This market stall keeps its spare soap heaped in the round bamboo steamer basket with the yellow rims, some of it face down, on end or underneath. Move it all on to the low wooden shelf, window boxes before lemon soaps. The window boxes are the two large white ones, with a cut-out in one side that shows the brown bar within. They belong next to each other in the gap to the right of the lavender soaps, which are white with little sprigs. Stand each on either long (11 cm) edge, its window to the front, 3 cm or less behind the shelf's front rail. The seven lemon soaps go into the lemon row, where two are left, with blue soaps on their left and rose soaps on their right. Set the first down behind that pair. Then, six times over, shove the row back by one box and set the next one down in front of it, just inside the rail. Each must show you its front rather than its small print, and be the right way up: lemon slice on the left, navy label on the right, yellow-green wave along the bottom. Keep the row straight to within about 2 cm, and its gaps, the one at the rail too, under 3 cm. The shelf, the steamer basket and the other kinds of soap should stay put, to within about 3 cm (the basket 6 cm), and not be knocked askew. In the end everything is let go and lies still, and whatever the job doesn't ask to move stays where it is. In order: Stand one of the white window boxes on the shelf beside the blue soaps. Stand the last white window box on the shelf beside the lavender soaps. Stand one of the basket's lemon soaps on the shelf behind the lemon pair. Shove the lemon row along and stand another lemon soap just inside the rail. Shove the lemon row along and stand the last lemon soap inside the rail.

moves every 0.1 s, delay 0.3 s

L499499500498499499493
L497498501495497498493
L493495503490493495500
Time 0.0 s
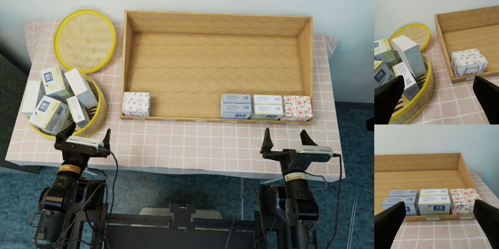C572 R576671304503526597600500497100 L431677308509536593598512486100

L490490505487490493500
L488487509485487492500
L487487512484485492500
L485488516485484493500
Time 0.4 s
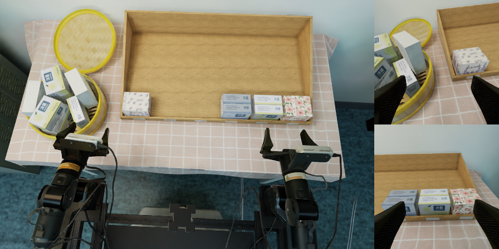C572 R576671304503526597600500497100 L430677308506542591599508489094

L485489519486482493500
L486491522487482494500
L490493518492486497500
L488492522493484498500
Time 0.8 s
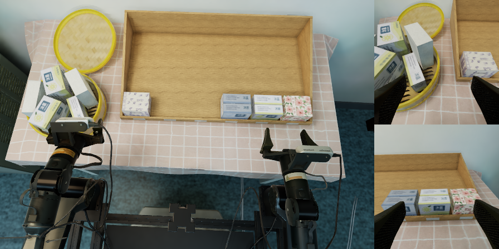C572 R576671304503526597600500497100 L426673312496557582600499505094

L486492529493482499500
L486492535493480498500
L490494527495485499500
L493497524497487500500
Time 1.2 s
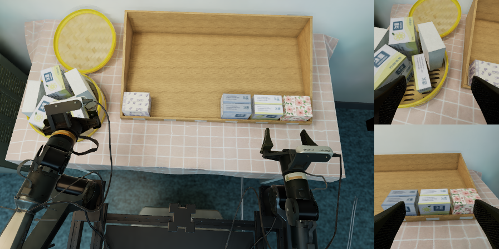C572 R576671304503526597600500497100 L422671318485567573597497523094

L494499522498489501500
L494499522498490501500
L495499520499491501500
L496499517499493501500
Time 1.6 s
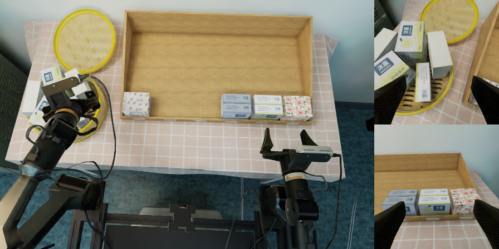C572 R576671304503526597600500497100 L419669327474571566592498539094

L497499511499495501500
L498500509499496501500
L498500509500496501500
L498500510500496501500
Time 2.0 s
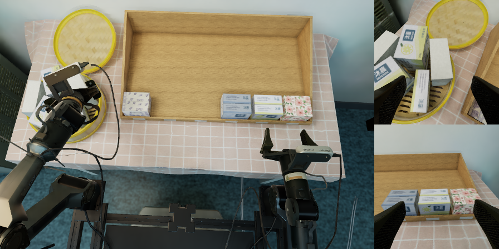C572 R576671304503526597600500497100 L418670333468572561588499547094

L498500511500496501500
L498500511500496501500
L499500508499497501500
L500499505
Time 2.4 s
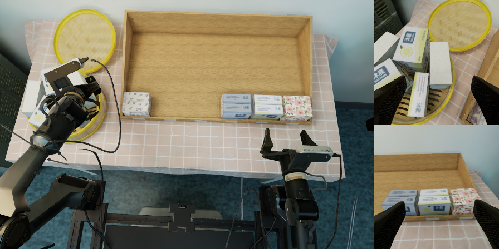C572 R576671304503526597600500497100 L417670336465572560586499551094

L500499503
L500500502
hold
hold
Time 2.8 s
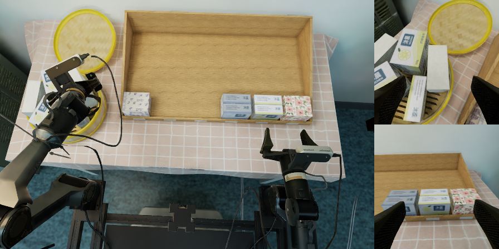C572 R576671304503526597600500497100 L417670338464572560585499553094

hold
hold
hold
hold
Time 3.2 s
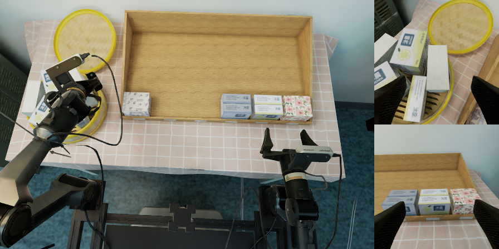C572 R576671304503526597600500497100 L417670338463572559585500553094

hold
L498507502501500501471
L496514504501500501471
L495526505501500501484
L495535506
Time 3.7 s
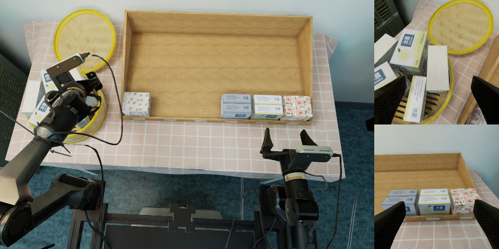C572 R576671304503526597600500497100 L417670339463572559585500553087

L495534506
L495530505
L497521502
L498516500
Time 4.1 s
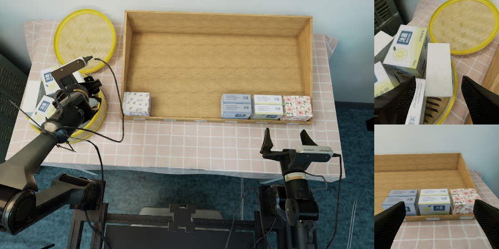C572 R576671304503526597600500497100 L416677341461570559584502554065

L498510498
L498507497
L498506496499500499460
L498505496498500499460
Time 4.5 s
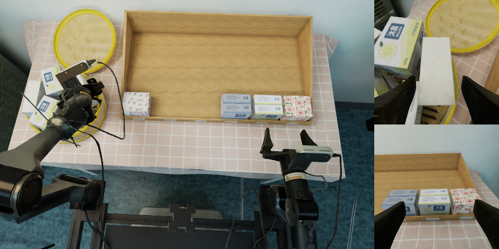C572 R576671304503526597600500497100 L416683343462570561585500553065

L498505496498500500470
L499505496498501500484
L499505496498500500484
L499505496499500500484
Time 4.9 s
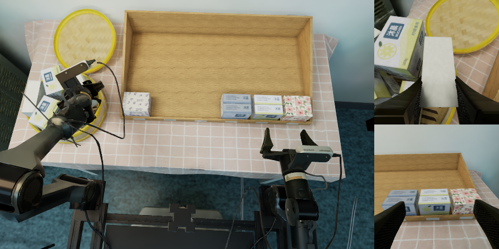C572 R576671304503526597600500497100 L415683343462570561585500553038

L499505496
L499504496
L499504496
L499505496
L499499496
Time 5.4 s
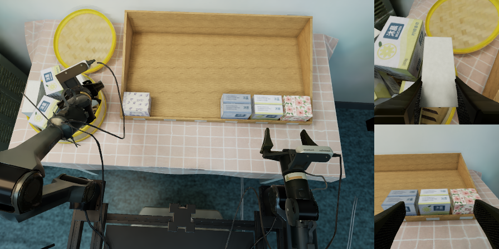C572 R576671304503526597600500497100 L415683343462570561585500553037

L499494496
L499481497
L499469498
L498456500
L499446502
L500439503
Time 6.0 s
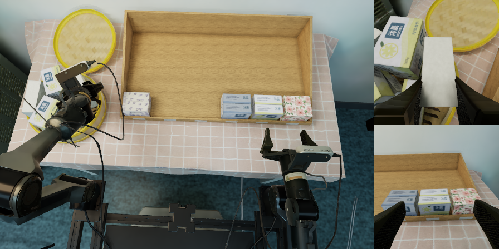C572 R576671304503526597600500497100 L415682342463571560586502551037

L501437502
L507447503501498495490
L513458503501496490490
L524476506500494484490
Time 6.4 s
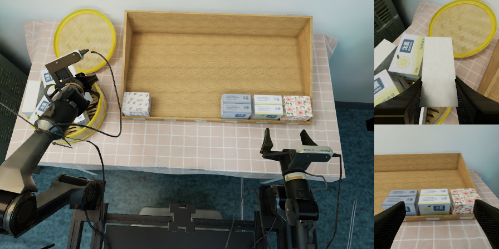C572 R576671304503526597600500497100 L415669342462572558585503553037

L531489507499493480490
L536498508498492477490
L541501509498492476490
L544500509497492476490
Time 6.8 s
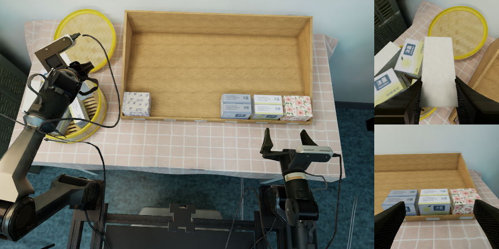C572 R576671304503526597600500497100 L418659342466577554581496558037

L546498509497492476490
L548496508496492476490
L550495507495492476490
L551494506494492476490
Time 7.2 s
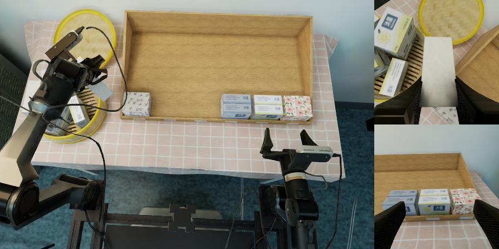C572 R576671304503526597600500497100 L430662343481587545573482566037

L552493505494493476490
L538491504496495483490
L539492503496496483490
L543492503495496482490
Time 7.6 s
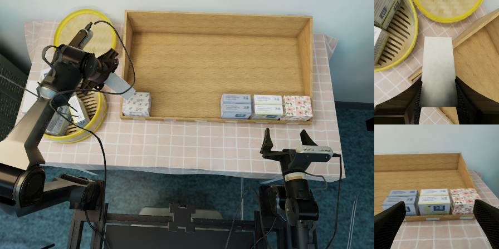C572 R576671304503526597600500497100 L444664344498594535560473575037

L536492503496497485490
L540495502495496484490
L543499502494495482490
L538498503496496484490
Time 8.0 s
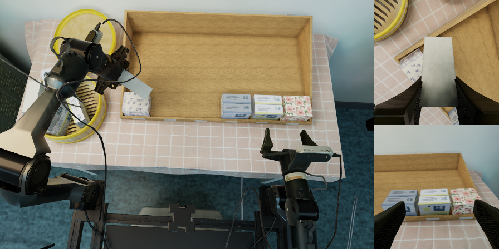C572 R576671304503526597600500497100 L455665344513595527551470581037

L541499503495495483490
L544499505494494482490
L537496505496495485490
L540496505495494484490
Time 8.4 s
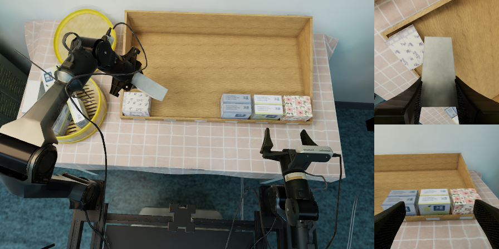C572 R576671304503526597600500497100 L466669343525595518542472586037

L545496505494492482490
L537494505496494485490
L539494505494493484490
L542495505493491483490
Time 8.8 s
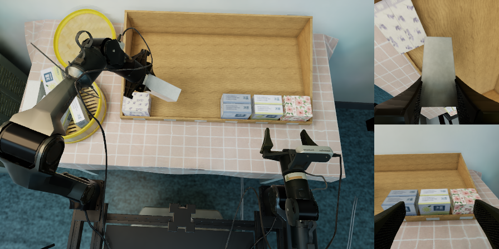C572 R576671304503526597600500497100 L476672342537592510533477591037

L546496505491490481490
L544495505491490482490
L536492505493491485490
L531490506494492487490
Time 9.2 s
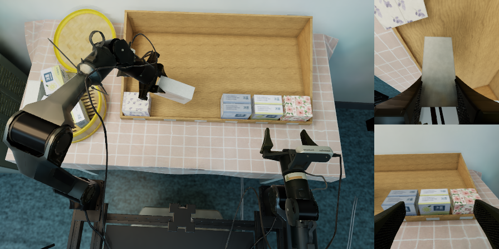C572 R576671304503526597600500497100 L487676342549587504522483596037

L528489506495493489490
L525489506496494490490
L523489505497495491490
L520488504498496491490
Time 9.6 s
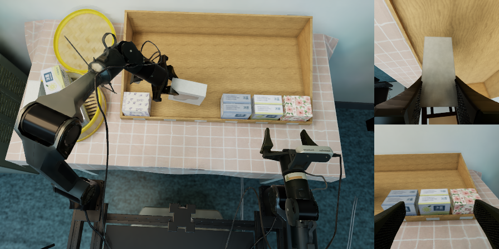C572 R576671304503526597600500497100 L496678342559581499511493599037

L517487504499496492490
L517487504499496493490
L517488504499496493490
L517489504498496493490
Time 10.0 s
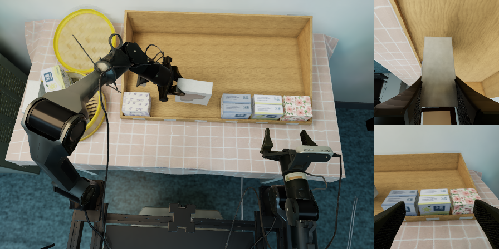C572 R576671304503526597600500497100 L500680342563577497506498600037

L515488504499497493490
L513487503500498495490
L511486503501499495490
L510485503502499496490
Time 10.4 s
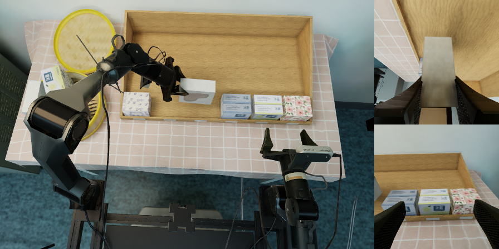C572 R576671304503526597600500497100 L503680342566575497502502600037

L509485504502499496490
L509485504502499496490
L507487503502500497490
L505491501
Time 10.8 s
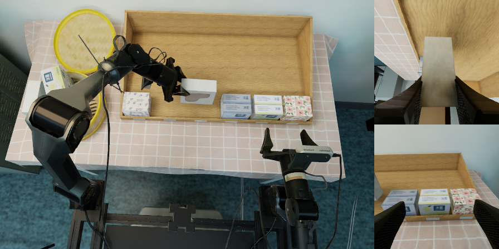C572 R576671304503526597600500497100 L504680342567574497501503600037

L502494500
L501496500
L500497500
L500497501
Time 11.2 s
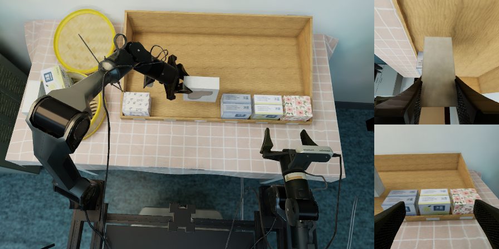C572 R576671304503526597600500497100 L506678343569573498501502600037

L500498500
hold
hold
hold
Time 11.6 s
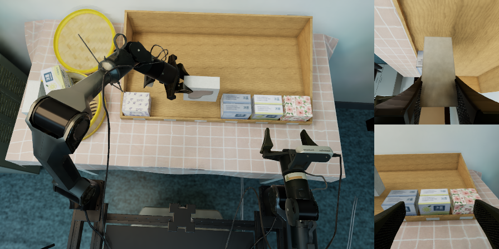C572 R576671304503526597600500497100 L506677343569572498501501600037

hold
L501506497
L502511494
L504521488500499500490
L505529485
L505532484
L505531486501499500490
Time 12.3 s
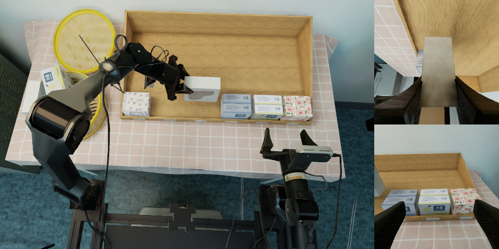C572 R576671304503526597600500497100 L507678343569572499500501600037

L505527490
L505526492
L503521494
L501518495
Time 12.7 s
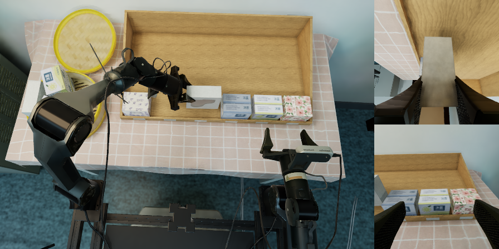C572 R576671304503526597600500497100 L508686339570572502498499600037

L499514495
L498512496498501502490
L498511495498502502520
L498511495498502502520
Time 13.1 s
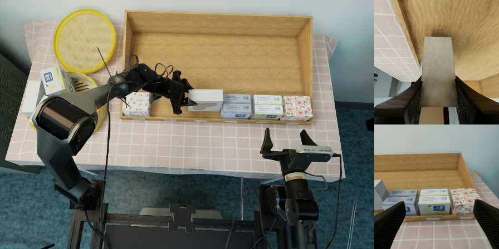C572 R576671304503526597600500497100 L510690338570571503497498600037

L498511495498501502514
L498511495498501502500
L498510496498501502500
L498509496
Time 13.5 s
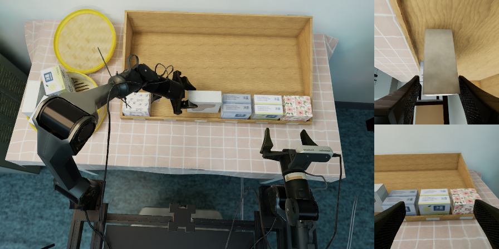C572 R576671304503526597600500497100 L510690338570571503497498600055

L498507497
L498504498
L499502499
L498495500
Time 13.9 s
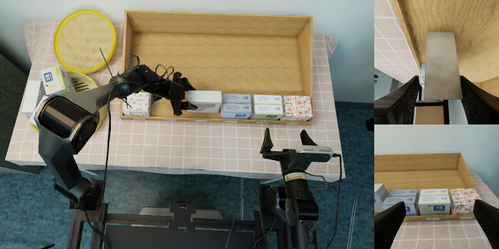C572 R576671304503526597600500497100 L510691337570572502497499600055

L497489500
L493476502501501500500
L489462504503502500500
L480460512508505501500
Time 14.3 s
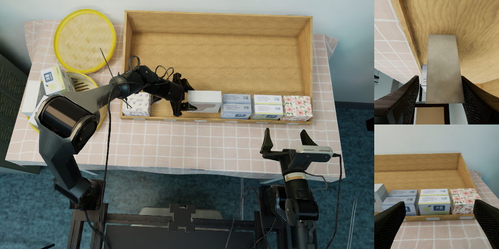C572 R576671304503526597600500497100 L510692337569572501498500600055

L472464519513507503500
L465474523516509505500
L462479524518511507500
L471484518514509505500
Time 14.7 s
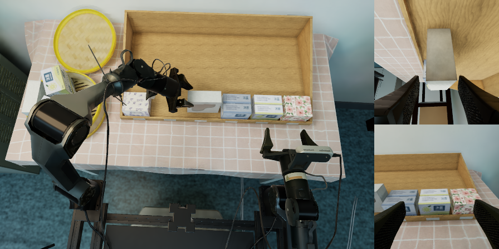C572 R576671304503526597600500497100 L506685338568574501502496600055

L470484517514509506505
L466484518515510507505
L470484516513509506500
L467485516514509507500
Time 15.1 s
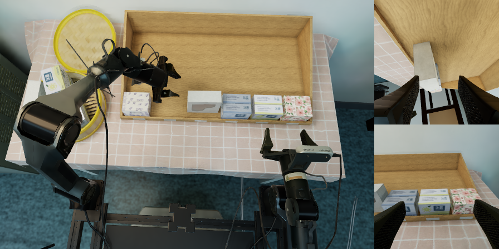C572 R576671304503526597600500497100 L495681344563577506513482597056

L464485515514510508500
L467486514513508507500
L464487514513509508500
L461488514513510509500
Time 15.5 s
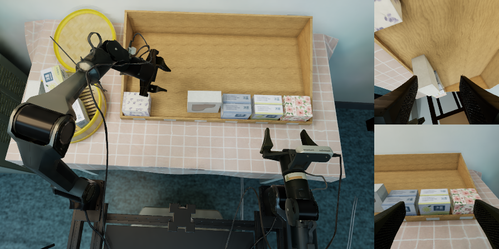C572 R576671304503526597600500497100 L485679349559581510524471593060

L466488512512509508500
L463489511512510509500
L460489510512511510500
L464489509511510509500
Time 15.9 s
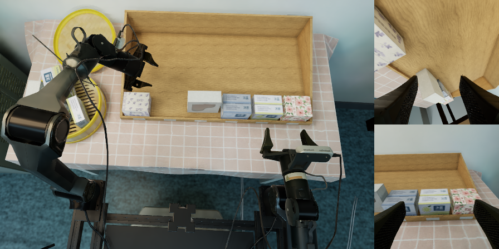C572 R576671304503526597600500497100 L474678353553584514536463586060

L462490508511510510500
L459490507511511511500
L461489507511510510500
L459489505510510511500
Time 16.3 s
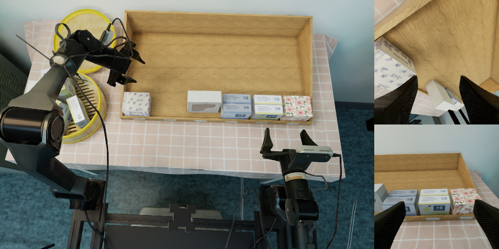C572 R576671304503526597600500497100 L462678356546587517549459577060

L457489504510511512500
L460489503509510511500
L458489502508510512500
L456488500508511512500
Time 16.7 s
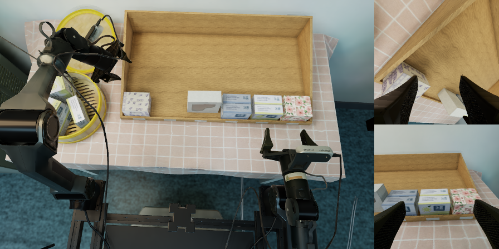C572 R576671304503526597600500497100 L450677358539590520562458567060

L458488500507510512500
L456488498507511512500
L455488496506511513500
L456488495506511513500
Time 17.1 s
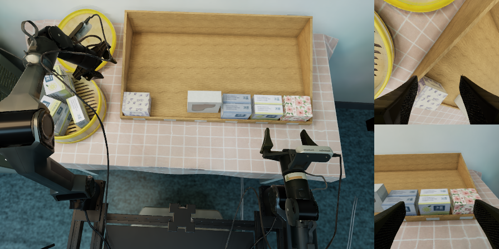C572 R576671304503526597600500497100 L437677358531593522574462556060

L456488493505511513500
L455488491504511513500
L455488491504511513500
L455489489503511513500
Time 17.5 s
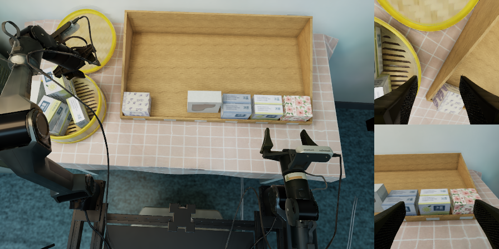C572 R576671304503526597600500497100 L423676356522595523584470545060

L455491487502511513500
L455492485502511513500
L455492483501511513500
L455493481500511513500
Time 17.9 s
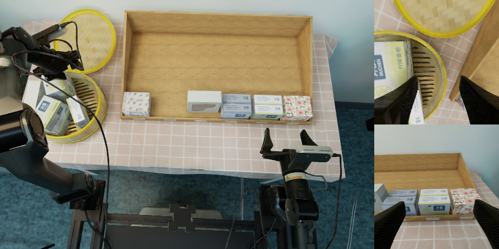C572 R576671304503526597600500497100 L409676353514597522592480533060

L456495480499511513500
L469495485500507510500
L473495485499507509500
L474495485499506508500
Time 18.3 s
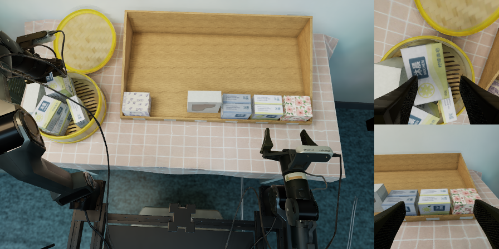C572 R576671304503526597600500497100 L395676348504598520597492521060

L473494485499507508500
L475494486499506507500
L479495488500505506500
L484495491500503505500
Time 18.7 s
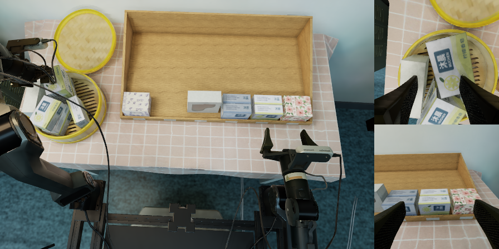C572 R576671304503526597600500497100 L387676343498598518599500512060

L487495493500502505500
L488494494501501505500
L488494494501501504500
L488494494501501504500
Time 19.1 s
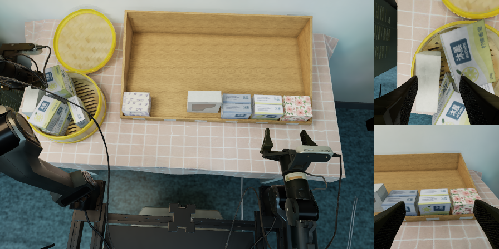C572 R576671304503526597600500497100 L381676340495599516600504506060

L488494494501502504500
L488494494501502504500
L491494496501501504500
L493494498501500503500
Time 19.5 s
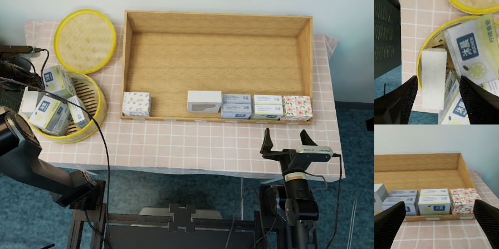C572 R576671304503526597600500497100 L379677338493599515600507503060

L495493499502499503500
L495493499502499502500
L495494499502499502500
L495494500502499502500
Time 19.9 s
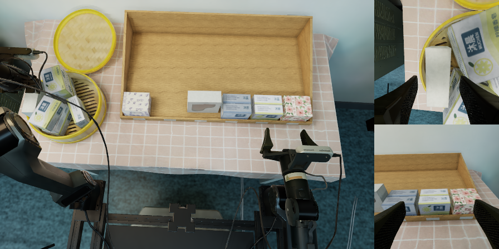C572 R576671304503526597600500497100 L377677337492599514600508501060

L496494500
L497496500
L498497500
hold
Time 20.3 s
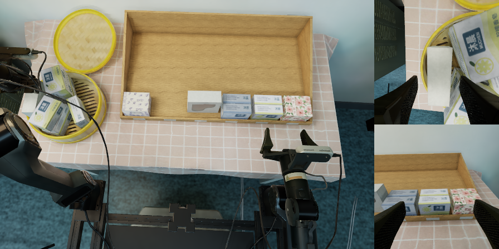C572 R576671304503526597600500497100 L377676337491598515600509502060

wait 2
L500504501498500499496
L500509501497500498500
L500517501494500496500
L501525501492500494500
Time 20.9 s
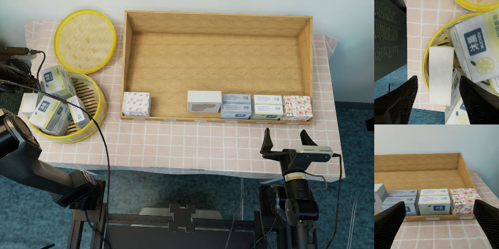C572 R576671304503526597600500497100 L376675337490598516600509502059

L502527500491501493500
L503527499491501493500
L504524499491501494500
L504522499492500494500
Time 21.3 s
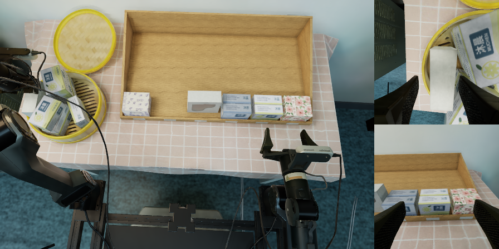C572 R576671304503526597600500497100 L375679337492599512600507502057

L504517499493500495500
L504514499494500496500
L504509499496500497500
L504506499497500497500
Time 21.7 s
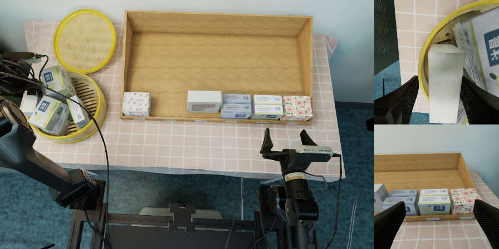C572 R576671304503526597600500497100 L375686337497600505600503502057

L505505500497500497464
L504504499497500498464
L504505499498500498478
L504505499498500498483
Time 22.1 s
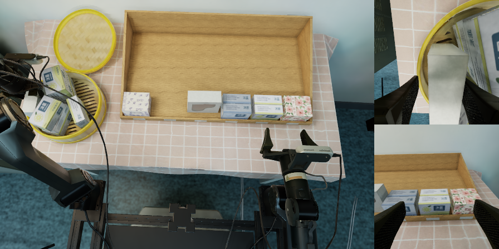C572 R576671304503526597600500497100 L375688337499600503600501501050

L504504499498500498484
L504504499498500498484
L504503499
L503503499
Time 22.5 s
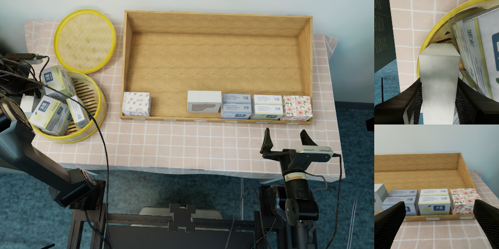C572 R576671304503526597600500497100 L375688337499600502600501501038

L503503499
L503502499
L503498498501500499490
L502494497503500498490
L502483495509500497490
L502472492514500497490
L500460492519500498490
L495450495523500500490
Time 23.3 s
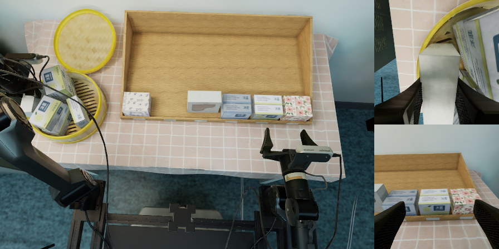C572 R576671304503526597600500497100 L375688337500600502600500501038

L494441499525500505490
L493437501525500510490
L494435503524500514490
L494434505523499516490
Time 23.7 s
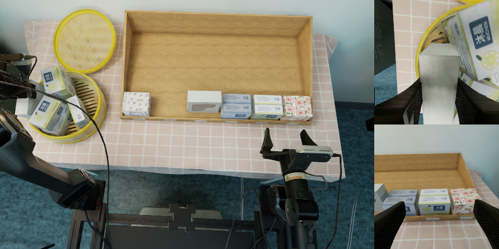C572 R576671304503526597600500497100 L376679334505598518600494501038

L504444513519494510490
L513454520516490504490
L522467525511486497490
L528473529509485493490
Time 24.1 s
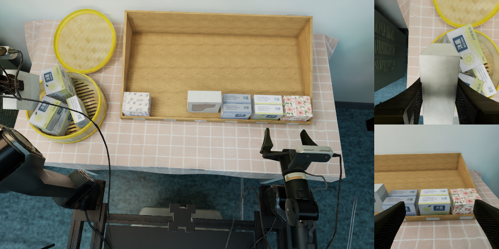C572 R576671304503526597600500497100 L377662334498592538600502500038

L524477525508486494490
L525478522506486493490
L527479522505485492490
L524479520505486493490
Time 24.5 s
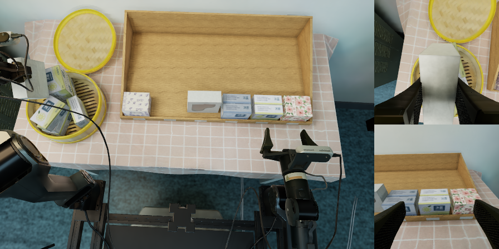C572 R576671304503526597600500497100 L386657340500590543599494512038

L528483519504486492490
L530486518503485492490
L525487516502487493490
L526489515502486492490
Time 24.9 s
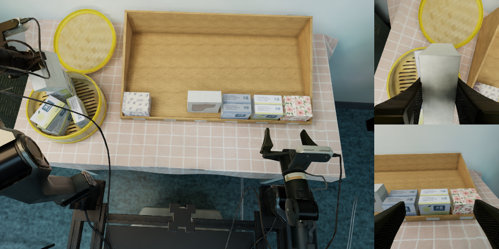C572 R576671304503526597600500497100 L397655346505591542595483526038

L529491516501486492490
L526492514501487493490
L528492514500486493490
L531492513500485492490
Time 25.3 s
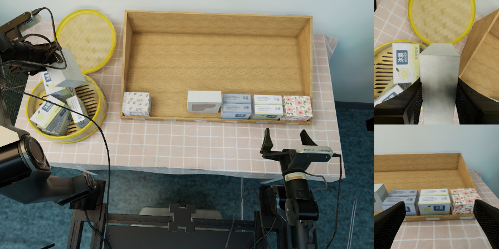C572 R576671304503526597600500497100 L408655349510592539588474540038

L528491512501486493490
L530492511500486493490
L532492510499485493490
L529492509500486494490
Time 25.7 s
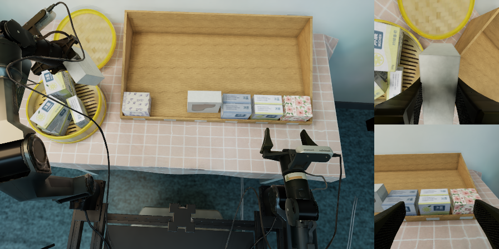C572 R576671304503526597600500497100 L420657351515593534578468554038

L531492508500486493490
L533492507499485493490
L530492507500486494490
L532492505499485494490
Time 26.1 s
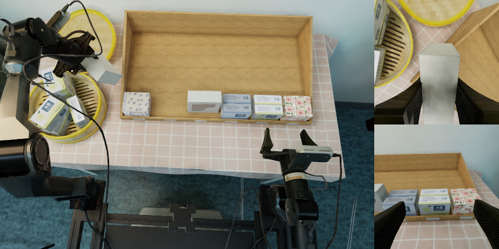C572 R576671304503526597600500497100 L433659352518594528567467567038

L534493503499484494490
L532492503499485494490
L532494502499485494490
L534496501498484494490
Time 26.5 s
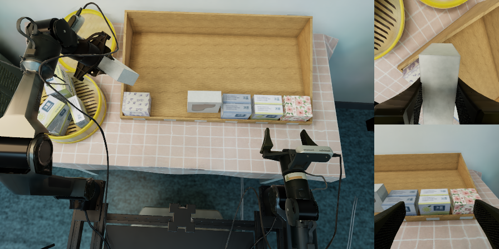C572 R576671304503526597600500497100 L445661351521595523554469579038

L531496501498485495490
L532498499498485496490
L533500498498484496490
L531500498498485496490
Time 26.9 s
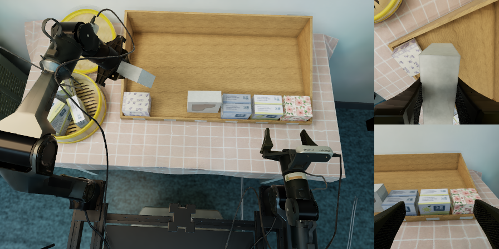C572 R576671304503526597600500497100 L457663348523596518539475589038

L529500497498486497490
L525499498500487497490
L522497499501488497490
L517496502502490498490
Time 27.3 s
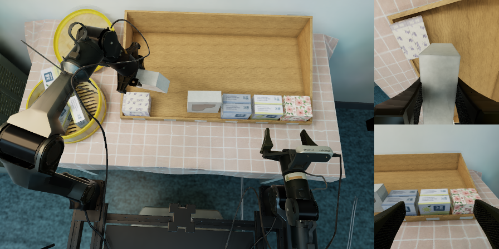C572 R576671304503526597600500497100 L469667343522597511524483596038

L514496503502492498490
L509495506504494498490
L507493506505495498490
L507492507505496498490
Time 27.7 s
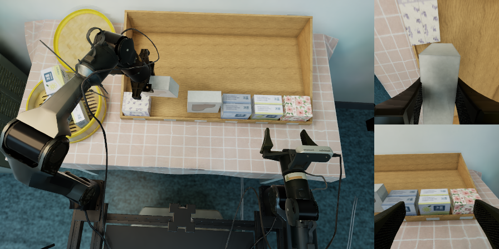C572 R576671304503526597600500497100 L476669339522597507513490599038

L507493506504496498490
L507494506504496498490
L507493506504496498490
L506492506505496498490
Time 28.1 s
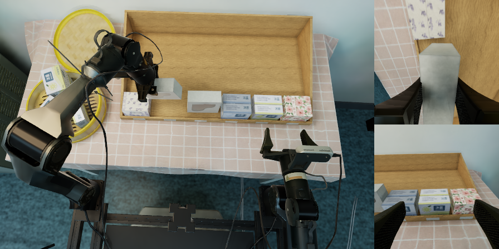C572 R576671304503526597600500497100 L479671338521598506509492599038

L504491507505497498490
L502491509506498498490
L501491510506499498490
L500490510506499498490
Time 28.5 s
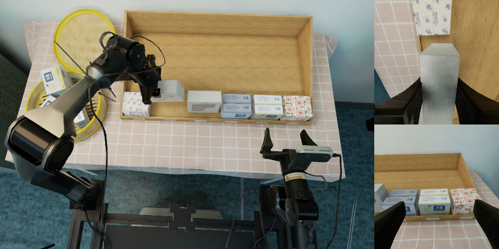C572 R576671304503526597600500497100 L481672336521598505505494600038

L500490510506499498490
L501490510506499498490
L500491509506499498490
L500492507504499498490
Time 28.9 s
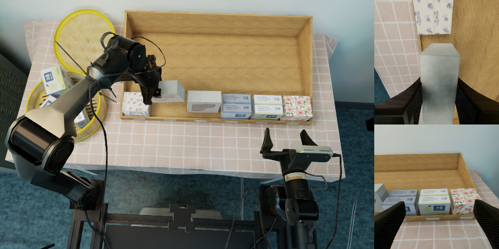C572 R576671304503526597600500497100 L481672336521598505505494600038

L500492504503500498490
L500494502
L500496501
L500498501
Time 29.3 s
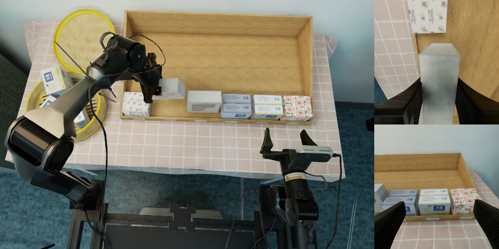C572 R576671304503526597600500497100 L481671338522597508504490599038

hold
hold
hold
L500506499499501501490
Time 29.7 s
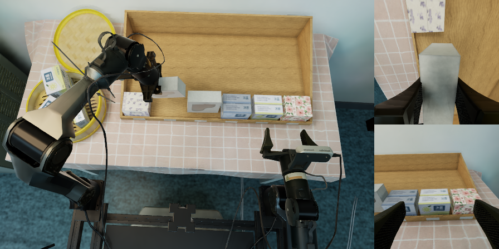C572 R576671304503526597600500497100 L481670339522597510504489599038

L501512497497501502490
L502521496494501504490
L502529494492502505490
L502534493490502506490
L503534491490502506490
L502533490491502506490
L501531491491502506490
L500529492492502506490
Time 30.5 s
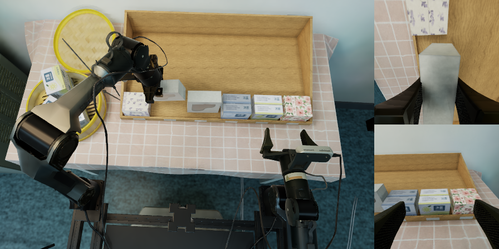C572 R576671304503526597600500497100 L482676339519598504505495600038

L499528493492501505490
L500523493494501505514
L501520494495501504500
L504517495496501503496
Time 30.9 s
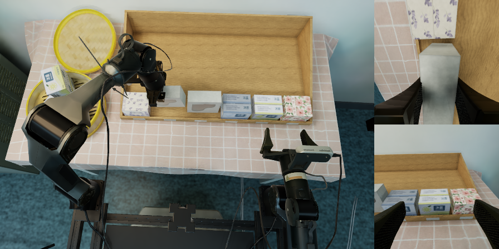C572 R576671304503526597600500497100 L482683337515599498506501600038

L505516496496500503489
L506515496497500503495
L506515495497500502500
L504514495496500502500
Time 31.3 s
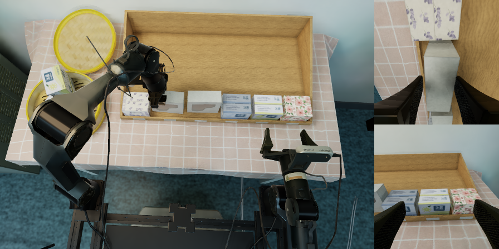C572 R576671304503526597600500497100 L483687337513599495507504600042

L503514495496500502500
L502514495496500502518
L502513494496500502518
L501512493496500502509
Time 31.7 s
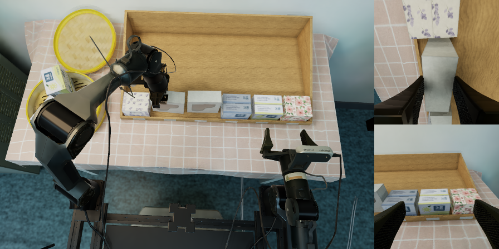C572 R576671304503526597600500497100 L484687338513599496507503600040

L501511493496500502500
L500508494497500502500
L499506495
L499503496
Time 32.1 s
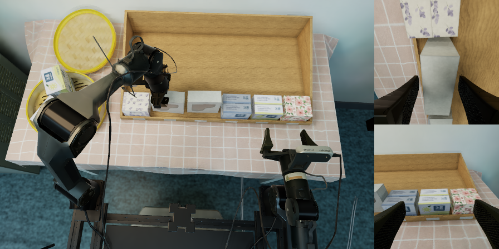C572 R576671304503526597600500497100 L485689338512599495508504600056

L499503498
L499497499501500499500
L499491499503500498500
L497476501507499495500
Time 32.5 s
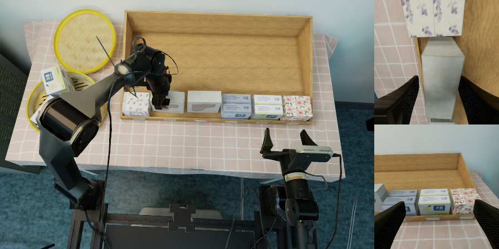C572 R576671304503526597600500497100 L485690337511599494508505600056

L495461504511499492500
L483462508510496491500
L471470511507493492500
L470481510504493494500
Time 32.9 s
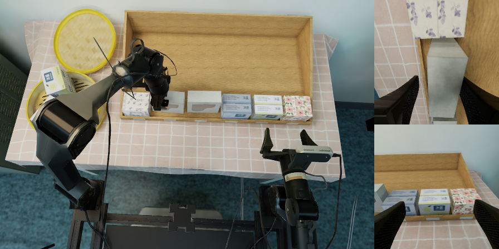C572 R576671304503526597600500497100 L484687336513599496507503600056

L467487509503493495500
L464490508502492495500
L459491509501491495500
L472492506501494496500
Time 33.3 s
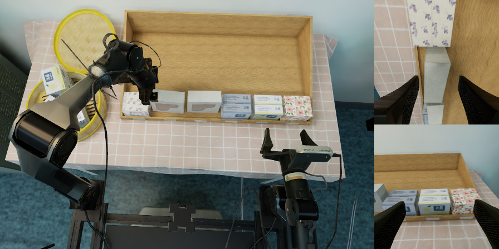C572 R576671304503526597600500497100 L476679339520598503499497600056

L471492504502494496536
L467492501502493496536
L459491501502491495522
L471492501502494496500
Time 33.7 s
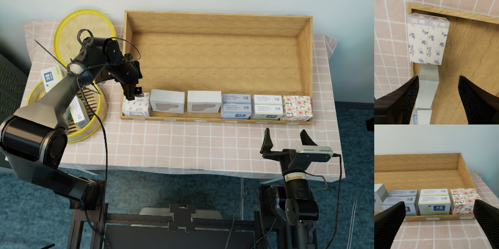C572 R576671304503526597600500497100 L465678342523597505489497599063

L471492499502494496500
L467492497503492496500
L460491496503490495500
L472492497503493496500
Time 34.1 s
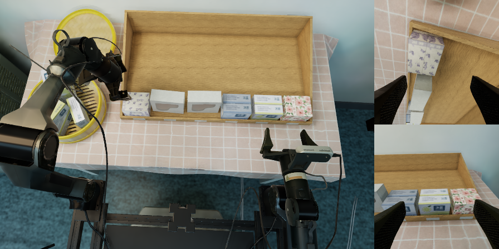C572 R576671304503526597600500497100 L453677343526596508479498598092

L472492495503493496500
L468492493504491496500
L461491491505489495500
L473492493504492497500
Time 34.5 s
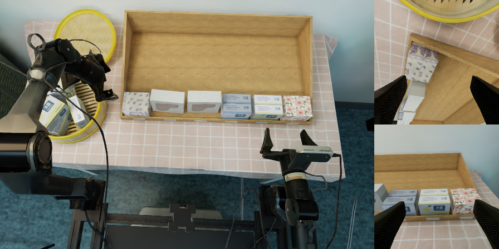C572 R576671304503526597600500497100 L442676342529595512469497595092

L473492491505492497500
L470492488505490496500
L464491486506488495500
L463491484507487496500
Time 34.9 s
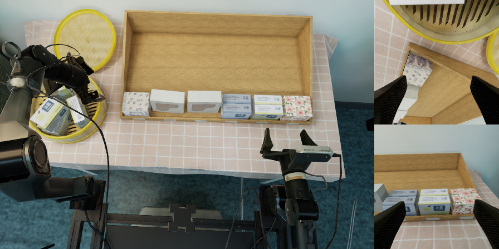C572 R576671304503526597600500497100 L431675340531593519458496590092

L463491481508487496500
L469491482508488497500
L469491481508488497500
L469491479509486498500
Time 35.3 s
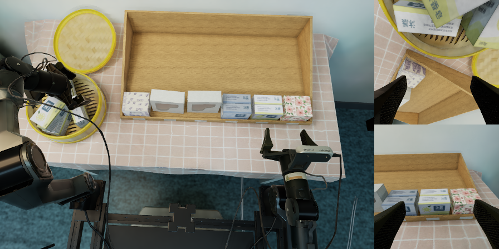C572 R576671304503526597600500497100 L419674336532591528444494583092

L475492482508488498500
L475492480509487499500
L473491477511486500500
L479492482509489501500
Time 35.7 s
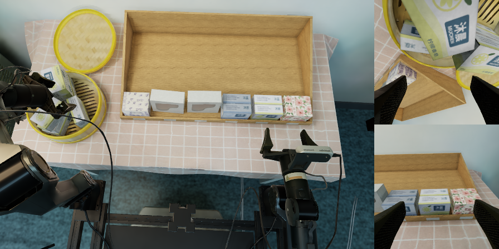C572 R576671304503526597600500497100 L407672330529587540430491571092

L481492482509489502500
L481492482509488502500
L482493483508489502500
L485493485508490503500
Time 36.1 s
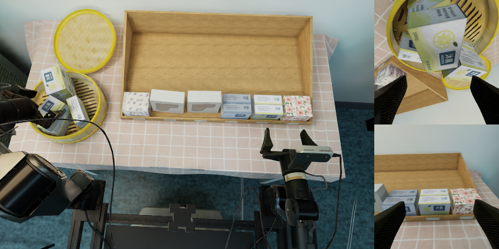C572 R576671304503526597600500497100 L398671323522583551420486558092

L489493487507492503500
L490494488506493503500
L492494491505494503500
L494494493505495503500
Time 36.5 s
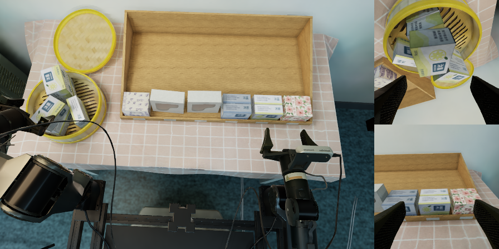C572 R576671304503526597600500497100 L392671317513579559413481545092

L496494495504497502500
L496495495504497502500
L496495494504497503500
L496495494504497503500
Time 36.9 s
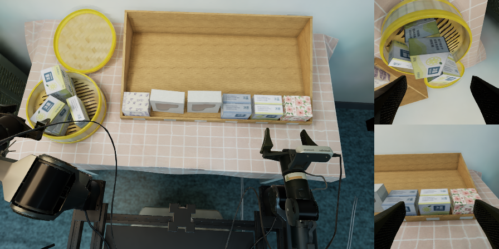C572 R576671304503526597600500497100 L389670314507577563410478537092

L497494496504497503500
L498494498503499502500
L500495500
L501495501
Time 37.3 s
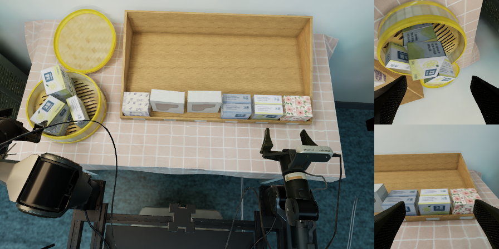C572 R576671304503526597600500497100 L387670312503576565408476532092

L501496501
L501496501
L501496501
L501497500
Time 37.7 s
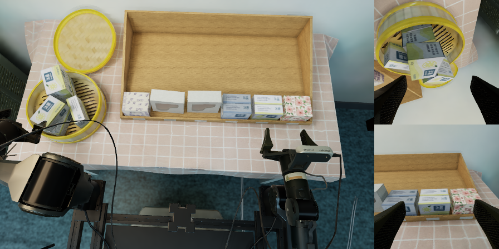C572 R576671304503526597600500497100 L387670311502575566408476531092

hold
hold
hold
hold
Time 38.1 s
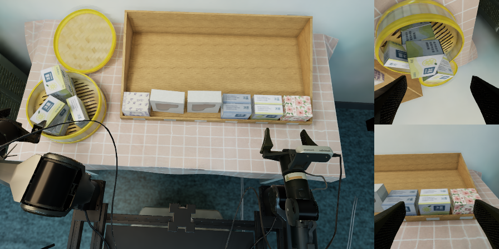C572 R576671304503526597600500497100 L387669312502574567409474531092

L501503501498501499492
L502506503495503497492
L504511505490506494500
L505516506486509491500
L506521505484509490500
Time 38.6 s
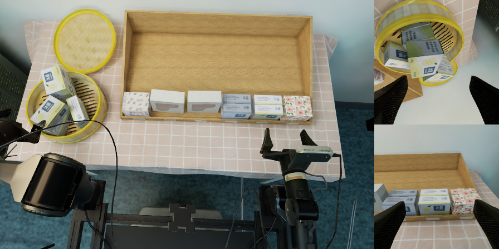C572 R576671304503526597600500497100 L387669312503574567409474532087

L506523505483509490500
L505527504486507492500
L503529504489504494500
L501528503493501497500
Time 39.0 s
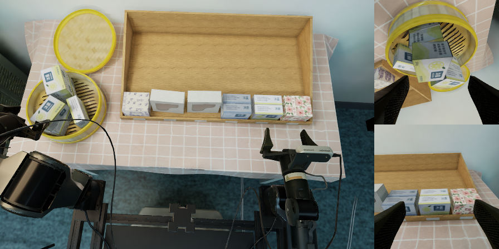C572 R576671304503526597600500497100 L390673314515581556411487543085

L499526503494500498500
L498522501495499499500
L499517501496500499500
R498499500498499500462 L500512500
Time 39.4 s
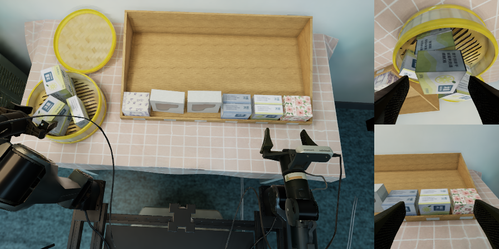C572 R576671304503526597600500497100 L392681316524585547413497549085

R496498500497498500462 L500508499
R494497501494496500477 L499506499498499499460
R492495501492495500500 L499506499498499499460
R488494502490494500500 L499506499498499500470
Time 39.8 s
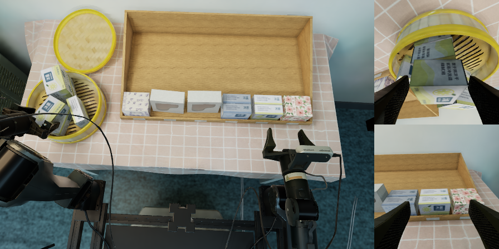C572 R576671304503526596600500497076 L392684316524586545413499549085

R487493502489493500500 L500506499498500500486
R485493503488492499500 L500505499498500499488
R482493503488491500500 L501504499499500499488
R481493504487490500500 L501498499500500500488
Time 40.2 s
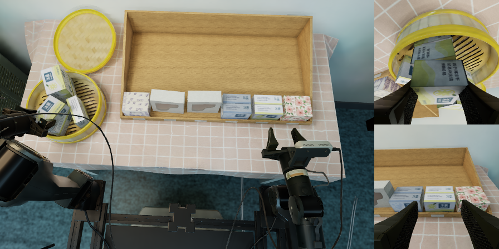C572 R573670305497534594600501502062 L391684316524586545413499549054

R480494504487490500500 L500492499502500502490
R480494505488490500500 L501478499507501505490
R479494505488489500500 L501465500511501508490
R478495505488489500500 L512464502514507509490
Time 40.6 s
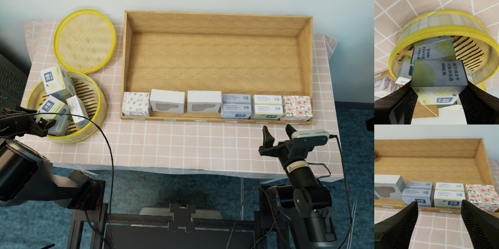C572 R567668306488546588599503512062 L391685316524586545413499549054

R477495505488488500500 L522469505515512509490
R476495506489487501500 L531481507515517508490
R475495506489487501500 L536488507514520508490
R474495506490487501500 L539492508514522508490
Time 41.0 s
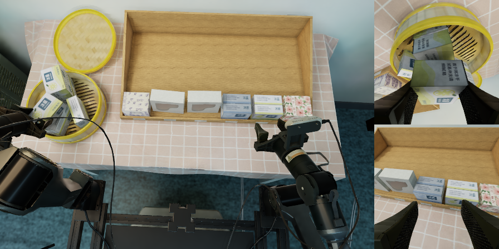C572 R560666308478557579597507522062 L393678316520584551415488551053

R474495506489488501500 L540492508514523508490
R473496506490488500500 L541492508515523508490
R471497506490487501500 L541493508515523508490
R471497506490487501500 L541493508515523508490
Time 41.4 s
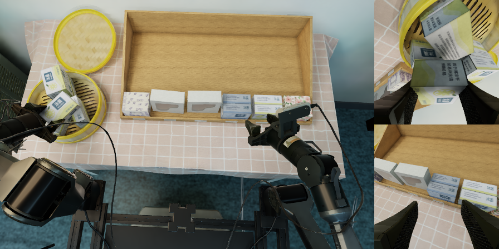C572 R553664310467565568593512534062 L404676317525578557428476565053

R470497505490487502500 L541493508515523508490
R469498504490486502500 L540493508515523508490
R468499504490486502500 L540493508515523508490
R468499504491486503500 L539493509515522509490
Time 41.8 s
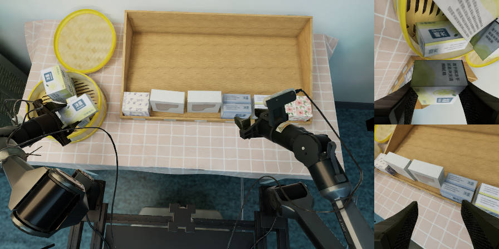C572 R544663313458572556588518544062 L418677318535573559449462577053

R467499504491486503500 L538493509515521509490
R467500503491486503500 L537493509515521509490
R466500503491486503500 L537493508515521508490
R466502502491486504500 L537494508516521508490
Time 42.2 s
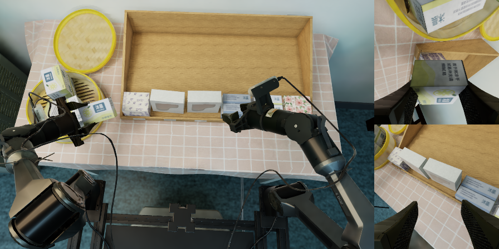C572 R534663315449575541580525554062 L431677319546568557473450582053

R465501501492486504500 L537494508516521507490
R465502501492486504500 L537494509515521507490
R465502500492485505500 L537494509515521507490
R464503500492485505500 L537495509514520506490
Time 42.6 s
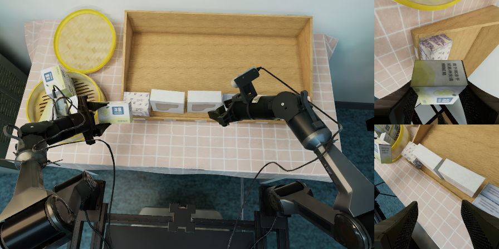C572 R524664318441577526571534561062 L444678320555565553498438579053

R464503499492485506500 L537495509514520506490
R465504498492486506500 L537494510514520506490
R468503497493487506500 L534493511514519506490
R476502496494490504500 L525490511512514504490
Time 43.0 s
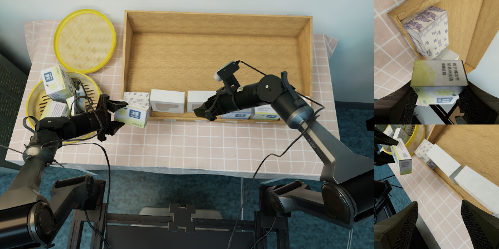C572 R513665320435575511560543567062 L457679320563563546522429567053

R481501496496492503500 L521490511511511502490
R485501496497493503500 L519490510510510502490
R487501497497494503500 L518490509509509502490
R489500497497495503500 L516490509508508501490
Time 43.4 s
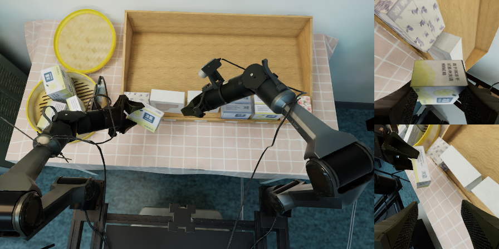C572 R504667320430572498550550570062 L467680321567563538539426554053

R491500497498495502500 L513490509507507500490
R493499497499496502500 L510490508507505499490
R492500496498496502500 L509489508507504499490
R491500496498496502500 L510489508506504500490
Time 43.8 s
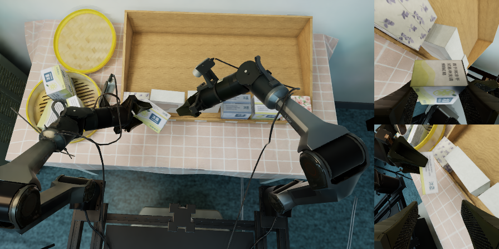C572 R500668321429570494546553571062 L472680321569564535546424546053

R490500496498495502500 L511489508506505500490
R491500497498495502500 L511489508506504500490
R494499497498496502500 L508490506505503499490
R496499496499497501500 L505490506505502499490
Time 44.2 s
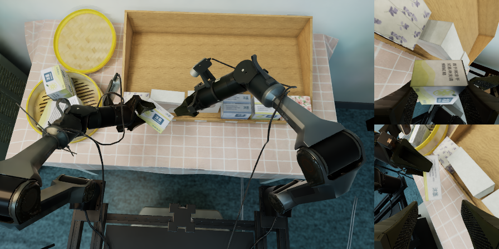C572 R499669321428569492544555571062 L475681322570563533549424542053

R497498496499497501500 L503489507504501498490
R497498497 L503489507504501498490
R497498497 L503489507504500498490
R498499497 L503489506504500498490
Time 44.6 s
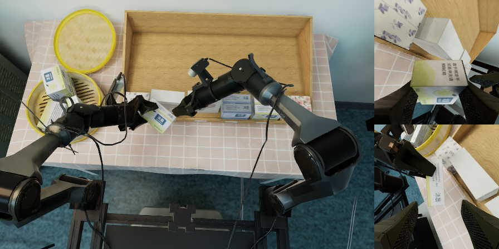C572 R497669320428569490543556571062 L476681322570564532552424539053

R499500498 L503490505503500498490
L502493503
L501495501
L501496500
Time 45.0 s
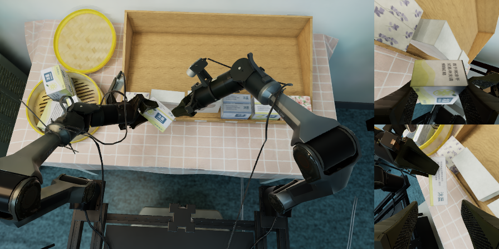C572 R497668320428568488541556572062 L477680323571563533551423538053

L501497499
L501498499
hold
hold
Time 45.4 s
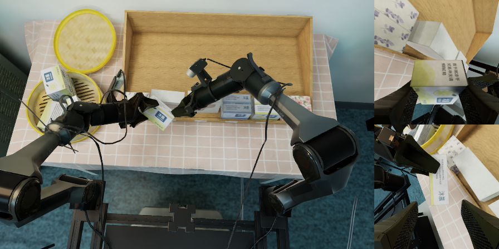C572 R497668320428568488541556572062 L477679324571562534551422537053

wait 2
R495502500
R491505500500500501500
R482511500501499501500
R476515502502499502500
R474517502
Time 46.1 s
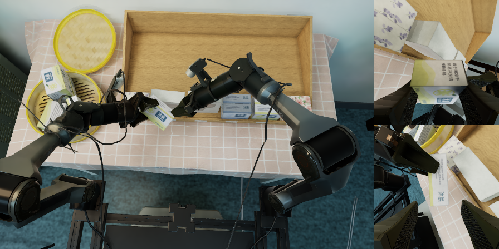C572 R496669319428568487540557572062 L477678324571562534550422537053

R476517502
R480515502
R484513501
R489509502
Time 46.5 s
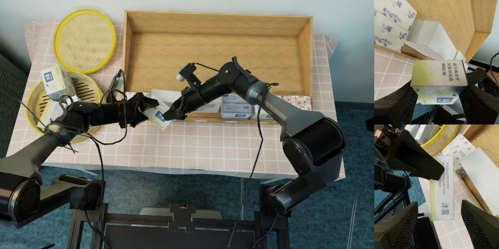C572 R489674318427567485537558573062 L477678323571561534550422536053

R492506502
R496504503
R498502503
R499501503502501500460
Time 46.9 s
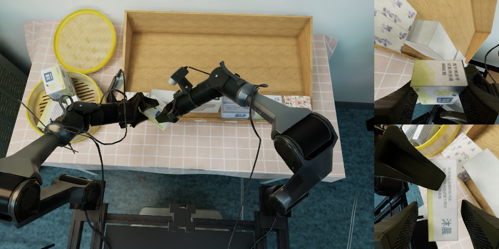C572 R484678318427567485537557573062 L477678323571561534550422536053

R499500503502501500460
R499500503501501500467
R498499500501500500482
R498499500501500500483
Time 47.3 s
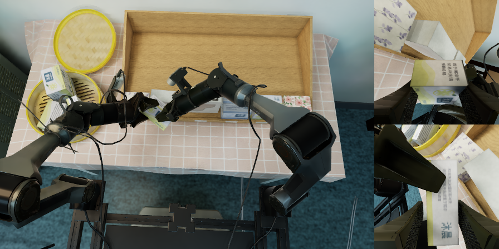C572 R483679319427567486538557573040 L477678323571561534550422536053

R498498500500500500483
R498499500 L499500500500500500528
L499500500500500500528
L494496498500500500519
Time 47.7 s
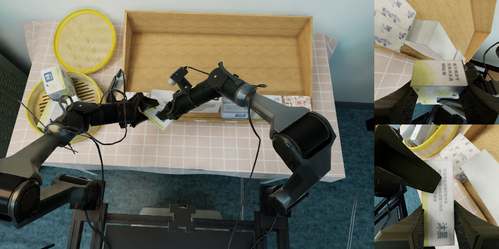C572 R483679319427567486538556573032 L477678323571561534550421536054

R502500502 L489491496
R503500503 L477486493501500503500
R503500502 L467484492501501506500
R503500502 L472488493501501507500
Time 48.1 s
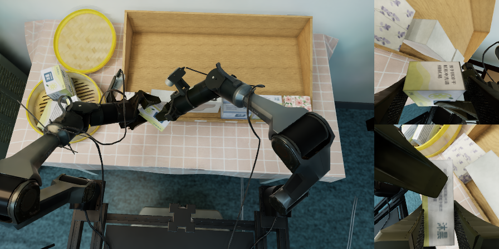C572 R482679318427567486537556574032 L477677323572560534549421536080

R506497507502500500490 L468494498501501511500
R509493511504499500490 L462498504501500515500
R510492511505498500490 L462499506501499516500
R516488516508496499490 L465500506501499515500
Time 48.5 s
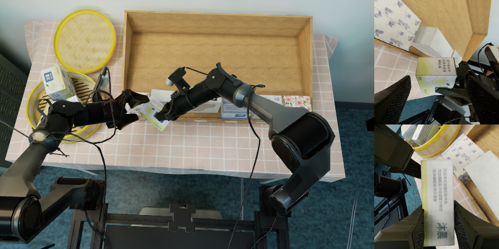C572 R482679318427567486538556574032 L469672321570563535552422536080

R522483521511494499490 L468501506501499514500
R526479525513494498490 L470501507502499514500
R530478525514494498490 L470501507502499514500
R532479525515494497490 L469501508501499514500
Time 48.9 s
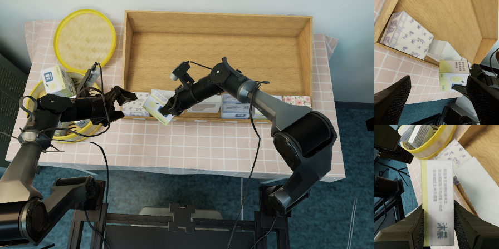C572 R486677324428568489538553576032 L458671323560571536562430536080

R534481524515494496490 L468500508501498514500
R524486515511495497490 L477501506501499510500
R525490515510495497490 L476502505501499510512
R529493517511495496490 L473502506501499511512
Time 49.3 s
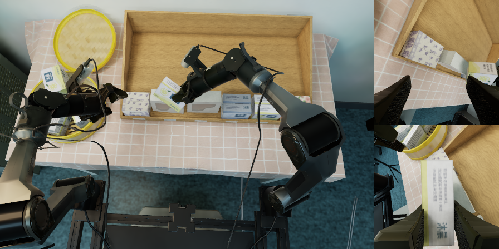C572 R496672333430571495536541584032 L450671326550578538570438535080

R535493522514494496490 L469501508501498513507
R526494515511495497490 L476501506500499510500
R527494514511495497490 L476502506500499510500
R531495514511495496490 L473503507500498511500
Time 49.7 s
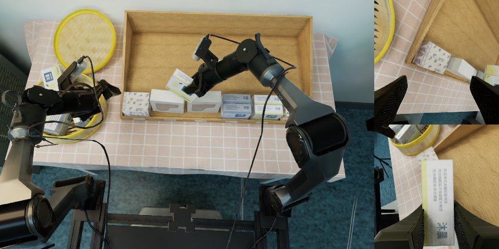C572 R505670339433575499533531589032 L443670327542582540575444535091

R537496518513494495490 L469503508500498513500
R527496513510495496490 L475503507500498510500
R528496512510495495490 L474502508500498510500
R533496512511494494490 L471502509501498512500
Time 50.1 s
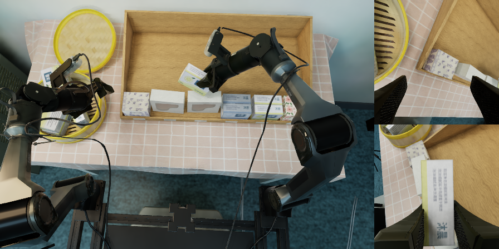C572 R515670345436577505531520593032 L437670328534585541580452534092

R540497515512494493490 L467501510501497514500
R529496510509495495490 L473502509501498511500
R530496509509495495490 L472501509502498511500
R533496508509494494490 L470501510502498512500
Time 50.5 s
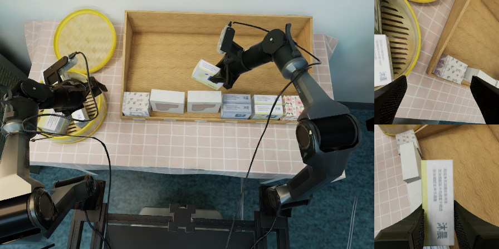C572 R525670349441580509527509596032 L431670330526588540584459535092

R541497510511494493490 L466500511502497513500
R530496507509495494490 L472500509502498511500
R531498506508495494490 L472500509502498511500
R534501505507494493490 L470499510502498512500
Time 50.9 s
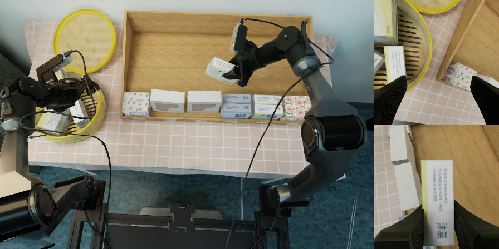C572 R536670353445582514523499597032 L425670331517589542587467536092

R541502506508494492490 L465499511502498514500
R543507505507494491490 L464499511502498515500
R543512504505494490490 L464499511502498515500
R542516503504494490490 L464499511502498514500
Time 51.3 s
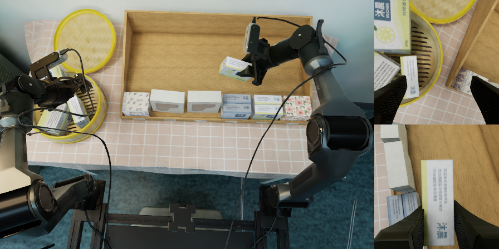C572 R547671355450585518518490598032 L418670333507590543590475536092

R529513501502496493490 L472499509502498511500
R526514500501496494490 L476498508502498510500
R525514499501496494490 L478498508502498509500
R526514499501496494490 L478498508502499508500
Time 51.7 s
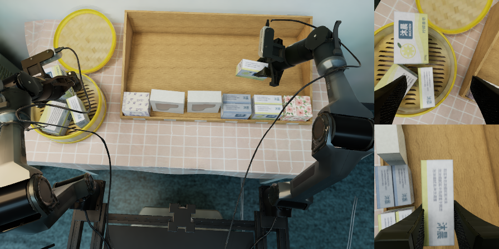C572 R561674357457588520512483598032 L409670336496590544592486537092

R524514498501496495490 L480498508502499508500
R520512497500497496490 L482497507502499507500
R514511497500498496490 L485497507502500506500
R512510497499498497490 L485498507501499506500
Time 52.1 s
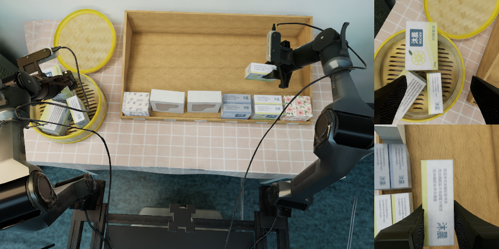C572 R569677356461590520507482598032 L405670337490589544592491538092

R511509497499498497490 L485498507501499506500
R511509497499498497490 L485498506502499506500
R510508497500498497490 L486498506502500506500
R510508498 L486498506502500506500
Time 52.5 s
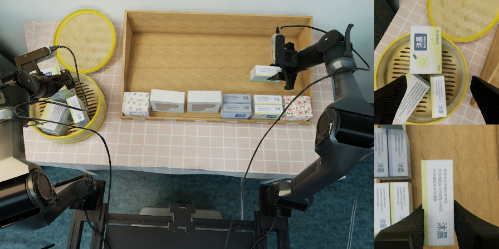C572 R573679356463591519505481598032 L403670337487589545592494539092

R510508497 L486498506501500506500
R507507497 L488499505501500505500
R504506497 L489499505501499504500
R502506497 L490498505502499503500
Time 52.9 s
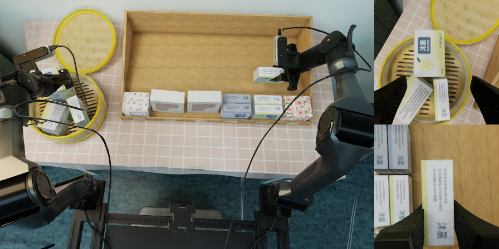C572 R576680356465592519503481598032 L401670338484588545592497539092

R502506497 L491498505502499503500
R502506497 L491498505502500503500
R502504498 L491498505501500503500
R501502499 L493498504501500503500
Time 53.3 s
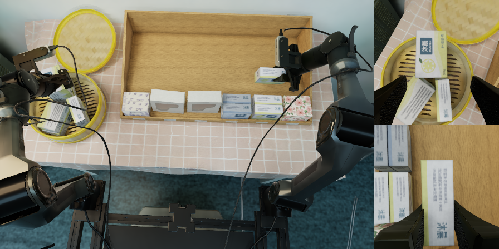C572 R577681356465592519503481598032 L401670338483588545592498539092

L495499502
L498500501
hold
hold
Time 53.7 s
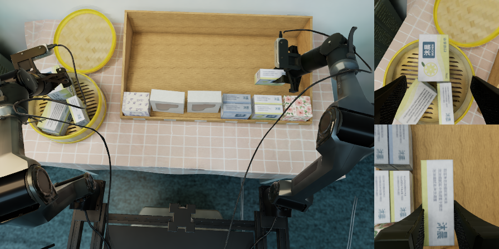C572 R577682355465592518502481598032 L399669339481587546592499539092

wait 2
R500508499497500499490 L498509501500500499492
R500516499494500499490 L496517502499500499492
R499527498491500499490 L494529502
R497532498489500500490 L495537502
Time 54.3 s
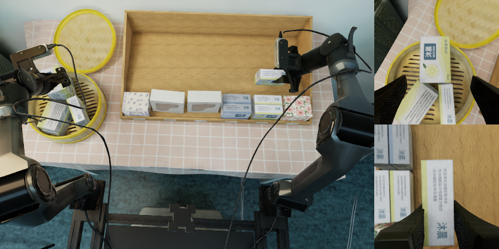C572 R577682355465592518502482598032 L398669340480586546592500539091

R497530499490500500490 L497536503
R497526501493500499490 L498531503
R497519503495500499490 L499522502
R498515504497500499490 L500516501
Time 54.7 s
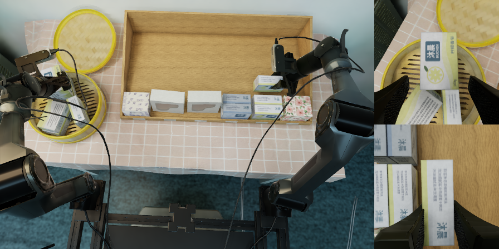C572 R578692353466594508502492600032 L396678341480587545592501539085

R498510504 L501509500
R498507504499500500490 L502506499
R497502503 L502504498500499499460
R497501503 L502503498500499499460
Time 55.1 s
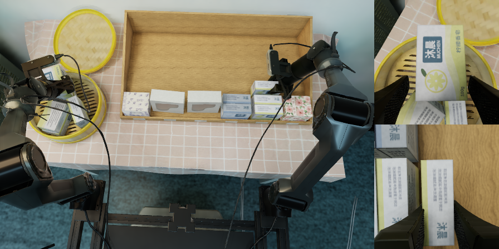C572 R578700353466594501502499600032 L395685342480587546592501539085

R497501503 L503503497499499499470
R497501502 L503503497499499499486
R497500502 L502503497499499499488
R497501502 L502503497499500499488
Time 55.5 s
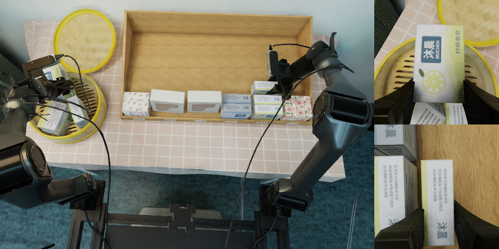C572 R578700353466594501502499600032 L395685342480586546592501539054

R497501502 L502503497499500499488
R498501501500500500514 L501502497
R498500500500500500514 L501502498
R499500500500500500509 L501502498
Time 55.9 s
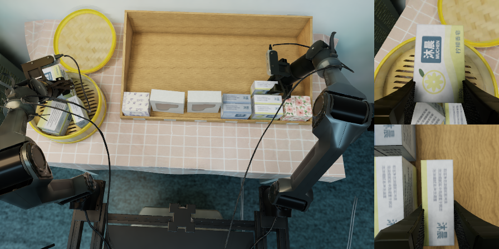C572 R578700354466594501502499600032 L395685342480586546592500540053

L501502498
L501502498
L501502498
L502501498
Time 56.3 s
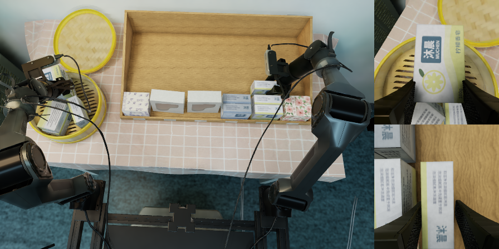C572 R577701354466594501502500600045 L395685342480586546592500540053

L502501499
R501493500502500500500 L501496499
R501487500503500500500 L501490499
R500472499507501501500 L504479503501499498490
R498459498511502502500 L507468507502498496490
R492457494512505504500 L515467516506493491490
R486461491511508506500 L522468526510490488490
R481467489510511508500 L528469533513487485490
R479469489510512509500 L531471535514486483490
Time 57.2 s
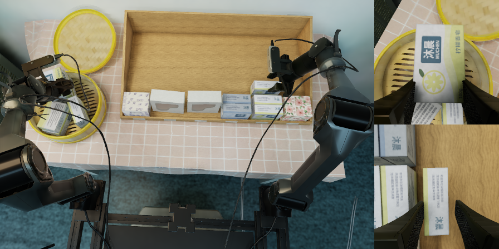C572 R576692354466594509503492600045 L398683340484590541591497541053

R476470488510513510517 L533472534513486482490
R475470488510513511517 L534473534511486481490
R474470488509514511508 L535474533510487480490
R474470488509514511500 L536474531509487479490
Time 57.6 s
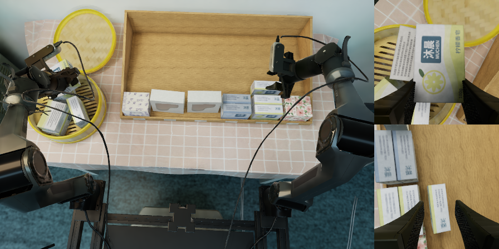C572 R571681350461589523514481597049 L408679346495589545583479552053

R474470488509514510500 L537474529508487479490
R474470488510513510500 L538473528507488479490
R483480492507510507500 L525477523506491486490
R483480492506510508500 L526477522505491486490
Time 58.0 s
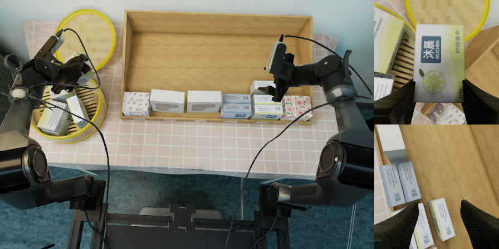C572 R562672347457582539530473591061 L421675352509587548568459561053

R481478490507511508500 L530475522505491484490
R485482492506509507500 L524477520505493487490
R485481492506509507500 L527475519504492485490
R483479490507511508500 L531473519504492483490
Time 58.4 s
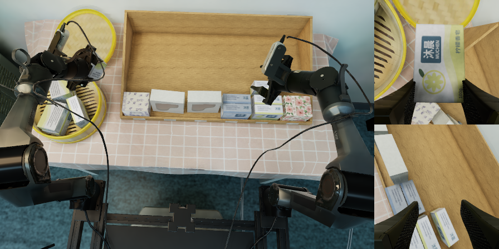C572 R556664344456575550542467585061 L432672356520585549552448568053

R487483492505509507500 L525476517504493487490
R486481491506510507500 L528475517503493485490
R485480490506510508500 L532473517502492483490
R488484492505509506500 L525475516502493486490
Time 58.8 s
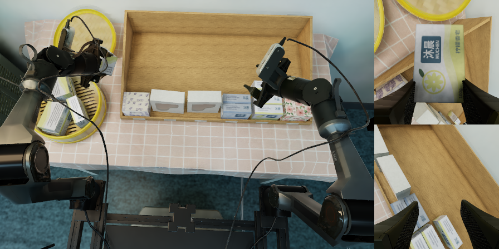C572 R550658341457567560552465578061 L442668358531581550537442572053

R491485493505508505500 L529473514501493485490
R491485493505509505500 L533471514501493483490
R493488494504507504500 L527474513502495486490
R494488495505507504500 L529473512500494485490
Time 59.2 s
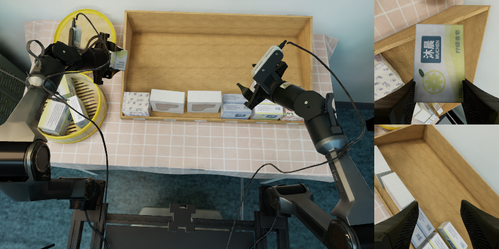C572 R544652339458560568562464570061 L451665360540577549522440577053

R493487495506506504500 L533471511499494483490
R495489496505505504500 L527473510500495486490
R495488497505504504500 L529471509499495484490
R494488497505504503500 L533469508498495482490
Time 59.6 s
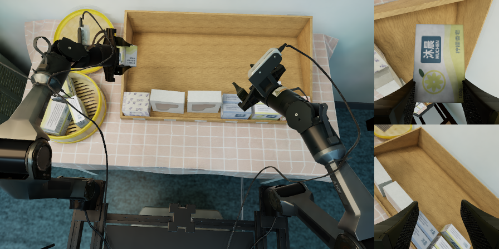C572 R541649337461556573568464564061 L461661361550573548509441581053

R496490497504503503500 L527473508499495486490
R497491498504504503500 L530471506497495485490
R497491497504503502500 L533469505496495483490
R497492498503503502500 L527472506498496486490
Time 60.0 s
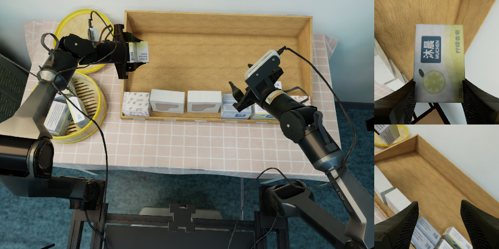C572 R538646335462552577572464560061 L470656361559567545495447585053

R497491498503503502500 L529470504496497484490
R496491497504503503500 L533467502495497482490
R497491497503502503500 L526471503496497486490
R497491497503502502500 L529469500495497485490
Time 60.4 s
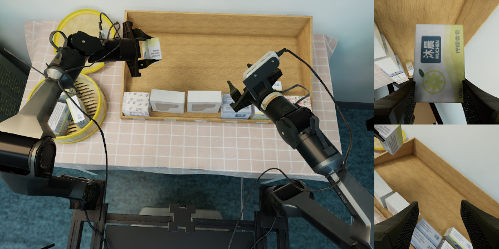C572 R537644335464550579575464556061 L480652360567561542485456589053

R496492496503502502500 L532467499494497483490
R497493497503502502500 L526471500496498486490
R498491497503503502500 L528468498494498484490
R497490496504504502500 L531465496492498483490
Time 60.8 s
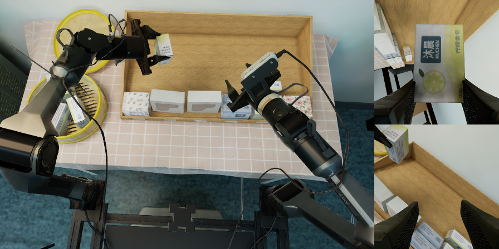C572 R535642334465547581577465554061 L489647358575555538477468592053

R498492497503504502500 L525469498494498486490
R497489497504505502500 L527467495493499485490
R495488495504505502500 L530465493491500483490
R497489497503505502500 L524470496493500487490
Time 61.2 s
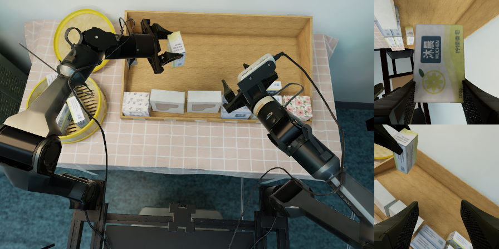C572 R533640333466544583579465551061 L498642356582547534471482594053

R496485498504507503500 L525468494492500486490
R493483497505507504500 L525467493492500486490
R493485498505507504500 L522469493492500487490
R492482498507508505500 L525466490490501485490
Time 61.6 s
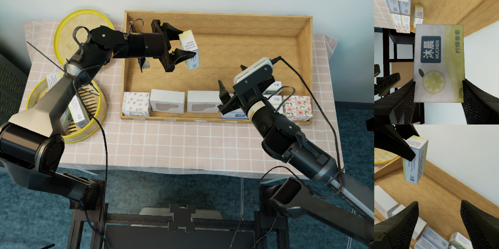C572 R531638331468541586581466547061 L506637353588539528471498596053

R489479496508509506500 L527463488488501484490
R490478496508509506500 L525465489490501485490
R493479497507509505500 L520468491492501487490
R497486500505506503500 L512475496496500491490
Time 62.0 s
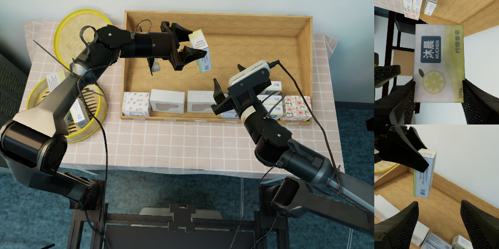C572 R527634329471535589586467540061 L513631349592532522472513595053

R500492501503504501500 L506480500499500494490
R501495502502502500500 L503482502501499496490
R502496502 L502483502502499497490
R501497502 L502483502502499497490
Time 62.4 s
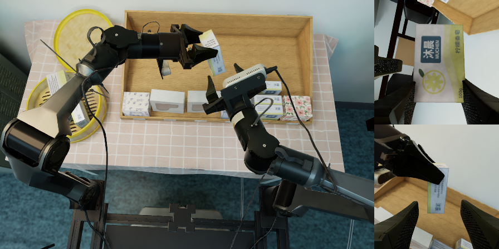C572 R524629328476529593590470533061 L518627346595525518476526593053

R501497502 L502483502502499497490
R501497502 L501486501
R501498502 L501491501
L500495501
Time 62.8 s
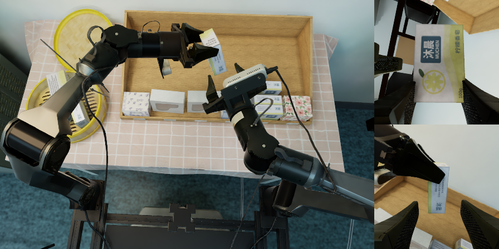C572 R524628328477528593590470532061 L519625346596524518476526593053

L500497500
hold
hold
hold
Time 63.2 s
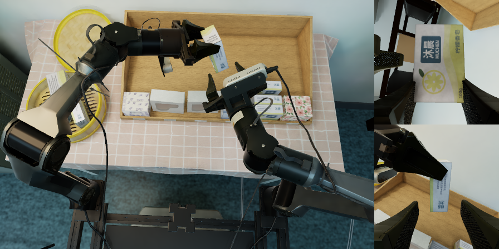C572 R524628328477527594590469531061 L519623346596522518476526594053

hold
R497500507500500501500
R495501514500500502500
R492503524500500504500
R489504531500499504500
R489505530500499503500
R490505526
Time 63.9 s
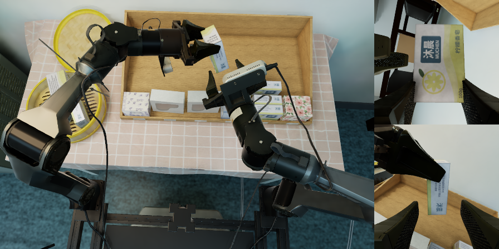C572 R524628331479527594591469529061 L519623346596522518476526594053

R492504518
R495503513
R497501507
R499500503
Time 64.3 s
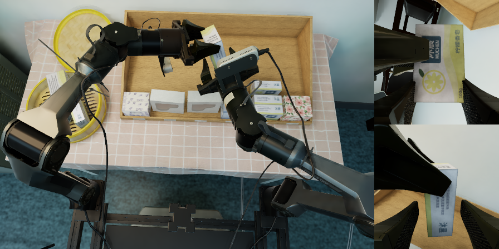C572 R521630341478526594591472529061 L519623346596522518476526594053

R499499501500499501460
R500499501500499501460
R500500501500499501468
R498500499500499501482
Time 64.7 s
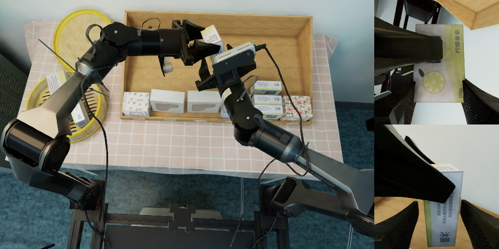C572 R520631343478526594591472530054 L519623346596522518476526594053

R499500499500499501482
R499500499500499500482
L500501500500500500528
L500500500500500500528
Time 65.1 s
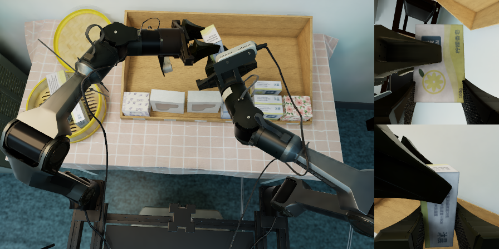C572 R521631344478526594591472529033 L519623346596522518476526594053

L493499499500500500519
L486500499
R502500500 L473499496
R503500500 L462499494
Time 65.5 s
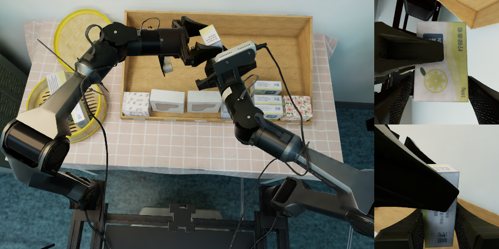C572 R520631343476526594591473530033 L519622345596521518476526594078

R503499501 L465499494
R506498502500502498490 L464505498500499503500
R510497503499503496490 L461511503500497505500
R512496504499503495490 L460515506500495507500
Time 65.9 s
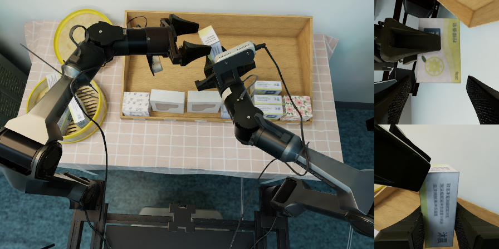C572 R520631343476526593591473531033 L511619345596520520475526593080

R518493506498504493490 L461521510500494509500
R523490506497505490490 L461525512500493510500
R526489506496505488490 L461528514500492510500
R527492504495504488490 L460529513500492510500
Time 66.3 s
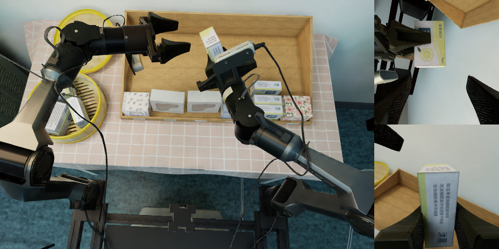C572 R521632344478529593590468531033 L499619346594522525470526592080

R526496503495503488490 L459528512500492511500
R525499502494502488490 L458528511500492511500
R525504500494501487490 L458528509500492511513
R526508500494501487490 L457528507499492511513
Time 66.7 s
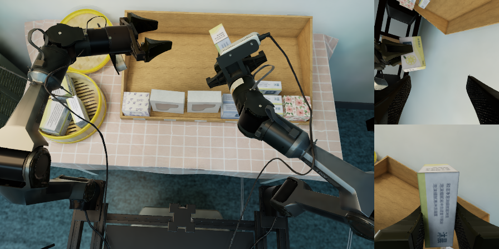C572 R529632345487537592585457529033 L487625351589529534459523588080

R526511499494500488490 L457528505499492510506
R526514498493500488490 L456528503498492510500
R525517496492499488490 L456528502498492511500
R525519495491499488490 L456527501498492511500
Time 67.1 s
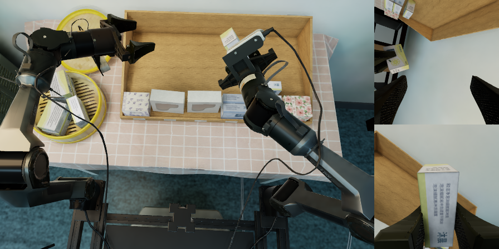C572 R537635346496545589578446531033 L474631355582537544447519583092

R525519494491499488490 L456528498497493511500
R524519493491499489490 L456528496497492510500
R524519492491498489490 L456528495496492510500
R523519491490497490490 L456527492496492510500
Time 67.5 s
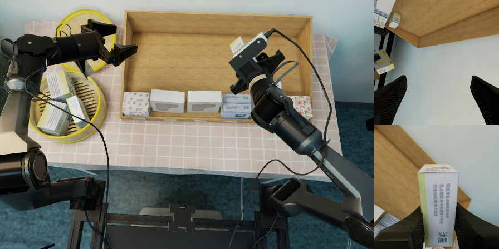C572 R545641344503554584569438538033 L460638357574544551437516576092

R522519490489497490490 L456527491496492510500
R521519489489497490490 L456527489495493510500
R521519488489496491490 L457527487495493510500
R521519487489495492490 L457528484494493509500
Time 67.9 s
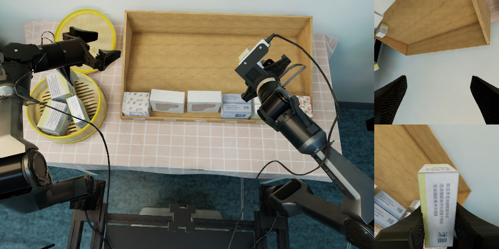C572 R553648342509563577559434547033 L446644356564551557429512569092

R520519486489494492490 L458528483494493509500
R518518485489493493490 L459527480494493509500
R517518485489493493490 L460527478494493508500
R516518484489493494490 L461526477493493508500
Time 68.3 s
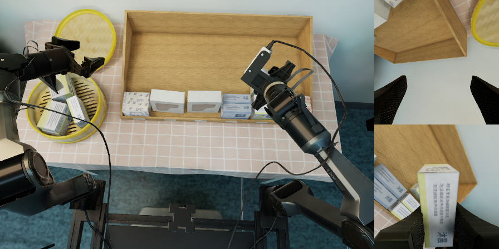C572 R561655338514572568549435558033 L433650354554558561421509561092

R515518483489492495490 L462527474493493508500
R514518482489492496490 L464526472492493508500
R513518482489491496490 L465526471492493508500
R511517482489490497490 L466526469492493507500
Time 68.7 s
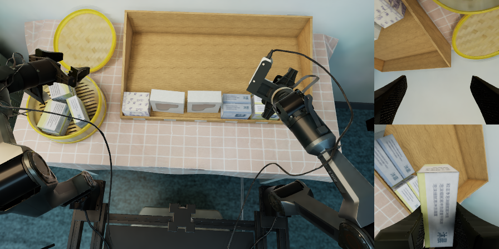C572 R567661333516579559538440570033 L420656348543564563415506552092

R510517481489489499490 L467527467491493507500
R509516481489489499490 L469526466491493506500
R506518481490488500490 L471526464491493506500
R504520482491488501490 L473526462491494505500
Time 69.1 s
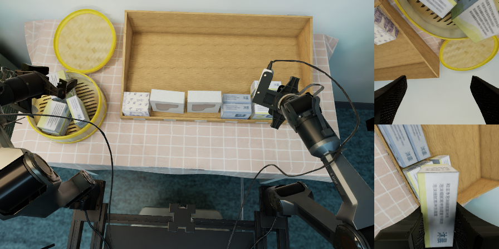C572 R572668326515586549527449582033 L409662340533571562410504543092

R502521483492488502490 L474525461490494505500
R500525487495489503490 L478524462491494504500
R499525491497491504490 L483522465491495504500
R498523495500493504490 L487519469492497503500
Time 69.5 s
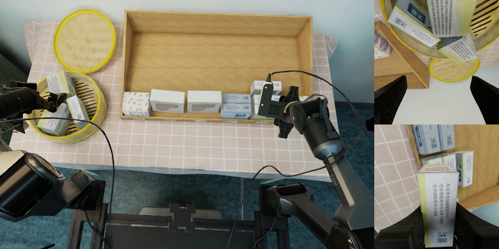C572 R575675319511592538515461591033 L400668331524577560406503533092

R497518498501494504490 L490516474493498502500
R497515500501495503490 L492515478494499502500
R497510502501497503490 L495512483495500501500
R498509502 L496511484495500501500
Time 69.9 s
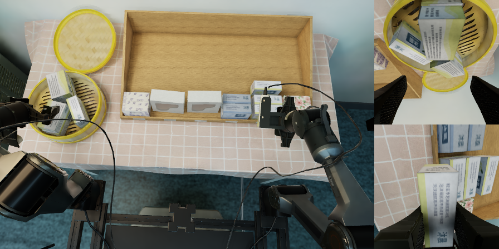C572 R575683314505594533506467594033 L394673322517581556403502526092

R499509501500500502490 L497510485496500501500
R499510501 L498511485496500501500
R499510500500500502490 L498511485495500501500
R499510500501499503490 L498511485495500501500
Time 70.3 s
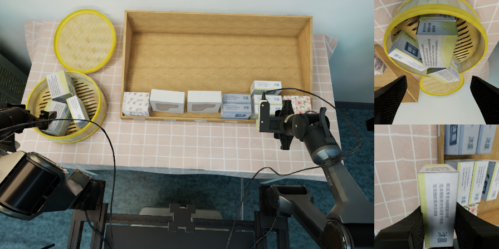C572 R575686313503594533502467594033 L391675318514582555403502523092

R499509501 L497511485495500501500
R498506502 L498509487496500501500
R498503503 L499508490497501501500
R498502503 L500507492497502501500
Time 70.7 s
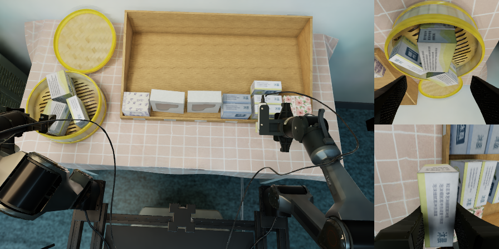C572 R576689312502595532500468595033 L391676316513583553402502521092

R498502503 L500507492497502500500
R498502503 L500507493497502500500
R498501503 L500507493497502500500
R499501503 L501506494497501500500
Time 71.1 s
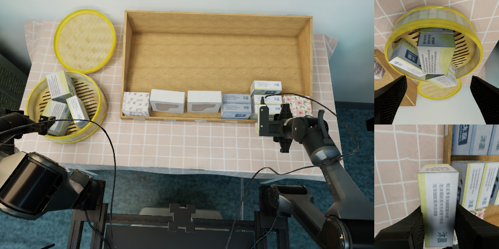C572 R576690312501595532500468595033 L390676315512584553402501521092

R499501502 L501505496
L501503498
hold
hold
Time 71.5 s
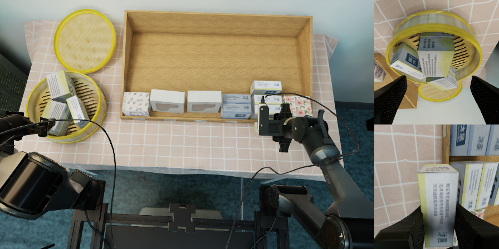C572 R575690313500594533501467594033 L390677313512585551402501522092

hold
R500504503 L501510502499500500492
R500508506 L502518503498501500492
R500513512 L503529506
R501516516 L504535508499502501500
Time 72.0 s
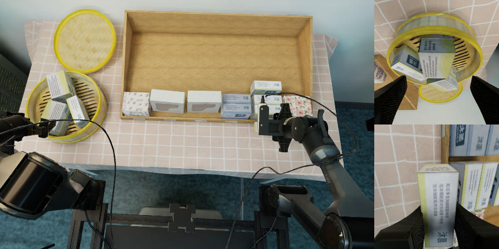C572 R575691313500594533501467594033 L390678313512585551402501522091

R501512520 L502533509
R500506522 L501528509
R500501525 L500519508
R499497528 L500513507
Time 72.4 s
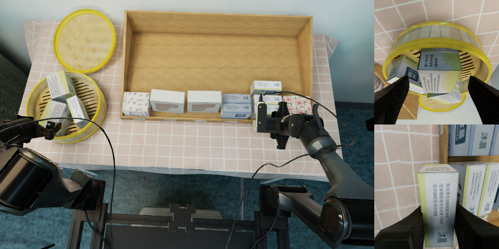C572 R575695316500595532502468595033 L391688313513587547403502523085

R499496529 L500506505
R499495530503499500490 L500502504
R498496531503499500490 L501500504501500500460
R498497530504499500490 L501499503501500500460
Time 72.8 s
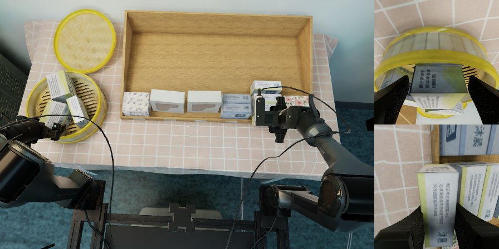C572 R576698322500595530502470595033 L391695315512587548403501523085

R498498530504499500490 L501499503501500500470
R497498528504499500490 L501500502500500499483
R497495525504499500490 L501499502500500500484
R497494521504500500490 L501499502500500500484
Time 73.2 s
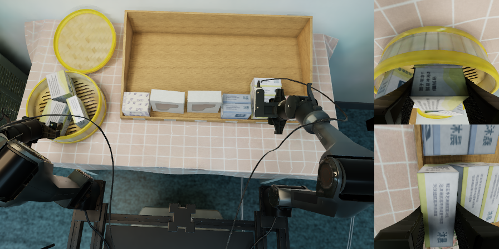C572 R576699329500596529502471596033 L391695315511587548403500523058

R498494515501500500490 L500496501
R498494510498499500490 L499492501
R499494505491499500490 L499485501
R499495500486499499490 L499478501
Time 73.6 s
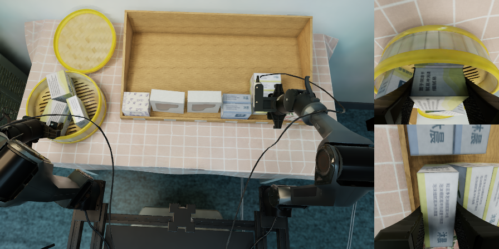C572 R576700334500596529502471596033 L391695315512587548403500523058

R499496496482499499490 L499471501
R499498494480499499490 L500467500
R499501493483500499490 L507468500500502499490
R499503493487500499490 L514470499500503498490
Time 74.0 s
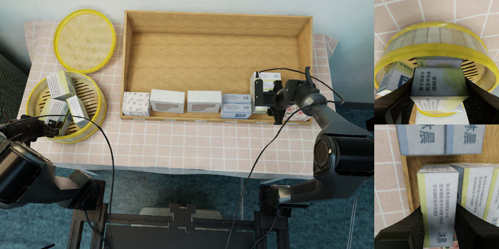C572 R576700334499598518502482598033 L391692316512587548403501522058

R500503495493500499490 L525476498499505496490
R500504497496499499490 L532481498498506495490
L538487498498508494490
L541491497498508493490
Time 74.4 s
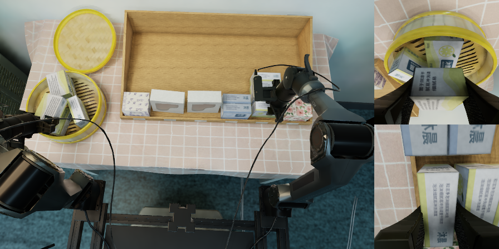C572 R576701333498600501502499600033 L394683316515587548403504524058

L530495497498506495490
R499500499499499499514 L533497496497506495490
R500500499499499499513 L537498497497506494490
R500500499499499500510 L531498496498505495490
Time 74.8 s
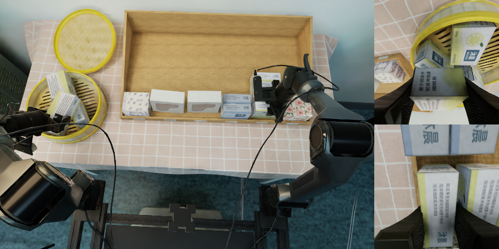C572 R576701332498600500502500600033 L406680316525586545406511532058

L533498496498506494490
L538497497498507493490
L532497498499505494490
R500494501 L534497497499505493490
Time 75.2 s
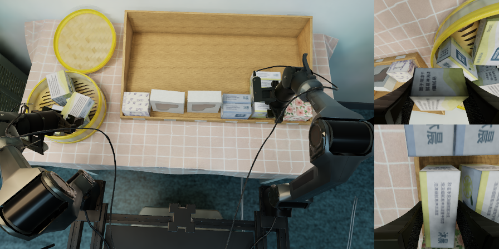C572 R576702332499600498502502600044 L417680315533585540409517538058

R500489501 L538497497498506493490
R500489502 L532497498499505494490
R498479500502499500500 L534496498499505493490
R496467499503499500500 L538496498499505492490
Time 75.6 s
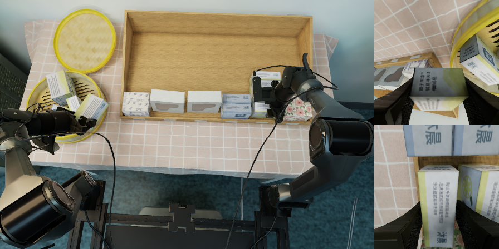C572 R576701332499600498502502600045 L427680314541584535414524545058

R496469499503499500500 L531496499499504494490
R488471493506496500500 L532496500499504494490
R481473486509493501500 L536497501499505493490
R483480486508494501500 L529497501499503494490
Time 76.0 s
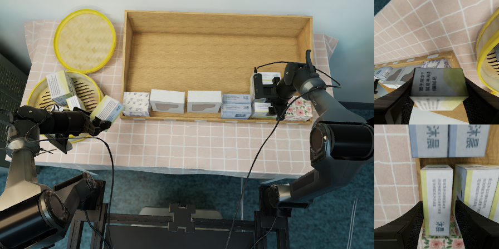C572 R575696333499600499501501600045 L439680313551581529420532551058

R479484483510492501500 L531497500499504494490
R472486480513490501500 L535498500498505493490
R477489483511492501500 L529499500498504494490
R476488484512492501517 L531499500498503493490
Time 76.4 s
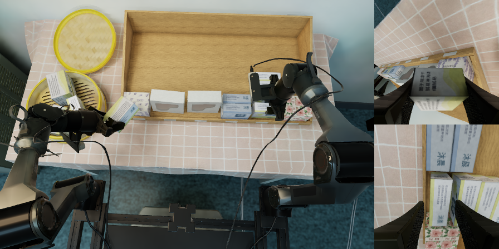C572 R570688330498600507493492599045 L450680312557578525426537556058

R473487482514491501517 L536499499497504492490
R478489485512493501508 L530499499497503494490
R477489484513492501500 L532498501498504493490
R473487482515491501500 L536498501498505492490
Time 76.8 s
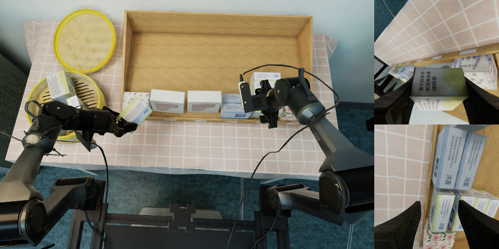C572 R561684325496598520483480596057 L461679312564575519433543560058

R478489485512492501500 L530498502499504494490
R477488484513492502500 L532496503499505493490
R474487483514491502500 L536495504499506493490
R479490485512493502500 L530494504500505494490
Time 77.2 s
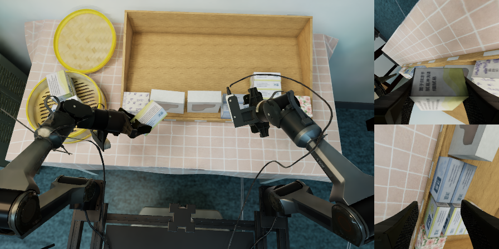C572 R551680320493594533472466590061 L472680310570570511440550562058

R477489485513492502500 L533494504500505493490
R474487483514491502500 L538495503500506492490
R479489486512493503500 L531495503500505493490
R478487486513492503500 L533493503500505493490
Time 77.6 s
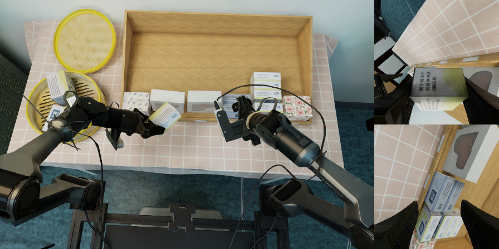C572 R543677315489589544462455581061 L482681309575566505447556564058

R477487485513492503500 L534493503500506493490
R479489486511493502500 L531493503501505493490
R485490488510495502500 L526493503501504494490
R488492490509495501500 L521494503501503495490
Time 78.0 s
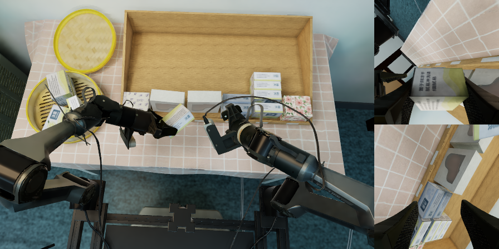C572 R533673311482582555454444569061 L493681309579561498455561566058

R490493491508496501500 L518494503501503495490
R493494493507497501500 L516494503501503496490
R495496495506498500500 L514493503501502496490
R499498497504499499500 L511493502501502496490
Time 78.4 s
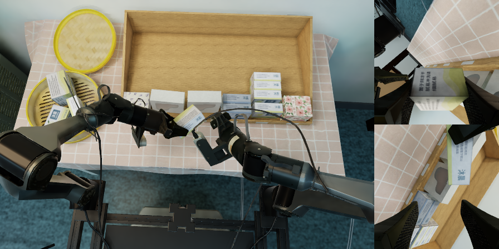C572 R526670307475575562449436557061 L501681308582557494461563567058

R500500498504500499500 L510493502501502496490
R500500498504499499500 L511493502501502496490
R499500497504499499500 L512492501501502496490
R499500497504499499500 L512492501500503496490
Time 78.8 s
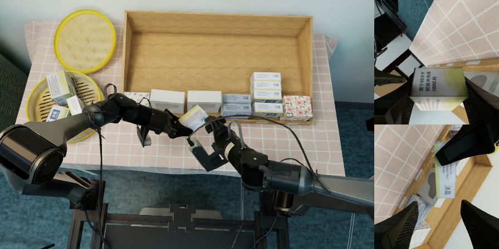C572 R522667305471570565448431551061 L504682308583556492463564567058

R500501498503500499500 L511492501500502496490
R502502500 L508492501501502497490
R504503501 L506492500501502497490
R505503501 L505492500501502497490
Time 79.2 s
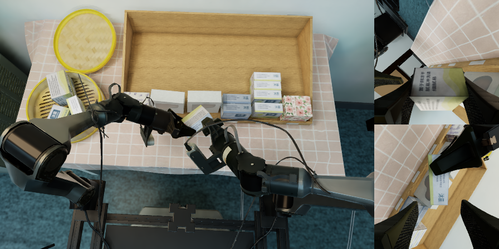C572 R520666303469567567447429547061 L506682309583555491465565567058

R505503501 L504492500501501497490
R505503502 L504491500501501497490
R505503502 L504491500
R505503501 L503492500
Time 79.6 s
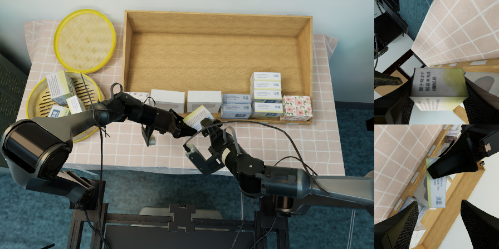C572 R519666303468567567447429546061 L507682309583554490466565568058

R503502501 L502494500
R502501501 L501496500
L501497500
L500498500
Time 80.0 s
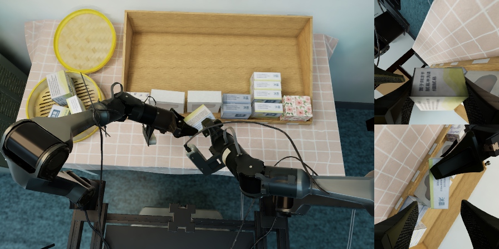C572 R520667303470567568447429546061 L508681309584553490467565568058

hold
hold
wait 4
R496503505
R492507510
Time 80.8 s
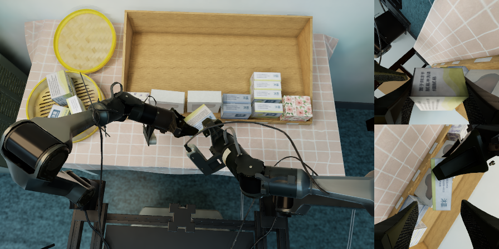C572 R520667303470567568446429546061 L508680309585552490468566568058

R488514518
R483519522
R484520521
R487518519
R491513513
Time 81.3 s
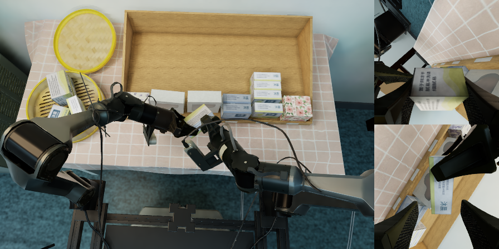C572 R519670307472567569446430546061 L508680309585552490468566568058

R493510509
R496506505
R497503502
R499502501500500501460
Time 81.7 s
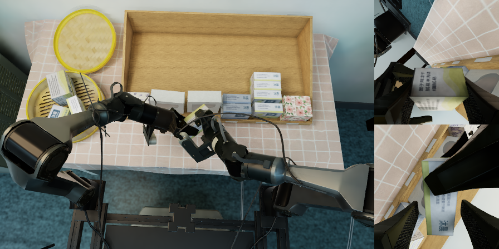C572 R515675313471567569446430546061 L508680309585552490468566568058

R499501500500500501460
R499501500500500500467
R499502499499500500482
R499503499499500500483
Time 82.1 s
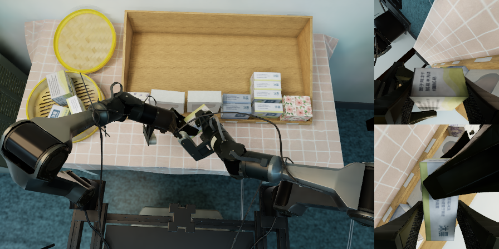C572 R515676314471566569446429545040 L508680308585552490468566568058

R499503499499500500483
R499502499 L500499501500500500524
R500502500 L500499500500500500524
L494496501500500500516
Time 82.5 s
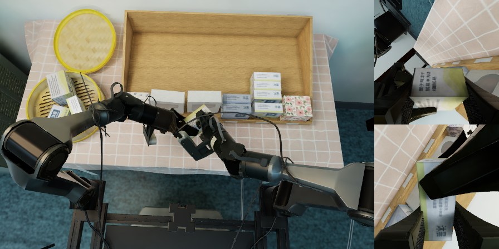C572 R515676314470566569447429545032 L508680308585552490468565568058

R499498500 L488494502
R499497500 L476489503
R499497500 L467486502
R499497500 L469489500499501503500
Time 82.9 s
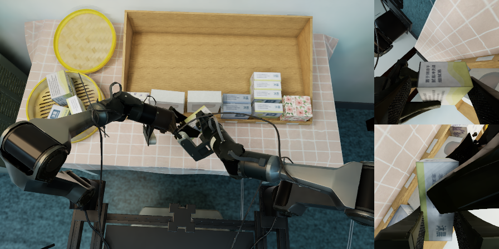C572 R515677314471567568445430546032 L508679309585551490469565569079

R503498501499501501490 L468494501502503505500
R506499501499502501490 L465496504506504506500
R508499501498502501490 L466501509512505509500
R510499501498503501490 L469505512517507511500
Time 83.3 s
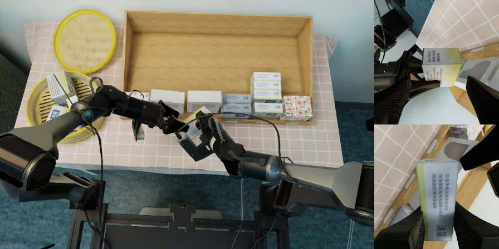C572 R515677314471567568446430546032 L499672311586550491469564570079

R515500502498504500490 L471508515521509512500
R518501502497504500490 L471509516522509513500
R522502502496505500490 L470509517522509514513
R524503501495506500490 L469509518521509514513
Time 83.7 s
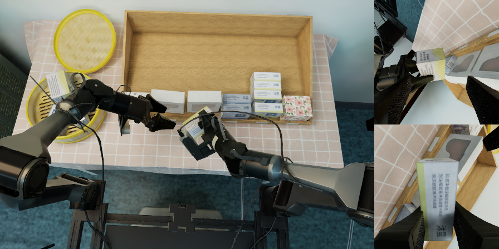C572 R517678314473569567448431550032 L490671314582557494469552579079

R524504501495506500490 L467509520521509515507
R524504501495506500490 L466509521521509516500
R525504501495506501490 L465510520521509516500
R526504501495507501490 L465511520521510517500
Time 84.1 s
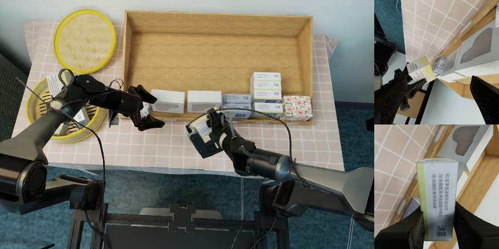C572 R524679314478572565452433557032 L481672318575567499475529592091

R525504500494507501490 L464512520520511517500
R524504499494506501490 L463511520520511517500
R524504499494506500490 L462510520520511518500
R525505500495506500490 L461510519519512518500
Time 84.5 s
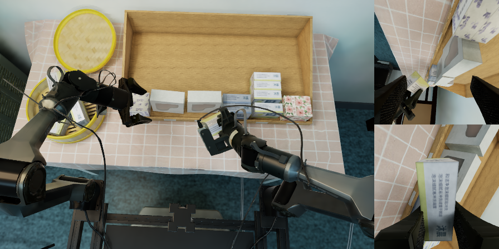C572 R532681315483576562458437565032 L472674324565576507483505598092

R525505500495506501490 L460509519518512519500
R525504500495506501490 L460508519518513519500
R523504499495506501490 L459506518517513520500
R522504500495505501490 L459505517516513520500
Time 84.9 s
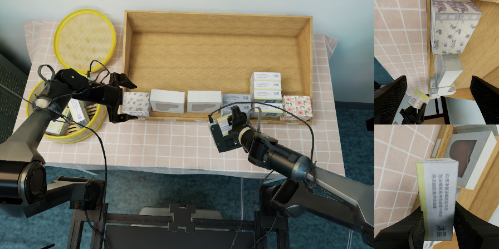C572 R541683314488581558465442573032 L461677328555583514498485599092

R522504500495506501490 L458504516515513521500
R522504500495505501490 L457503515515514521500
R521503500495505501490 L456502515514514521500
R521503499495505502490 L456501514513515522500
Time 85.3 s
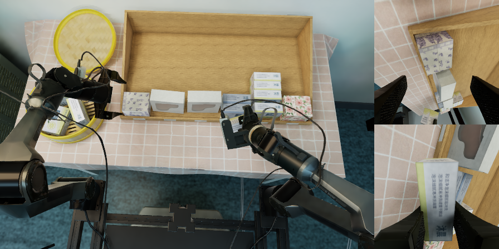C572 R549684314492584553472447580032 L450678332542588521516469594092

R521503499495505501490 L456499514512515522500
R522504500495506501490 L456498513512515523500
R522504499495506501490 L455498512511515523500
R522504499495506501490 L455498511510515523500
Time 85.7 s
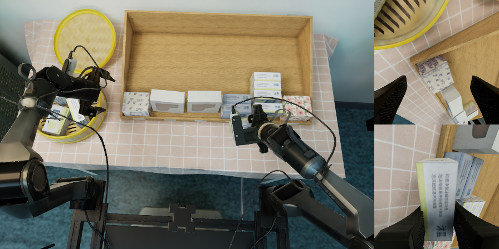C572 R556686314495588548480452585032 L438679336529592528537462585092

R521504499495505500490 L454498510509515524500
R521505500494505500490 L454499510508515524500
R521505500494505500490 L454499510508515524500
R521504501494505501490 L455499509507515524500
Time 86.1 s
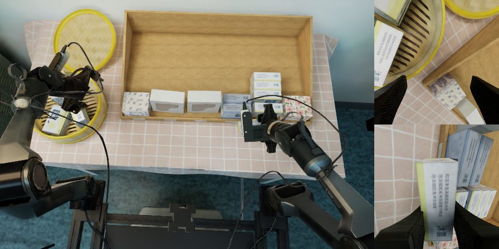C572 R564687314497590544488456589032 L426679338515593533559464573092

R519503501495505501490 L457500507505515524500
R515502501496504501490 L461501505503514522500
R510501501497502501490 L469502503502511518500
R507501502 L473503502501510515500
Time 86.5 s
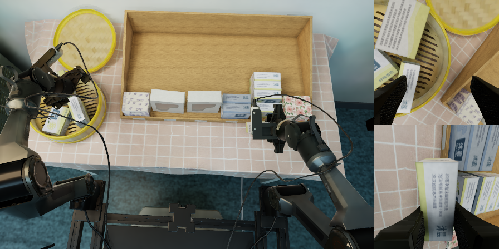C572 R571689313499593538495462592032 L414678340501592540576474559092

R505500502498500500490 L476504502501508513500
R505500502 L478504502501507512500
R504500501499501500490 L481504502500506511500
R503500501 L483504501500506510500
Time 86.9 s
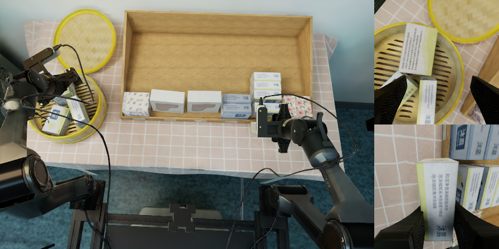C572 R574690313500594535498465594032 L405678341491590543586486548092

R502500501 L486504501500504508500
R503500501499501500490 L487504502500504507500
R505501501498501500490 L486504502500504508500
R506501501 L485504501500505508500
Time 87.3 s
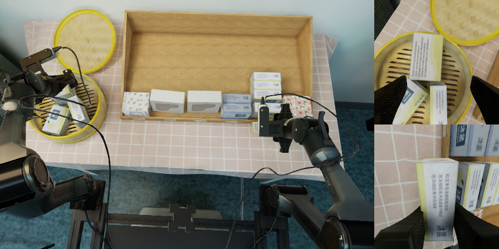C572 R575690313500594534499466594032 L401677341486588544590493543092

R504500501 L487504501500503507500
R502500501 L490504502500502505500
L493505502500501504500
L493505502500501503500
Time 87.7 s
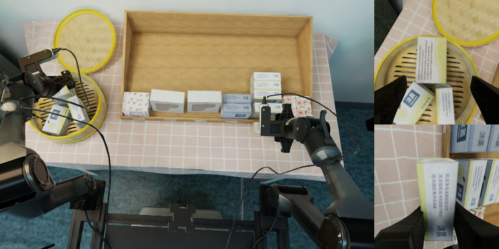C572 R577690313501594533501467594032 L399677341483588545592498539092

L494505502
L494505502
L495504501
L496503500
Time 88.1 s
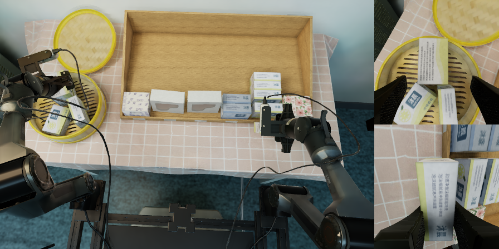C572 R577690313501594533500467594032 L398677341482587546592499538092

L498501500
hold
hold
hold
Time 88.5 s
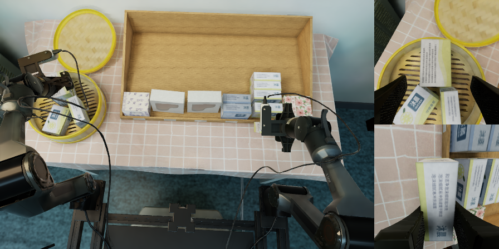C572 R577690313500594533500467594032 L397678342481587546593501538092

R501504504500501501490 L498508501500500500492
R501508507 L497516502500500500492
R501512513 L495528504
R502514519503501502490 L495534505
R502511524503501501490 L496532506
R501505526503500501490 L498527506
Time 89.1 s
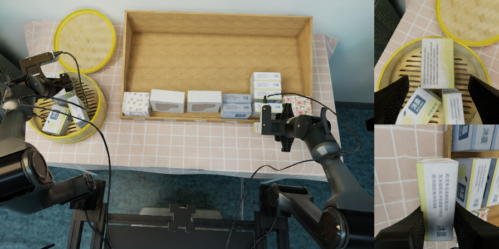C572 R577692313500595531501469595032 L396682342480587545593502537085

R500501527 L499518505
R500499527 L499512504
R500500527 L500506503
R499500528 L501502501
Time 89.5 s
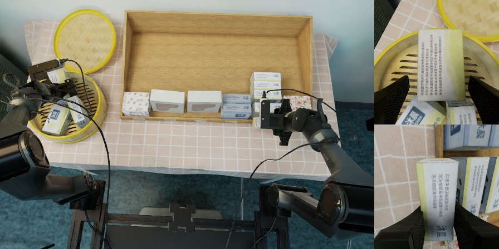C572 R578696320498595531502469595032 L394692343480587545593503536085

R498500528 L501501500501499499460
R498499528504500499490 L502500500501499499460
R498499528504500499490 L502500500501499499470
R498499527504500499490 L501500500501499499483
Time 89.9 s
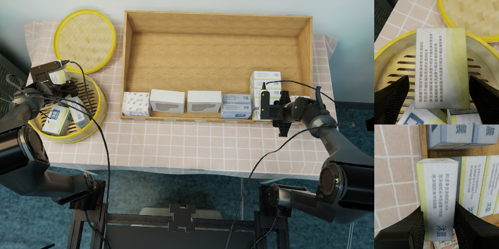C572 R579697327498595530502470595032 L394695344480587545593503536078

R498498524505500499490 L501500501501499499484
R499497521505500499490 L501499501501499499484
R499497514502500499490 L501495500
R499496510499500499490 L501490500
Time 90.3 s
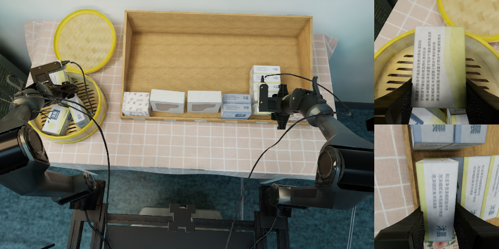C572 R578699333498596528503472596032 L394695344480587546593502536058

R499496504492500499490 L503481502500500499490
R500497499486499499490 L505473505501499498490
R500499495483499499490 L509469512503496495490
R500500492481499499490 L513469517505493492490
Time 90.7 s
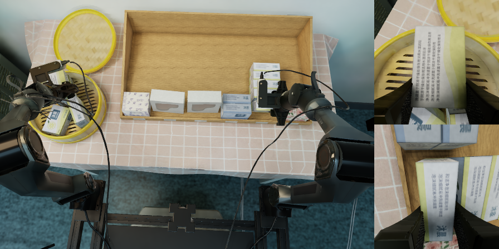C572 R578699335498597526503474597032 L394694344481587545593501537058

R500503491484499499490 L520473521505491489490
R500506490487499498490 L526476523505490487490
R500507492492499498490 L530478525506489484490
R500506494496499499490 L532480525506488483490
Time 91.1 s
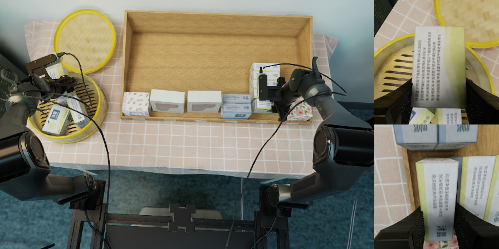C572 R578699335497600508503492600032 L397688346485588545590494542058

R500503496 L534482525504488482490
R499501497 L536484524503488481490
R499501497499499499514 L537484522502489481490
R499501497499499499514 L538483521502489481490
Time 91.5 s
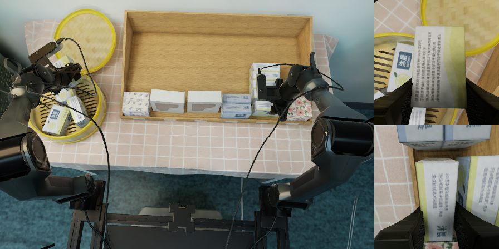C572 R578701333497600500503500600032 L407683352494588547582478553058

R499501498499499499510 L540482520501490481490
L541482519500490481490
R500495500 L543482517499490481490
R500489500 L543481515498490480490
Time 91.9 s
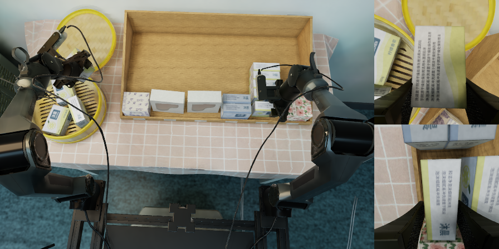C572 R578701332496600498503502600044 L419679358506588548568462562058

R498475500501501500500 L544480513497491480490
R497461500503502501500 L544480512497492480490
R497466500503502501500 L532485508498495487490
R492471495504506504500 L532484507497495487490
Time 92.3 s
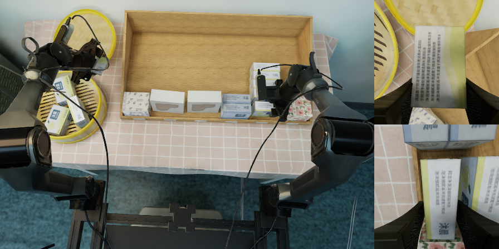C572 R578700332497600498502502600045 L432675363518586547551451571058

R486475492506511508500 L536482507496494485490
R487481493505510507500 L530484506497495488490
R484483491506512509500 L533484504497496487490
R482484490508514511500 L537483503496496485490
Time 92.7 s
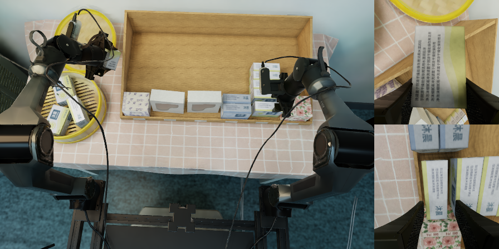C572 R577690334496600504505497600045 L443671365529585545537447576058

R485487491507511509500 L531485503496497488490
R484486493509513510517 L535485502495496487490
R482484493510515511517 L539485501494496485490
R485487495508512509508 L532487500495497488490
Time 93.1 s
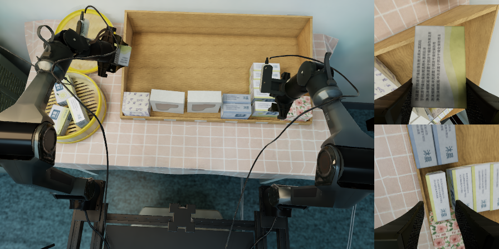C572 R572684332488599512518490598045 L454668366538582542525447581058

R483486495509513510500 L535487499494497487490
R481484494510515511500 L539487498493497485490
R485487494508512509500 L531489499495498488490
R484485495508513510500 L535489497493498487490
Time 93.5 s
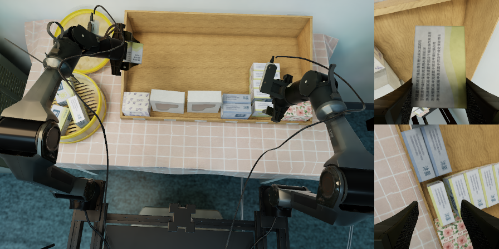C572 R568680330482595524532483593061 L464666365547579539513450586058

R481483494510515512500 L539488496492498486490
R485487495508512510500 L532489497494499489490
R484486495509513510500 L535488495492499488490
R482484494510515511500 L539488494491498486490
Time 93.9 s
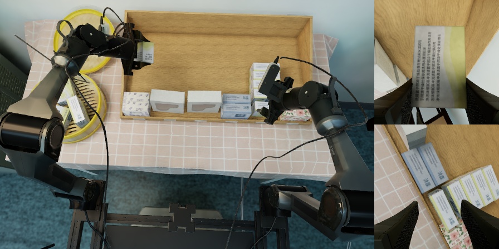C572 R563675329478591536546477586061 L474664365556576534504456590058

R486487495508512509500 L531489494493499489490
R487486495508513510500 L534488492491499488490
R486485495510514510500 L538486491490499486490
R483483494511516511500 L545485489487498484490
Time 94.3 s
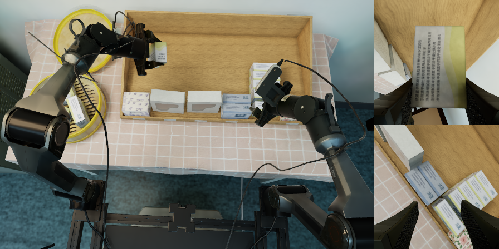C572 R557671328474584549561475575061 L484663363564571529496466594058

R484482495511516512500 L548484486485499483490
R487483496510515511500 L547483485485499484490
R489485496510513510500 L546483484484499484490
R490486496509512508500 L545482482484499485490
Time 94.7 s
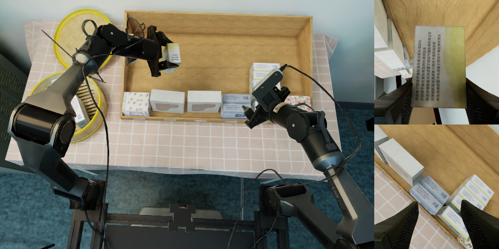C572 R551666326475576560574475563061 L495662360572566523488478597058

R491487497508511508500 L545481481483500485490
R492487497508511508500 L544481480483501485490
R493488496508511508500 L543481479482501486490
R493488495508512508500 L540481478483501487490
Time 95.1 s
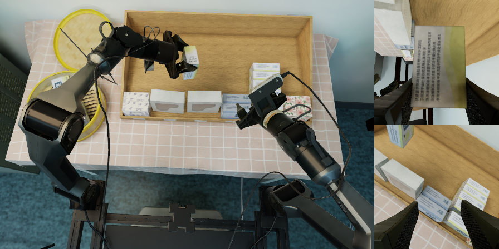C572 R546662325478567571584476549061 L509659356580557515483498599058

R494488496508512507500 L536481479484501488490
R497490498507511506500 L528482482487502490490
R498491499506511505500 L523483485489502491490
R498493499506510505500 L520485486491502492490
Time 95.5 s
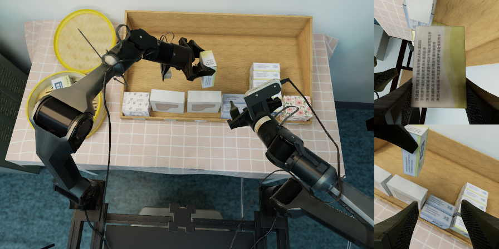C572 R542658324480559579590479538061 L522656350587549506483519597058

R498492499506509504500 L518485487492502493490
R499493500505508503500 L516486488493502494490
R499494500505507502500 L514486489494502495490
R501495501504506501500 L511487491496503496490
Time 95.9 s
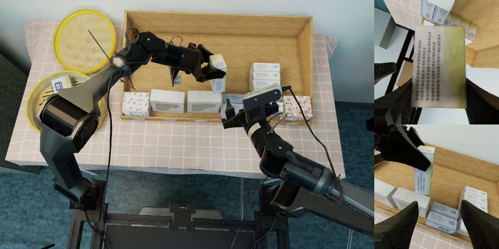C572 R539654323483551584595485528061 L528654346590543501484531593058

R500493501504505502500 L510487491496503496490
R499492501504505502500 L510487490496503495490
R498491501505505503500 L512487489495503495490
R499492501505505503500 L511488489495503495490
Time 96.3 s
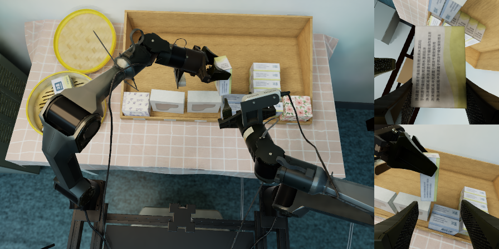C572 R538653322487548587597487522061 L531653345591541499484537592058

R501494502504504501500 L509488491496503496490
R502495502503503500500 L506489492498502497490
R502496502 L505489493499502497490
R502496502 L504489494499502497490
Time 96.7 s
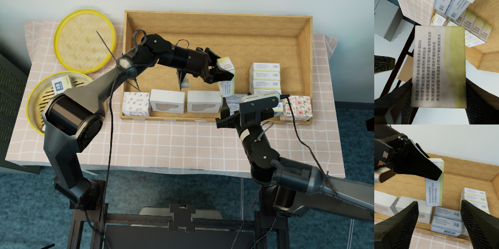C572 R536651322488545589598490518061 L533653343592539497485541590058

R502496502 L504489494500502497490
R502497502 L503491495
R501499501 L502492496
L501494497
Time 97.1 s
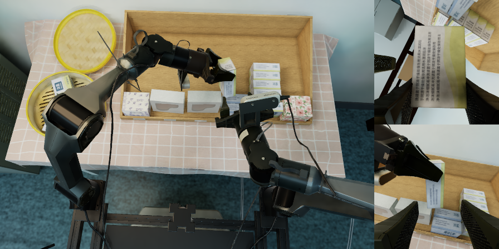C572 R536651322490543589598489517061 L534652343592538497486542589058

L501495499
L500496499
L500497500
hold
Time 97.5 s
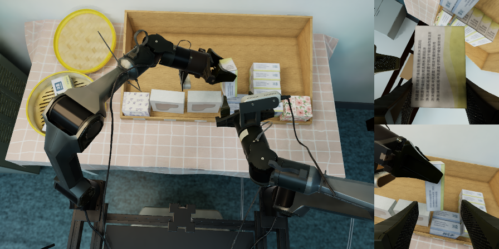C572 R537650322490543590598489516061 L534651342593537495488543589058

hold
hold
R499503505
R497505509
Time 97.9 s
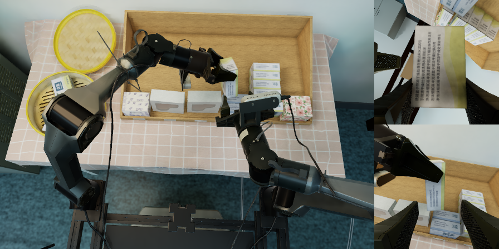C572 R537650322491542590598489516061 L534651342593536495488543590058

R493511517
R491514521500499502500
R492513517
R493512516
R496511515
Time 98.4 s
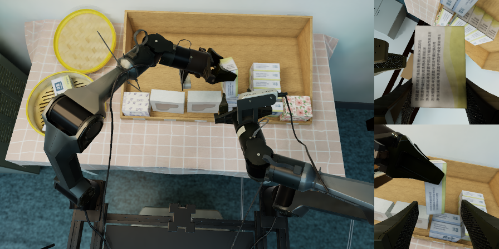C572 R536652326492542590598488515061 L534651342593536495488543590058

R497511514
R498509509
R499507508
R499506508
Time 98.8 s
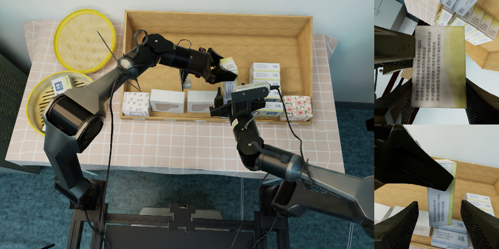C572 R534656332491542590598488515061 L534650342593536495488543590058

R499506508
R499506508
R499504505
R499503505
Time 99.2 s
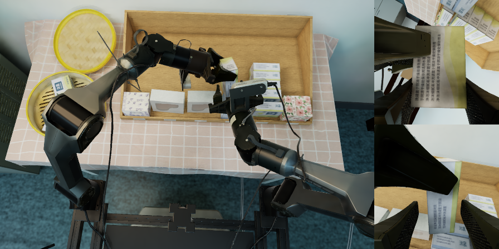C572 R533658334491542590598488516061 L534650342593536495488543590058

R499502505
R499502504
R499501503
R500500502499499501460
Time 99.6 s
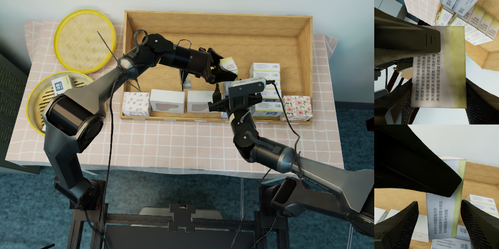C572 R533660336491543590598488516061 L534650342593536495488543590058

R500500501499499501460
R500499501499499501467
R499499500499499501482
R499499500499499501482
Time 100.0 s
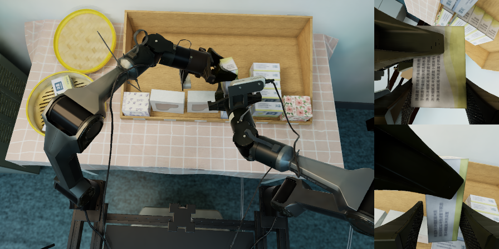C572 R533660337491543590598488516040 L534650342593536495488543590058

R499500499499500501482
hold
hold
hold
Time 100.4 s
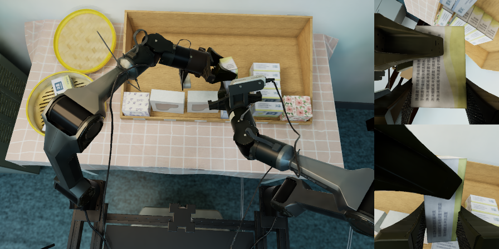C572 R533660337490543590598488516033 L534650342593536496488543590058

hold
L500500499500501500524
L500500499500500500524
L493498499499500500516
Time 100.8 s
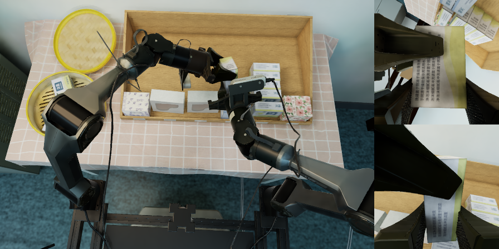C572 R533660337490543590598489516033 L534650342593536496488543589058

R502498501 L486498502
R502498501 L472497503500500502500
R502498501 L461497504501500503500
R502498501 L466500503501500503500
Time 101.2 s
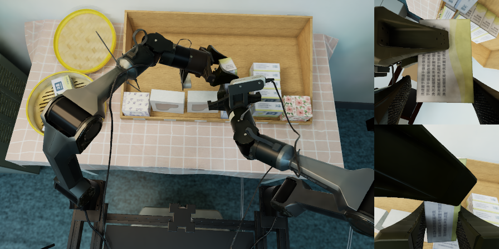C572 R533661337490544589598490517033 L534648341594535495489542590080

R504498501 L470509501506501506500
R506498502500503500490 L472517500511503509500
R508498502499503501490 L473523499516505511500
R509498502499504501490 L474526500519506513500
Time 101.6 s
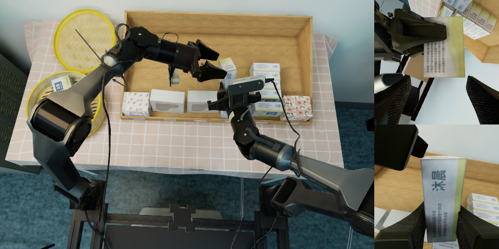C572 R533661337490544589598490517033 L525643342594534495490541591080

R511497502498505502490 L475528500520507514500
R512497502498506502490 L476528501521507514500
R515496502497507503490 L475528502521507514513
R516497502496508503490 L474527503521507514513
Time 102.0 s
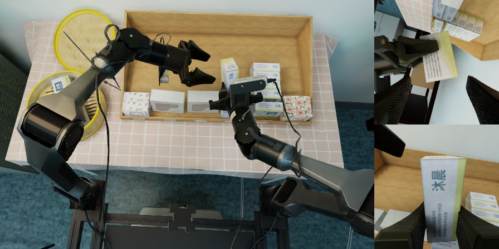C572 R534661337491546589599491514033 L519647340590543496494523597080

R516497502496508503490 L473527503521508514507
R516498501496508503490 L473527503521508514500
R516499501496508504490 L472526503520509514500
R516501500495509504490 L472526503520509514500
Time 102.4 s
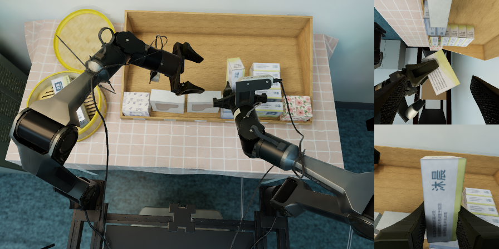C572 R538660337496549587600494508033 L513652338584554497504499600092

R516502500495509505490 L471525503520510514500
R516502499495508505490 L471525503520510515500
R515503499496508505490 L471524503519511515500
R514504499496508504490 L470523503519511515500
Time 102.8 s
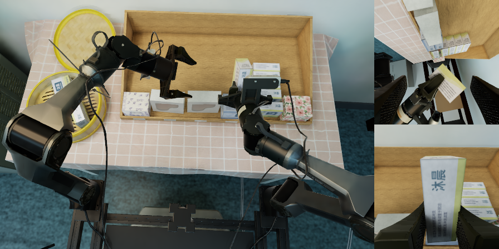C572 R543661337502553585600499499033 L506657337578563500518478596092

R513505499496508504490 L470523502519512515500
R514505498496508505490 L470523502518513515500
R514505498496508505490 L469522502518513516500
R514506498496508505490 L469521502517513516500
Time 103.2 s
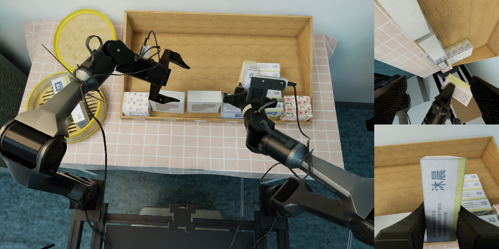C572 R547663336506558582599503490033 L499662336570571504534461586092

R513507497495508505490 L469521502517514516500
R513507497495508505490 L468520502517514515500
R513507496495508505490 L468520502516515515500
R512507496496508505490 L468519502516515516500
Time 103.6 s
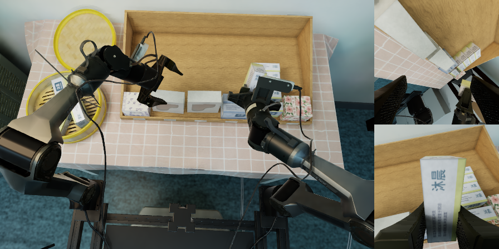C572 R551665335510562578598508481033 L492666335561579508553452570092

R512507496496508505490 L469518501516515516500
R512507495496508505490 L468517501515516516500
R512508495496508505490 L468517501515516516500
R512508494496508505490 L468516501514517516500
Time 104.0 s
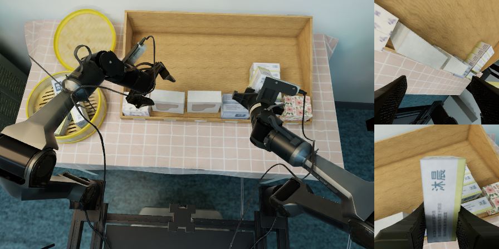C572 R555667334514566574595512472033 L484669334552584512570449550092

R511509494496508505490 L469516501514517517500
R511510493495509506490 L469515501513517517500
R511510493495509506490 L469515501513517517500
R511510492495509506490 L468514501512517516500
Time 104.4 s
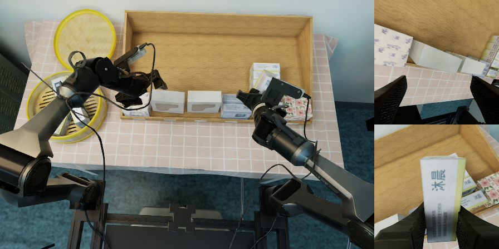C572 R558668333516569570592516463033 L476672333543589516585454527092

R511509492496509505490 L468513501512518516500
R510509492496508505490 L469513501511518517500
R510510492496508506490 L470512500511519517500
R510510492495508506490 L470512500511519517500
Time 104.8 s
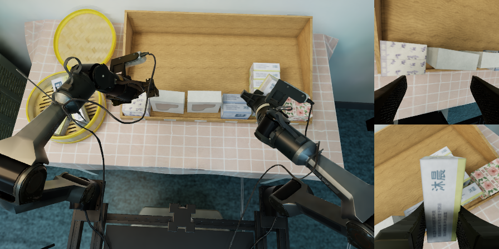C572 R561671331518573565587519454033 L469675332534592521594465503092

R508510492495508506490 L470511500510519517500
R507509493496508506490 L470510500509519517500
R507508493496508506490 L470510500509519517500
R507508492496508506490 L471509500509519517500
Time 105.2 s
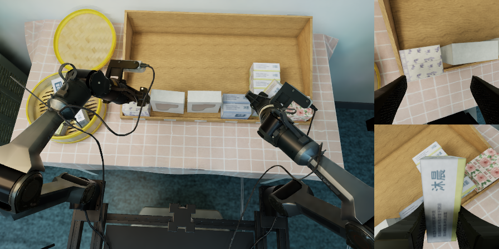C572 R564673328519577561581523445033 L461677331525593525596480479092

R507509492496508506490 L471509500508519518500
R507508492497508506490 L471508500508519518500
R506509492497508506490 L472508500507520518500
R506508492497509506490 L472508499507520518500
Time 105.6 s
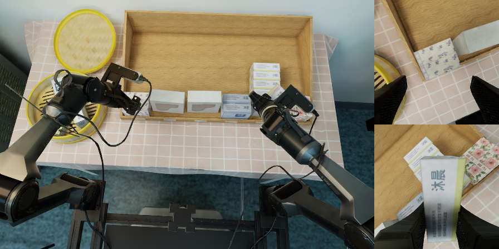C572 R566675326519581556574525438033 L454678330516594530590498457092

R506508492496509506490 L473507499506520517500
R505508492496509507490 L473507499506520517500
R505508492497508507490 L474506499505520518500
R504507493497508507490 L475506499505520518500
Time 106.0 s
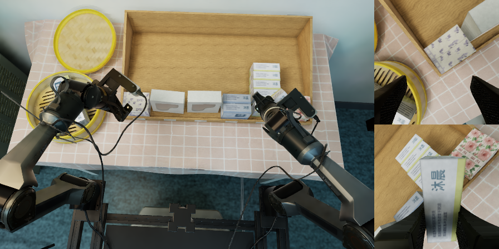C572 R567676324519583552567528431033 L447679329508594534577516439092

R504507493497508506490 L475506499504520518500
R503507493497508506490 L475506499504520518500
R503507493497508507490 L476505498503520518500
R503507492497508507490 L477505498503520518500
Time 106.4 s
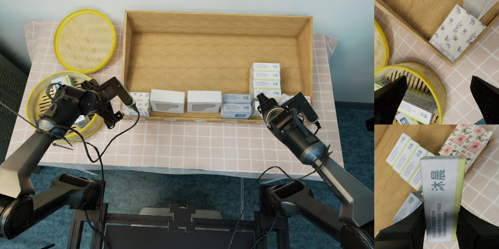C572 R569678322518586548558530424033 L441680328501592539558531425092

R503507492497508507490 L477505498502520519500
R502507492497508506490 L477505498502521519500
R502507493497508506490 L478504498502521519500
R502507493498508507490 L479504498501521518500
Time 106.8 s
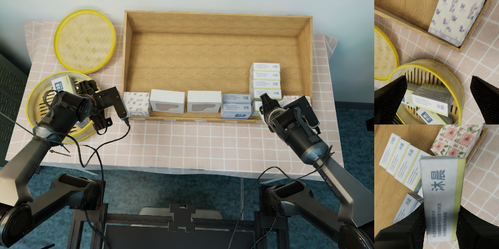C572 R569679320516588544549531419033 L435680327494590542533542416092

R502507493498509507490 L480504498501520518500
R502507493498509507490 L480504498501520518500
R501506493498509507490 L481503497500520519500
R501507493498509507490 L481503497500520519500
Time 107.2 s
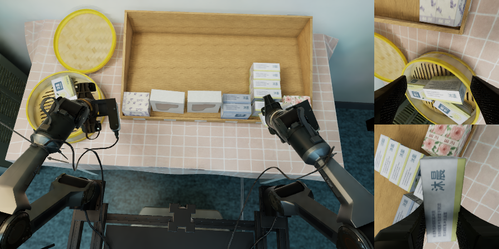C572 R570681318514590540540532414033 L429680326488588546505547412092

R500508493497508507490 L482503497499520519500
R500508494497508508490 L483503497499521519500
R499508495498508508490 L484503497498521519500
R499509495498508507490 L484504497498520519500
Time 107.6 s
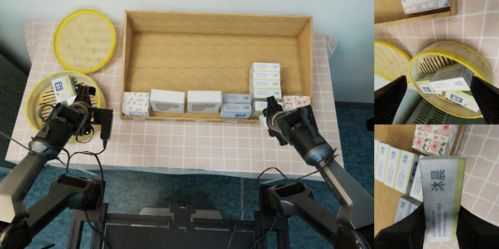C572 R570682317512592537530533410033 L425680324483585550478547414092

R498510496499508507490 L484504497498520519500
R498511497500508508490 L485504497497520519500
R498512498500508508490 L486503497497520520500
R498512499500508508490 L486503497497520520500
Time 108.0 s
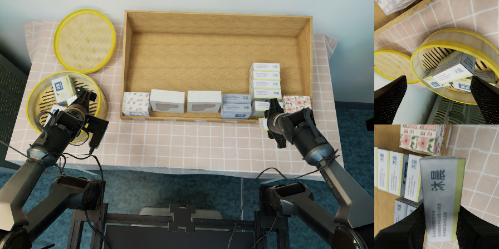C572 R571684314508594533520531407033 L420680323479582554452539421092

R498510500500507507490 L487503497496520520500
R498510500500507506490 L488503497496520519500
R498508500500505504490 L491503498497514514500
R498508500500504503490 L492504497497514514500
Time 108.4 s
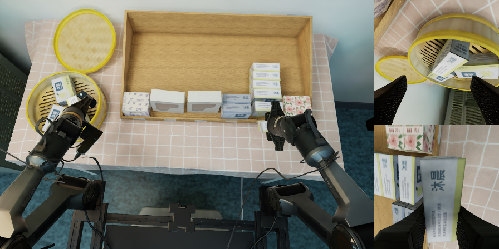C572 R570687313504595532509532406033 L417680322475578557431527433092

R499508500500504503490 L491504497496516516500
R499509500500505504490 L492504497496515515500
R499509500499505504490 L493504498496513513500
R499508500499504503490 L495504499498508508500
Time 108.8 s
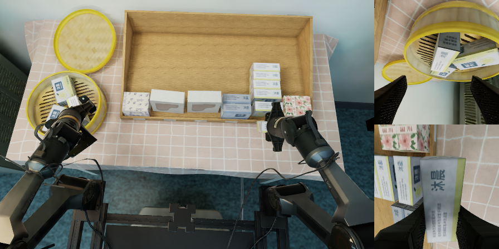C572 R570688313503595532504532405033 L414680321472575560418514445092

R499507501499503502490 L496504499498505505500
R499506501 L497505499499503503500
R500505501 L497505499499502503500
R500505501 L498505499499502502500
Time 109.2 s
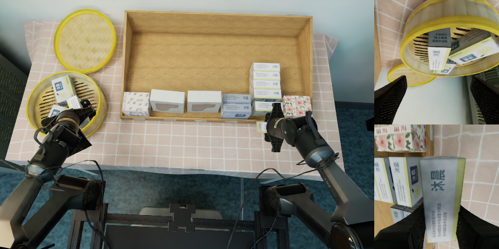C572 R570689313501595532500532405033 L413680321471574561411503454092

R499505501 L498504500499502502500
R499504501 L498504500
R499502500 L499503500
L499502500
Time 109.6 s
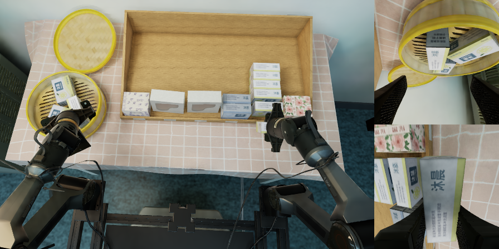C572 R570689313501595532499532405033 L413680321471573561411502455092

hold
hold
hold
R500505504501499500490 L500506501499500500466
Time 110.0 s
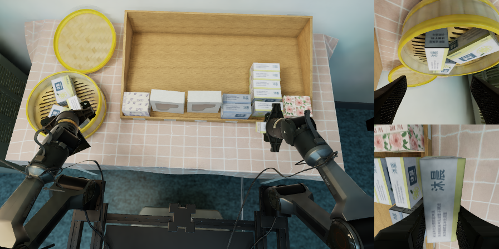C572 R570690313501595532499532405033 L412680321471573562410502456092

R499509508 L501512502497499500466
R498514514502499500490 L500523505496499499480
R497517518 L500531506495498498500
R498513522 L500532507497499498500
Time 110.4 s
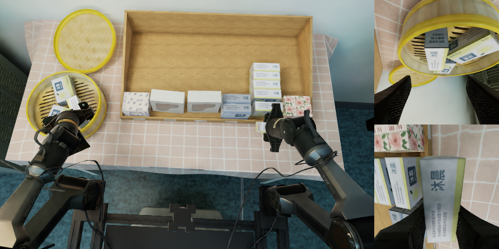C572 R570691313501595532498532405033 L412681321471573562410501457071

R500507524502499499490 L499529507
R500501527 L498524505
R500496530503499499490 L499520505
R500496531503498499490 L499515503
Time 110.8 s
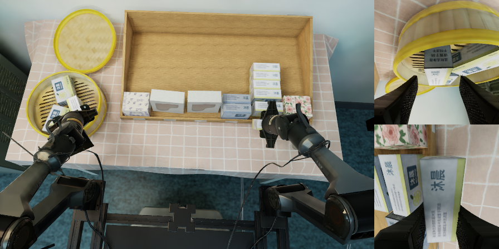C572 R569697318500595532498532405033 L412690323471576558410499456060

R500496530502498499490 L498510502
R500497530502498499490 L498506500
R499497530503498500490 L499504499
R499497531504498500490 L499502499499499499460
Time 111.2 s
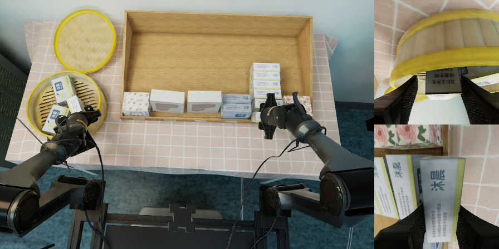C572 R569698325501595531497531405033 L412697325472577558410500457060

R498496531504498500490 L499502499499499499460
R498494528505498500490 L499502498499499500469
R498493525505498500490 L499502499500498500482
R498492517502498500490 L499501499500498500482
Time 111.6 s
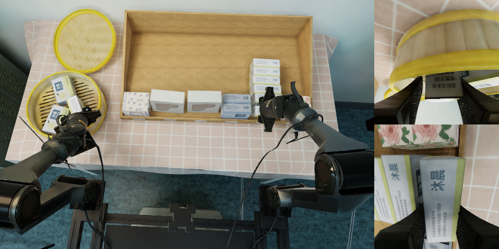C572 R569700331501596529497529404033 L412697325473577558409500458039

R498492512499498500490 L498501498500498500482
R499493506492498499490 L498498499
R499494501487498499490 L498494499
R500495497483498500490 L497487500502499502490
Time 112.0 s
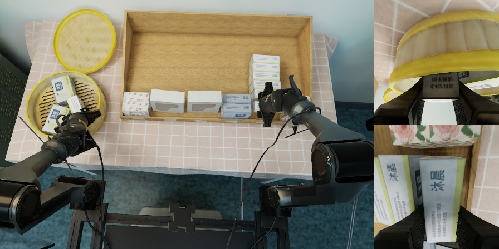C572 R569701335501596528497528404033 L412697325473577558410501457033

R500496493481498500490 L497480501503499502490
R500500492484498500490 L498472503505499502490
R500503492487498500490 L500466505507501502490
R500505494492498500490 L500461506508501501490
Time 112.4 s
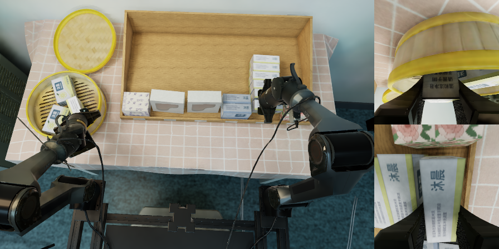C572 R569700335500599513497513401033 L412697324472577557410499456033

R500505497496499500490 L501459506508501502490
L502456506508501502490
L502454506508501502490
R500498500500499500514 L506457506507504503490
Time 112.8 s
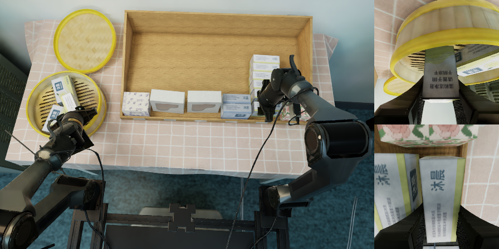C572 R569702333500600501498501400033 L411688324470574560410500456033

R500498500500499500513 L510461506507505504490
R500498500500499500509 L516467508506507505490
R500498502 L520471510506509506490
R500492502 L526477513506511508490
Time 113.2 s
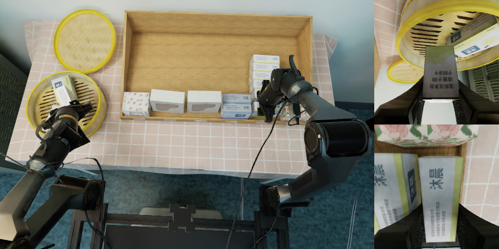C572 R569702332500600500498500400040 L412677324469570564410500456033

R500486502 L530481516506513509490
R496473502501498500500 L532484517506513509490
R493461503503497500500 L532485517506514510490
R493466502503497500500 L523487514505510507490
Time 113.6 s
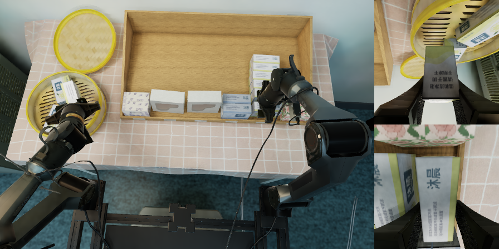C572 R569702332500600499498499400044 L419672326472567569406495466032

R482472501504494501500 L522487513505509506490
R472475500506490502500 L524488513504510507490
R470477499506489502500 L524488513504510506490
R466478500507488502500 L524488513505510506490
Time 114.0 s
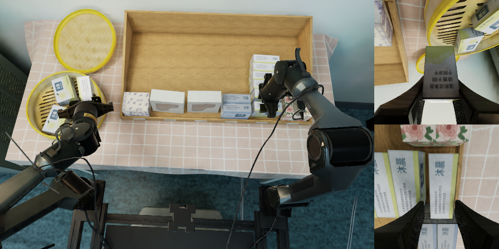C572 R568692334499600502500502400044 L428671329475563574403486479032

R463480500508487502500 L525489513505510506490
R462481500508487502500 L525489513505509507490
R461480502509486502518 L526488514504510507490
R459479504510486503518 L527488514504510507490
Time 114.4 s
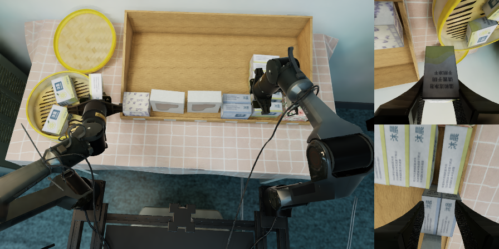C572 R558686336497600509512510401044 L436671331479561577403479490032

R461479504510486503508 L526488513504510506490
R461479504511486503500 L526488513504511507490
R461479505511485503500 L526488513504511507490
R462479505511486502500 L526489512504511507490
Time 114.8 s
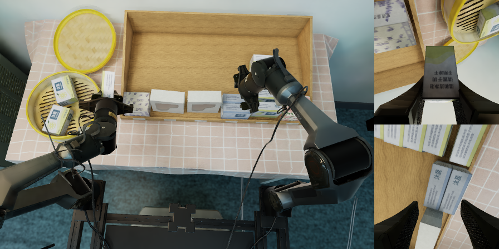C572 R545681337493598517527518405061 L444671334482559579404472499032

R462478505511485502500 L527489512504512508490
R461479505511485502500 L528489512504512508490
R463481505510486502500 L528489512504512507490
R462482505510486501500 L529489512504512507490
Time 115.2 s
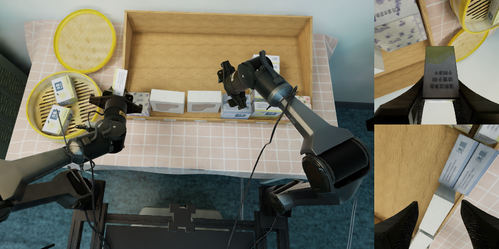C572 R533675339486596525540529413061 L451671336486557581407465509032

R461483505511485501500 L530489513503512507490
R462485504510485501500 L530489512503512507490
R461484505510485501500 L530489512503513507490
R460484505510485501500 L531489511503513507490
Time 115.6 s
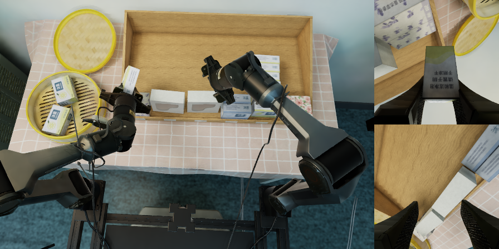C572 R520669341479592533551539423061 L458671338490555583412457518032

R461484504510486501500 L530489511503512506490
R464485504510487501500 L527489510504511505490
R469487504509488501500 L523490509504510504490
R473488503508489501500 L520489507503509504490
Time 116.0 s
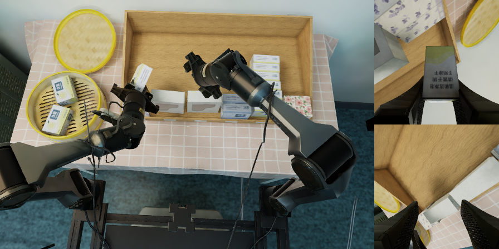C572 R507664343471588538561547437061 L466671341495555584418450528032

R478490502507491501500 L518489506503507503490
R481492501506493501500 L516489506503506502490
R486494501504495500500 L512490505503505501490
R488495501503495500500 L512489505503505501490
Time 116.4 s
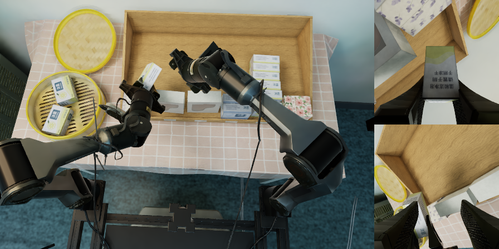C572 R498660345465584541568553449061 L471671342499554584423445534032

R489495500503495500500 L512489505503505501490
R489496499503495500500 L513489505503505501490
R488496498503496500500 L513489505503505501490
R488496499503496501500 L513489505503505501490
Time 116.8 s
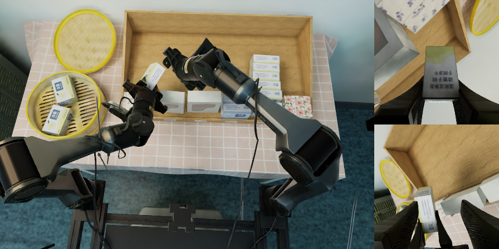C572 R494658346462582543570556455061 L473671343500554584425444536032

R489496499502496501500 L512489505504505501490
R492497500502497500500 L510489504504504500490
R494498499 L509489504503504500490
R496499498 L508489503503503499490
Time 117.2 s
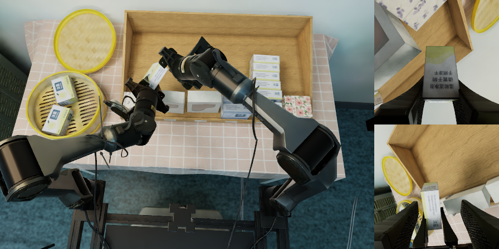C572 R491657346461581543571556458061 L475671343501554584427443538032

R497499497 L508489503503503499490
R497499498 L507489503503502499490
R497499498 L506490503502502499490
R498499498 L504493502
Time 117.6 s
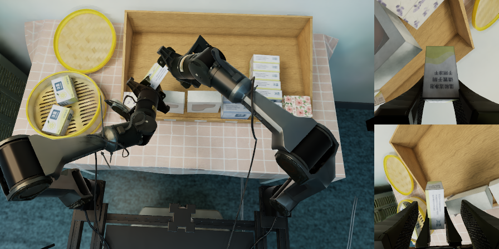C572 R490657346460581543572557460061 L476671344502554584428442538032

L501496501
L500497500
L499498500
L499498500
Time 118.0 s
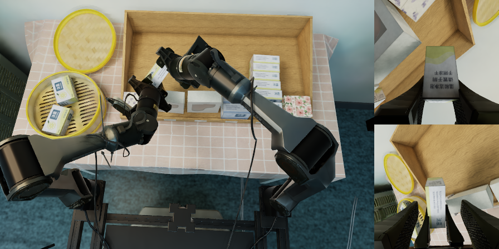C572 R489657346460581543572557460061 L477669344503552585429442539032

hold
hold
hold
hold
hold
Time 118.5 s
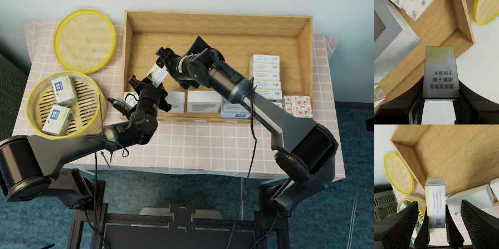C572 R489657345460581543572557460061 L477669344504552585429442539032

R496504504501500501500
R492508507502499501500
R486516512
R483523516502499501500
R484523515
R486520514
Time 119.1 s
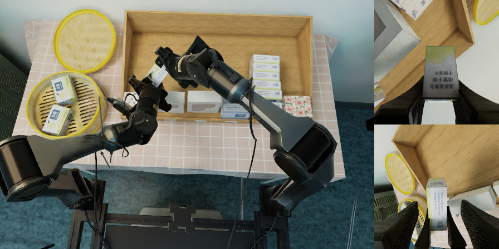C572 R488658347459580544572558461061 L478669344504552585429442539032

R490513510
R493508508
R496503505
R498501503
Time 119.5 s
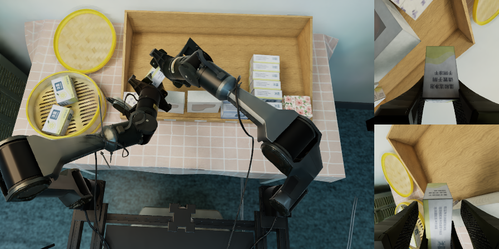C572 R484666351459580544572558462061 L478669344504552585429442539032

R499500502501500500460
R499500502501500500460
R499500501500500500468
R499499501500500501482
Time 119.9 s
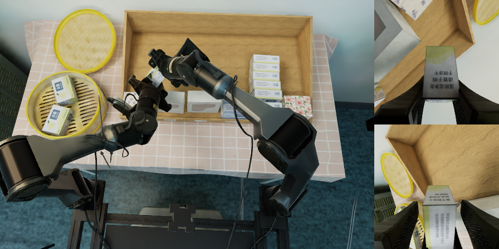C572 R482667352459579545572558463054 L478669344504552585429442539032

R499499501500500501483
R499499501500500501483
L501500499500500501523
L501500499500500501523
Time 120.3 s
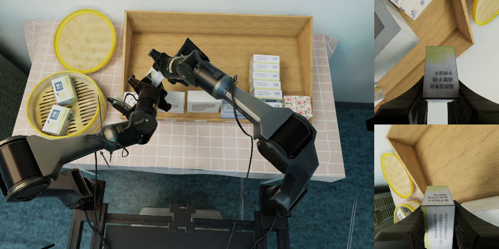C572 R482668353459579545572558463032 L477669344504552585428442538032

L501497493500500500516
R499497500 L500493488
R499496500 L498487477
R500497500 L496483468
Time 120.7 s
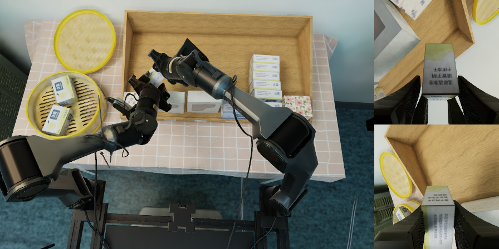C572 R482668353459580544573558463032 L478668344504552585429441539052

R500497500 L494488471
R502491501501499499490 L490490470498496501500
R504485502502498498490 L487490467497494500500
R508476503503497496490 L480497477495488497500
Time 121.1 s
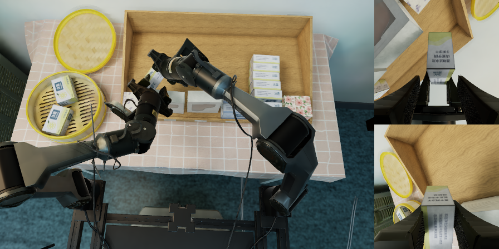C572 R482668353459580544573558463032 L479662337506550586429442539053

R513471503503496494490 L473505490493483495500
R518464503503495492490 L471511501493480492500
R522459503504494491490 L470512506494478490500
R519469502503495493490 L478509505495483492500
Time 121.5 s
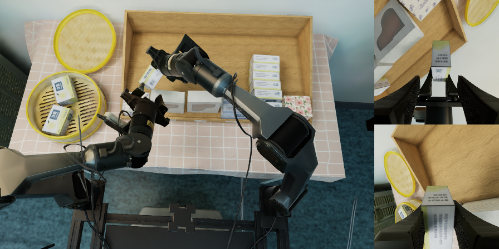C572 R482664353458579545574558467032 L476658329502552585425444536053

R521470499503495493490 L478510505495482492539
R523468498503494492490 L476513506495480491539
R520475498502496494490 L481512504496484493525
R523477497502495493490 L479514504496482492506
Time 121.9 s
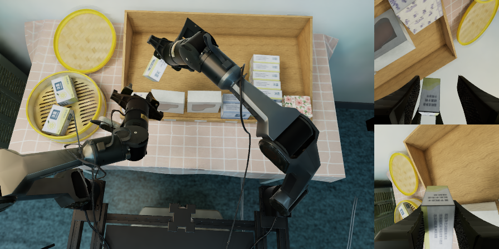C572 R486652355461580546581554475033 L468660331491557582415452524060

R526479497503493492490 L477515504495480491500
R530484496504491489490 L473516504495476490500
R533486496505490489490 L472517503495475489500
R533493496505490488490 L473517502495475489500
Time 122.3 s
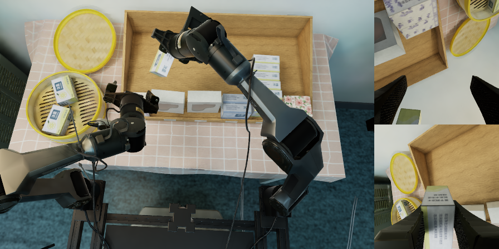C572 R491644354463581546585549483033 L461662333482561577409460510092

R533500497504489487490 L473517501495475489500
R533506495503489487490 L474516500496475489500
R534508495503489486490 L474516499497474489500
R534508494503489486490 L475516498497474489500
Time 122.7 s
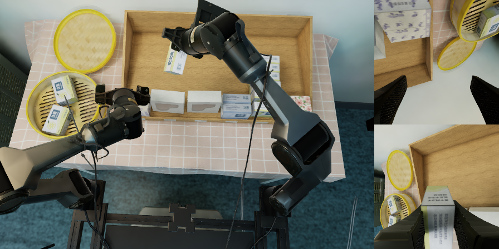C572 R499639353466581547591540497033 L452666335471567568405471488092

R533507494503488487490 L476516497497474489500
R533508493503488487490 L476516496497474489500
R533508492503488487490 L477516496498474489500
R532508491503488487490 L478516495498474489500
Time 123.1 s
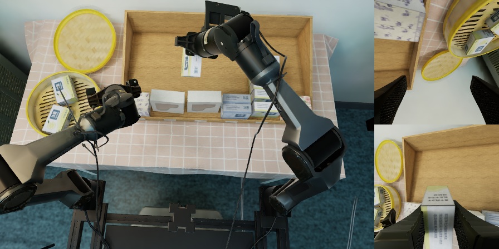C572 R508640352470584546595528511033 L444669336463572558409481464092

R531508491503488487490 L479515495499474489500
R531508491503488487490 L480515494499474489500
R531508491503488487490 L481515494499474489500
R531509491503488487490 L482514494499474489500
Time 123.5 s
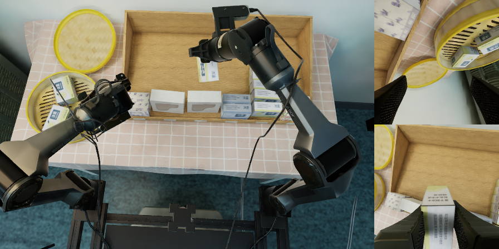C572 R517642349475586545595515526033 L436672336457578546420491441092

R532509491503487487490 L483514494500474489500
R532509490503487487490 L483514494500473489500
R531509490502487487490 L484514494500473490500
R530509489502487488490 L485513494500473490500
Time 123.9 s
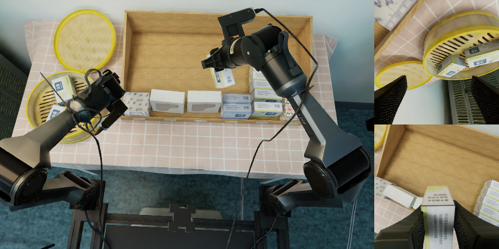C572 R525644346478587544591502541033 L429675335455582535437499422092

R530509488502487488490 L485513494500474490500
R530509487501487487490 L486512493501473490500
R528509486501487488490 L486512493501473490500
R528510485501487488490 L487512493501473490500
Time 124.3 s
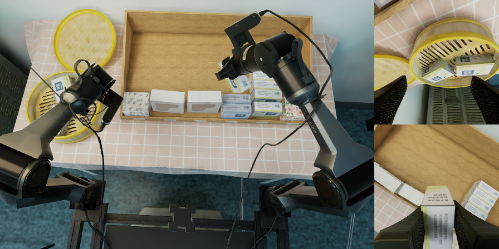C572 R533646342482589543583490555033 L423678334456587524460505408092

R529511484500487487490 L488512493501473490500
R528511484500487487490 L488512494501473490500
R528511484500487487490 L488511494501473490500
R529513482499487488490 L489511494501473490500
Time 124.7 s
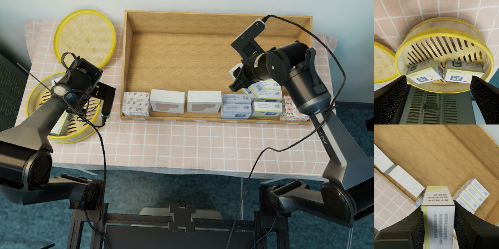C572 R541647338485589542572480567033 L418680333459590515487510401092

R529513481498487488490 L490510494502473490500
R527514481498487488490 L490510495502472491500
R526514480498486488490 L490510496502472491500
R525516479497486488490 L490509496502472491500
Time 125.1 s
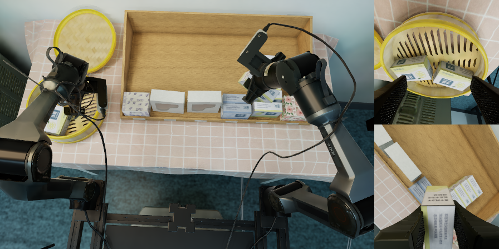C572 R548650333489590541558472577033 L413682331465593507514512402092

R525516480497486488490 L490509496502473490500
R523522482497488489490 L490509496502473490500
R521528484497489489490 L490508497502473490500
R519536487497490490490 L490508497502472491500
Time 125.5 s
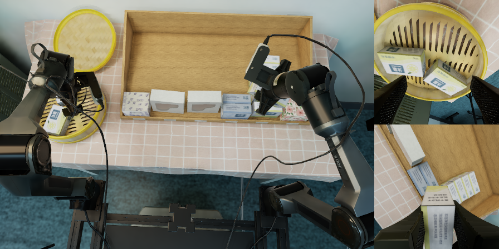C572 R554653328492592540541467585033 L408683330472596501541513410092

R518539490498490491490 L490507498503472491500
R516542491499491492490 L491507498503473491500
R515544490499492493490 L491507499503474491500
R512534492499494495490 L494506500502480493500
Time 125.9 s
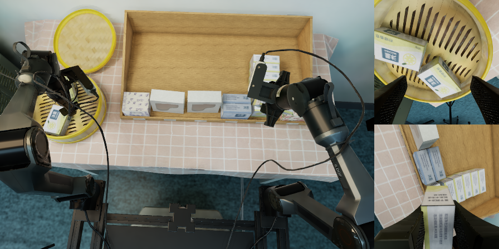C572 R559662323496593536525466591033 L403684330480598498565512425092

R512532491499494495490 L494506500502480493500
R512531489499495495490 L494505500502480493500
R511530489498495495490 L494505500502481493500
R510527488498496496490 L495505500502483493500
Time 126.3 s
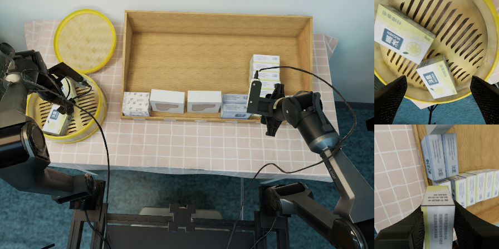C572 R562674320498594535515466593033 L399685329487599497581509442092

R509523489499496496490 L495505500501484494500
R509520489498497496490 L496504501501485494500
R509517491498498497490 L497504501501486495500
R508513492498498497490 L499504501501489495500
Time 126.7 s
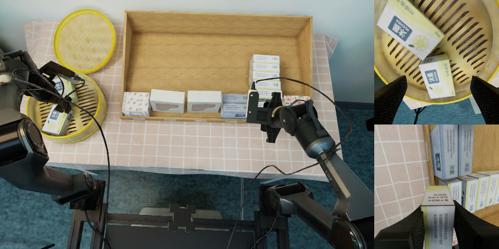C572 R564682318498594535508466594033 L396685329492600498590506457092

R507512492498499497490 L500504501501490496500
R506512491498499498490 L500504501500491496500
R507513491498499498490 L500504501500491496500
R507513491498499498490 L499504501500492496500
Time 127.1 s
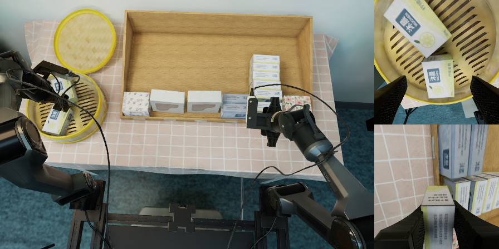C572 R565686316499594534505466594033 L395686329495600499594504467092

R506511491498499498490 L500504501500493496500
R505509492 L501504501500494496500
R505507493 L502504501500495497500
R505505494 L503504501500495497500
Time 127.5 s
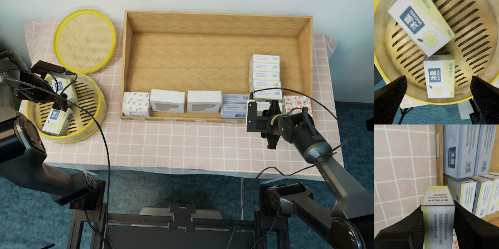C572 R566689315499594534503466594033 L394686329496600499596503471092

R505505495 L503504502500495497500
R505505494 L503504501500496497500
R504505494 L502503501500497498500
R504504495 L501502501
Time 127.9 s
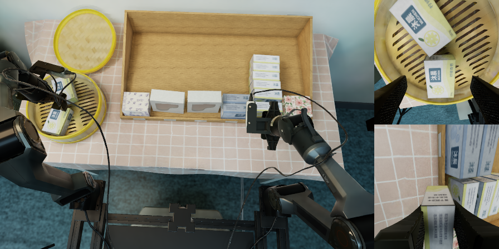C572 R566689314499594534502466594033 L393686329497600499596502473092

R503502497
R502501498
R501500499
hold
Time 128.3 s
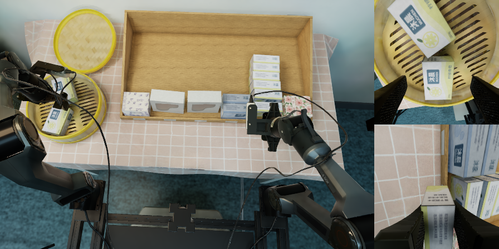C572 R567690313500594533502467594033 L394686329499600499597500476092

hold
R500505503 L499509500501500500493
R499509506 L499518499501499500493
R499513513501500501490 L499530498
R498517518 L499538498
R498513523 L500536499
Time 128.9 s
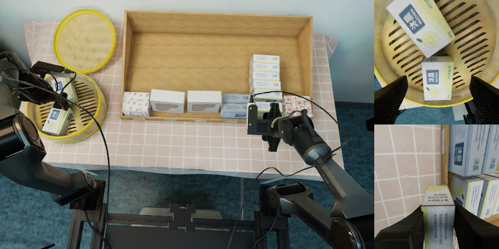C572 R567691313500594533502467594033 L394687329500600499597500477088

R497508525 L500532499
R497503528 L500523500
R497500531 L501516500
R496500531 L501509499
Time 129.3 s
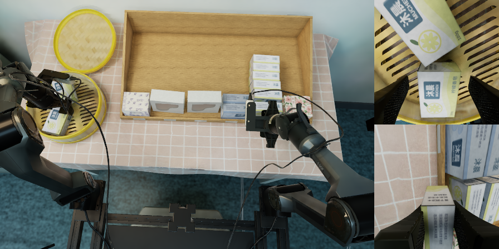C572 R568695318500594533502467594033 L394698328500600499598499479086

R496501530 L502505499
R496501530 L502504498500502500460
R496501530 L502503498500502500460
R495499532504499502490 L502503498500502500469
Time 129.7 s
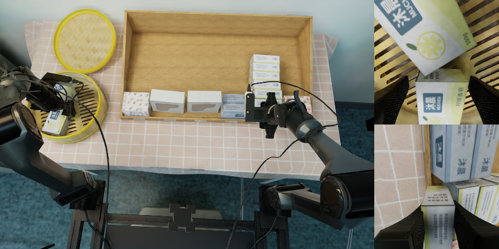C572 R568696325501595532502468595033 L393703329500600499598500479086

R494499533504498502490 L502503498500502500486
R495498530505498502490 L502503498500501500488
R495497527505499501490 L502503498500501500488
R495496519502499501490 L502498498500501500488
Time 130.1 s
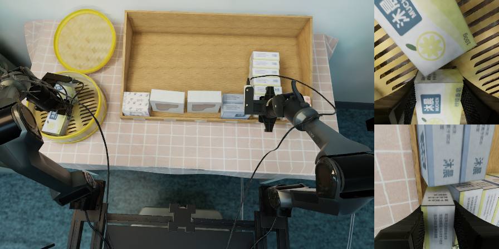C572 R568698330501596529502471596033 L393703329500600500598500479054

R495496515499500501490 L502493498
R496497508492500501490 L502482499
R496498503487499501490 L503471500501500499490
R497499499483499501490 L508466506502497498490
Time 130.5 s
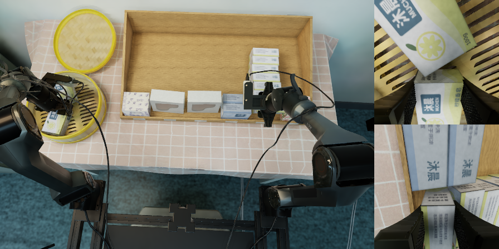C572 R568699334501596528502472596033 L393703329500600500598500479054

R497500495481500501490 L512466512504493498490
R497504494484500501490 L519473518505488496490
R497507493487500501490 L525478522506485494490
R497509494492500502490 L530482525507482492490
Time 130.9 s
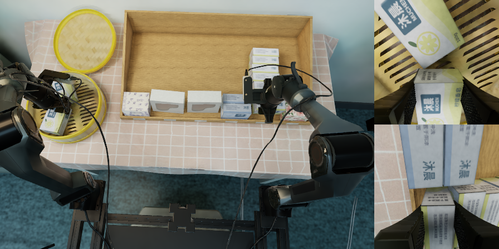C572 R568698334501599513501487599033 L395697329502600500598498480054

R497508497495500502490 L532483527507481491490
R497506499 L533483527506480491490
R497504499 L534483527506480490490
R497503500499501501514 L535483526505480490490
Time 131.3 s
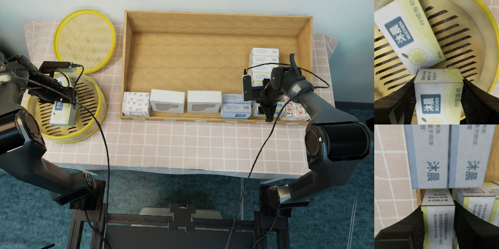C572 R568700333500600502501498600033 L403692335508600505600492496054

R497503500499501501513 L535482525505481489490
R497503500499501501509 L535481525505481489490
R497503503 L535481524504481488490
R497497502 L536480523504481487490
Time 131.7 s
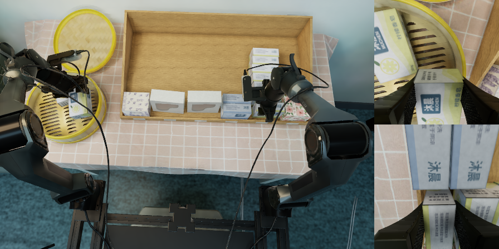C572 R568700332500600500501500600039 L414690342517598511597481518054

R497490503 L536479523503481487490
R496476503500501502500 L536479522503482487490
R495463503501502502500 L535478522502483487490
R496467503502502502500 L525481516502488491490
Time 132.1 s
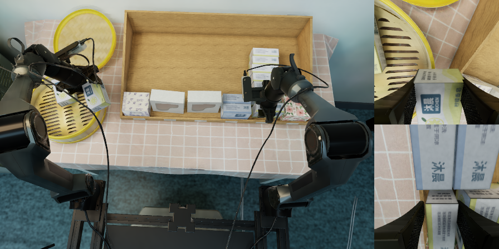C572 R568700331500600499501501600044 L426687347528595516587468537054

R491467501503506505500 L525481515502488490490
R485466500503511509500 L528480515501486489490
R479464499503515513500 L534477517500484486490
R476464499503517515500 L537475517499483485490
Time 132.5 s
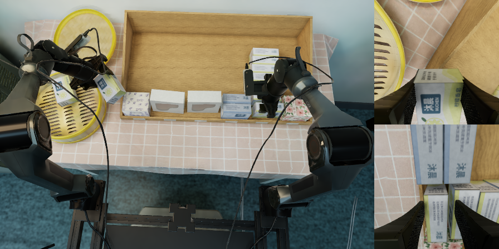C572 R566692334497600501503499600044 L436683352536591520575459551053

R474466499503518516518 L537474516498484484490
R474466500503518517518 L536474515498484484490
R474466500504518517508 L536474513497485484490
R474466500504518517500 L536475512496485484490
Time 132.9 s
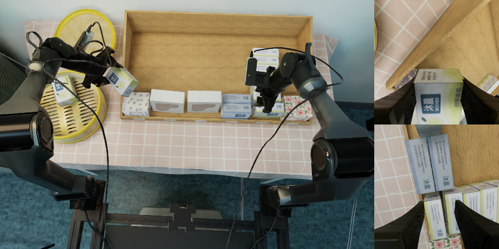C572 R560682335485599508519495598049 L446679355545586524559452565053

R473466501504519517500 L537474511496486483490
R473466501504519517500 L536473510495486483490
R472465503505518517500 L536473509494486483490
R472465503506518516500 L535472508493487483490
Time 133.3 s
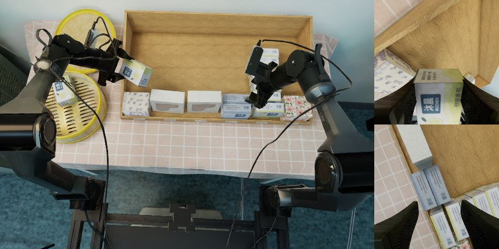C572 R552672336471594517539495592061 L458674358554580526539448576053

R472466502506518516500 L535472507493487483490
R472467502505518517500 L535472506493488483490
R472468501505518517500 L534472504492488483490
R473469501504518517500 L534471504491489482490
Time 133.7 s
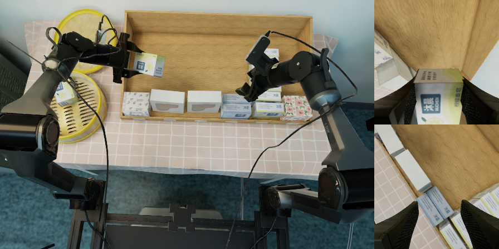C572 R544662339460586531559498581061 L469669359563572528518452586053

R474468501505518517500 L533471503490489482490
R474468501505518517500 L533470502490490482490
R475468501505518517500 L532471500489491483490
R476469502505518516500 L532471500489491483490
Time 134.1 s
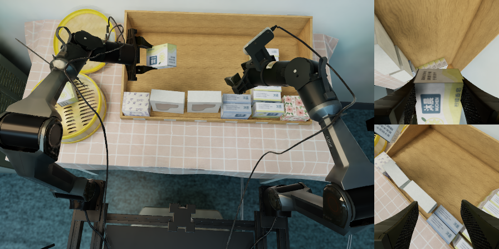C572 R535651341454576546574504567061 L479663360571564528499461592053

R478470502505518515500 L531471499488491483490
R479469502505518515500 L531472498488492483490
R487477501504512510500 L521478499492495488490
R488475502505511510500 L521477498492495488490
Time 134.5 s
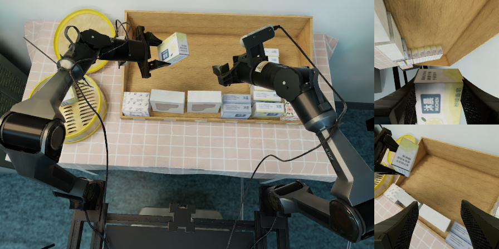C572 R526642342452565559584516551061 L489657359578556528483476596053

R486472502507511511500 L523475498491495486490
R483469502507513513500 L526473496488494484490
R483467503507513513500 L527472495488494484490
R486472503506511510500 L522475496490496487490
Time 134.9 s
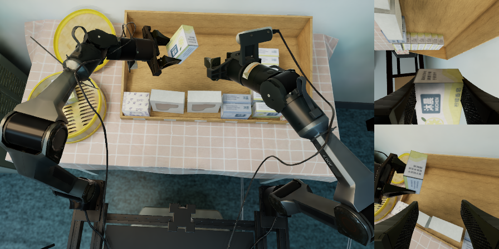C572 R521637343455558568589525538061 L496652358583549527474491596053

R489478503505508508500 L517478497492497489490
R494489502503505504500 L511482498496498493490
R498496501 L507486499499499496490
R499498501 L504488500
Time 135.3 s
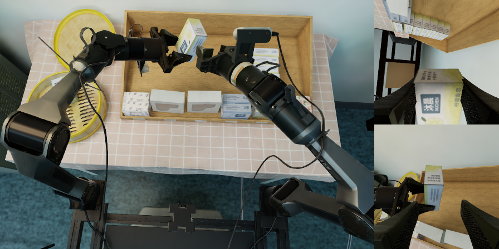C572 R516628344459547578590534527061 L503647357587541527467508594053

L503488500
L503488500
L503488500
L503490499
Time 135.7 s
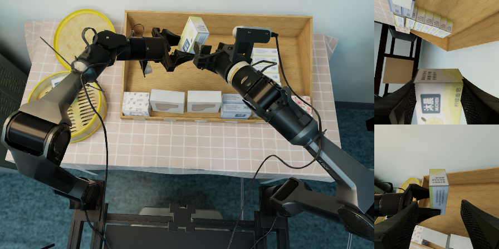C572 R515626344460545580590537524061 L504646356588540527466512593053

L502493499
L501495499
L500496499
L500497499
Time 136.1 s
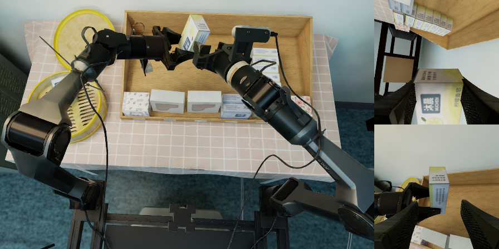C572 R515626345460545580590536525061 L505645357588539527466512593053

L500497499
L500498499
hold
hold
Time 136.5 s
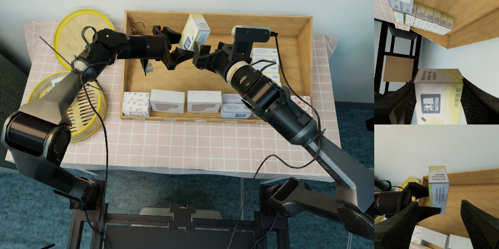C572 R515626345461545580590536524061 L505644357588538527466512593053

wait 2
R497502506500499501500
R494504512500498501500
R488507521501497502500
R484508528501497503500
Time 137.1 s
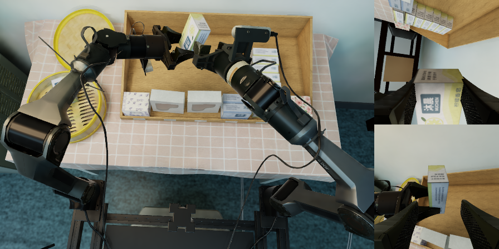C572 R514626345461545580590536524061 L505644357588538527466512593053

R485508527501498503500
R486507524501498502500
R491504517
R494501512
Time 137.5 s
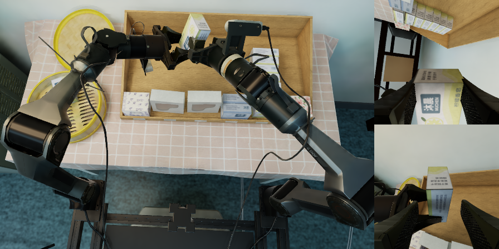C572 R511629351459545579589536526061 L505644357588538527466512593053

R497499507
R499497504
R500496502502500502460
R500496502502500502460
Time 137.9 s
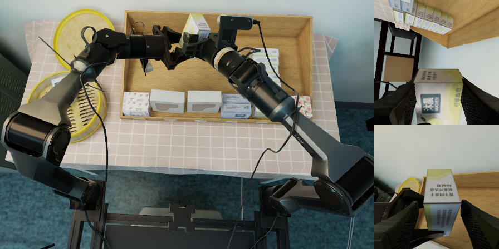C572 R508632357458545578589536527061 L505644357588538527466512593053

R501496502501500502468
R499497501501500502482
R499497500501499502482
R498497500501499502482
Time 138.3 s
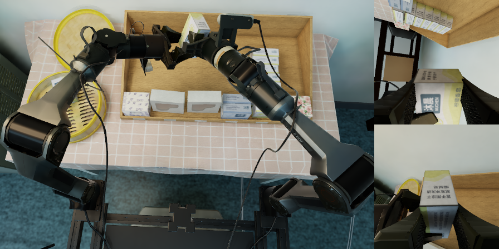C572 R508632357458545579589536527033 L505643357588538528466511593053

R499498500 L501501499499501500528
R499498499 L500501499499501500528
R499498499 L494499497499501500519
L487498497
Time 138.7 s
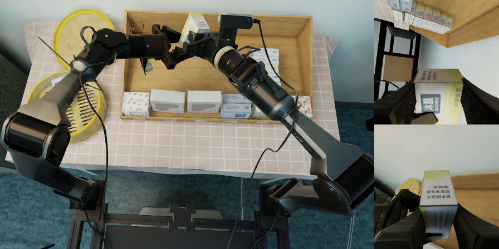C572 R508632358457544579589537527033 L505643357588537528466511593057

R501501499 L475494493500500501500
R501501499 L462494492501499502500
L467499493500499503500
R504492501500501496490 L467510497503499508500
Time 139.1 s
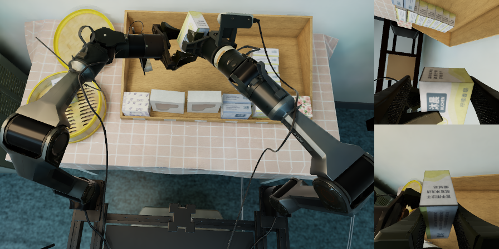C572 R507631358456542579588538529032 L504641355590536526468512594080

R507483503500502493490 L466520500507500513500
R510470502500501489490 L465527503509501516500
R512461500500500487490 L466530505510501518500
R511464499500499487490 L472528505509501516500
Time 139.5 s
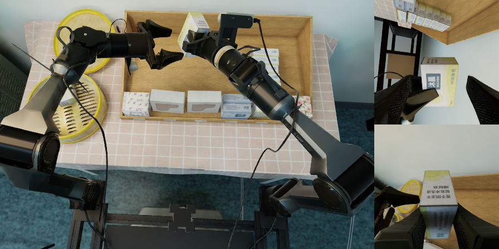C572 R508631358457544579589537527032 L494638354588537528467508594080

R513474493499496483490 L469529505510502518500
R515482488498493480490 L464532507512502520500
R518500487497492477490 L459534507513502523513
R521512487497493477490 L457535507513503524513
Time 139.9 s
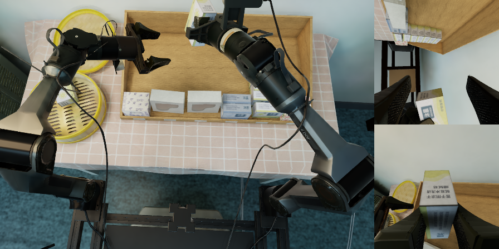C572 R512618358463548579593525528032 L486644355583547530469493595080

R524523489497493477490 L456534506513504524506
R527526488497493477490 L456533504512505524500
R529527487498493476490 L455532502511505525500
R529527487498493477490 L454531501511506525500
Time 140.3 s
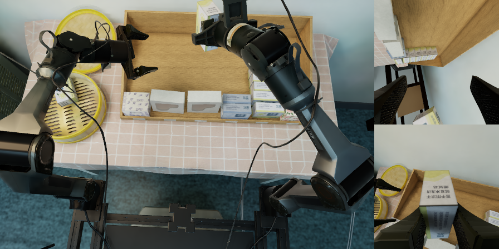C572 R516618353469560574593505536032 L476653356573559534477474594092

R531526486497493477490 L453530500510507525500
R532525486497492477490 L453529499509508525500
R533524485497492476490 L453528498509509525500
R533524484497491476490 L453527496508509525500
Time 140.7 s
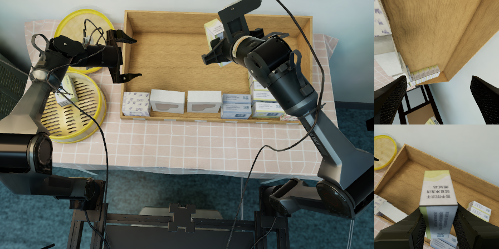C572 R524628348478570568588484545032 L463661357561570538491458591092

R535523482497491477490 L453526495507510525500
R536522480498491477490 L452525494506510525500
R537521479498491477490 L452523492505511525500
R537520478499491477490 L452523491505512525500
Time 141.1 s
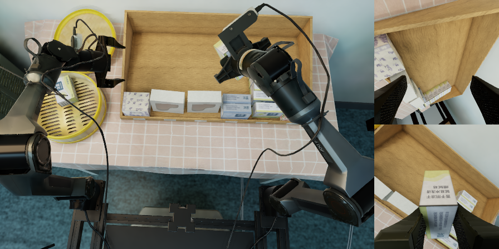C572 R532637343489578562577467555032 L451668356548578540512450586092

R537519477498490477490 L453521490504513525500
R537519477498489477490 L453520489503513525500
R537519477498489477490 L454519488502514524500
R536520477498489477490 L454518487502514524500
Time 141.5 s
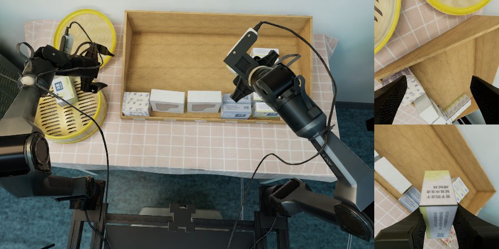C572 R543645335501581558561453564032 L438674354533585540534450579092

R535522479497489477490 L454517486501515524500
R534524481496489477490 L455516485500515524500
R529530485494490480490 L458514485499514522500
R525535488492492482490 L460513485498514521500
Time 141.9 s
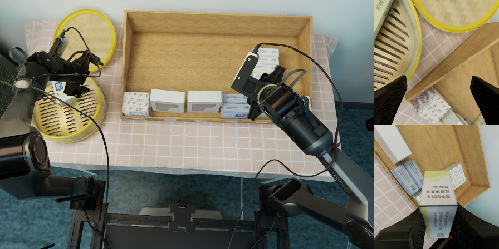C572 R553652327512582556540444573032 L425679351519590539556458571092

R518529493493494486490 L468510488499511517500
R514530495493495489490 L470509488498511515500
R513535496491496489490 L471508488498511514500
R514542495489496489490 L470509488498511515500
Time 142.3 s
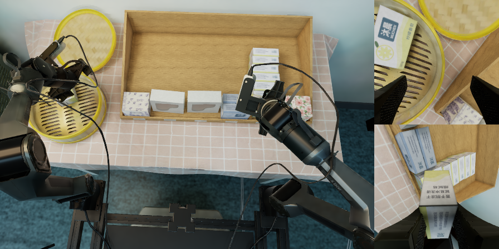C572 R561662321522583551520445581032 L414683347506593537574471561092

R515541493489496489490 L472509488497511515500
R514535493490496491490 L474507488497510514500
R513528493492497492490 L477506489498509512500
R511523494493497493490 L480505491498507510500
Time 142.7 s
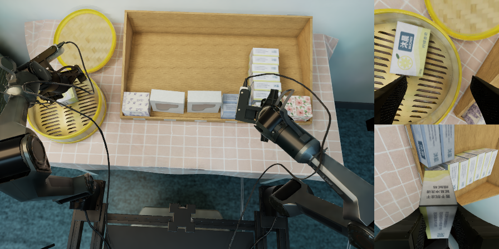C572 R564674318527586543511453587032 L407684345499594535583482552092

R510519495494498494490 L483505493499506508500
R509513497496498495490 L486504494499504507500
R509511497496499495490 L487504494499503506500
R509510497496499495490 L488504495499503506500
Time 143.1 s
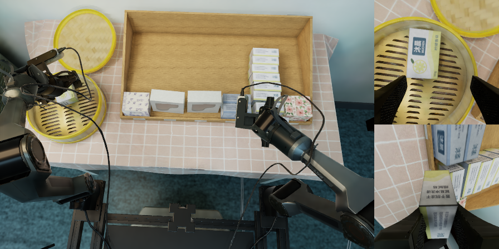C572 R567683315530588537506460591032 L402685342493594534589491545092

R509510496496499495490 L488504495499503506500
R509510496496499495490 L488504495499503505500
R509510496496499495490 L488504494499503505500
R509510495496499495490 L488504494499503505500
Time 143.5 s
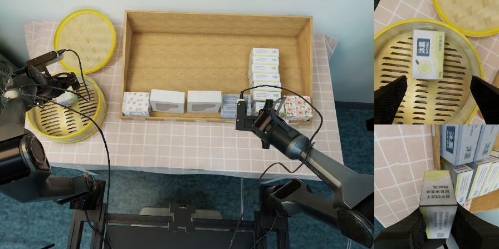C572 R568686314531589534504463593032 L401686341490594533591494542092

R508507497497499496490 L490503495499503505500
R507505498498499496490 L491503496499502504500
R506503499498499496490 L492503497499501504500
R506503499498500496490 L493503497499501503500
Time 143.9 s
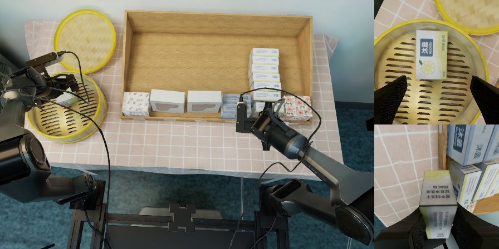C572 R569688313532589532503466594032 L399686341489594533592497540092

R506503499498500497490 L493503497500501503500
R506502499499500497490 L495502498
R505501499 L496502499
R503501499 L498500499
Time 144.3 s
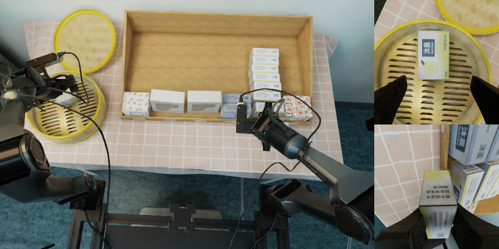C572 R569689313533589531502466594032 L398686340488594533592499539092

R502501499
hold
hold
hold
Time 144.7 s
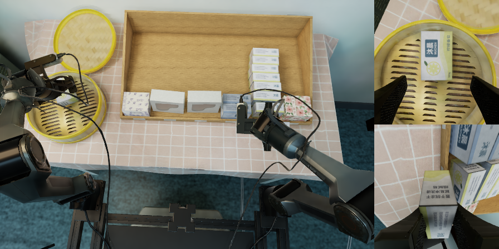C572 R570689313534589531501467594032 L397687340486593533592500539092

hold
R500504504 L499509502500500500494
R501509507 L497517503500500501494
R501514513501501500490 L496529504
R500517518 L496538505
R499512522 L498537505
R498506525 L499533504
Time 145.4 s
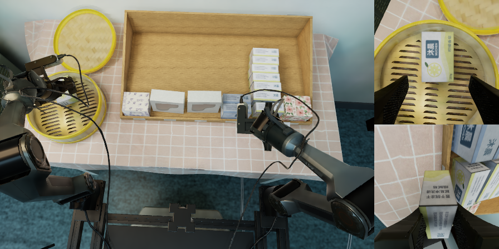C572 R571691314536588530501468595032 L396689340485593534592500539087

R496501528 L501524504
R496498530 L502518503
R496498530 L502512502
R496498531 L503508501
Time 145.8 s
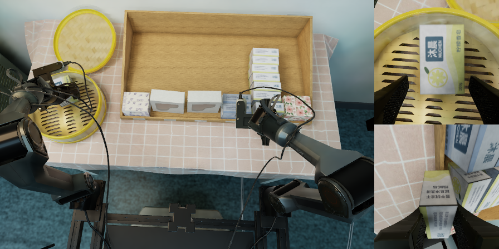C572 R572696320536589529502468595032 L395699341484593534593502538087

R495499531 L503506500499499498460
R494498533503499502490 L503505500499499498460
R493498532504499502490 L503505500499499498469
R492497532504499503490 L504505500499499498485
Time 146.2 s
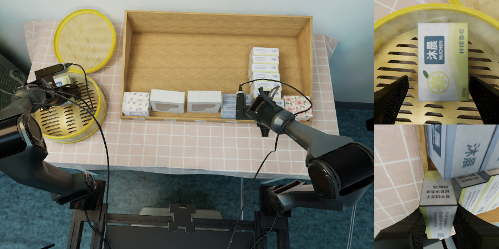C572 R573697326538589527502470595032 L394702342484593534593502538080

R492496528505499503490 L503505499499499498488
R492495526505498503490 L502505499499499499488
R492495518502498503490 L502500499499499499488
R492495514499498503490 L502495499
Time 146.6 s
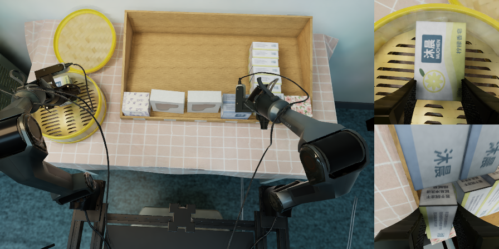C572 R573698332539589525503471596032 L394702342484593534593502538054

R493495507492498503490 L502484500
R493496502487499503490 L502473500
R493496498483499503490 L504462502500499498490
R494498494481499502490 L505455507503498499490
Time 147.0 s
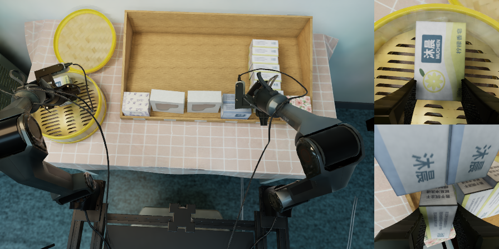C572 R573699335539589523503474597032 L395702342484593534592501539054

R495501493484499502490 L511459511505494496490
R496504493488500502490 L518466513505491493490
R497505495493501502490 L525474515506489489490
R497504497497501502490 L530478516506487486490
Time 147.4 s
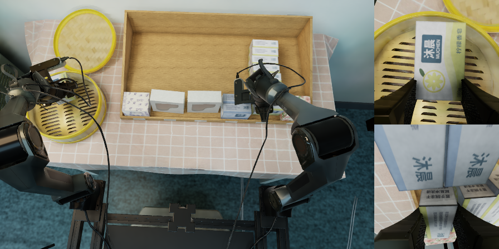C572 R572699334537593506502493600032 L397693342488594532591498541054

R497501499 L534480517507486484490
R498500500 L536480518507485484490
R498500500499501501514 L537479517506485484490
R498500499499501501514 L537478517505485483490
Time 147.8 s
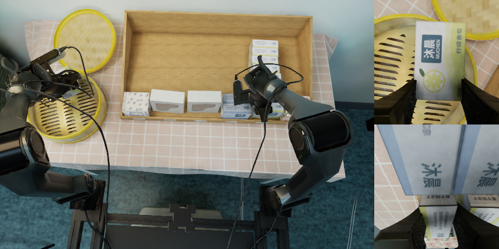C572 R572700333536593500501500600032 L405688345495594533585486551054

R498500500500501501510 L538477515505486482490
R498500503 L539477514504486482490
R497494503 L540476513503487482490
R497489503 L540475512502487482490
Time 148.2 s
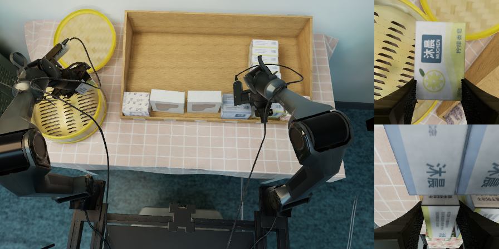C572 R572700332536593498502502600044 L417686349507593535571471564054

R495475502501501502500 L540474511502487481490
R493463500502501502500 L540474509501487481490
R487459498506504507500 L541473508500488481490
R483462494508507510500 L542473507500489481490
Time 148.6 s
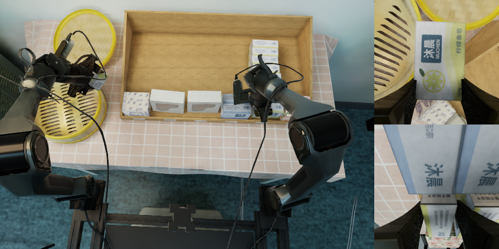C572 R571699332535594497503502600045 L430682352519591537554459573054

R478470489509509514500 L542472505499489480490
R475475488510511515500 L542471504498489480490
R474478487511513516517 L542471502497490480490
R474480487512513517517 L543471501496491480490
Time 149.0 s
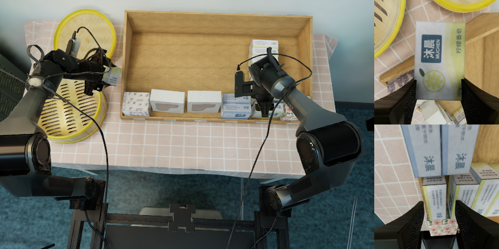C572 R568688333528596502507495600045 L443678353532587537534453581054

R473481488512513518508 L542472499495491480490
R472481488512513518500 L542473498495492480490
R472481488512513518500 L542474497494492480490
R473481488512513518500 L541474496494493480490
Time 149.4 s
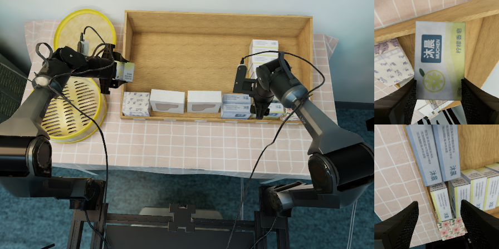C572 R560680330513598512523486596061 L456673353545582536513454588054

R473480489512513518500 L541473495493493480490
R473480489512513518500 L540474494492493480490
R473480489512513518500 L540473493491493480490
R474480489512514518500 L539473492490494481490
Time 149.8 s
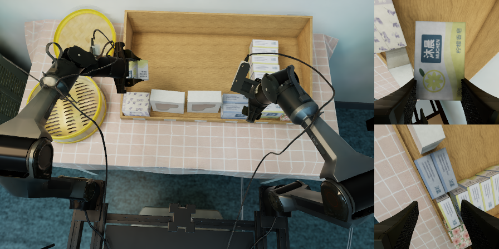C572 R552674327497597525540478589061 L468668352557574534495461592054

R474480490513514518500 L538473492490494481490
R475480490513514518500 L537473491489495481490
R476479491513513518500 L536473490488495481490
R477479491513513518500 L536473489487495481490
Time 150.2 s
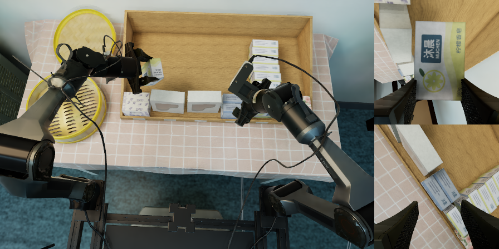C572 R543668325485591539557476579061 L480664349568566532481475595054

R478479492513513518500 L535474488487496481490
R478479492513513518500 L535474487486496481490
R479479492512512517500 L533474486485497481490
R480480492512511517500 L533474486484497482490
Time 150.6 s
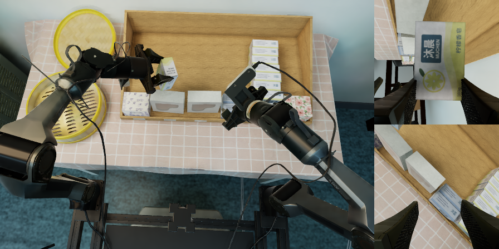C572 R535662322476581554572477566061 L490658346577557528470493595053

R481480493512511516500 L531474485484498483490
R483481493511510515500 L528475486486499484490
R489485495509509511500 L522478489489500487490
R493488496507508509500 L518479490491500489490
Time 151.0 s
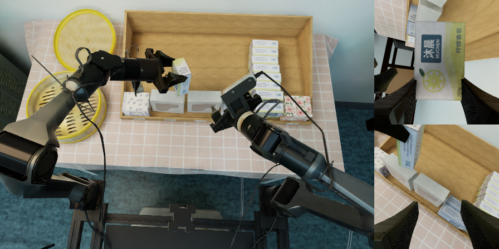C572 R527656320472568568583482552061 L500653343585548524465515593053

R494491497507507508500 L516481491492500490490
R494494497506506507500 L515481491493501491490
R495495498505505505500 L513482492494501492490
R496496498505505504500 L512483492495501492490
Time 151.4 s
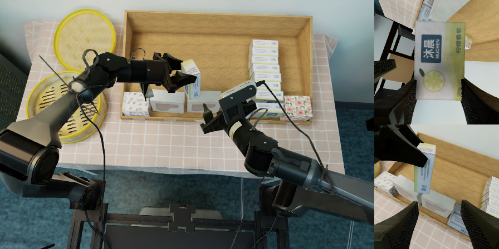C572 R522650318470556577590490543061 L506650340589541521465530589053

R496496498505504503500 L511484492495501493490
R496495498505504504500 L511484492495501493490
R496495498505504504500 L510484492495501493490
R498497499504503502500 L508486494497502494490
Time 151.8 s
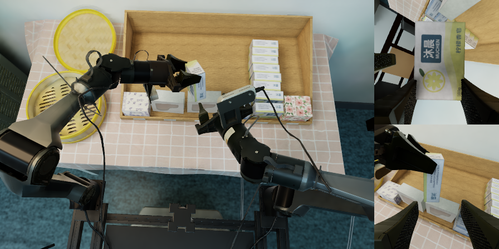C572 R519649317470551581592494538061 L509648338591537520466538586053

R500498500503502501500 L506487495498502495490
L505488495499502496490
L504488495500502497490
L504489495500502497490
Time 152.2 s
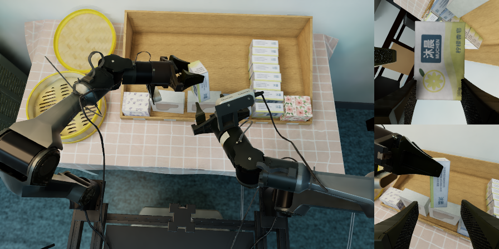C572 R517647317471547583594498534061 L511647337592535519466543584053

L504489495500502497490
L504489495500502497490
L503491497
L501494498
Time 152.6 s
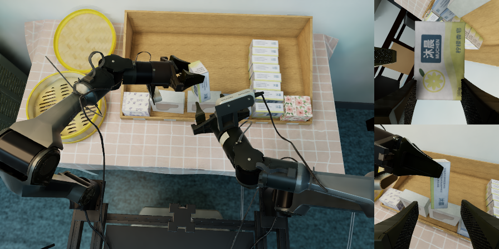C572 R517647317471546584594497534061 L511646337592534519467544584053

L500496499
L500497500
L500498500
hold
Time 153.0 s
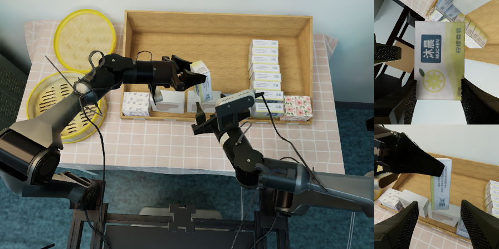C572 R517647317471545584594496534061 L512645336593533517469545584053

hold
hold
hold
hold
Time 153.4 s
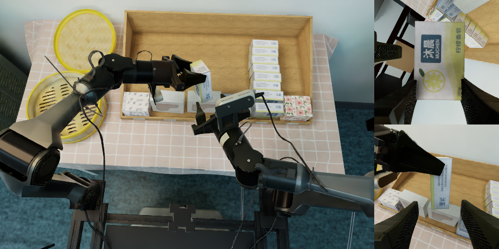C572 R517647317471545584594496534061 L512644336593532517469545584053

R498502506
R496505513
R491509523500499501500
R488512530
R487513529500498503500
R487511525500498502500
R490507518
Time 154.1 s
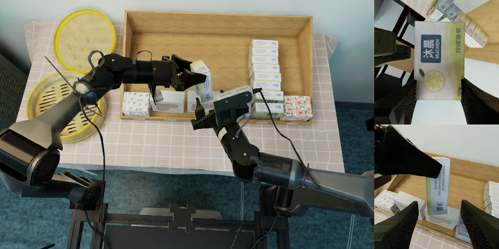C572 R517649322473545585595495532061 L512644336593532517469545584053

R493504512
R494499507
R496496504
R497495503500500503460
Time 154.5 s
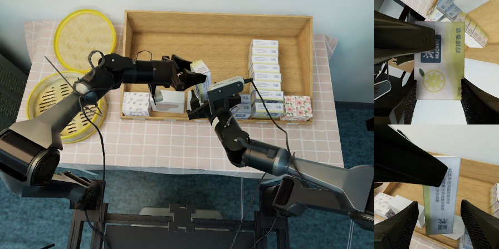C572 R514654329472546584594495534061 L512644336593532517469545584053

R497495503500500503460
R497495503500500503468
R496495501499499502482
R496495501499499502482
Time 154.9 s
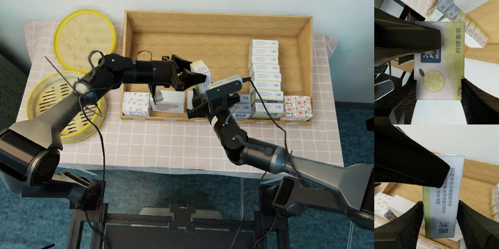C572 R514655330472546584594495534040 L512644336593532517469545584053

R496495501500499502482
R497496500 L500501499500500500528
R498497500 L500501498500501500528
R499497500 L494499497499501500519
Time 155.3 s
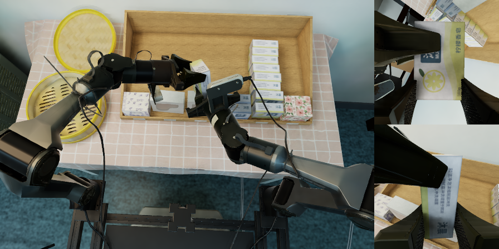C572 R514655331472546584594495534033 L512644337593532518469544584053

L486499498
R503500500 L474496495501501503500
R503500500 L464498494503501505500
R508500503501502496490 L464505492507503510500
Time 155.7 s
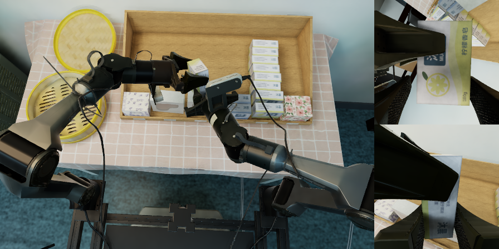C572 R512654331469545584594499535033 L512642336594531517471545584080

R512501505500502494490 L468511492510506513500
R521501508500503489490 L473516494513507516500
R528500510499503485490 L475518495515508517500
R534500510498503482490 L476518496516509518500
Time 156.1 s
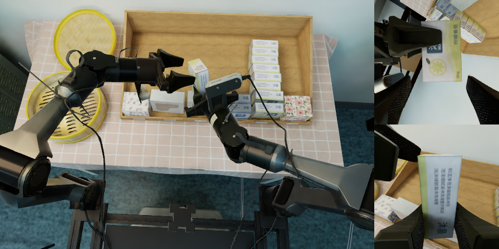C572 R513654331470546584594497535033 L503639334593533516471538588080

R537501509497502481490 L476516496517509518500
R537505507495501481490 L476515497518509518500
R537508505495500481490 L475514497518509518500
R537511503494499481490 L475513498518508518500
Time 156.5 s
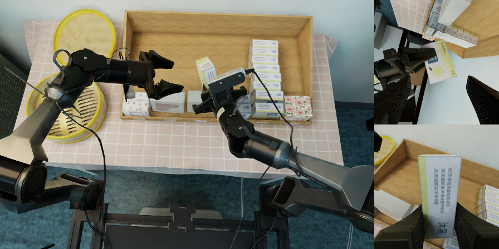C572 R521655334480552583592481533033 L496643332588545514475519595080

R537513502493499481490 L475513498518508518500
R537516499492498481490 L475513499518508517500
R537518497491497482490 L475514499518509518500
R536519494490496483490 L474516499517508518500
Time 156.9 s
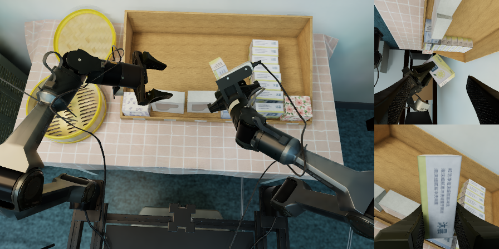C572 R533658336493560580586464535033 L489646330581557515484497599080

R536520492489495483490 L474518498517508518500
R535520490488494483490 L473518499517508518500
R534520489487493484490 L473517500517508518500
R532520487487492486490 L472516501518507519500
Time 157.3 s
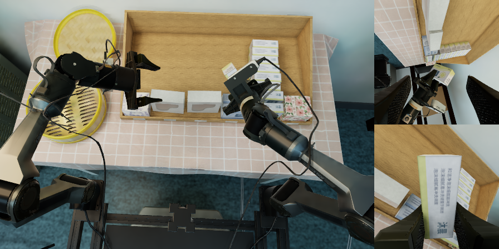C572 R545663336503568573576451543033 L483648328573566518498475597080

R531520485487492487490 L472516501518507519500
R529519483486490488490 L473516501519507518500
R528519482486490489490 L473516501519507518500
R525518481486488490490 L473515501519508518500
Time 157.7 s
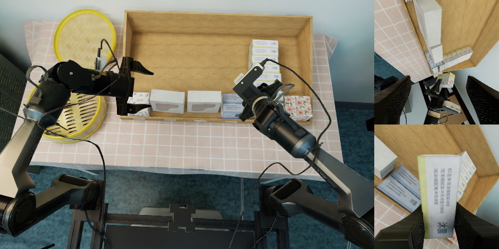C572 R556669332512577563563445555033 L477652326564573524513459590080

R524518481486487491490 L473514502518508519500
R522517480486486493490 L474514501518508519500
R520517479486485494490 L474514501519508519500
R517516478487484496490 L474514501519508518500
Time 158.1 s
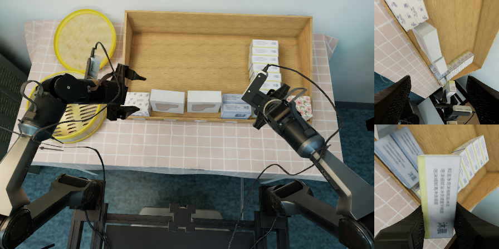C572 R565675327515584552548448571033 L470655325554577533529445578080

R514516479488483498490 L475513501519509518500
R512516480490481499490 L475512501519509518500
R509517481491481501490 L475511502518508518500
R504513487495487501490 L480508503514505514500
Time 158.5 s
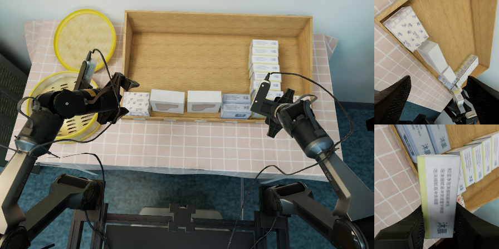C572 R573679321514590541531457585033 L463658324545578544546438563080

R501512492498489502490 L482507504512504512500
R500511495500492503490 L483506504511503511500
R501511496500492502490 L483507503510503510500
R499510496500493502490 L485506503509502510500
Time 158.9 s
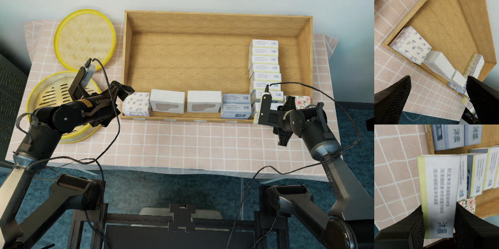C572 R576684316508594532514467593033 L458661323540576552560436547080

R499508497500495502490 L487505504507502508500
R499508497501496502490 L488504504506501507500
R500509497501497502490 L489504503506501507500
R500510497501497502490 L489504503506501506500
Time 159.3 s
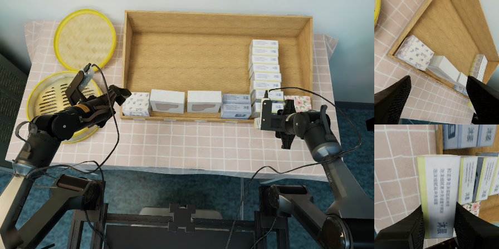C572 R577687314504595532505468595033 L455662322536573557567437539080

R499508498501498502490 L490504504506500506500
R498506499 L491503504504500505500
R498504500 L493502504503499503500
R498504500 L493502504502499503500
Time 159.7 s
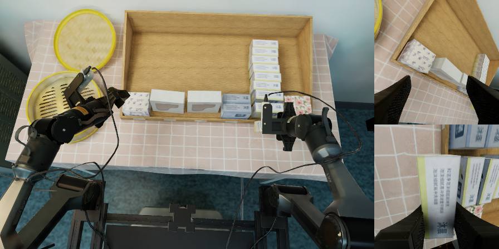C572 R578689313503595532501468595033 L454663322535572560570438534080

R498504500 L494502504502499503500
R498504500 L494502504502499503500
R498503500 L494502503
R499502500 L496502502
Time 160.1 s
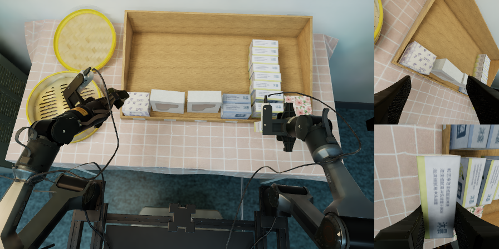C572 R578689313502595532500468595033 L453663322534572561571438533080

L498502501
hold
hold
hold
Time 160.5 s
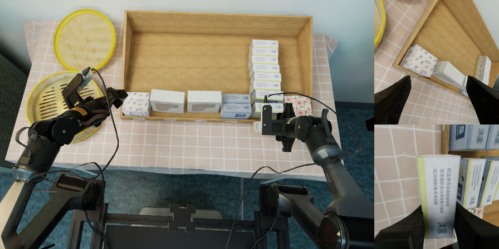C572 R577690313501594533501467594033 L452663323532571562572439532080

hold
R501505503500499501490
R502510507
R502515513
R503516517501499501490
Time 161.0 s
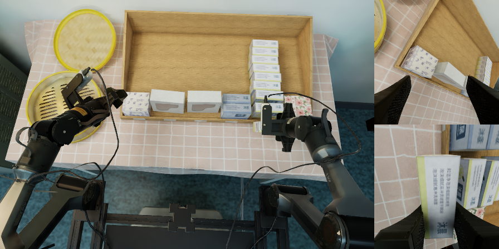C572 R578690313501595533501467595033 L451663323532571562573439532080

R502511522
R501505525
R500499528
R499496531
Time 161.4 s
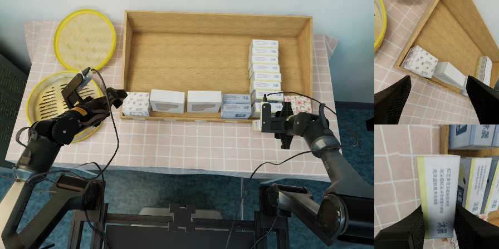C572 R578695317499595532501468595033 L451663323532571562573439532080

R498497531
R498497531
R498497531
R497497534504500500490
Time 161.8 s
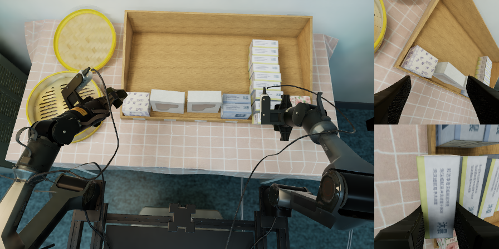C572 R579697324499595531501469595033 L451663323532571562573439532080

R497497538507499499490
R497497543509499499490
R497495545511499499490
R498496539510500499490
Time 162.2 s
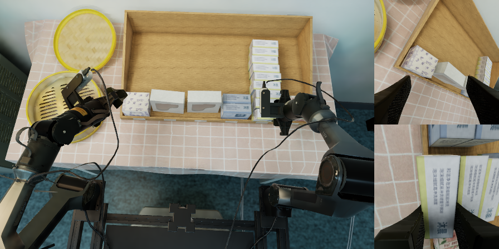C572 R579698326498597524502476597033 L451663323532571562573439532080

R498492527506500499490
R498492519502500499490
R499493512495500499490
R500493505490500499490
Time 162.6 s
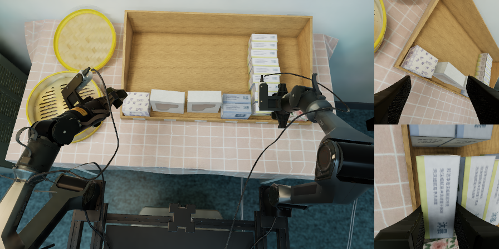C572 R579700333498597525501475597033 L452663323532571562573439532080

R500494500485499499490
R500496495483499499490
R500499494485499498490
R500502494489499498490
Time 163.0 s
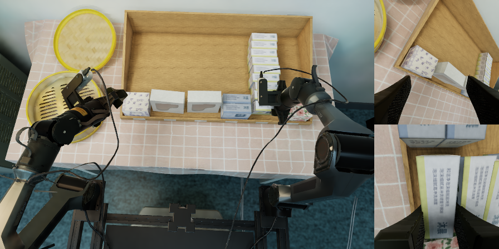C572 R579700334497599516502484599033 L452663323532571562573439532080

R500504495493499498490
R500505497496499499490
R500504499
R500502500
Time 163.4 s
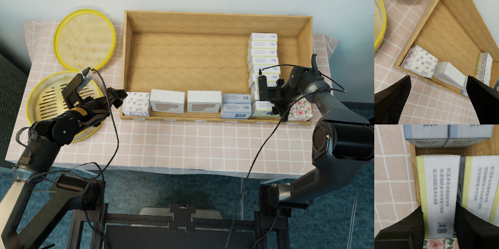C572 R579700333497600501502499600033 L452663323532571562573439532080

R500502500499499499514
R500502500499499499513
R499502500499499499510
R499502503
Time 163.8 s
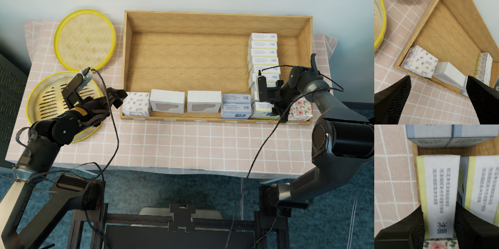C572 R579701332497600500502501600034 L452663323532571562573439532080

R500501503
R500501503
R500500503
R500500503
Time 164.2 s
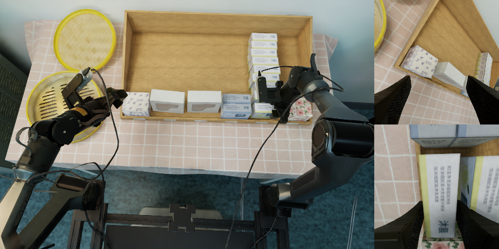C572 R579701331497600498501502600044 L452663323532571562573439532080

R500495503
R500490503
R501477502
R501464501502500500500
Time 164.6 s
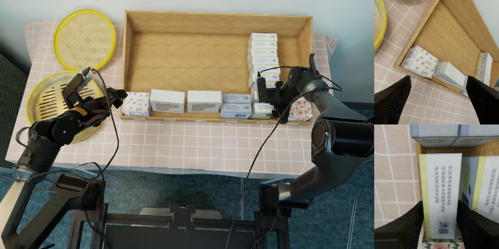C572 R579701331498600497501503600044 L452663323532571562573439532080

R507451497505500499500
R513442493508500499500
R519442485509500499500
R524444478509500498500
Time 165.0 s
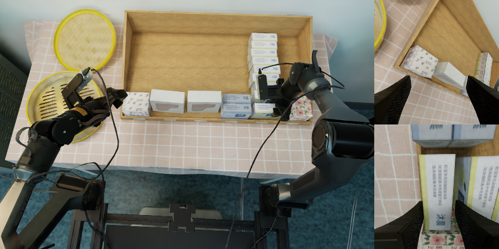C572 R579696332498600498500502600045 L452663323532571562573439532080

R520457477506500499500
R515467480504499499500
R508481484
R504489487
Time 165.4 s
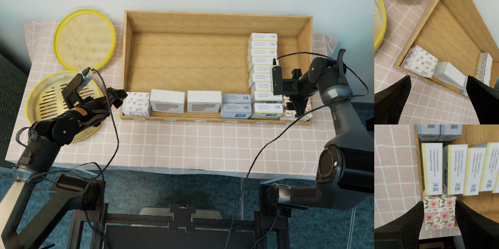C572 R585679331500599512501488599045 L452663323532571562573439532080

R501493489
R500494490
R500494490
R500494490
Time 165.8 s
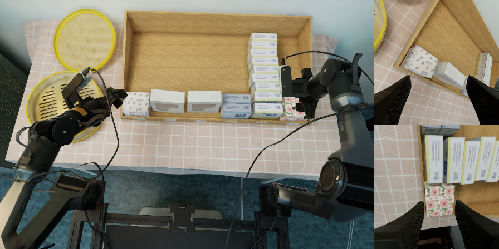C572 R587674329502599516500484599045 L452663323532571562573439532080

R500496492
R500498495
R500499498
hold
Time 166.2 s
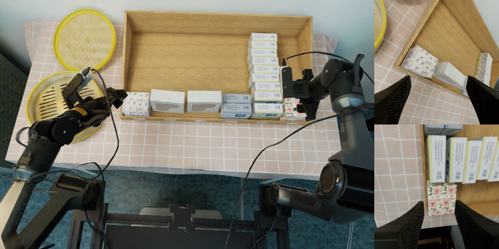C572 R588673328501599515500485599045 L452663323532571562573439532080

hold
hold
hold
hold
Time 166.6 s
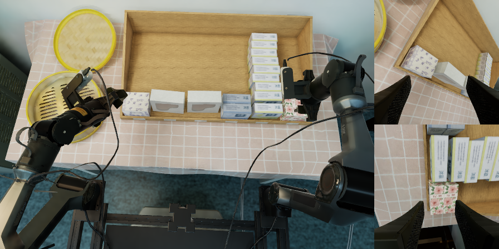C572 R588672327501599514500486599045 L452663323532571562573439532080

hold
hold
hold
hold
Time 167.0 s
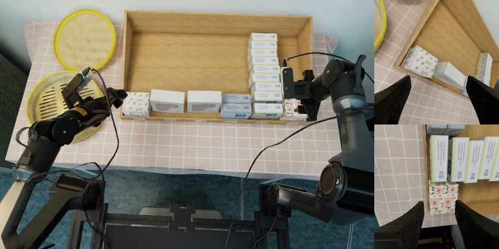C572 R588672327501599514500486599045 L452663323532571562573439532080

hold
hold
hold
hold
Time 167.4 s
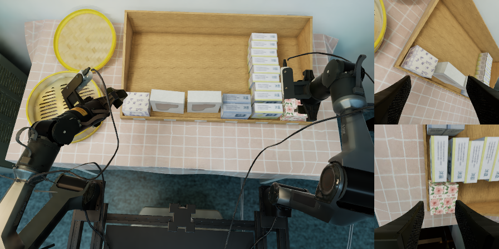C572 R588672327501599514500486599045 L452663323532571562573439532080

hold
hold
hold
hold
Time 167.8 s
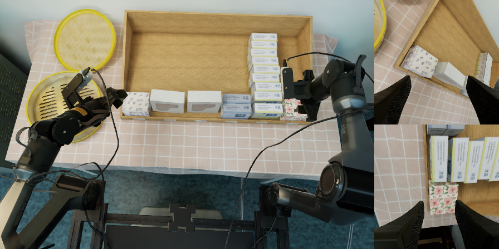C572 R588672327501599514500486599045 L452663323532571562573439532080

done
